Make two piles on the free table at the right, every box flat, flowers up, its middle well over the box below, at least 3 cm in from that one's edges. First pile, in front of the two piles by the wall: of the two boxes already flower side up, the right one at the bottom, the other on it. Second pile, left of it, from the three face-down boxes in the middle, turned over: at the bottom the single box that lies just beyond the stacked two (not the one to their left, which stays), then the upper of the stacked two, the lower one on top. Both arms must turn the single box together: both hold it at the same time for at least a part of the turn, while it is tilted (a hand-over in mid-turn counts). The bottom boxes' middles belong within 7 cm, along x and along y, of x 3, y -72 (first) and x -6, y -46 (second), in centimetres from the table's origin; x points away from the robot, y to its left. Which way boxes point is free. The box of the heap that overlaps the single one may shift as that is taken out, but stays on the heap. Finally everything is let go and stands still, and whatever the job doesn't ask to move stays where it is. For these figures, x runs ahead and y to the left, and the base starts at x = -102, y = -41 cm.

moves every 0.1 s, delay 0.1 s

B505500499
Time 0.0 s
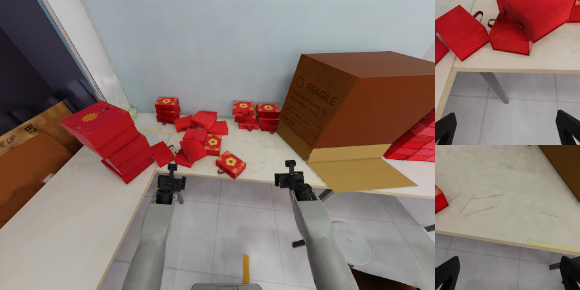C547 R587681361509559580599486500089e578655209 L437686358489560579599517500089e447655206 E500547

R497502498 L500498501 B510500499
R497502498 L500498501 B515499500
R498501499 L499498501 B518499500
L500498501 B520499500
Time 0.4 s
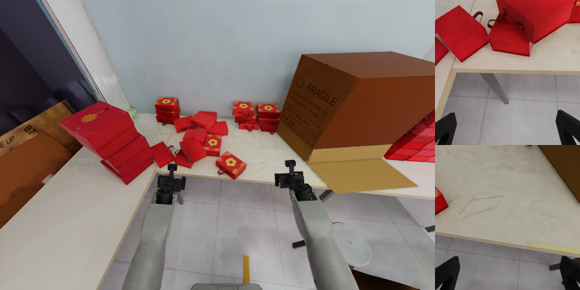C547 R589678366509559580599486499089e579653214 L439684363490560579599517500089e448653212 E500547

B520499500
B520499500
B520499499
B520498499
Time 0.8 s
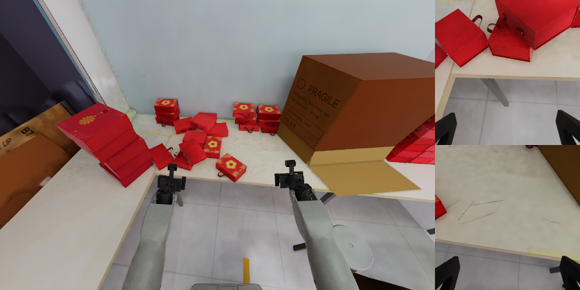C547 R590681369509559580599486499089e580656217 L440686366490560579599517500089e449656215 E500547

B520498500
B520498500
B520498499
B520498499
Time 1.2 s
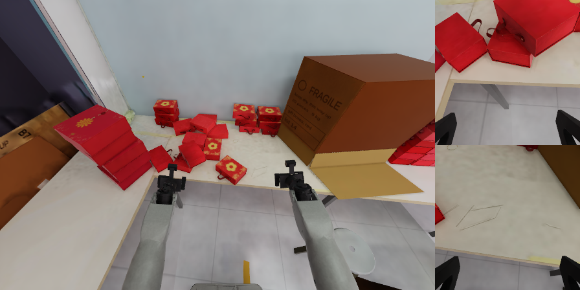C547 R586681365510559580599486498089e575656214 L436686364491560579599517499089e444656213 E500547

B520498500
B520498500
B520498499
B520498499
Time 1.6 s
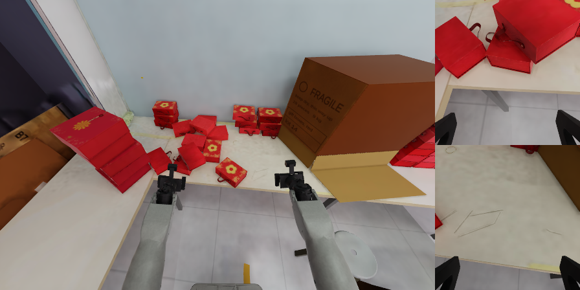C547 R588676364509559580599486499089e578650212 L438681362490560579599517500089e447650210 E500547

B520498499
B520498499
B520498500
B520498500
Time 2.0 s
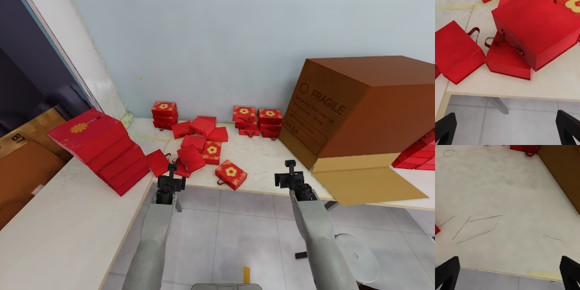C546 R589677366509559580599486500089e580652215 L439683363489560579599517500089e449652211 E500547

B520498499
B520498499
B520498500
B520498500
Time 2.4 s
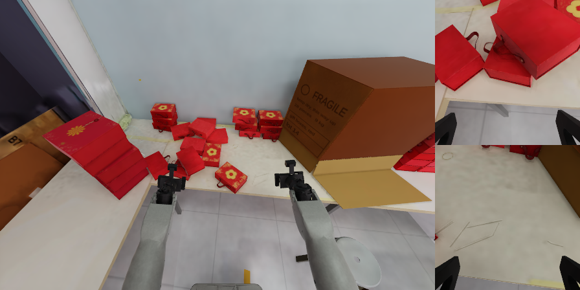C546 R591675372510559580599486498089e579650220 L441680371491560579599517499089e448650219 E500547

B519498499
B519498499
B519498500
B520498500
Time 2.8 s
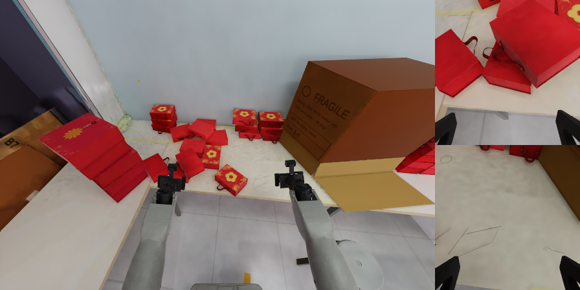C547 R595675364510559580599486498089e583650212 L444681362490560579599517499089e452650211 E500547

B520498499
B520498499
B520498499
B520498500
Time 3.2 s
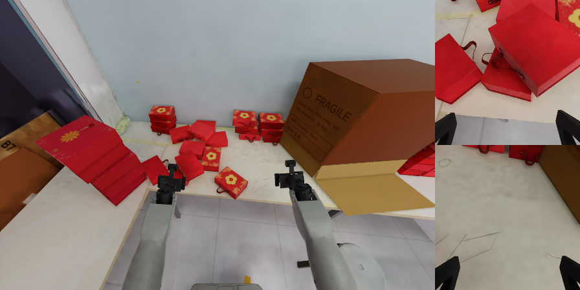C547 R593676366509559580599486500089e584651215 L443682363489560579599517500089e453651211 E500547

B520498500
B520498499
B520498499
B520498499
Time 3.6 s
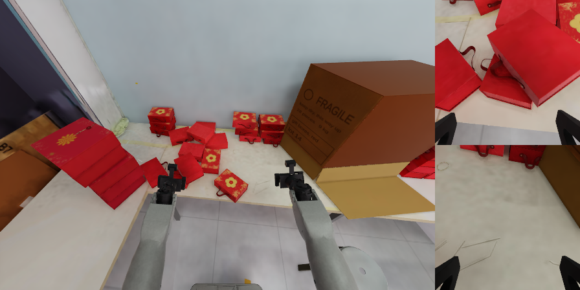C547 R590676367509559580599486499089e580651215 L439681364490560579599517500089e449651212 E500547

B520498499
B520498500
B520498500
B520498499
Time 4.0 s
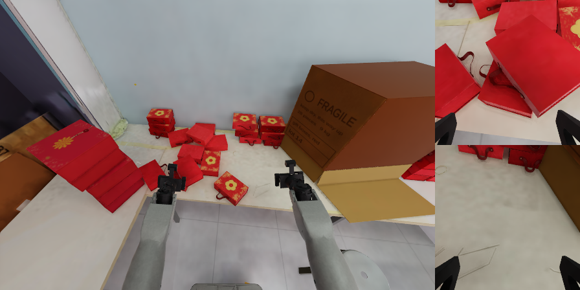C547 R590677362509559580599486499089e579652211 L440683360490560579599517499089e448652209 E500547

B520498499
B520498500
B520498500
B520498499
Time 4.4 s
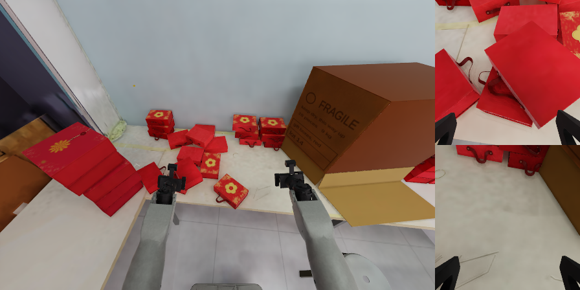C546 R590678370508559580599486500089e581653218 L439684366489560579599517501089e450653214 E500547

B520498499
B520498500
B520498500
B520498499
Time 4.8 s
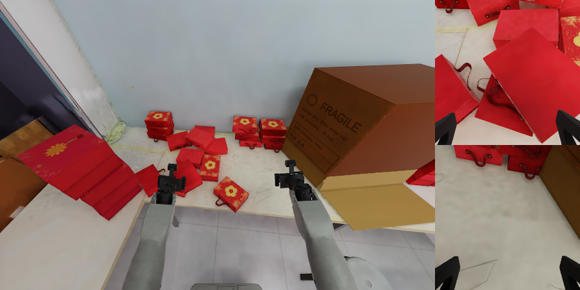C547 R589679366509559580599486499089e579654214 L439684363490560579599517500089e448654211 E500547

B520498499
B519498499
B519498500
B519498499
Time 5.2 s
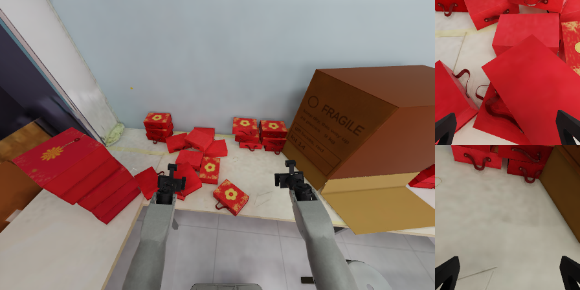C547 R590677366510559580599486499089e579652214 L440682364490560579599517499089e448652212 E500547

B520498499
B520498500
B520498500
B520498499
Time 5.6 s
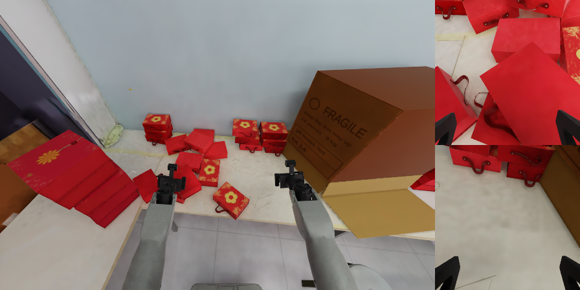C547 R590676362510559580599486498089e578651210 L440681361491560579599517498089e447651209 E500547

B520498499
B520499499
B520499499
B520498500
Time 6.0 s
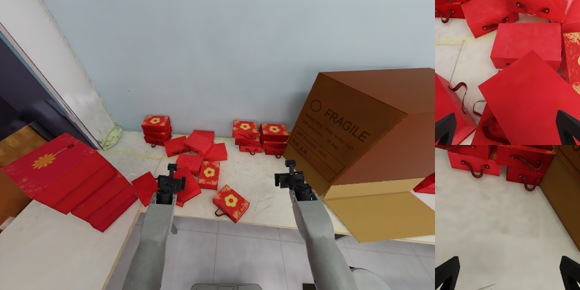C547 R590679364509559580599486500089e581653213 L440684361489560579599517500089e450653210 E500547

B520498500
B520498499
B520498499
B520498500
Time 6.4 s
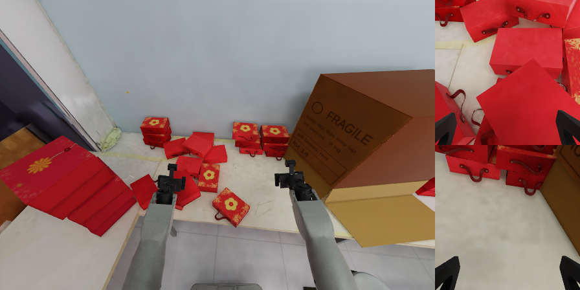C547 R591677365510559580599486498089e579652213 L440682364491560579599517499089e448652212 E500547

B520498500
B520498499
B520498499
B520498500
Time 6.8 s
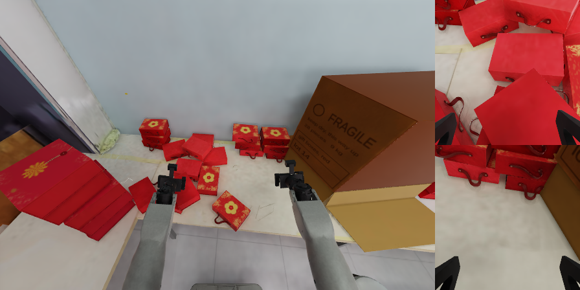C547 R594676366509559580599486499089e583651214 L444682364490560579599517499089e452651212 E500547

B520498500
B520498500
B520498499
B520498499
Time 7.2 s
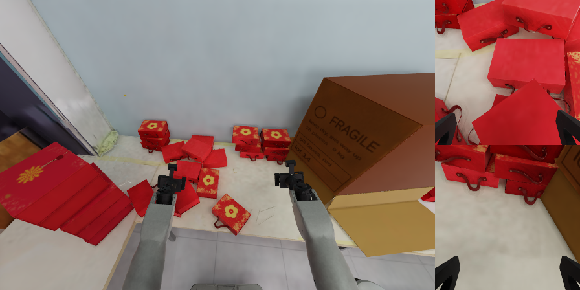C547 R590681364510559580599486498089e579656212 L440686363490560579599517499089e448656211 E500547

B520498500
B520498499
B520498499
B520498499
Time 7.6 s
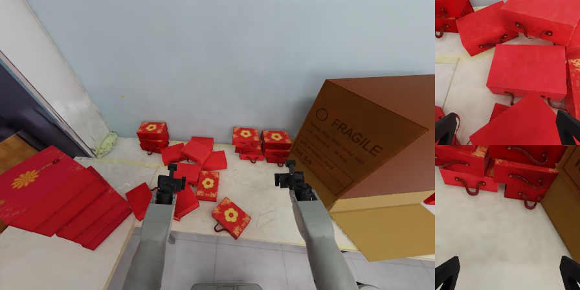C548 R592683360509559580599486499089e582658208 L442688358490560579599517499089e451658206 E500547

B520498499
B519498499
B519498500
B519498500
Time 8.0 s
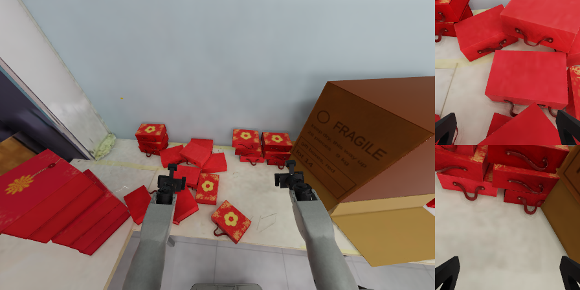C547 R592678366509559580599486499089e581652214 L441683364490560579599517500089e450652212 E500547

B520498499
B520498499
B520498500
B520498500
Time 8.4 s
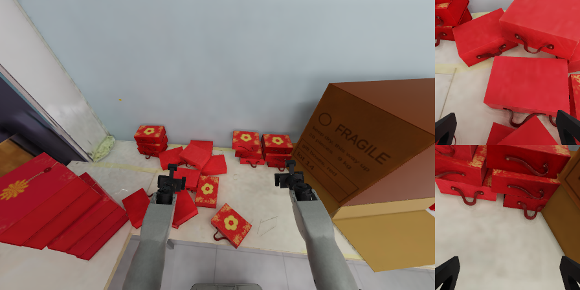C546 R591680368509559580599486499089e581655216 L441686365490560579599517500089e450655213 E500547

B520498499
B520498499
B520498499
B520498499
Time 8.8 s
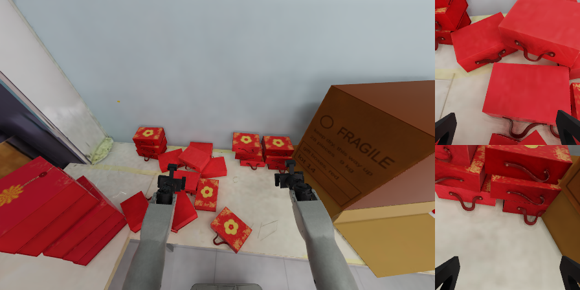C547 R590675369509559580599486499089e579650217 L440681367490560579599517500089e449650215 E500547

B520498500
B520498500
B520498499
B520498499
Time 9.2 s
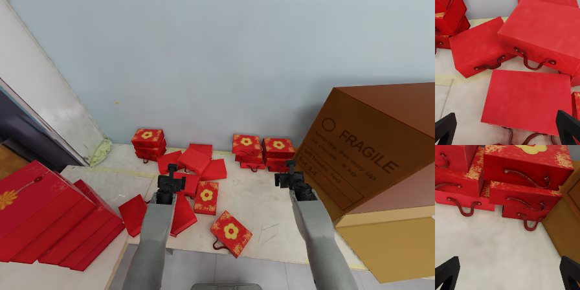C547 R590685367509559580599486499089e580660216 L440691365490560579599517500089e449660213 E500547

B520498500
B520498500
B520499499
B520498499
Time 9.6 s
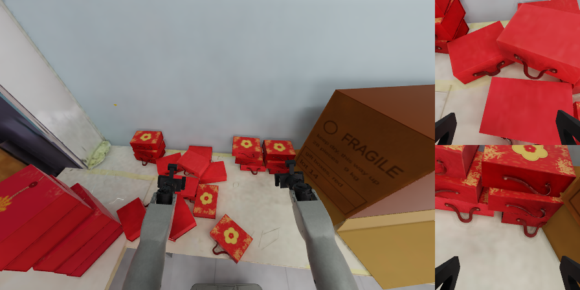C547 R592678366509559580599486499089e582653214 L442683364490560579599517499089e451653212 E500547

B520498500
B520498500
B520498499
B520498499
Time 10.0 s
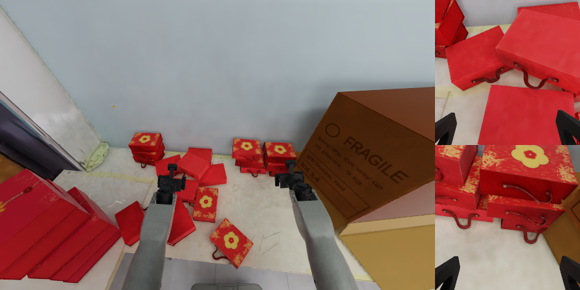C547 R592679366509559580599486500089e582654214 L441684363489560579599517500089e451654211 E500547

B520498499
B520498499
B520498500
B520498500
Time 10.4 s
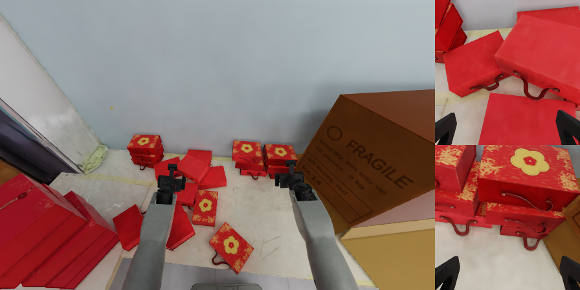C547 R590678365509559580599486499089e580653214 L440683363490560579599517499089e449652212 E500547

B519498500
B519498499
B519498499
B520498500
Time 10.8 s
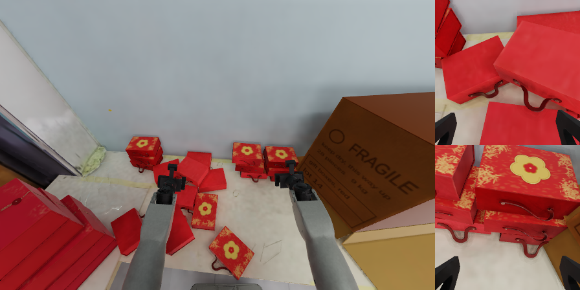C546 R594676368509559580599486499089e583651217 L444682366490560579599517500089e453651215 E500547

B520498499
B520498499
B520498500
B520498500
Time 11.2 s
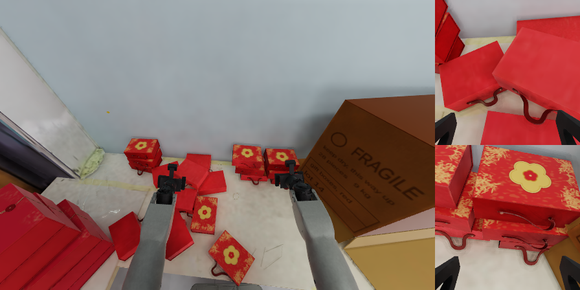C547 R593678363510559580599486498089e581653212 L443684362491560579599517499089e450653211 E500547

B520498499
B520498499
B515499500
B510499500
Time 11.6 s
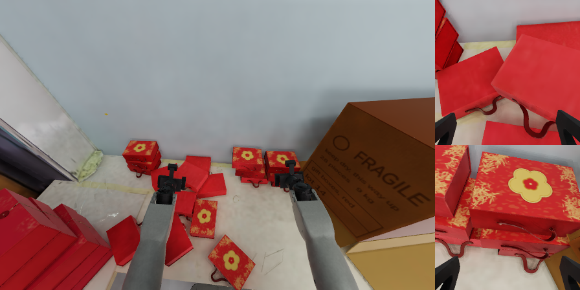C547 R590681365509559580599486499089e580656213 L440686362490560579599517500089e449656211 E500547

B505499500
hold
hold
hold
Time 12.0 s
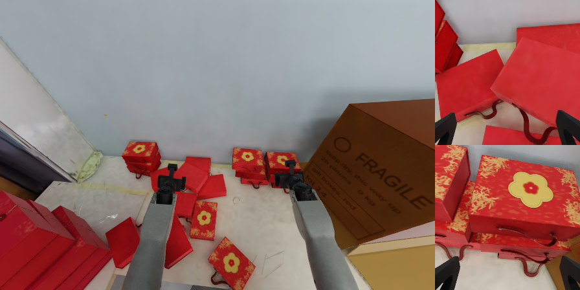C547 R591682360510559580599486498089e578656208 L441687360491560579599517498089e448656208 E500549

E501598
E501598
E500554
E500509
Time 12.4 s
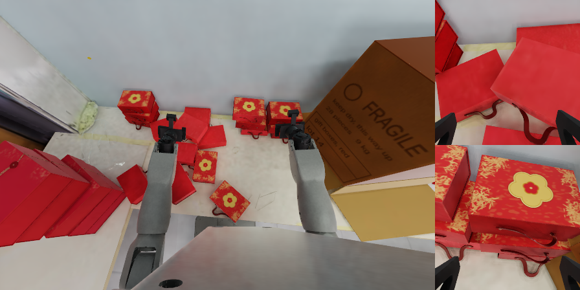C565 R592675364510559580599486499089e580650212 L441680362490560579599517499089e449650210 E500565

hold
hold
R493505491499498501500 L507503487500503500500
R487509482498497501500 L515506475500505501500
R476517467496491503500 L527514454499514502500
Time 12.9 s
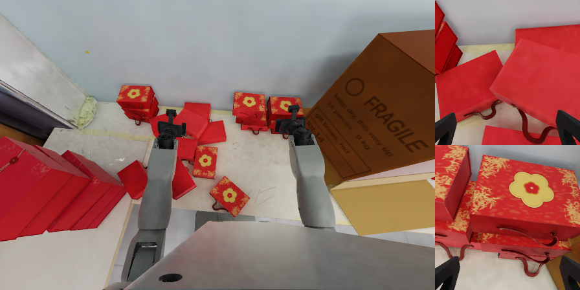C566 R589675362508559580599486500089e581649209 L444679359493559580598517497089e447648205 E500566

R468524457493487505500 L532520439498522503500
R468527451491484505460 L530520430498527505460
R471526451491483505460 L529519430498529506460
R486515471495490503460 L516512454498519504460e459481468
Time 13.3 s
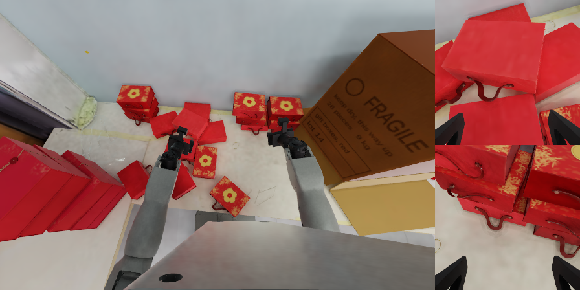C566 R575683347488566574598495520065e585648199 L458685339515560578593518469065e437645190 E500566

R486515471495490503460 L518512453498520504460e459479473
R475518463493485505462 L528510447500526504461
R481512473495489504477 L521508459500519503477
R485518468494489503500 L516515453498519504500
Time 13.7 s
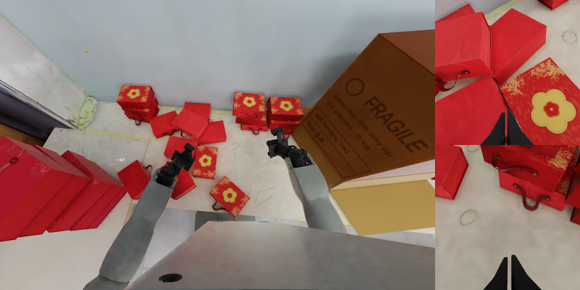C566 R566689335471570565593504538002e594645192 L468689320535562571579521442001e420637179 E500566

R476520462492485505500 L527513446499525504500
R469523454491482506500 L534513435499531505500
R472525453491482505500 L531518431498530505500
R471525452491482506500 L531519434498530504500
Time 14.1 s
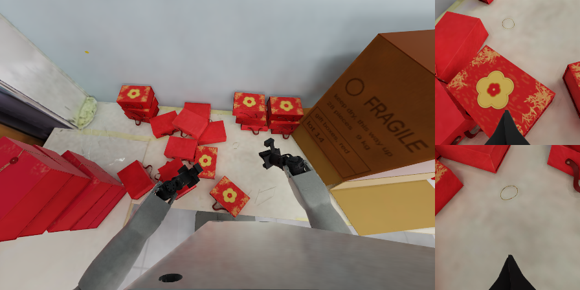C566 R554696320453573549582515555000e602642188 L480694299554564554553524419000e407628175 E500566

R472524453491482506500 L531518437499530504500
R472524455491483505500 L529524440500530505500
R471524455491482505500 L528528444500530504500
R473521460493485505500e512496507 L523531453499524504500
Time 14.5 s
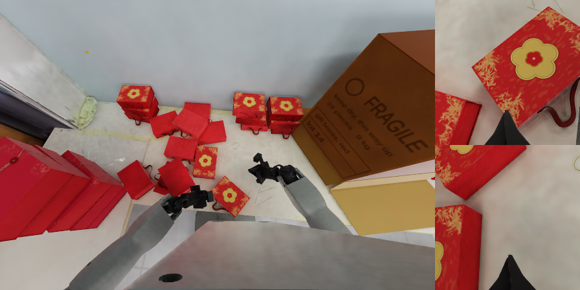C566 R540707299436573525563531571000e610639187 L494703271569568526513523404000e398622176 E500566

R477517468496489504500 L520530461500518503500
R486512480498494502500 L514521474501510501500
R492507488 L509513485500504500500
R497502496 L506505494
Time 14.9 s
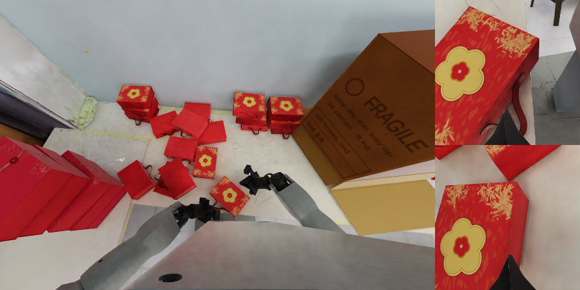C566 R530713286429570510550539577000e612639188 L501713255570571508489522403000e398623180 E500566

R499501498 L504500500
L502499501
hold
hold
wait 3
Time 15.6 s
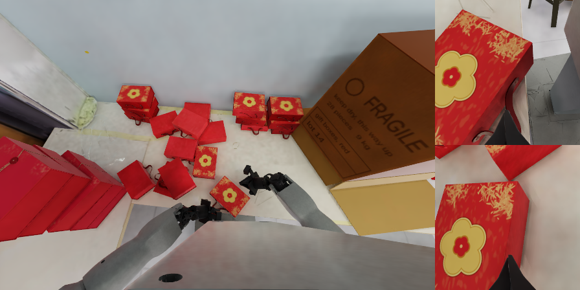C566 R530713286430570510550539577000e612639188 L502714254571570508489522403000e399624179 E500566

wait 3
R500501502 L500501501
R500501504 L501501503
R500508506 L501509505500499501500
R501514507499499500500 L501516507
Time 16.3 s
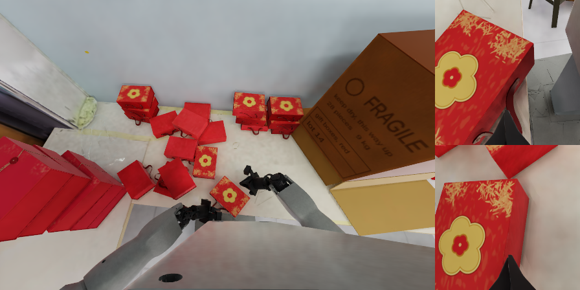C566 R531714286430571510550539577000e611639188 L503715254571570508489522403000e400625179 E500566

R500521507 L501525505
R498525505 L501530504
R494520499 L505524505
R491513494 L508514506
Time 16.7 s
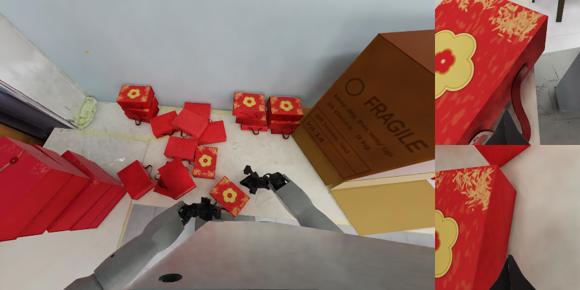C566 R532723288430571510550539577000e609640191 L502724257570571510490523403000e404628181 E500566

R485504490500499501500 L511501513501499498500
R482501485499499502500 L512495516502499498500
R483500483497498503500 L511492514502499498500
R484500484497498503500 L509491513502499498500
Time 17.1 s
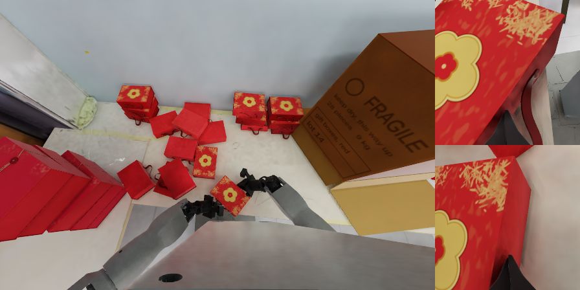C566 R528725286430571510550538578000e607641191 L505726260571570510490523403000e407631183 E500566

R488495489497498503500 L511489515503499498500
R492491492497499503500 L514486517502500498500
R500486498496501503500 L519479524503502497500
R506480502497503504500 L523473529503504497500
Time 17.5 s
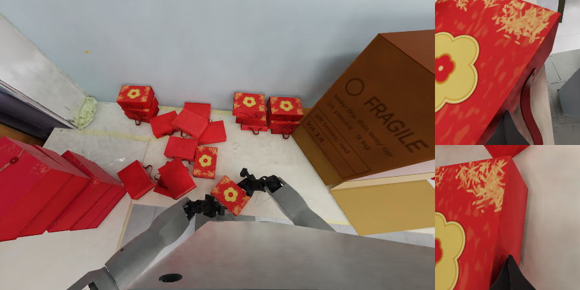C566 R529725287431572511551538577000e607641190 L507725260570571507488522403000e408632185 E500566

R515477509497506504500 L527469540503506497500
R521476513497509504500 L531468546503508497500
R529481520498511503500 L536472551503510497500
R514489509498506503500 L529481541503506497500
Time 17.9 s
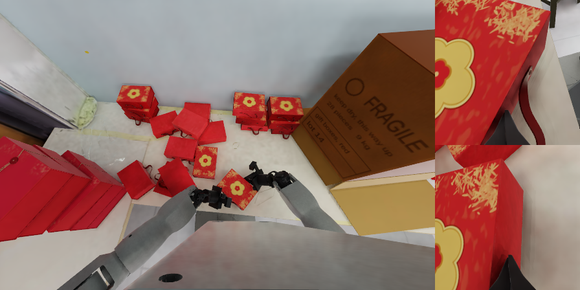C566 R539716295432571519560539570000e609640189 L516717270571570498476522406000e412636195 E500566

R517493512498507503500 L530484540503507497500
R505494503497503504500 L524488530502505497500
R515496513498506504500 L530487539503506497500
R506497507497504504500 L528489531502505497500
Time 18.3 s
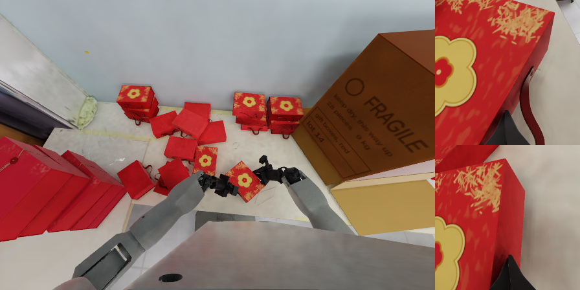C566 R550714302435571527568538563000e610639188 L524715281571570491466522409000e419641208 E500566

R514496517498507504500 L533488540502506497500
R504495511499504504500 L528488532502505497500
R512496518499506505500 L534488539503507496500
R502495510498503505500 L530489530502506496500
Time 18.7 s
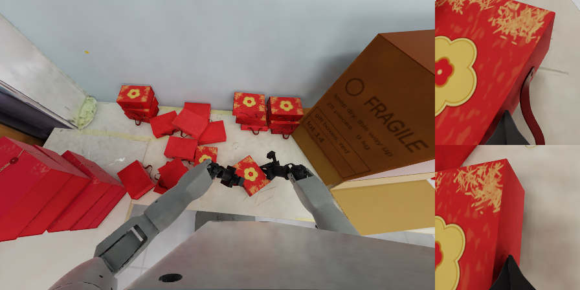C566 R560715309439572533574537556000e610640190 L532715291569570484457522413000e428644220 E500566

R511496517498506505500 L536488540502506497500
R502495511499504505500 L531487529502505496500
R509497517499506505500 L538488536502506496500
R499497510499503505500 L530489527501505496500
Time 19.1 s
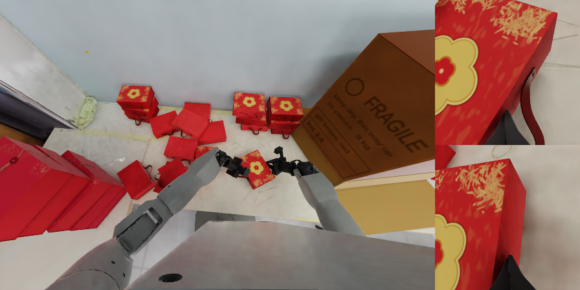C566 R570715316443572539579537548000e609641193 L540715302567570477449523417000e438645233 E500566

R507498517499506506500 L537490535501506496500
R499495511499503506500 L532488527502505495500
R504500517499505506500 L539492535502506496500
R510504524500506506500 L545495538502507496500
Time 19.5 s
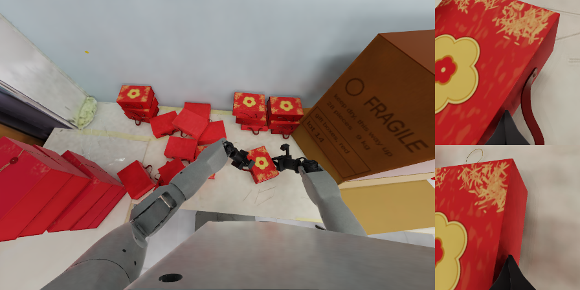C566 R579716322447572544584537540000e608641196 L547716311565570471441523423000e449643246 E500566

R502502517500504506500 L540493531501505496500
R500500517500501505500 L539488528502503495500
R497501518500500506500 L537494527501501495500
R493502512500499506500 L532496520501499496500
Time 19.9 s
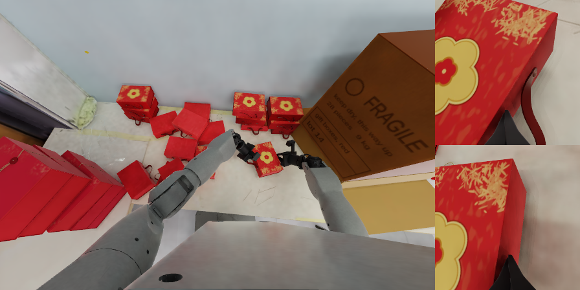C566 R589720329451573548587537534000e608642201 L556719321563570466435523427000e463639258 E500566

R489497509501498506500e502500511 L530488513502500495500
R482494503500497506500 L523486507501499494500
R479494499499497506500 L518489504501498495500
R478493499500497507500 L517489503501498495500
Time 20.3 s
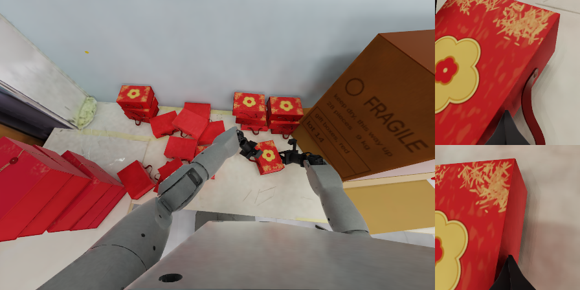C566 R592721333452573549587536533000e609642205 L559720325562570466434523428000e470636262 E500566

R478493499500497507500 L517488503501498495500
R478493498500497507500 L517488503501498495500
R478494498500497507500 L518489503501498495500
R477494498500497507500 L517489502501498495500
R478494498500497507500 L517489502501498495500
R477497501500497507500 L516492505501498495500
R476499504500497506500 L515495508501498495500
R478503505500497506500 L512500509500499496500
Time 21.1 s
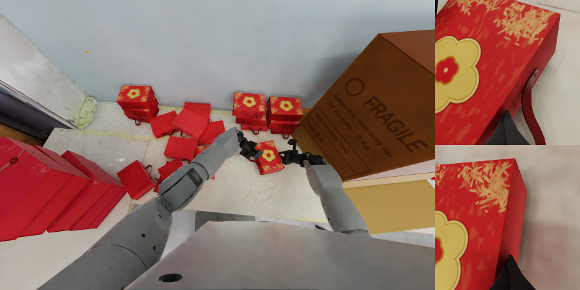C566 R592723333451573548587537533000e609642206 L559721325563570466435523428000e471636263 E500566

R482504506501498505500 L511503509501499497500
R490502505501499504500 L507503507501499498500
R497500504500500503500 L501505504500499499500
R504498505500500502500 L494504501500499500500
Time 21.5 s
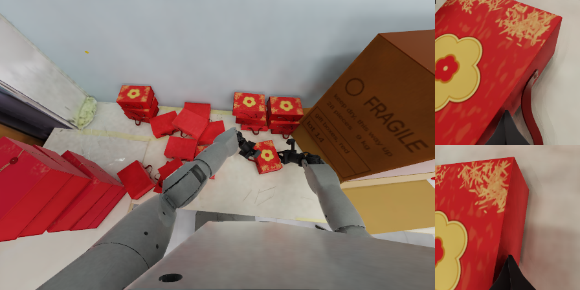C566 R592725334450572549587537533000e608643209 L558725327563570466435523428000e473634265 E500566

R512496507 L487503500500499501500
R515488507501500500500 L484495499
R512481506 L480490499e470505495
R502471502501498499500 L475487501500500503500e466504497
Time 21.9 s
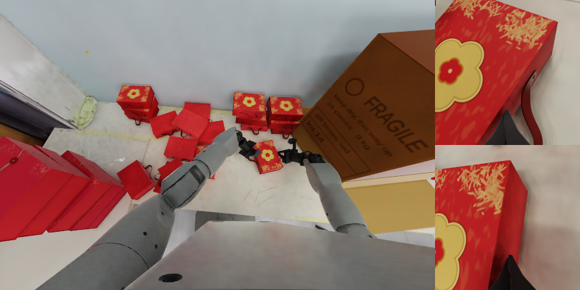C566 R593723336449571548586538534000e609642209 L559722327564569466435525428000e471635265 E500566

R493463499501497499500 L470486504501502505500
R473466488501490496500 L467483510504506507500
R458471481501485494500 L463482512505510510500
R443482475502482493500 L458485518507512512500
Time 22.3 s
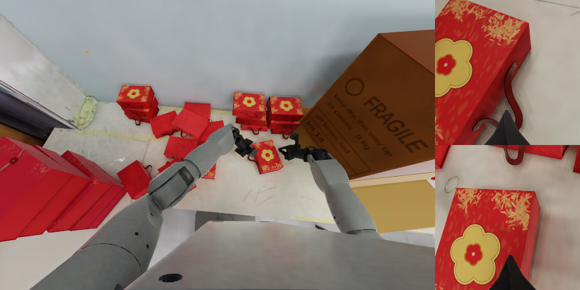C566 R588710335448573545584534542000e613640206 L550716327557574464429522433000e461635265 E500566

R437491472502481493500 L457487521508512513500
R433497468501481492500 L453493520508513513500
R435498467501481492500 L449497520507513513500
R437496466502482492500 L446499524507513513500
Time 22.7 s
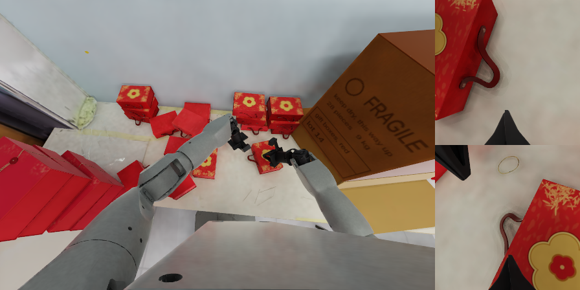C566 R561707322446578532573525564000e615639203 L535711334537586463415515450000e454631271 E500566

R441497465503482492500 L446500528507512513500
R439496470503483493500 L454499527507511512500
R436494475502484493500 L461499523506511512500
R433493484503484493500 L466500514506511512500
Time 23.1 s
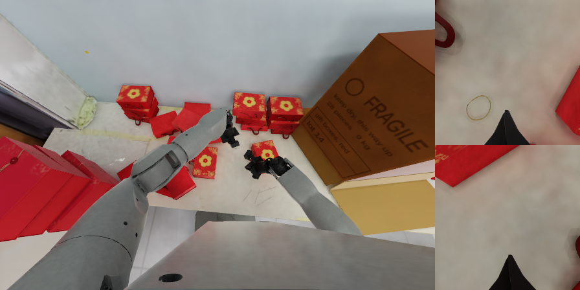C566 R536709306449584519556516581000e614640203 L519711343516593468406505468000e450626277 E500566

R429492491503484494500 L468500509506511512500
R426493493503483494500 L463500506506512512500e479488508
R427494494503483494500 L459501506506512512500e475487509
R435502493503484494500 L454501512506511511500
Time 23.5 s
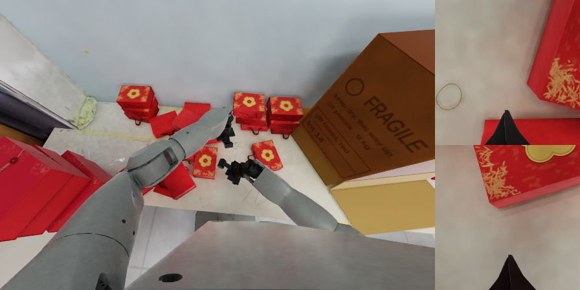C566 R508709297455589509536509593000e606643214 L508713345495597474402491485000e447623280 E500566

R440507492503485495500 L454501517506510510500
R460510495502491496500 L465501513504506507500
R475508499501496498500 L476502508502503504500
R490503503e486503500 L487502502e492492506
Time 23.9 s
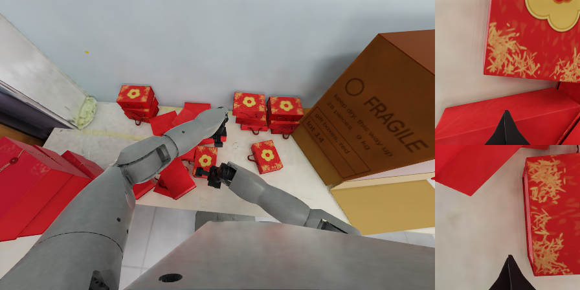C566 R487713292459591503519505598000e595646225 L495712351482597483402481496000e441620282 E500566

R500503503e494502497 L491502500e493493505
R500499502 L491499503
L492497505
L492499503
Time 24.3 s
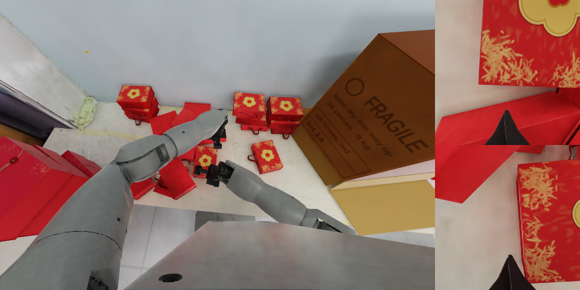C566 R486713294460592505520504598000e592646225 L495714349480597483402480499000e440619283 E500566

L492500501
L494501501
L496500500
L499500500
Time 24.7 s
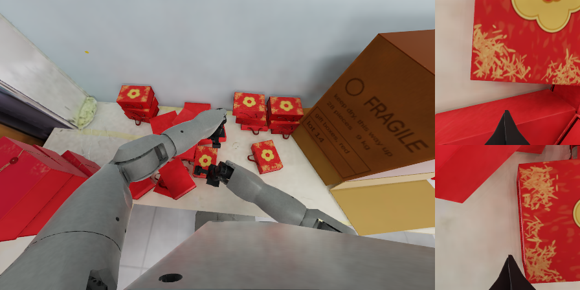C566 R486713294460592504519504598000e592646225 L493714350480596483402479498000e439618283 E500566

hold
hold
hold
R499500500502498501500 L499500499
R498500499504495502500 L498501499501500501500
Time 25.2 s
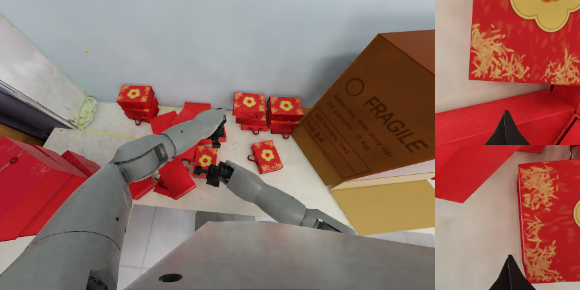C566 R486713294460591505519504598000e592646225 L492714350480596483402479498000e439618283 E500566

R497508498506493502500 L496508498
R499514500507492502500 L495515497502500502500
R502523502504495501500 L496524496e508499503
R504529504e490503493 L500532493e515501504
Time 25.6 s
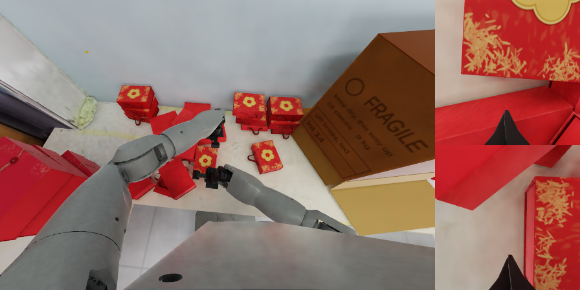C566 R483717292455589506509497600000e593646224 L490717351479597486403478496000e439618283 E500566

R503523510e487503496 L502523492
R499513512 L510510491
R497504511501500501500 L511505489
R500499515 L508505486499502499500
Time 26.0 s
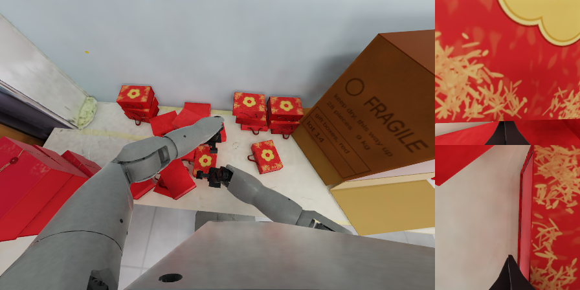C566 R486726295457590508509496600000e590647224 L488725347477596485403476496000e440619283 E500566

R509498513502501500500 L512506486e503499501
R515498511 L518506486e508499503
R527498508503501500500 L530505486
R539498505 L541505484497501499500
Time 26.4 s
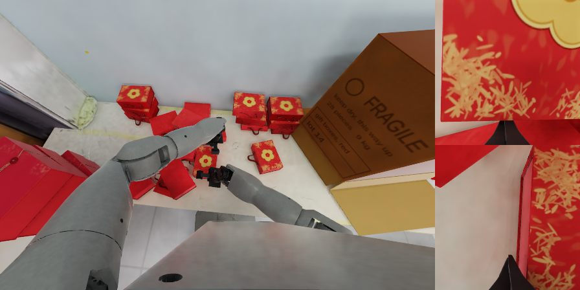C566 R487725295455589506508497600000e592646224 L490725347477596487403476495000e441618284 E500566

R547501501 L554505481497501498500
R549502499 L561504480498501497500
R542502499 L553505481498501497500
R537502499 L543504483498502498500
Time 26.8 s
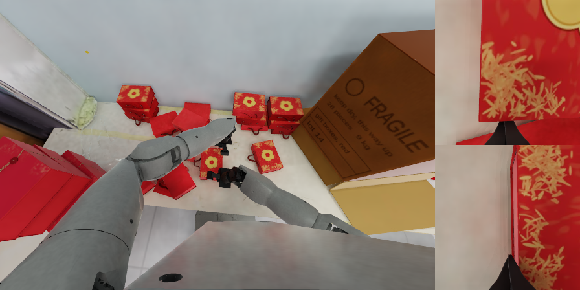C566 R501724294454589507508496600000e602644220 L504725344476596487403475495000e450620284 E500566

R521502494500501498500 L529503489
R510501491499500499500 L518502494
R502497487 L510499503499500499500
R500494484e503499486 L508495510
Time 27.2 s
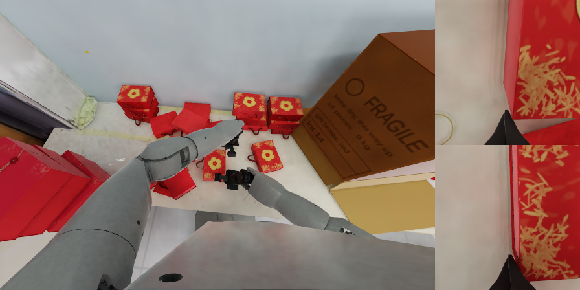C566 R509725291456590508509496600000e609642216 L512725343477596485403476496000e457620284 E500566

R499484487 L507482510499497498500
R500477490499500501500 L508470508499495497500
R504471503501500503500 L502467499498483492500e467493503
R509470513502501504500 L487470493496472489500e450498495
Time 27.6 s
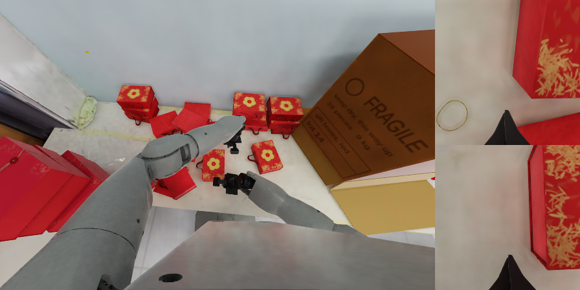C566 R508719285455589506508497600000e611641213 L518718343483597482402481490000e455619285 E500566

R516479522502502504500 L469484486494468489500
R511491514501501503500 L467497485496476493500
R513496517500501503500 L470505475495477492500
R509497512 L482506476495482493500
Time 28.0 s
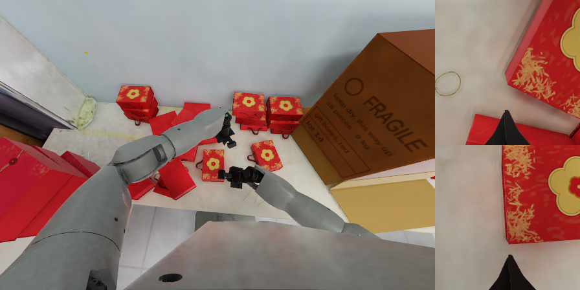C566 R512711293450586510510494599000e615640213 L508710342505597475412493453000e437619281 E500566

R514499518501501503500 L481503475494477490500
R511499515 L480502485496481493500
R518500522501502503500 L471501482495476490500
R512499515 L475504483496481493500
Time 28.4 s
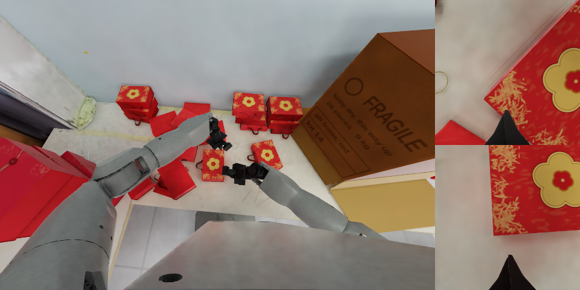C566 R516711298446584511511495599000e616639214 L503710335526593474429500430000e423623271 E500566

R515501521501501503500 L476507473494478492500
R511500517 L479507477496481494500
R516501526501502502500 L480505474495479491500
R512500519 L479505478496481493500
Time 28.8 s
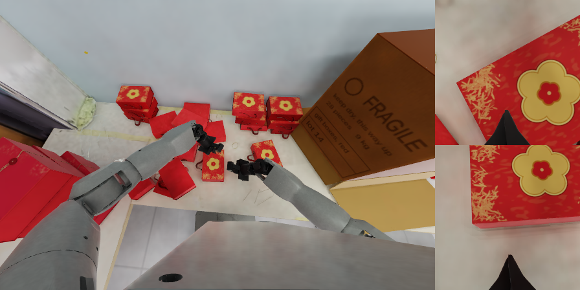C566 R520711303443581512512494599000e618638216 L496710328544587479453502412000e411624259 E500566

R511503523501501503500 L479507476495480492500
R506502516 L484509480496486495500
R509505522500501502500 L486510476495484494500
R506502515 L491506484497487495500
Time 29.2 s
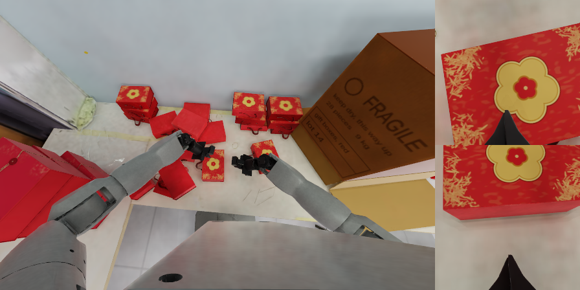C566 R525713310441580513514494599000e618638219 L488712323556582488477502403000e402625246 E500566

R505500515 L493506485497492496500
R502499511 L493508490498495499500
R501499508 L498504495499497499500
R500499505 L499502497
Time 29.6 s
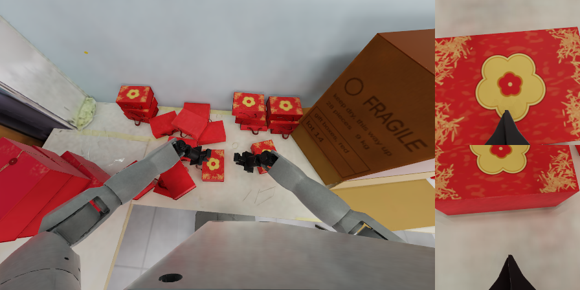C566 R528714315441580514515494599000e617638221 L486714318561579492488499401000e400625239 E500566

R499498502
R498498502 Le502503496
R499498502 Le502503496
R499498502 L503501498
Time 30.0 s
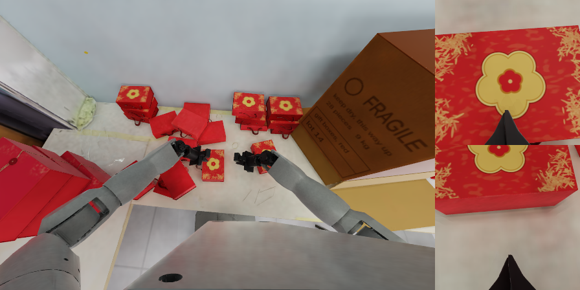C566 R528714315441580514515494599000e617638221 L485714319561579493490500401000e399626239 E500566

R499498502 L503501498
R499499501 L502500499
hold
hold
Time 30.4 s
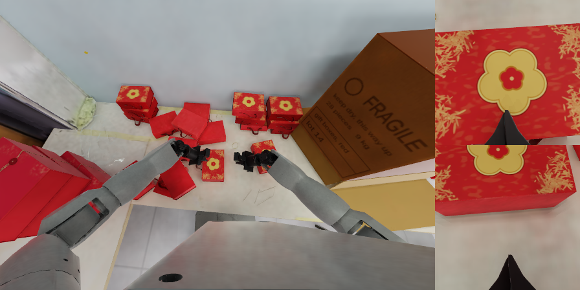C566 R527714315441579514515494599000e617638221 L485714319561579493490499401000e399626238 E500566

hold
hold
hold
hold
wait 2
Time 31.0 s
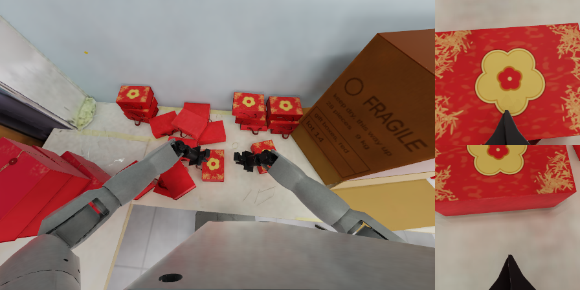C566 R527714315441579514515494599000e617638222 L485714318561579493489499401000e400626239 E500566

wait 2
R492499502501499502500 L491500498499510506500
R484499503501498503500 L482499497498520511500
R476498504502498504500 L474494506498529516500
R472496505502497505500 L470491511498531517500
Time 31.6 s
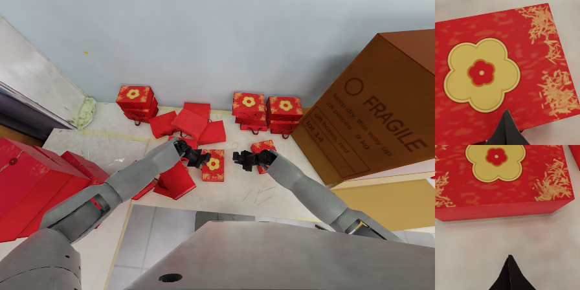C566 R524713317438578514514493599000e615639222 L481716313549584477470492405000e400624243 E500566

R482498502501498503500 L479491515500521512500
R489501503501499502500 L489493514501514507500
R491504502 L490501503499513507500
R494515502 L492516497499508505500
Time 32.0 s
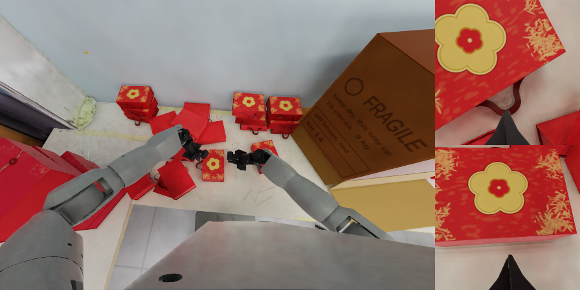C566 R516713317434574513511492599000e610641224 L473713318527590466446485417000e402621254 E500566

R497524501 L499521503
R495527499 L502524502
R495527499 L504525501
R491517500 L511517499
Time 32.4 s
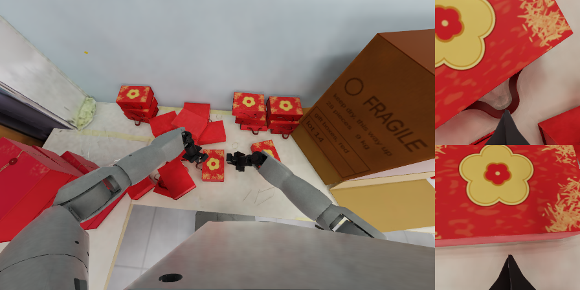C566 R515722317434574513511492599000e607642225 L471721318523591465443483420000e406622256 E500566

R487507501 L517508498
R488499500501499501500 L522501499500496496500
R492497500 L524500500500491493500
R501498500502500499500 L523502496500483489500
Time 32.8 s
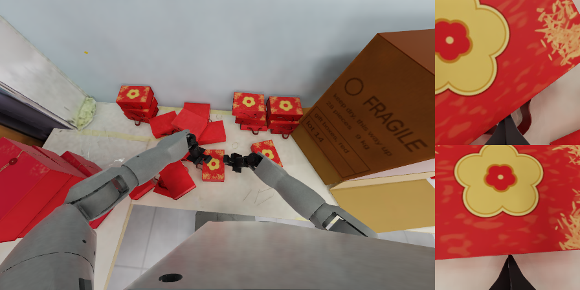C566 R512725317434574513511492599000e603643226 L476725317525590465444483419000e409625256 E500566

R506499499502500498500 L526502496502477486500
R506499497501500498500 L525502494503474484500
R502497495501500498500 L522501490503475484500
R496495494 L521500490503478485500
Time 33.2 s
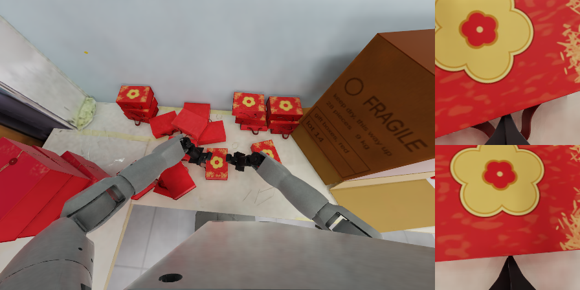C566 R518725320439577517513489599000e605642226 L482725319548586481472494404000e408628247 E500566

R491494492501498501500 L522499489503482486500
R483491490501497503500 L525495489501490489500e503510475
R478487489500497504500 L529491488500496492500e506508484
R481481489500498505500 L531484491500501494500
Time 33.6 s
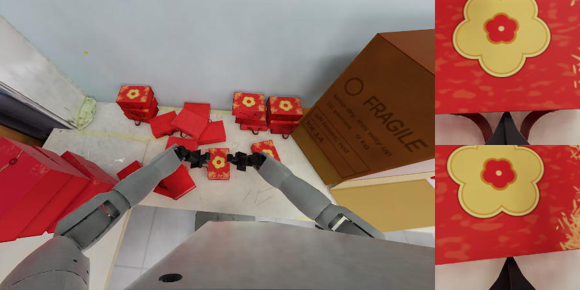C566 R520725320441579518513487598000e607642226 L484726319561579498495501400000e405631236 E500566

R485475491500498506500 L535478494500503494500
R492464492500500506500 L540464498500506493500
R496456491499502506500 L542455502501507493500
R504449489499504506500 L548443510502509494500
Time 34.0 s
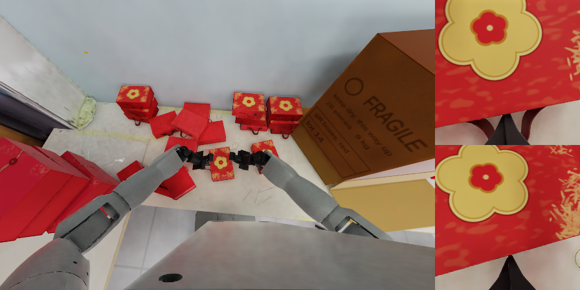C566 R525715322443579523518485597000e613639222 L491720314560579492491497400000e406631237 E500566

R511449484498505506500 L550437517503510494500
R522459482498505505500 L559441523504510494500
R532471483497505504500 L568450525504510494500
R540486485496506503500 L578464526504510494500
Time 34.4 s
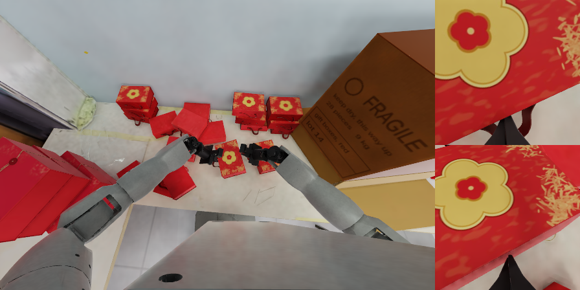C566 R536698324444577531529483594000e623635217 L503706317559579484478496402000e409630244 E500566

R543496487496506503500 L583472525503510493500
R543503487496505503500 L586479523503510494500
R543503488497505504500 L585480521503510494500
R519502487497501504500 L563479516503506493500
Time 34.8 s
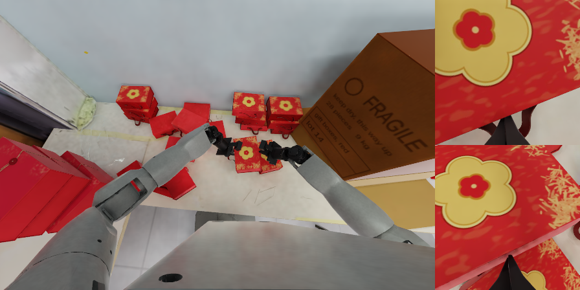C566 R560695326449577538541484590000e633629210 L526703324556579477466497406000e425632257 E500566

R519503488497502504500 L562480515502506493500
R500501486497499505500 L547484508501505494500
R515501489498502505500 L560482513501506494500
R506500491498500504500 L552480508501505493500
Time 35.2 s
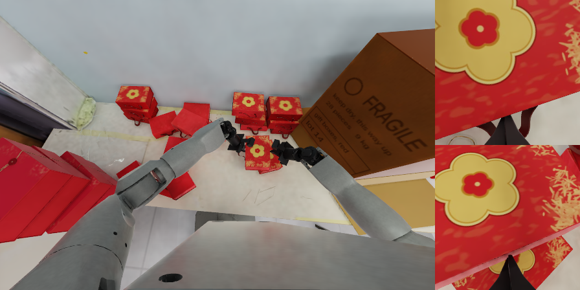C566 R574696326452578540547484587000e637625206 L539703329554580474460497408000e440632265 E500566

R515504492498501504500 L564483510501505493500
R522507495498501505500e503497491 L568487509501506493500
R511504494499500505500 L561486505501505493500
R504506494499499503500 L554485502501504493500
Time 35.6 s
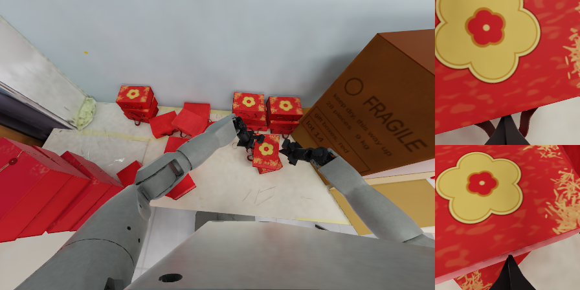C566 R587698327454578543552485584000e640623204 L553703334553580471455498411000e453630271 E500566

R496506493499497505500 L546489501500503493500
R490504492499497506500 L539489499500502494500
R485499493499497505500 L534483497501501493500
R479495494500496505500 L528481496501501493500
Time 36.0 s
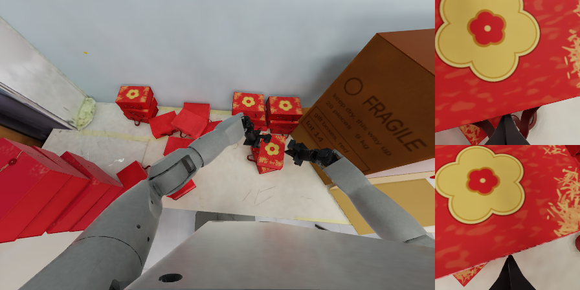C566 R594701327455578543554485583000e640622203 L560705335552580470453498412000e463629274 E500566

R477496493500496506500 L526483496500501493500
R477497492500496506500 L525483496500501493500
R477496492499496505500 L526483496500501493500
R477496492499496505500 L525483496500501493500
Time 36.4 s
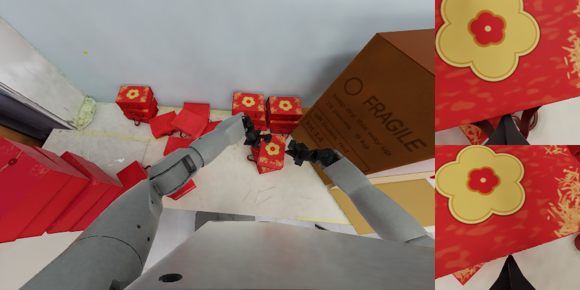C566 R594701327455578543554485583000e641622203 L560705335552580470453498412000e463629274 E500566

R477496492499496505500 L525483495500501493500
R477496493500496506500 L526482495500501493500
R478495493500496506500 L526482495500501493500
R478499493500497505500 L525486496500501493500
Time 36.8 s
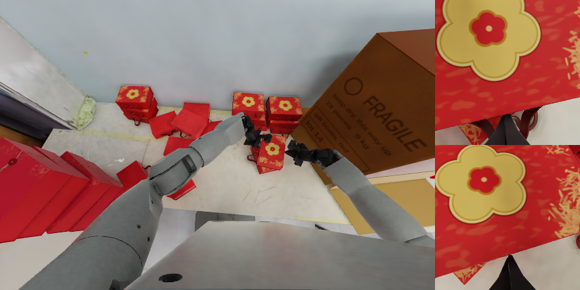C566 R594701327455579543553485583000e640622203 L560705335552580470453498412000e463629274 E500566

R479502493500497505500 L523489497501501493500
R482506494499497504500 L520494499501500494500
R485510493499497504500 L516498500500500495500
R492507495499498502500 L509499503500500497500
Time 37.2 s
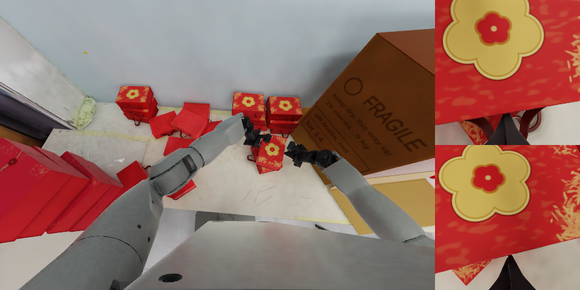C566 R594704326455579542553486584000e640623203 L560707336553580471454499411000e463629274 E500566

R500503497500499501500 L503497505500499498500
R505498497 L496493507
R511495495500500500500 L490492509
R505486494 L485486508
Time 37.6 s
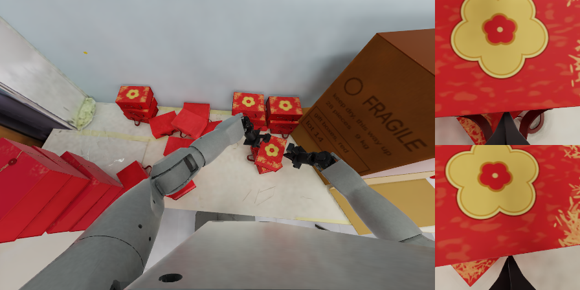C566 R594706324453578541553487584000e640623203 L561707337554579471454500411000e464628275 E500566

R500478494 L480482507
R486474497499498500500 L462488507501497501500
R475475498499496500500 L448495506500495502500
R458478500499494500500 L430501504498493502500
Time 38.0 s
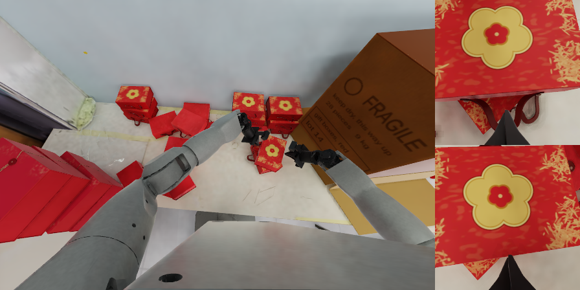C566 R592697323453578540552488585000e642620202 L555700338556578472454502411000e456628274 E500566

R446483501499492500500 L420507499496491503500
R435487506500490501500 L413508499496489503500
R430490508500490501500 L411506499496488503500
R428492509500490501500 L412504499497488503500
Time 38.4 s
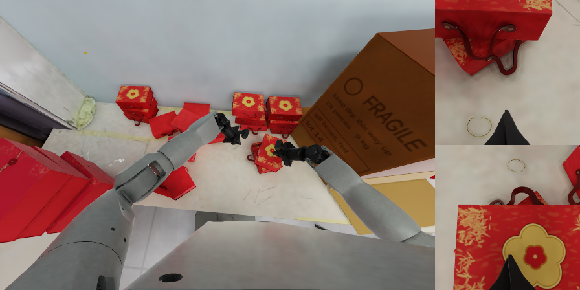C566 R571693322448580532542491591000e639624208 L529700339558578476464497407000e435629268 E500566

R427492510500490501500 L413504498497488504500
R427493511499491501500 L413504498496489504500
R428494511499491501500 L414504497496489503500
R428494510500490501500 L414503498496489503500e459490473
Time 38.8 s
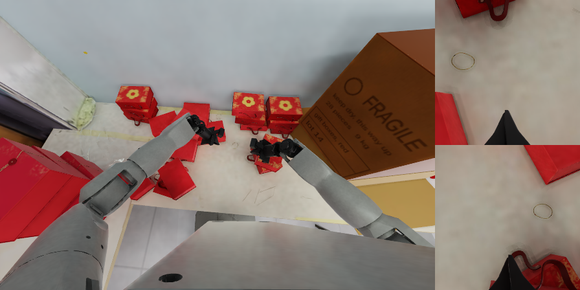C566 R542693324444580521528494596000e627632220 L498701339559579481479492403000e416627259 E500566

R427495509500490501500 L415503497496489503500e462489473
R428496509499491501500 L417504495496489503500
R427497510499491501500 L417504495497489503500
R429503509499491501500 L415507496497489503500
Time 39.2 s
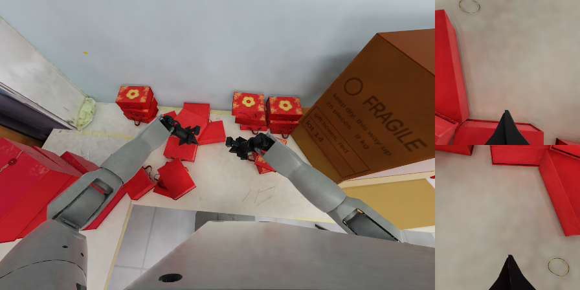C566 R513693325441580511514497599000e611638234 L468701339559579486494487401000e402623250 E500566

R430509509499490501500 L414510496496488503500
R435521507499490501500 L416515498496488503500
R438529507499491501500 L420519497496489503500
R445532506499493501500 L428522497497491502500
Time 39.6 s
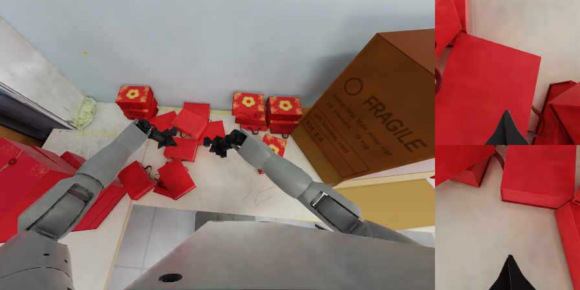C566 R487700328439579501501499600000e592641246 L438706339559580491510482402000e394618246 E500566

R450532504500494500500 L435521498498493501500
R464522503500496500500 L454514500499496501500
R477514502 L470507503
R488505502 L488499506
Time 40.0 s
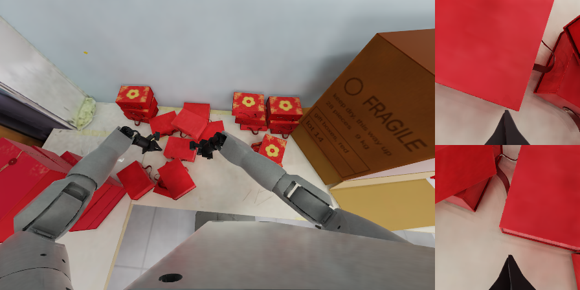C566 R469711328438578494492501600000e574641253 L415714336557581492518479404000e393617246 E500566

R499503503 L497498505
R503501502 L501498502
R502500501 L501498502
R503501501 L501498502
R503501501 L500498502
R502501501 L500498502
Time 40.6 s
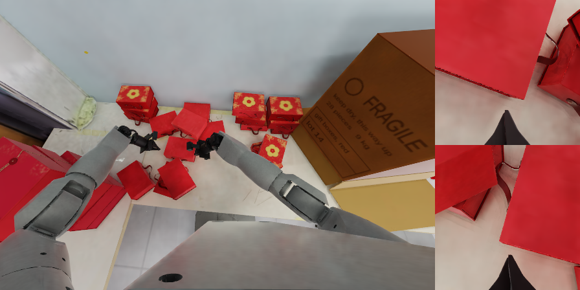C566 R467712328438578494492501600000e571640254 L413714337557582493518479404000e393617247 E500566

hold
hold
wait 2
R500508500 L500507500
R500515500 L500514501
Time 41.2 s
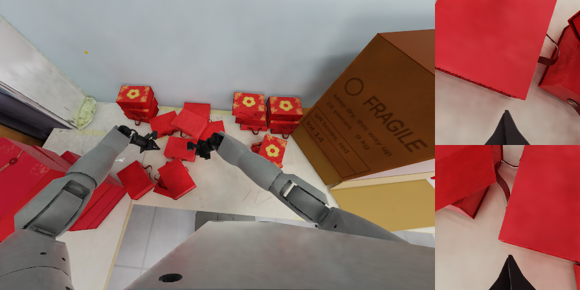C566 R468713328438579495492500600000e571640254 L413714338558581493518480404000e394617248 E500566

R501526500 L501525502
R500532499 L503532502
R494528499 L507531501
R490523500 L511526501
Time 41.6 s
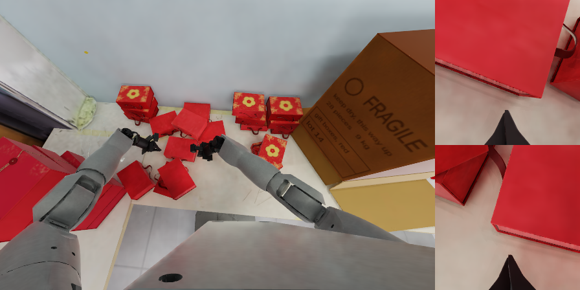C566 R471724329439579495493500600000e568640254 L413723338558581494518480404000e400620252 E500566

R483510503 L515515501
R479500503 L518507501
R474490501501499503500 L520503499500500499500
R473486500501499504500 L521503498500501498500
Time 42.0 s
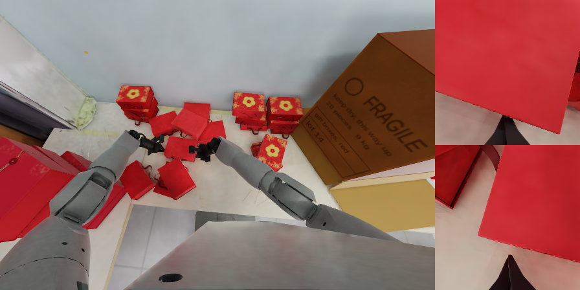C566 R466728330439579495493501600000e562639256 L418728340558581495518481404000e405622255 E500566

R479486500501500504500 L517500497499502497500
R478483500501500504500 L517497498499503497500
R475472501501502504500 L513486502499504497500
R471462503501503505500 L509476506499505497500
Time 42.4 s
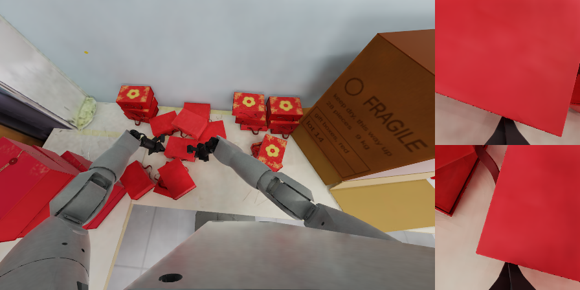C566 R465727330441581496495502600000e561639255 L419727340557582494518480404000e404621255 E500566

R467446505502504506500 L504461511500507497500
R466436506502505506500e506499502 L503450517500508497500
R475429505502505507500e515501500 L511444516500509496500
R486428504502506507500 L520443512500509496500
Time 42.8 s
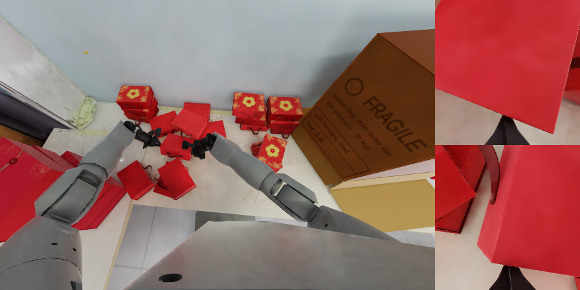C566 R461711331441581500503502600000e566640253 L415710346556582489510480402000e398617255 E500566

R508443491502504506500 L541456496499508496500
R525458480502503505500 L556470480498507496500
R541475472502501504500 L569486464496506495500
R547485469502500505500 L574496455494505495500
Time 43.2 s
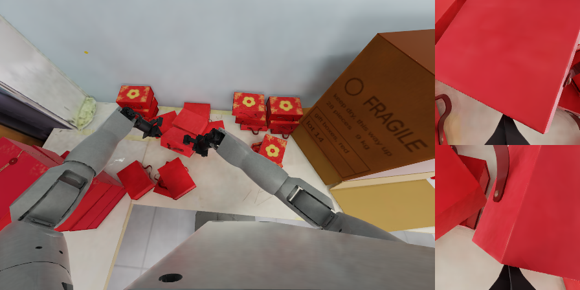C566 R470696328440580505508500600000e579642248 L426695347555582488505482402000e392613253 E500566

R549490467502499505500 L574499452492504495500
R550488468503498506500 L574497452491503495500
R548488467503497506500 L572498450490502495500e508516480
R548490465503497506500 L572499447490503494500e510518480
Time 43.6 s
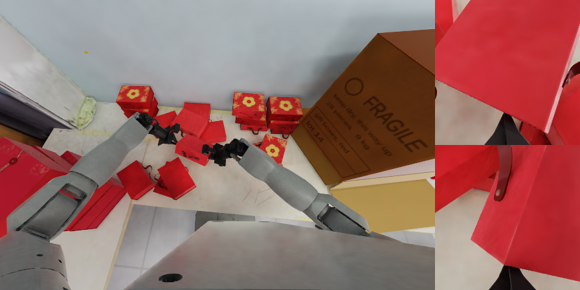C566 R492695315438578505508500600000e600642234 L449694335555581483504476403000e391616245 E500566

R547495460503497505500 L571505443490502494500
R546500458503497505500 L570507441490501494500
R543502456503496506500 L567507439490500494500
R541503457502495505500 L565506438490500494500
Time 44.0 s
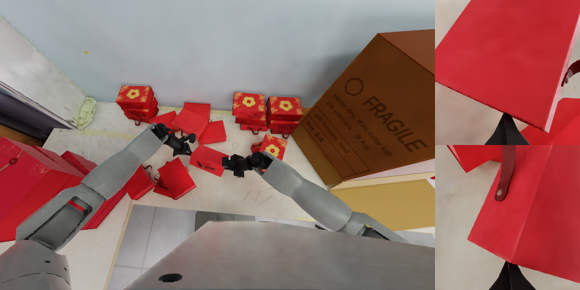C566 R512696300435576505504497600000e621636220 L469696319557579477506468405000e394621238 E500566

R540503457502495505500 L564505438490500494500
R539502460502496505500 L563505440491499494500
R536501463502496505500 L560503443491499494500
R533502464501496505500 L556502445491499494500
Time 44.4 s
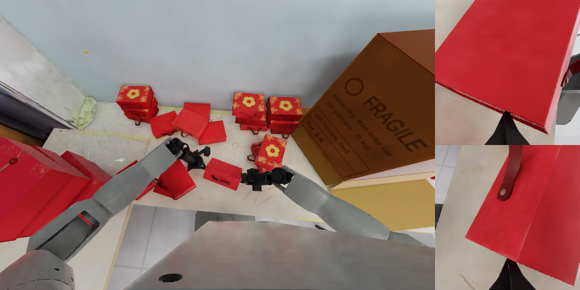C566 R531699284432573502497495600000e637625207 L487699301559576473510460409000e397627229 E500566

R526500470501497505500 L550500451492500494500
R521498474502498505500 L546498456493500494500
R515496480502498504500 L540498463493500494500
R511495482501499504500 L536497466494500494500
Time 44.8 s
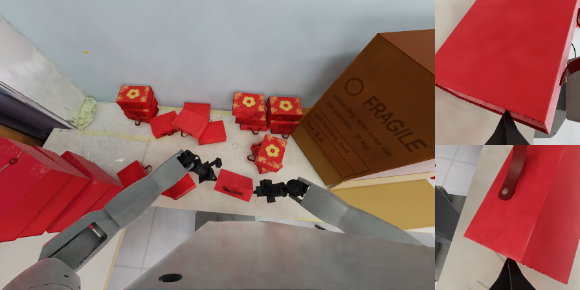C566 R545702272431572499492493599000e647615200 L500702287561573470512455412000e402631222 E500566

R504494489501500505500 L529496473495500495500
R498493494501500505500 L523494478496501495500
R492492499501500504500 L518494484496501496500
R490492502501501504500 L516493487497501496500
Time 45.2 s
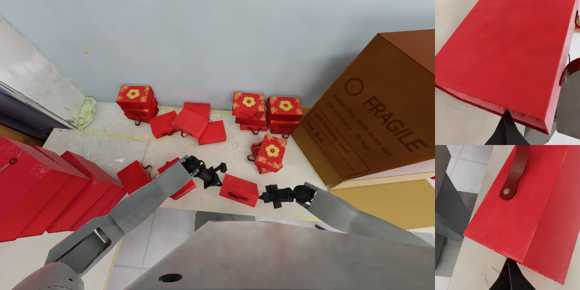C566 R550703267430572498490493599000e651610198 L505703282562572469512452413000e404633219 E500566

R489492503501501504500 L515493488497502496500
R489491503501501504500 L514493488497502495500
R489491503501501504500 L514493488497502495500
R489491503501501504500 L514493487497502495500
R488491503501501504500 L514493487497502495500
R488491503501501504500 L514493487497502495500
R489493503494501506500 L514495487490502497500
R489495502488501507500 L514497487484502499500
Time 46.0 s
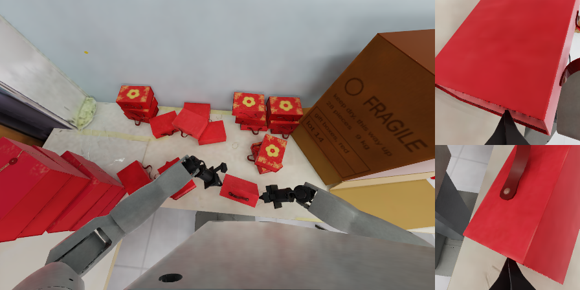C566 R550703266430571497490495599000e651611198 L505703281562572468513451414000e405633220 E500566

R489500507481501508500 L513503491477502501500
R487503510476501510500 L513503497472501502500
R488506516480502509500 L512506503476500502500
R490508518485502507500 L512507507482500501500
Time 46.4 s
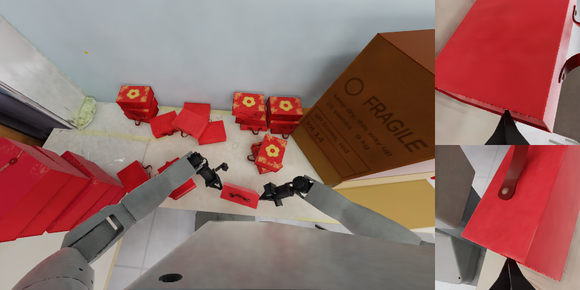C566 R551706266425562476490524596000e647616203 L506707279557562447516428433000e410635229 E500566

R493506518492502504500 L513505510489500500500
R496505520497502502500 L513504513494500499500
R499501516 L508500512497500499500
R501500512500501501500 L502499508
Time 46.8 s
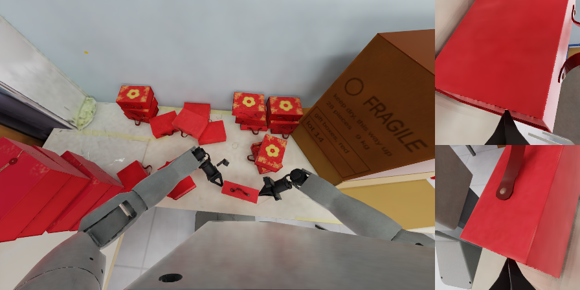C566 R553710272424558471491535593000e642621208 L507711284556557439519420443000e416636238 E500566

R508498504 L492497505500500499500e491493507
R515497499500501500500 L483499505502500500500e485491505
R514494496503505499500 L481494504509503496500
R512492493506508498500 L478494505516506493500
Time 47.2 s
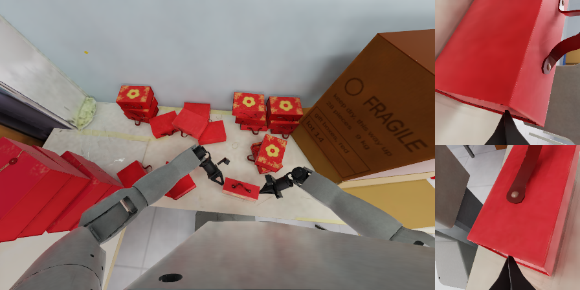C566 R555709274423558474492533594000e643620208 L507710285557556439515421441000e415635240 E500566

R505490487508511497500 L484491503525510489500
R500490485509513496500 L489492498530512487500
R495489482509513496500 L494490494531513486500
R495490482509514496500 L493491494531513486500
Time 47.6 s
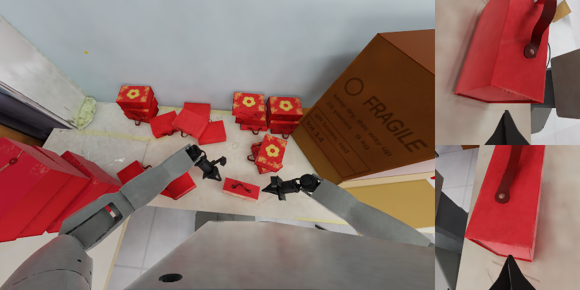C566 R557705275423564498512518598000e649613199 L504705289561565455492448415000e406631235 E500566

R495490484509513497540 L493491496530512486540
R495490485509512497540 L492492496528511487540
R497494488506509497540 L491495497520508492540
R497496488503505499540e499495482 L492497496512505495540
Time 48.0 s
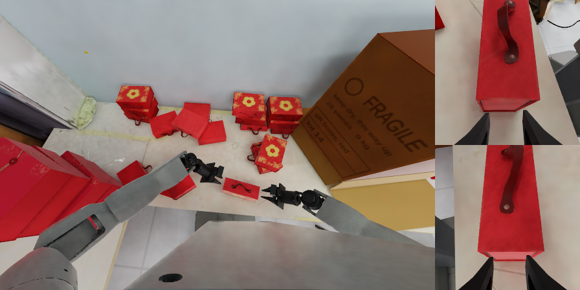C566 R555701271428566521531503595035e652607189 L505701287569567471470491405036e398628229 E500566

R498499493501502500540e498499489 L494500499505502498540
R499499498501502500535 L495501499501500500532
R498500498500500500518 L494502499500500501516
R498500498499500500507 L494502499500500501505
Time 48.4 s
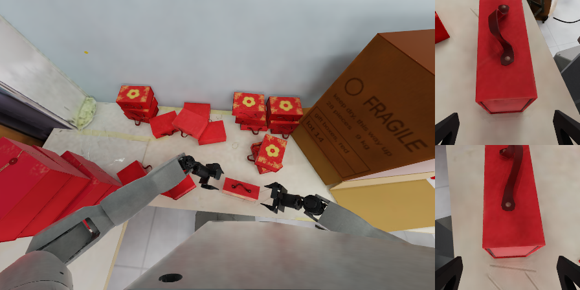C566 R556700270430567526534499594086e653605186 L504700287571566474466500406086e396626227 E500566

L494502500
R498500499 L494503500
R498499499 L495502499
L497501500
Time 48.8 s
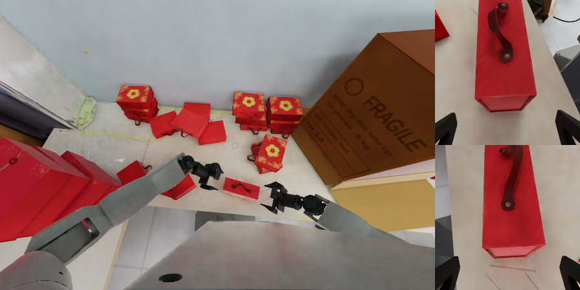C566 R556700270431567526534499594089e653605186 L504700287571566474466499406088e396626227 E500566

hold
hold
hold
R501501502500499500500 L502501500
R502501505 L505502500500499501500
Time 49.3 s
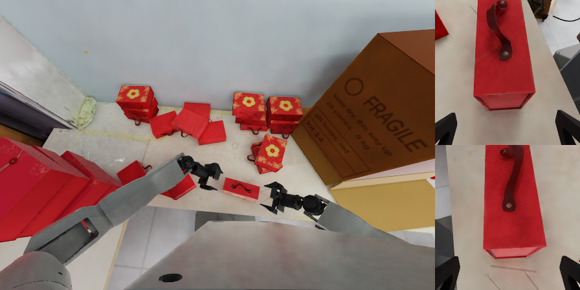C566 R556700270431567525534500594089e652605186 L503701287570566474466499406088e396626227 E500566

R501504507501499500500 L509504500
R500506510501499500500 L514506499500498500500
R491512511 L520512497
R483517511 L527516493
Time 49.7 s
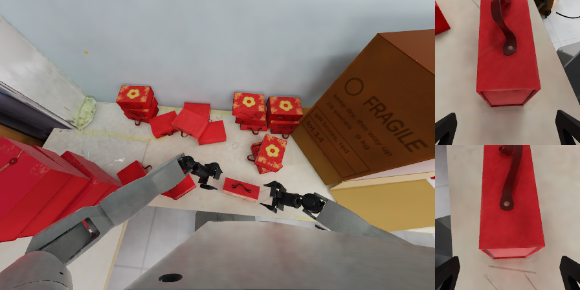C566 R555702272430567524532500595089e651608187 L503703288569568477468500405088e397627227 E500566

R477519511 L530520490
R477519511 L531519490
R485512510 L523512494
R492506507 L516506497
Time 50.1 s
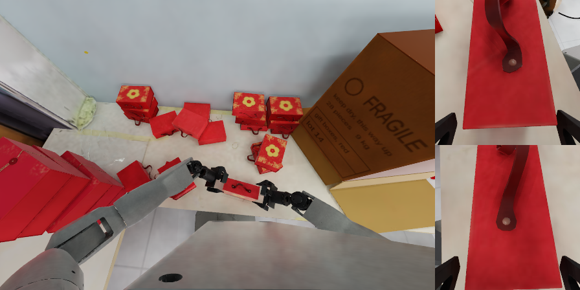C566 R547710274430567524532501595089e644616188 L512710285569568476469499405088e403631226 E500566

R498502504500500500461 L509501499500500499461
R502501503500500500461 L505500500499500500461
R503497504494501502474 L507495504493502501475
R503493505489503504482 L508491508488503503481
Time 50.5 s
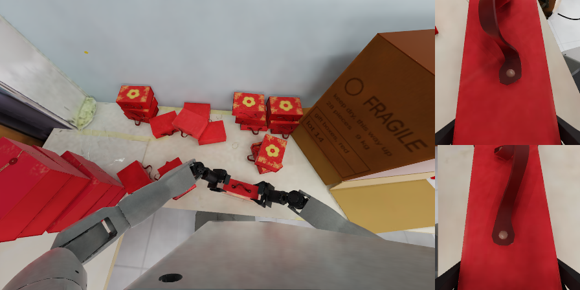C566 R545710275429566523532502595069e642619189 L513711284569568475468497405069e406633228 E500566

R503489507482505507482 L509487515482505506481
R504487509477506508482 L511483520478506508481
R504490512476506510490 L512487524476507510490
R505494514477506510490 L513492526477507510490
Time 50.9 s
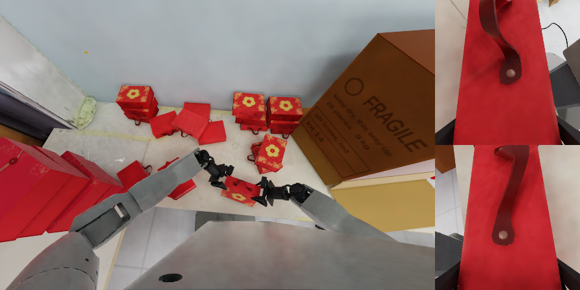C566 R546707275423563509537533587069e641620192 L515708286560563450463466413069e414634239 E500566

R505501511479506510490 L512497523480506510490
R503503508480505510490 L511500519481505509490
R502503505487503506490 L508499515488503506522
R501501504494501503490 L505496514495501503522e511491525
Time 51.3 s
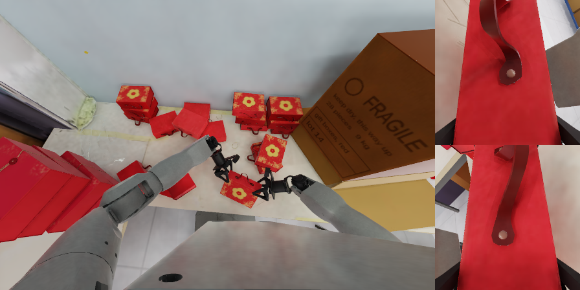C566 R547707279415552498537563568069e638624196 L517708293545552427464436432072e428634256 E500566

R499498502 L499484516498501500518e495485523
R500497502 L488475527
R498498502496505503490 L479469533
R496500501491509505490 L476466531
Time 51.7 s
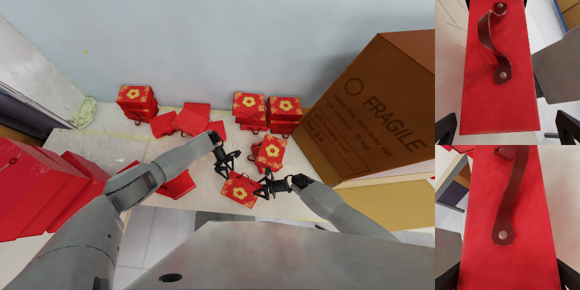C566 R548708279415552497538566565069e635626196 L515700300544550426463435434089e427629264 E500566

R493504499483516510490 L477469519e473476517
R491509493477520513490 L478473512e470475515
R488514491475523516490 L474474512
R487514491475524518490e458519467 L475472513
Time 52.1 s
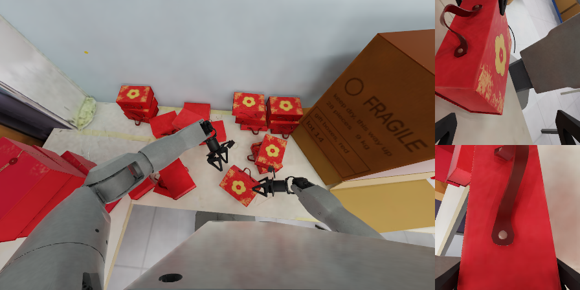C566 R547709282409541508541582539069e629629191 L508690305544550425463435434089e419622269 E500566

R483512494477526520490e453518465 L477473509
R480512495478528521490 L478475508e474474510
R480510498483528519490 L480476508e475471512
R480510499486527516490 L478475512
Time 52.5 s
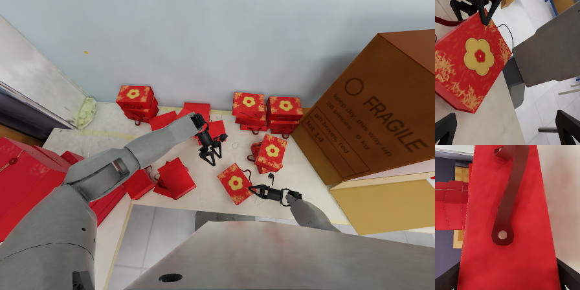C566 R541715280409522534522597496069e610636178 L498680307544549425463434435089e410615270 E500566

R484505499491520511490 L485482511
R488502499495512507490 L492490505
R494499500499505504490e498499497 L499496500e494488507
R502497504e507499503 L501499498e496490507
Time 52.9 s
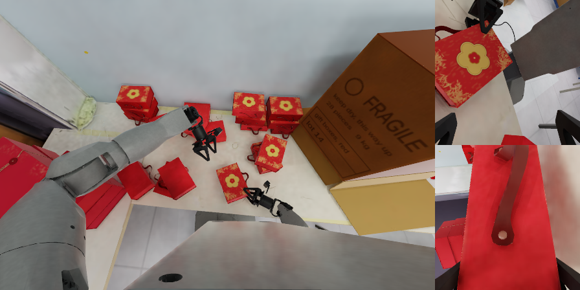C566 R535718278414516549510598484069e598638171 L494675311545551427464435433089e405610272 E500566

R507497506 L499498502
R506496506 L501494507
R502496504 L500497503
R501496503
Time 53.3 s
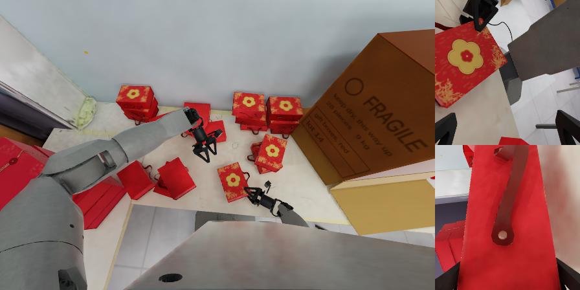C566 R537718279415516550510598484069e600638171 L494675310544550426464434434089e404608274 E500566

R501497503
R501498502
R501498502
hold
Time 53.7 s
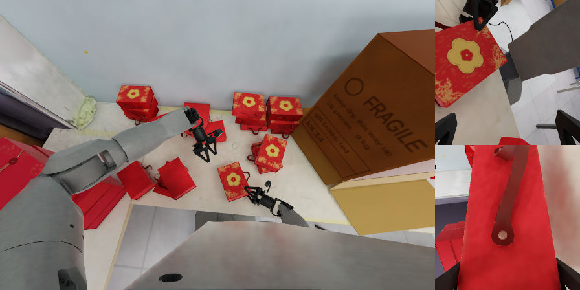C566 R537717280415516550509598485069e600638172 L494675310544550426464435434089e404608274 E500566

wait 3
R502504498 L496500502501498501500
R505507495501500501490 L492500503502497502500
R507512493502500501490 L486500505503493505500
R508515493502499500490 L483500507504489507500e478483494
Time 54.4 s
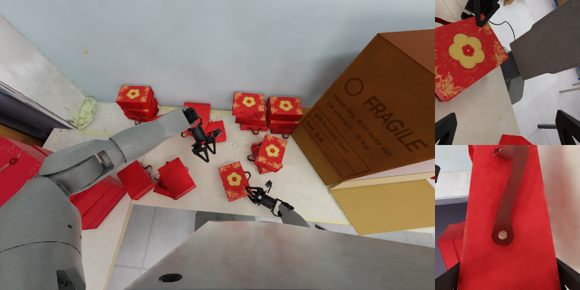C566 R538717280415513551507599487069e600638172 L493675311546553428466436431089e402607273 E500566

R504513495502499498490 L481499507504488507500e475481492
R502508498503500497490 L479497508504488508500
R498504501502499494522 L481498508505487508500
R496505500499499490522 L483499505504487507500
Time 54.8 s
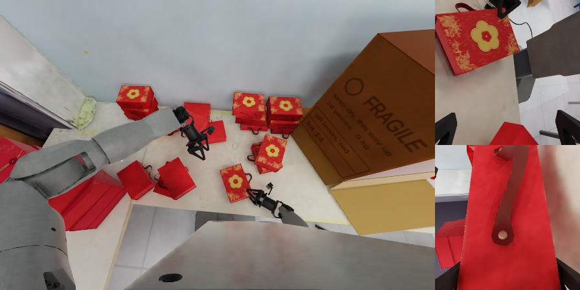C566 R540722278415514552510599489070e601638173 L486675315551563441485439422089e394601270 E500566

R495504501495499485519 L483501501503488507500
R494504499491499482500 L483502501503489507500
R500505492490500484500 L484501501503489507500
R504503489491500487500 L484500503504489507500
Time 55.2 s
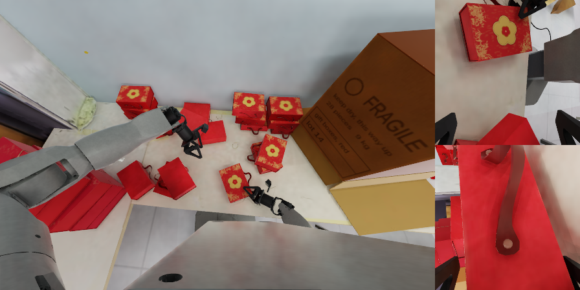C566 R539723280420536548531593483089e601637170 L480674317553571454504444418089e387598264 E500566

R513502483494500492500 L484500503504488507500
R522499481496500495500 L483501502503488507500
R520491482497498497500 L482502501503488507500
R516483485498497498500e525484490 L482502502504487508500
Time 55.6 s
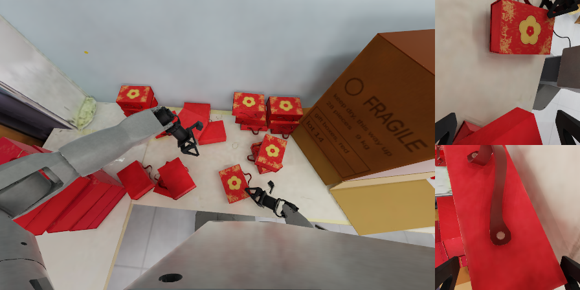C566 R543721276424546546539589476089e602634164 L474674320552579469524451416089e381596258 E500566

R507473492500495501500e527485495 L483502501504487508500
R505470495500493501500 L483502500503488507500e488490487
R498468496500492502500 L483503499503488507500e489490489
R492466498500491503500 L481500504504488508500
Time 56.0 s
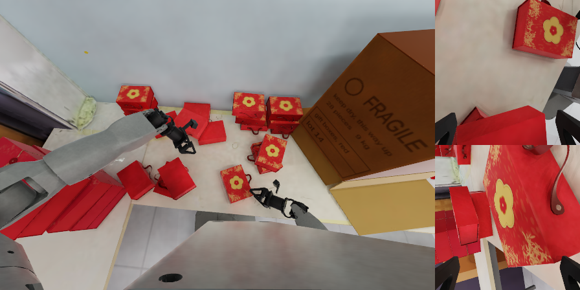C566 R545709275419543541538590480089e611629163 L468674323548586484544461419089e377594251 E500566

R476472502500488504500e527497523 L482498506504488508500
R463477508501486505500e525505538 L483501502503488507500
R449486518503484505500 L484504498503488507500
R443491529504486506500 L482503499503488507500
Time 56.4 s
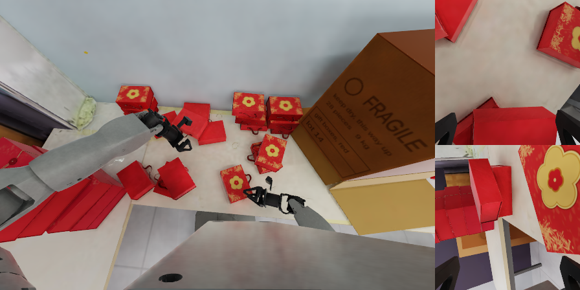C566 R533698273410535525533593485089e618629171 L461673327540592499561472426089e374592247 E500566

R432498530503486506500e479530562 L482497505504488508500
R423501525502485507500e475529569 L482497507505488508500e493489497
R418501528502483507500e470529578 L484494509505488507500
R412503532502482508500e460528587 L484499505504488507500
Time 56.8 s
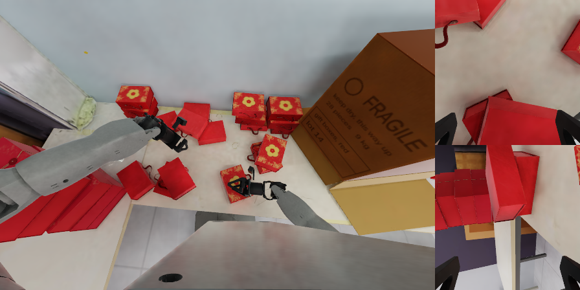C566 R513696281405527513527596492089e613638187 L454673329528595511576485437089e371587246 E500566

R403502537503480509500e450527598 L484503501503489507500
R396504539504478510500e441523609 L485503500503489506500e496493498
R400515535504478509500e438517611 L484502501503491505500e495488500
R405525533504479508500e434510612 L480496508503493504500
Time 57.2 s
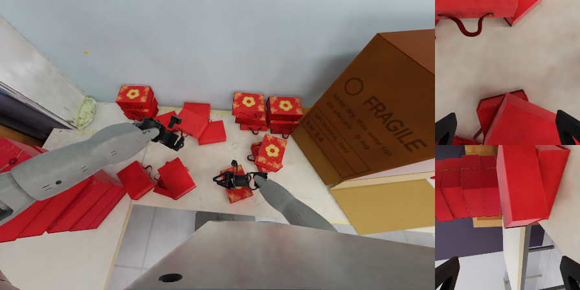C566 R495696287402519501519598496089e605643205 L448674330517597520586495450089e370587243 E500566

R421529529504483506500e442505601 L482493512503496503500
R436531526504486504500e449501588 L488496508
R453526522503489502500e460498570 L493500502
R469519518503492500500e471497550 L497501501e498494503
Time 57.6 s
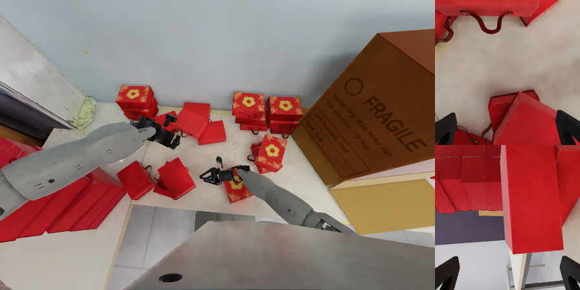C566 R478701292401511489512599499089e595646223 L443673333513596524589499454089e368584243 E500566

R483512515503496498500e482497531 Le499494503
R494505511502499498500 L498498503
R499502502 L498498502
R503509498
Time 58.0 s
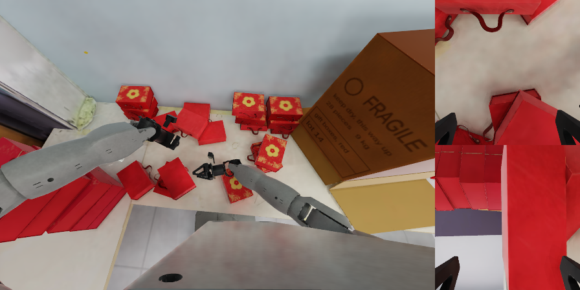C566 R470702297402510484510600502089e588645235 L442673332512596523588500453089e368583244 E500566

R502508497
R502507497
R502505497
R501503498
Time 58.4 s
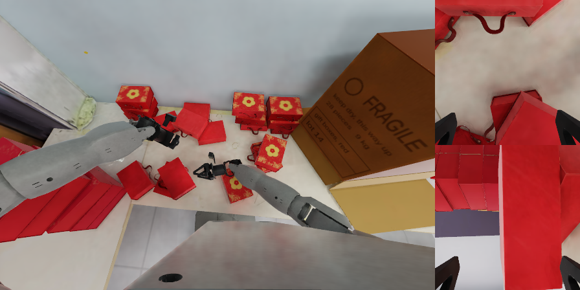C566 R471704297402511485511599502089e588645235 L442673333512596524589500454089e368582244 E500566

R501502499
hold
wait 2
R498506498
R497511496
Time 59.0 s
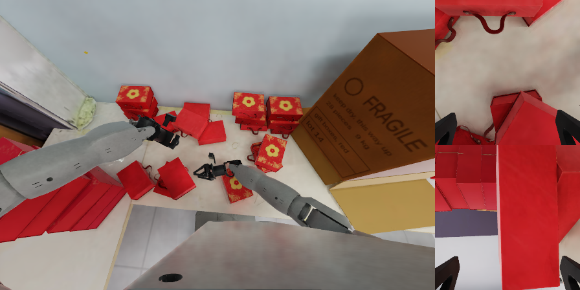C566 R471705296402512485511599502089e588645235 L442673333512596524589500454089e368582244 E500566

R494513496
R490508497e494498513
R482502497e492498514 Le498491506
R480498503 Le498489507
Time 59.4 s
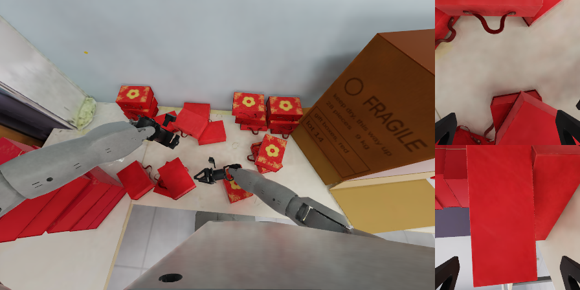C566 R470712291402513483513599501089e586645236 L442673333513596523589500454089e368582244 E500566

R477496507 L499496504
R472497502 L500494507
R476497499 L500499502
R482496500 L500504496
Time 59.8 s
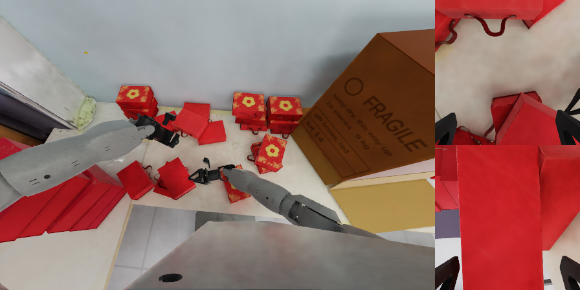C566 R462712292402513484513599501089e581645238 L442671334513596524589500454089e368580246 E500566

R491497501501499501461e497497510 L500504496e499490506
R496497502501499500461e501497511 Le498489507
R500492507501500500474 L500495505
R502491507501501500479 L500493507
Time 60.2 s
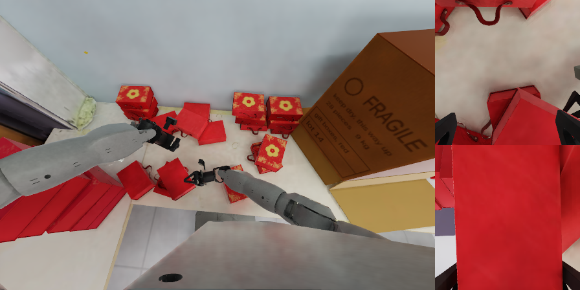C566 R457711290402512482511599502071e579645240 L442674331512597522588499453089e367578247 E500566

R507483504505501500479
R511474503509501501479 L499505494
R518465502522502504490e543494496 L500506494e499492504
R523466500533502504490e550491494 Le499492505
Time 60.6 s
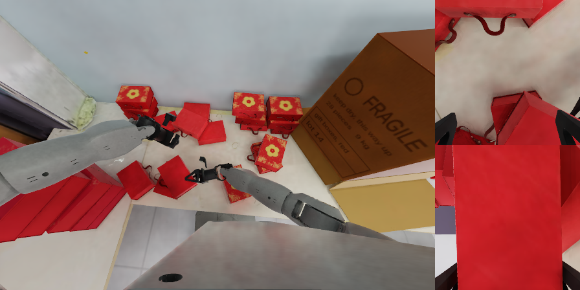C566 R461704292402515487513598518071e589644238 L442674332513597523589499454089e367577248 E500566

R530463501541502504490 L500494506
R531464500544502503490 L501495506
R532469499543503504490 L500502498
R533474498542502504490e540488483 L500504495
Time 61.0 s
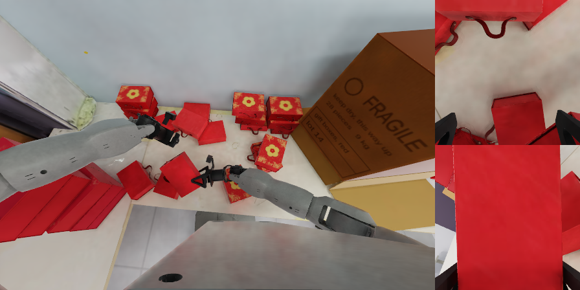C566 R471693292402518498512574566071e606640235 L442671335513596525589500454089e367576249 E500566

R534483497540502503490e534489481 L500503496
R534488496539502504490
R534492497536502503490
R534495497534502501490 L500500500
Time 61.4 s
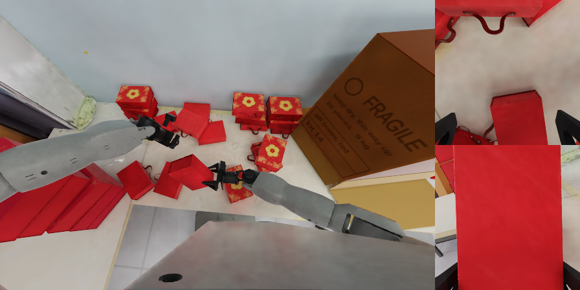C566 R486688291401511511513519597071e620635229 L442672333513596524589500454089e367576249 E500566

R531496497531502499490 L500505498499499500500
R529496498529502497490 L500509497498498500500
R527495499527502496490 L500515496497498501500
R526494499526502495490e517491482 L502519494496498502500
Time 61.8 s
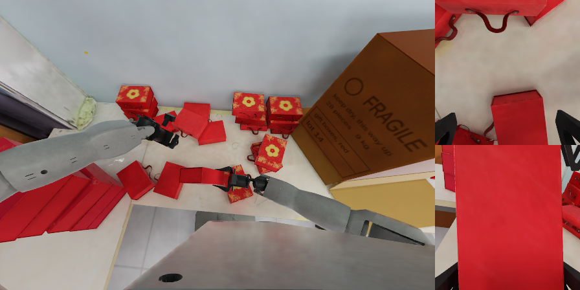C566 R497688290402511517515480597071e628631224 L441674333511597523590500456089e367576249 E500566

R524495498525503495490e515492481 L505522492496498501500
R523496496523503496490 L509522492495498500500
R522497494523502495490 L506521493495498501500
R523497496524502494490 L506521493496498501500
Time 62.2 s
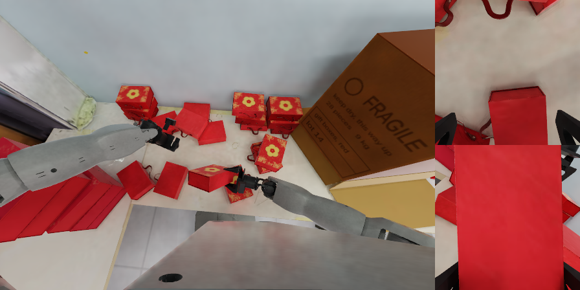C566 R507688291404512525515445582071e634627219 L440681331508598519592500460089e369579250 E500566

R524496498524503495490 L507522492496499501500
R525497500524503495490 L506523492495498501500
R524499499526503494490 L506523492495498501500
R524502498527503494490 L507523493495498501500
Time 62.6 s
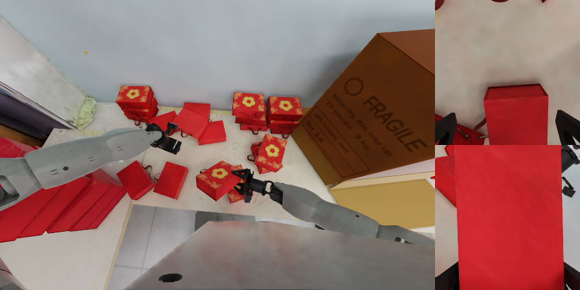C566 R517688289406511533510418556071e639624213 L440689329506599513593499464089e371583253 E500566

R526507497528503494490 L506525492494498502500
R529512499529504493490 L506528490494497502500
R535519500524504494490e501499489 L507530489494497501500
R538524500518503495490e499500490 L507532488493497501500
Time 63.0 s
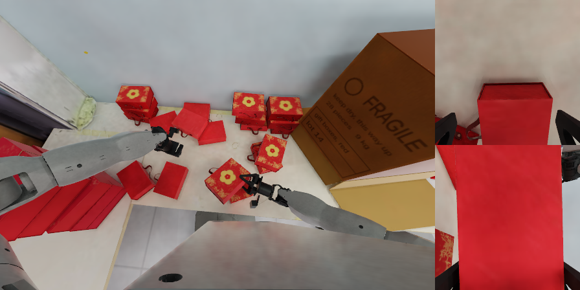C566 R530692288409504540501401513071e641622209 L440699326502600506595499469089e375588256 E500566

R530521499509502498490 L507526491494498502500
R520516499503501500490 L508518494496499501500
R507503500 L508509497
R501498502 L506504498
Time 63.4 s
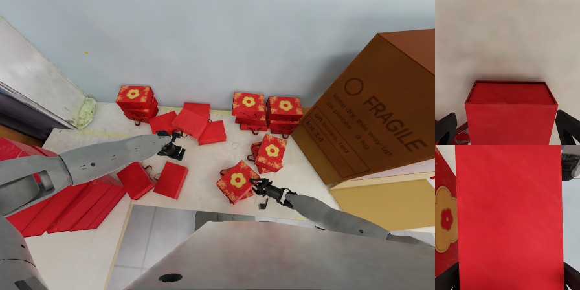C566 R540701287410505542497400506071e642621207 L440706324500600501596500472089e378592257 E500566

R497495502 L504502499
R497495502 L505501499
R497495502 L504501499
R497496502 L504501499
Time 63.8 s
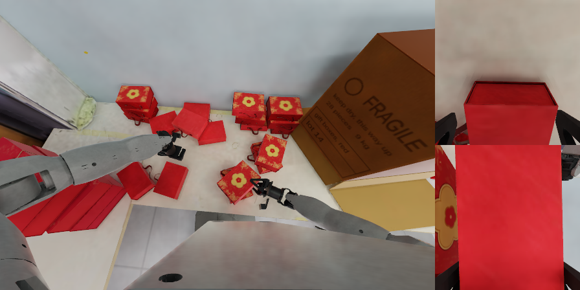C566 R541701287410505542498400506071e642621207 L440707324500600500596500472089e379592258 E500566

R498496501 L503501499
R499498501
hold
hold
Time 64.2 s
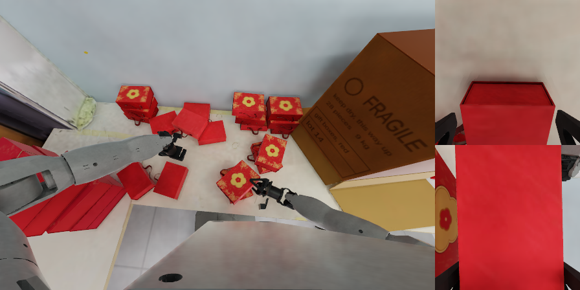C566 R540700287409503542499400506071e641622207 L441707323500600500596500472089e379593258 E500566

hold
R502505501 L500510499
R503510501 L501521498
R503516502501500500490 L501533495
R503518501 L503540493500501500500
R502513501501500500490 L501535489
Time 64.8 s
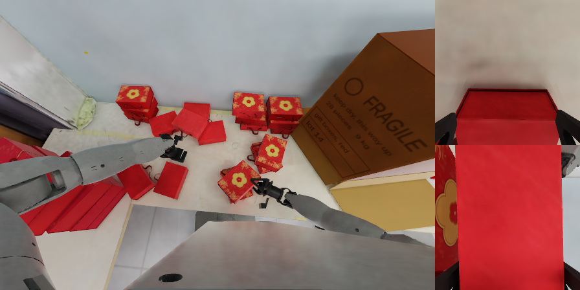C566 R542704288410503543499400504071e639623208 L441716323500600500596499472089e382596258 E500566

R500507500e492507496 L500527486
R498503500501500497520e498502494 L496514479500499500500e497509484
R496501499500501494520 L492507474500497500500e491505477
R495501498496500488518 L490507461498496500500
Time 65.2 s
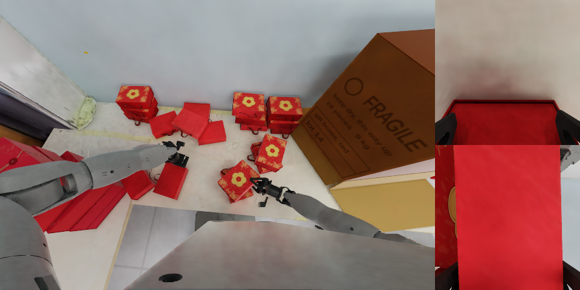C566 R541706290410504542496400502080e638625208 L442724319501600502596500471089e384601257 E500566

R494502498492500483500 L484505461498496501500
R499502499491500479500 L483503464498496501500
R501501500491500479500 L484502467499496500500
R510500495492500483500 L484501466499496501500
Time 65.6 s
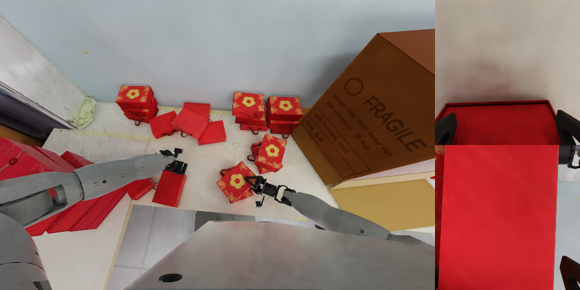C566 R537707289414530540473405513089e642621207 L440725308502600501597499476089e380600249 E500566

R517501492494500487500 L483502461498495501500
R531501487496500491500 L485500466498496501500e487494476
R539501483498500494500 L487497473498497501500e489494479
R548499476498500496500 L489486483498498500500
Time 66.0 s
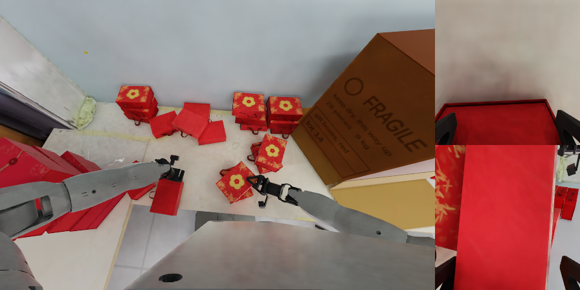C566 R543706287419545538459411519089e649614207 L437725297502600501598499481089e375598243 E500566

R552496473498500497500 L493473498500498499500
R553493473498500497500 L493461503504493494500
R553493474498500497500 L492453504509489488500
R543495478499500497500 L486461491510485484500
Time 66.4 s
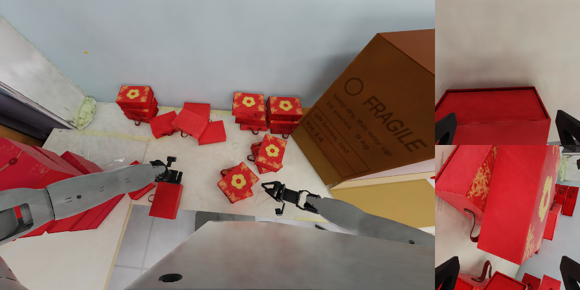C566 R563701278419546537458411520089e659600203 L439712295512599505599488488089e369590236 E500566

R526500486499501497500 L481478484507488490500
R520500488 L480485473506487489500
R510499491 L488489479505491490500
R508502492 L488490470507489487500
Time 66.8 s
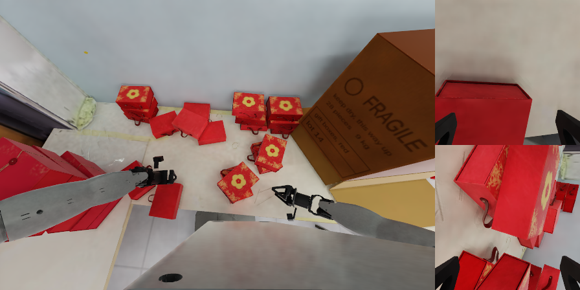C566 R570699274420547538458411520089e663592202 L436704291527595518596472501089e362579227 E500566

R509504496 L480494463510484484500
R506504496 L476497451509482482500
R505504496 L474503443507484484500
R505504496 L478501452508485485500
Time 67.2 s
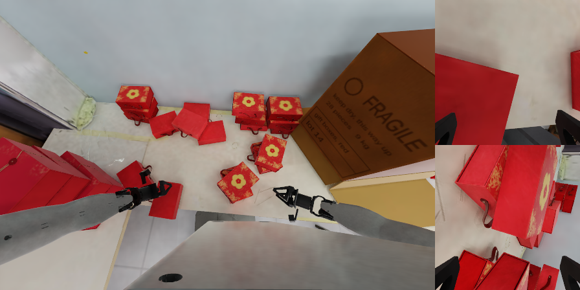C566 R571699273420547538458412520089e664591202 L433702277545581537584447514089e358570217 E500566

R505504497 L479501457508485485500
R505504497 L480501460508486486500
R503503498 L480501462508487487500
R502502498 L484502463507487487500
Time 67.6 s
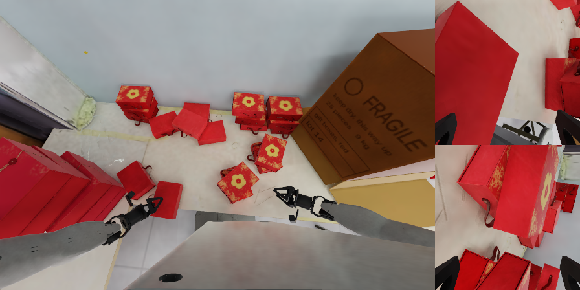C566 R572699273420547538457412520089e664591202 L426701262553563557564426521089e357568211 E500566

L486504463506488488500
L493507468506489487500e506521484
L495508471506489487500e508525482
L493511474508487485500e511532478
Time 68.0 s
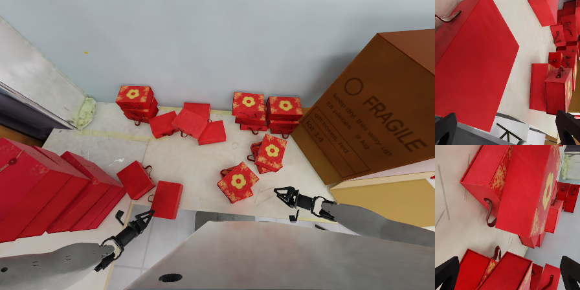C566 R572700273421548538457412520089e664591202 L422701250553550569549416523089e358572207 E500566

L491516470509485483500e517540464
L493524469509484482500e523548452
L494528469509483480500e531555440
L492537474511480478500e543568430
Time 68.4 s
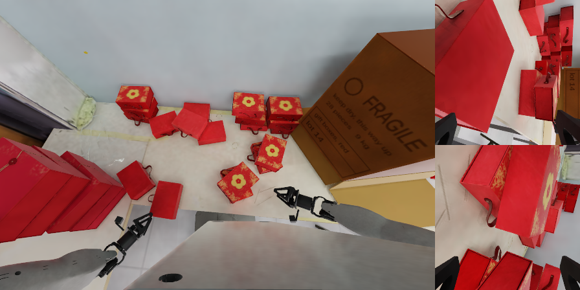C566 R572700273421548538457412520089e664591202 L421704247552539576538410521089e361579203 E500566

L490546475513477475500e556580423
L489557473512476475500e569590420
L489567471511476476500e582597421
L488568471508478480500e582589428
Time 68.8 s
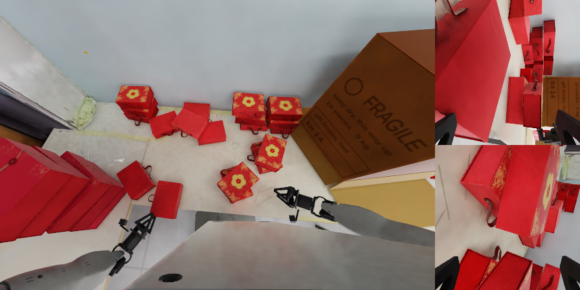C566 R572700273421548538457412520089e664591202 L422710247551521583519403513088e368591193 E500566

L486569474505480485500e581581436
L500500500500500500500 B500500500
L500500500500500500500
L506497498
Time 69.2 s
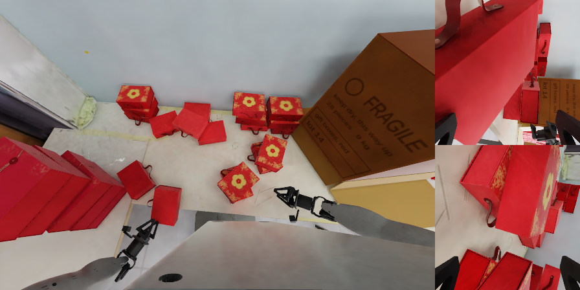C566 R572700273421548538457412520089e664591202 L424714242551520583515402515088e372598188 E500566

L501499499
L498500501
L498499501
L498499501
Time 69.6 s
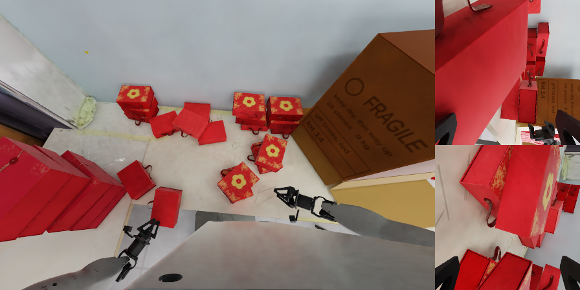C566 R572700273421548538457412520089e664591202 L425713242551519584514402514088e372597188 E500566

L498499502
L499497502
L499495503
L500493505
L498491507e499493488
L496491508e500492485
L498491504e500492485
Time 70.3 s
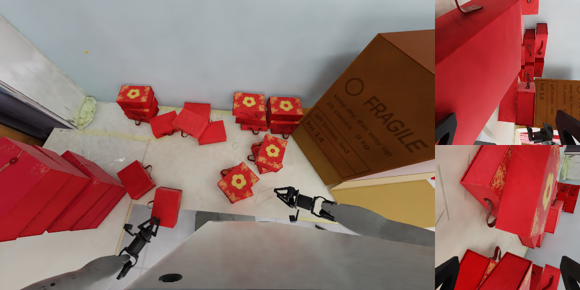C566 R572700273421548538457412520089e664591202 L424710248551518584515402512088e372596187 E500566

L503493495
L504493496
L502490500
L497486502e497488489
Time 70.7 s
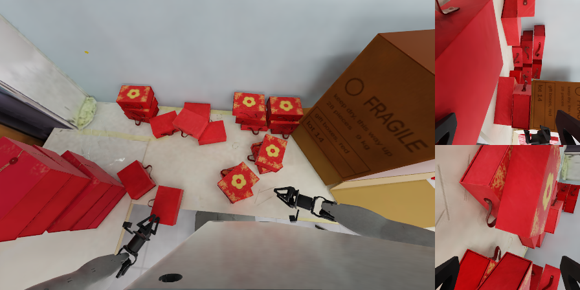C566 R572700273421548538457412520089e664591202 L426708247551519584513402514089e371594183 E500566

L492487492501497499500e501489480
L491489478501495498500e503490475
L490495460500492496500
L492501450500490494500
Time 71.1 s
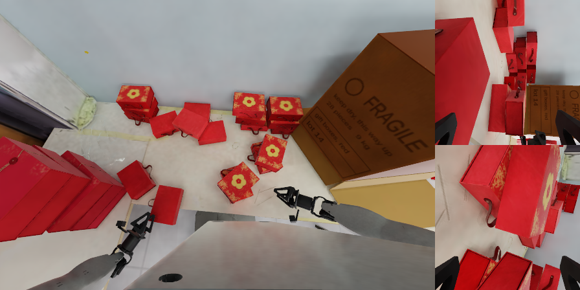C566 R572700273421548538457412520089e664591202 L420702245546515587511401511089e371590178 E500566

L493503461500491495500
L494503475500493497500e514503473
L497501489501497499500e510502480
L500500495
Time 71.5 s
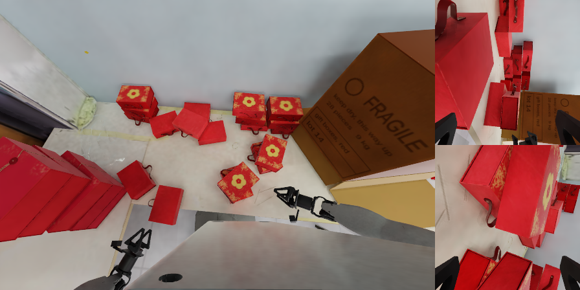C566 R572700273421548538457412520089e664591202 L418703234539513591506401511089e374590171 E500566

L502501495
L502500498
L502500499
hold
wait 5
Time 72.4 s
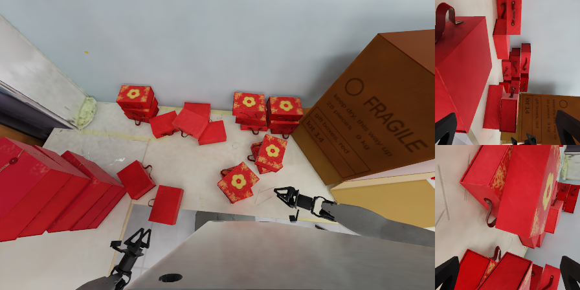C566 R572700273421548538457412520089e664591202 L418703233538512592506401510089e376591168 E500566

L501510499
L501519500499499499500
L503532501
L504538504e535537485
L504541505e541541485
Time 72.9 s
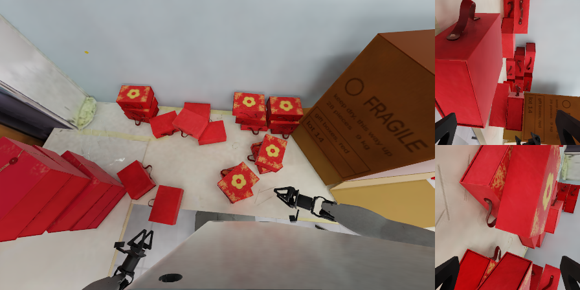C566 R572700273421548538457412520089e664591202 L419711231539513591505401512089e381598166 E500566

L504543501500497500500e543542489
L503536500
L505523503
L502509505
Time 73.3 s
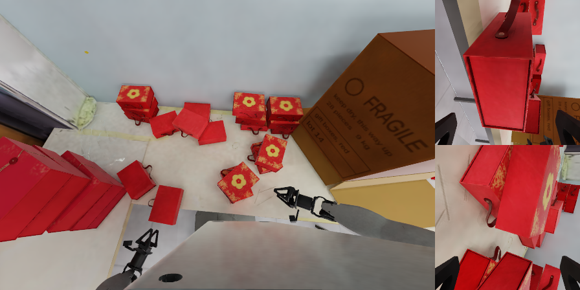C566 R572700273421548538457412520089e664591202 L420725231537514592504401513089e394611163 E500566

L497503505e506505499
L496500503e504501497
L498500500
L500501498
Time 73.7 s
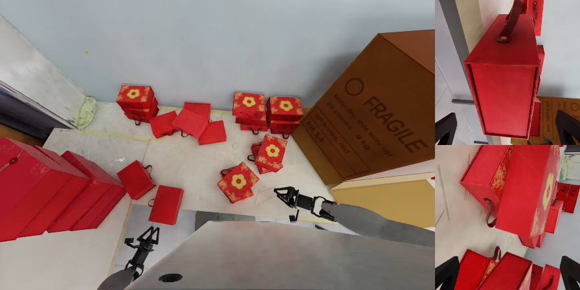C566 R572700273421548538457412520089e664591202 L419726233537512592505401511089e397613163 E500566

L501501498
hold
L498500501
hold
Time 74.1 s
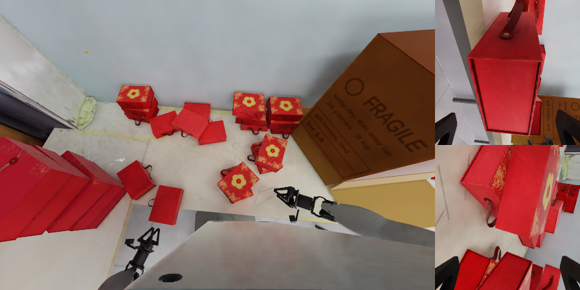C566 R572700273421548538457412520089e664591202 L420727232537513592505401512089e397613163 E500566

L502501507
L505501514
L507502523
L509501531
L509500530e510511503
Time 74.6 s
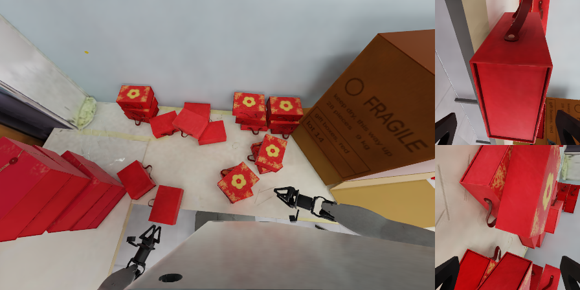C566 R572700273421548538457412520089e664591202 L421728236537514592505401513089e397614163 E500566

L508500526e511510501
L506500513
L505501503
L503499500500500499461
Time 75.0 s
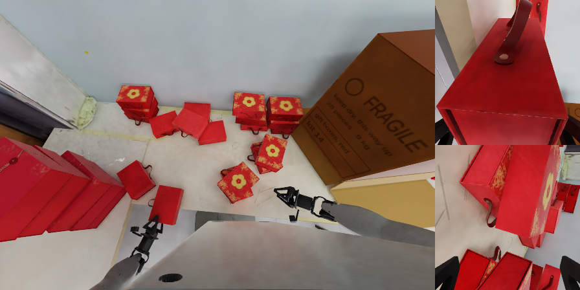C566 R572700273421548538457412520089e664591202 L423728246536513592505401512089e400617165 E500566

L501498501501500500461
L502488502501500501474
L503481502501501501479
L508464502508506508479
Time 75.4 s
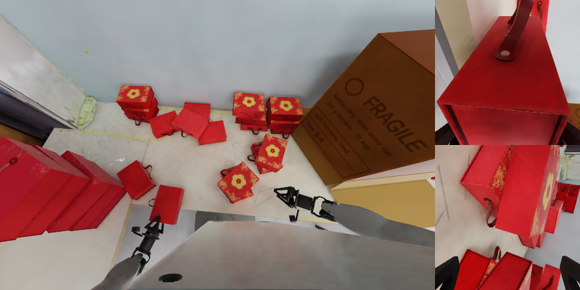C566 R572700273421548538457412520089e664591202 L427726245536513592504401512071e398615163 E500566

L507452504514510516479
L508444508519514524490
L510444509522517528490
L512446509523518528490
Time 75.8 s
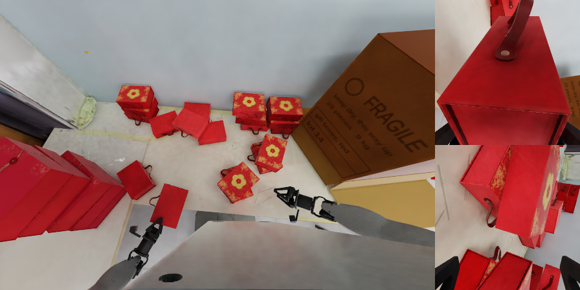C566 R572700273421548538457412520089e664591202 L432711246547506588530405491071e390606162 E500566

L512447508523518528490
L511449508522517527490
L512451506521517525490
L511458506518515522490
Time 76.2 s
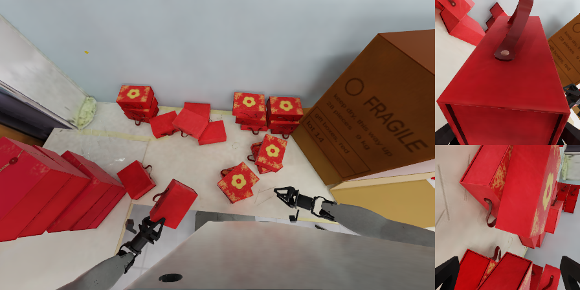C566 R572700273421548538457412520089e664591202 L438692249564503577557431455071e377593169 E500566

L511462506516514520490
L511468506515512518490
L512472505514512516490
L514477505513511514490
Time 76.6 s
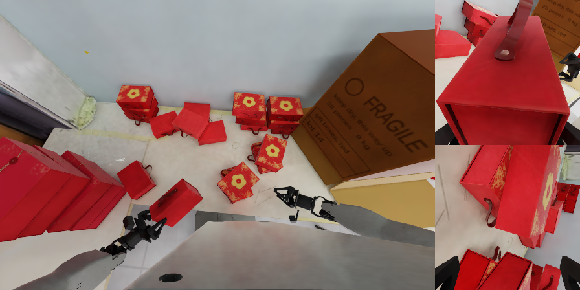C566 R572700273421548538457412520089e664591202 L442680251575508566563461433071e366580178 E500566

L516480505512511514490
L518483506512510514490
L520486506512510514490
L522490507514508513490e495496515
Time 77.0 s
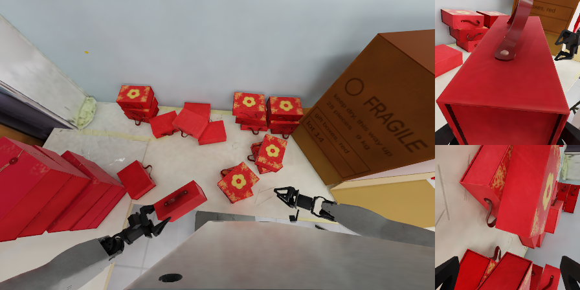C566 R572700273421548538457412520089e664591202 L448674254581515556558487420071e363574183 E500566

L524492508515507512490e497501513
L526492513518507512490
L527489518521505510490
L526491520521501507490e511524491
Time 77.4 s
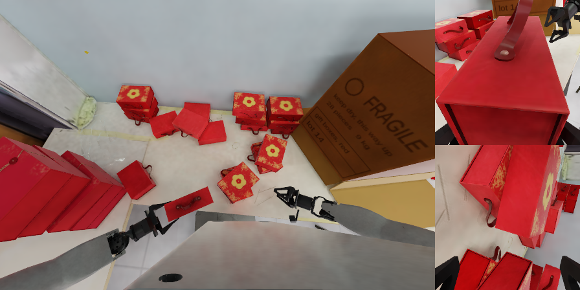C566 R572700273421548538457412520089e664591202 L457673255584519551548516414071e363576184 E500566

L530494513520502507490e512525494
L532495513521504509490
L529492521523502509490
L529491522522501507490e517529494
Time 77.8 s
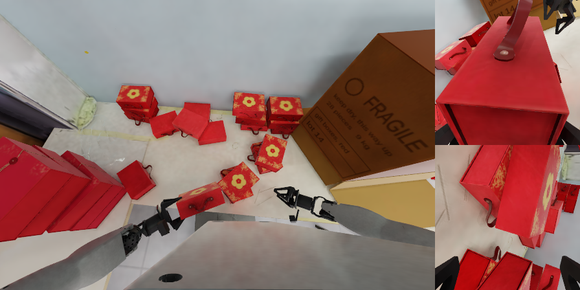C566 R572700273421548538457412520089e664591202 L469673261584515553539550423071e369587179 E500566

L531494515521503508490e515527499
L530494518522503509490
L529493520523502509490
L531493519523502508490
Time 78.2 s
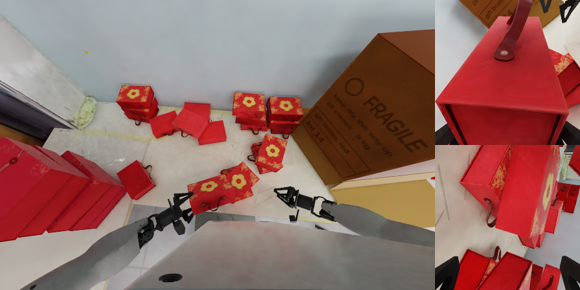C566 R572700273421548538457412520089e664591202 L479673264585513551527573437071e376596176 E500566

L532494518524503509490
L533495519525502510490
L534494519525502510490
L536496521526503510490e523531510
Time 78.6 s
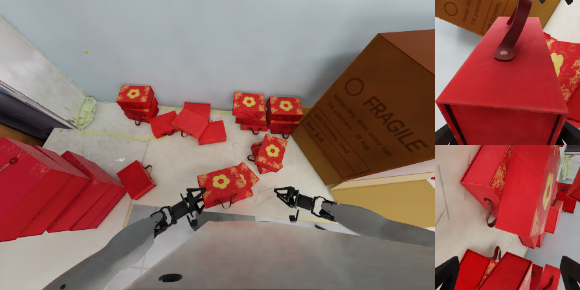C566 R572700273421548538457412520089e664591202 L491673270586509550511593465071e385608175 E500566

L538498522526503511490
L539506525521502508490
L541512525515501504490
L532515522508500501490
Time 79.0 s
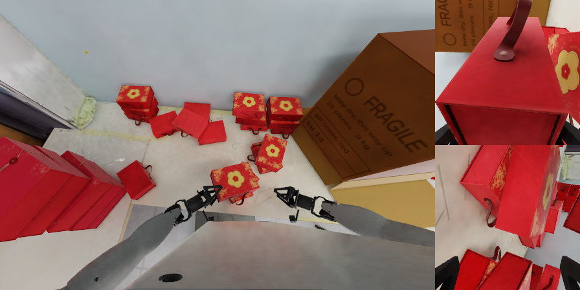C566 R572700273421548538457412520089e664591202 L507677276588506548496600495071e395620178 E500566

L524513516503500499490
L511504510
L504499505
L500495503
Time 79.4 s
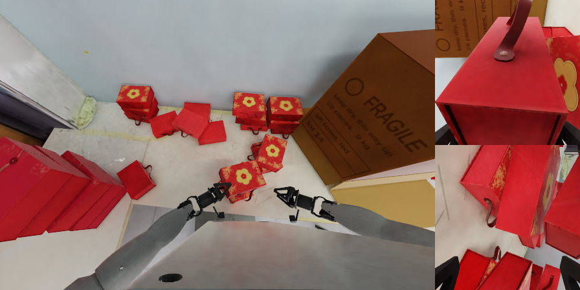C566 R572700273421548538457412520089e664591202 L515683279588506548495600498071e404628182 E500566

L500495503
L500496502
L500497501
hold
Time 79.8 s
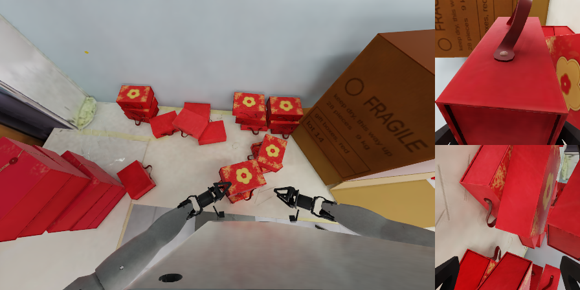C566 R572700273421548538457412520089e664591202 L515682280588505548496600499071e404628182 E500566

hold
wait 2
L499505500
L498509499
L497515499500499499490
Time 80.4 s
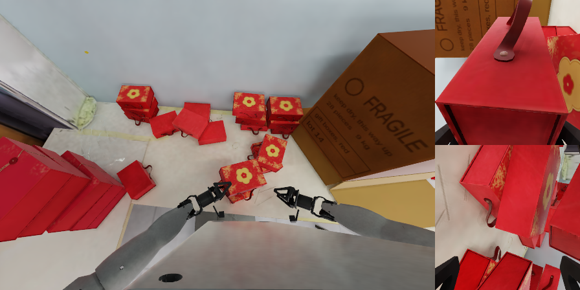C566 R572700273421548538457412520089e664591202 L515682280588504548496600499071e404629182 E500566

L498518499
L500515500
L501511501
L503507501497500503519
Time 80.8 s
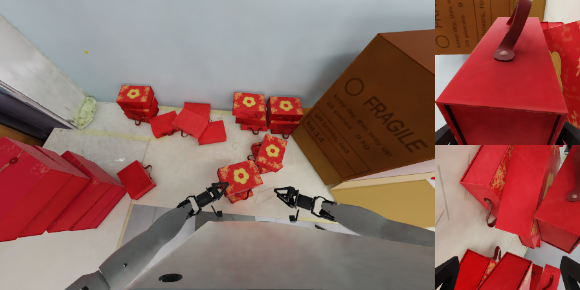C566 R572700273421548538457412520089e664591202 L513687281587503549497600500071e405630183 E500566

L504508501494500506519
L506508502491500513517
L506505502490500517500
L505501500489500518500
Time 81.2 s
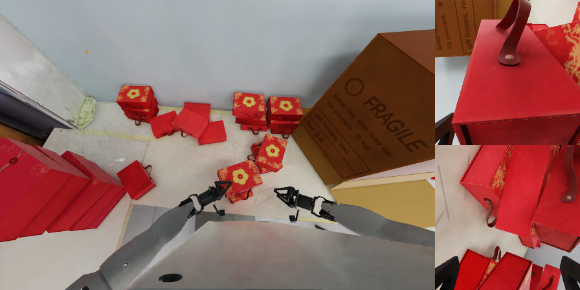C566 R572700273421548538457412520089e664591202 L516690281586518548484598491089e406630183 E500566

L501503499489500519500
L489504494492500516500
L481502490494500511500
L470503484495500508500
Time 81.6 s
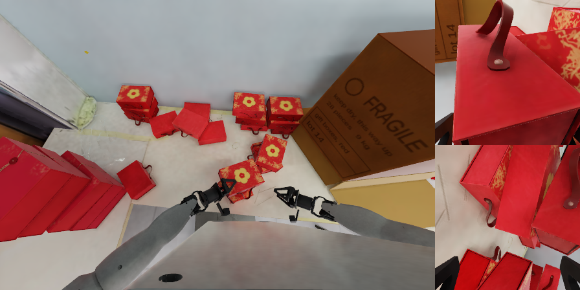C566 R572700273421548538457412520089e664591202 L517689281580542543463591480089e403628183 E500566

L464504478496500505500
L461501475498500503500
L460500474498500504500
L470501479498500503500
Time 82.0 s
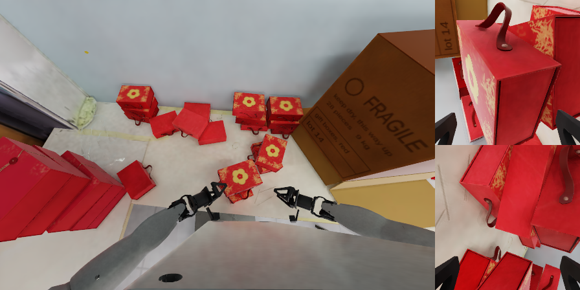C566 R572700273421548538457412520089e664591202 L504687275578546543460589477089e394620180 E500566

L479501484498500502500
L488504491e488488502
L494504495e493493503
L494506498
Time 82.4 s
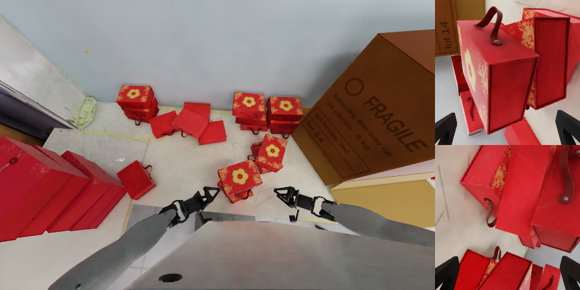C566 R572700273421548538457412520089e664591202 L498686271577547543459588477089e387613178 E500566

L496505498
L496505497
L496506497
L497504498
L498503498
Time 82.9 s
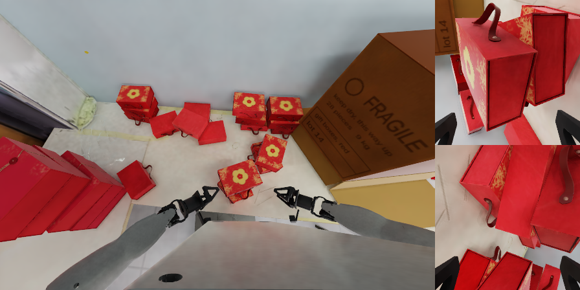C566 R572700273421548538457412520089e664591202 L497686272577547543459588477089e386612179 E500566

L498502499
L499502499
hold
hold
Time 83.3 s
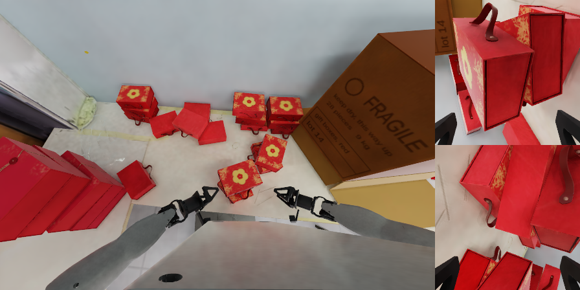C566 R572700273421548538457412520089e664591202 L497686271577548543458588476089e386612179 E500566

hold
hold
hold
hold
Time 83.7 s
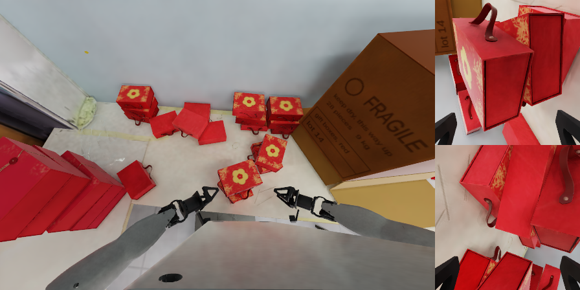C566 R572700273421548538457412520089e664591202 L497687271577548543458588476089e386612179 E500566

hold
hold
hold
hold
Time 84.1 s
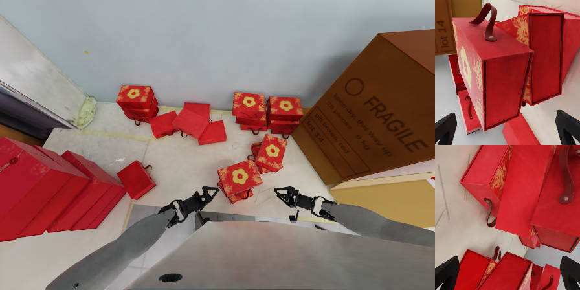C566 R572700273421548538457412520089e664591202 L496687271577548543458588476089e386612179 E500566

hold
hold
hold
hold
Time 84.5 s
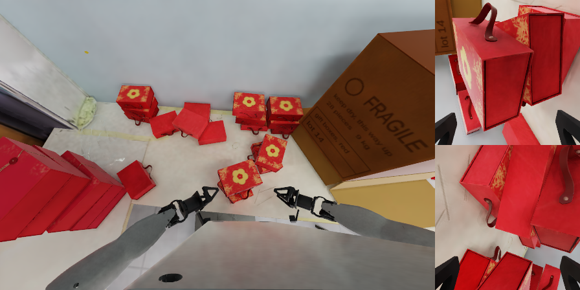C566 R572700273421548538457412520089e664591202 L496687271577548543458588476089e386612179 E500566

done
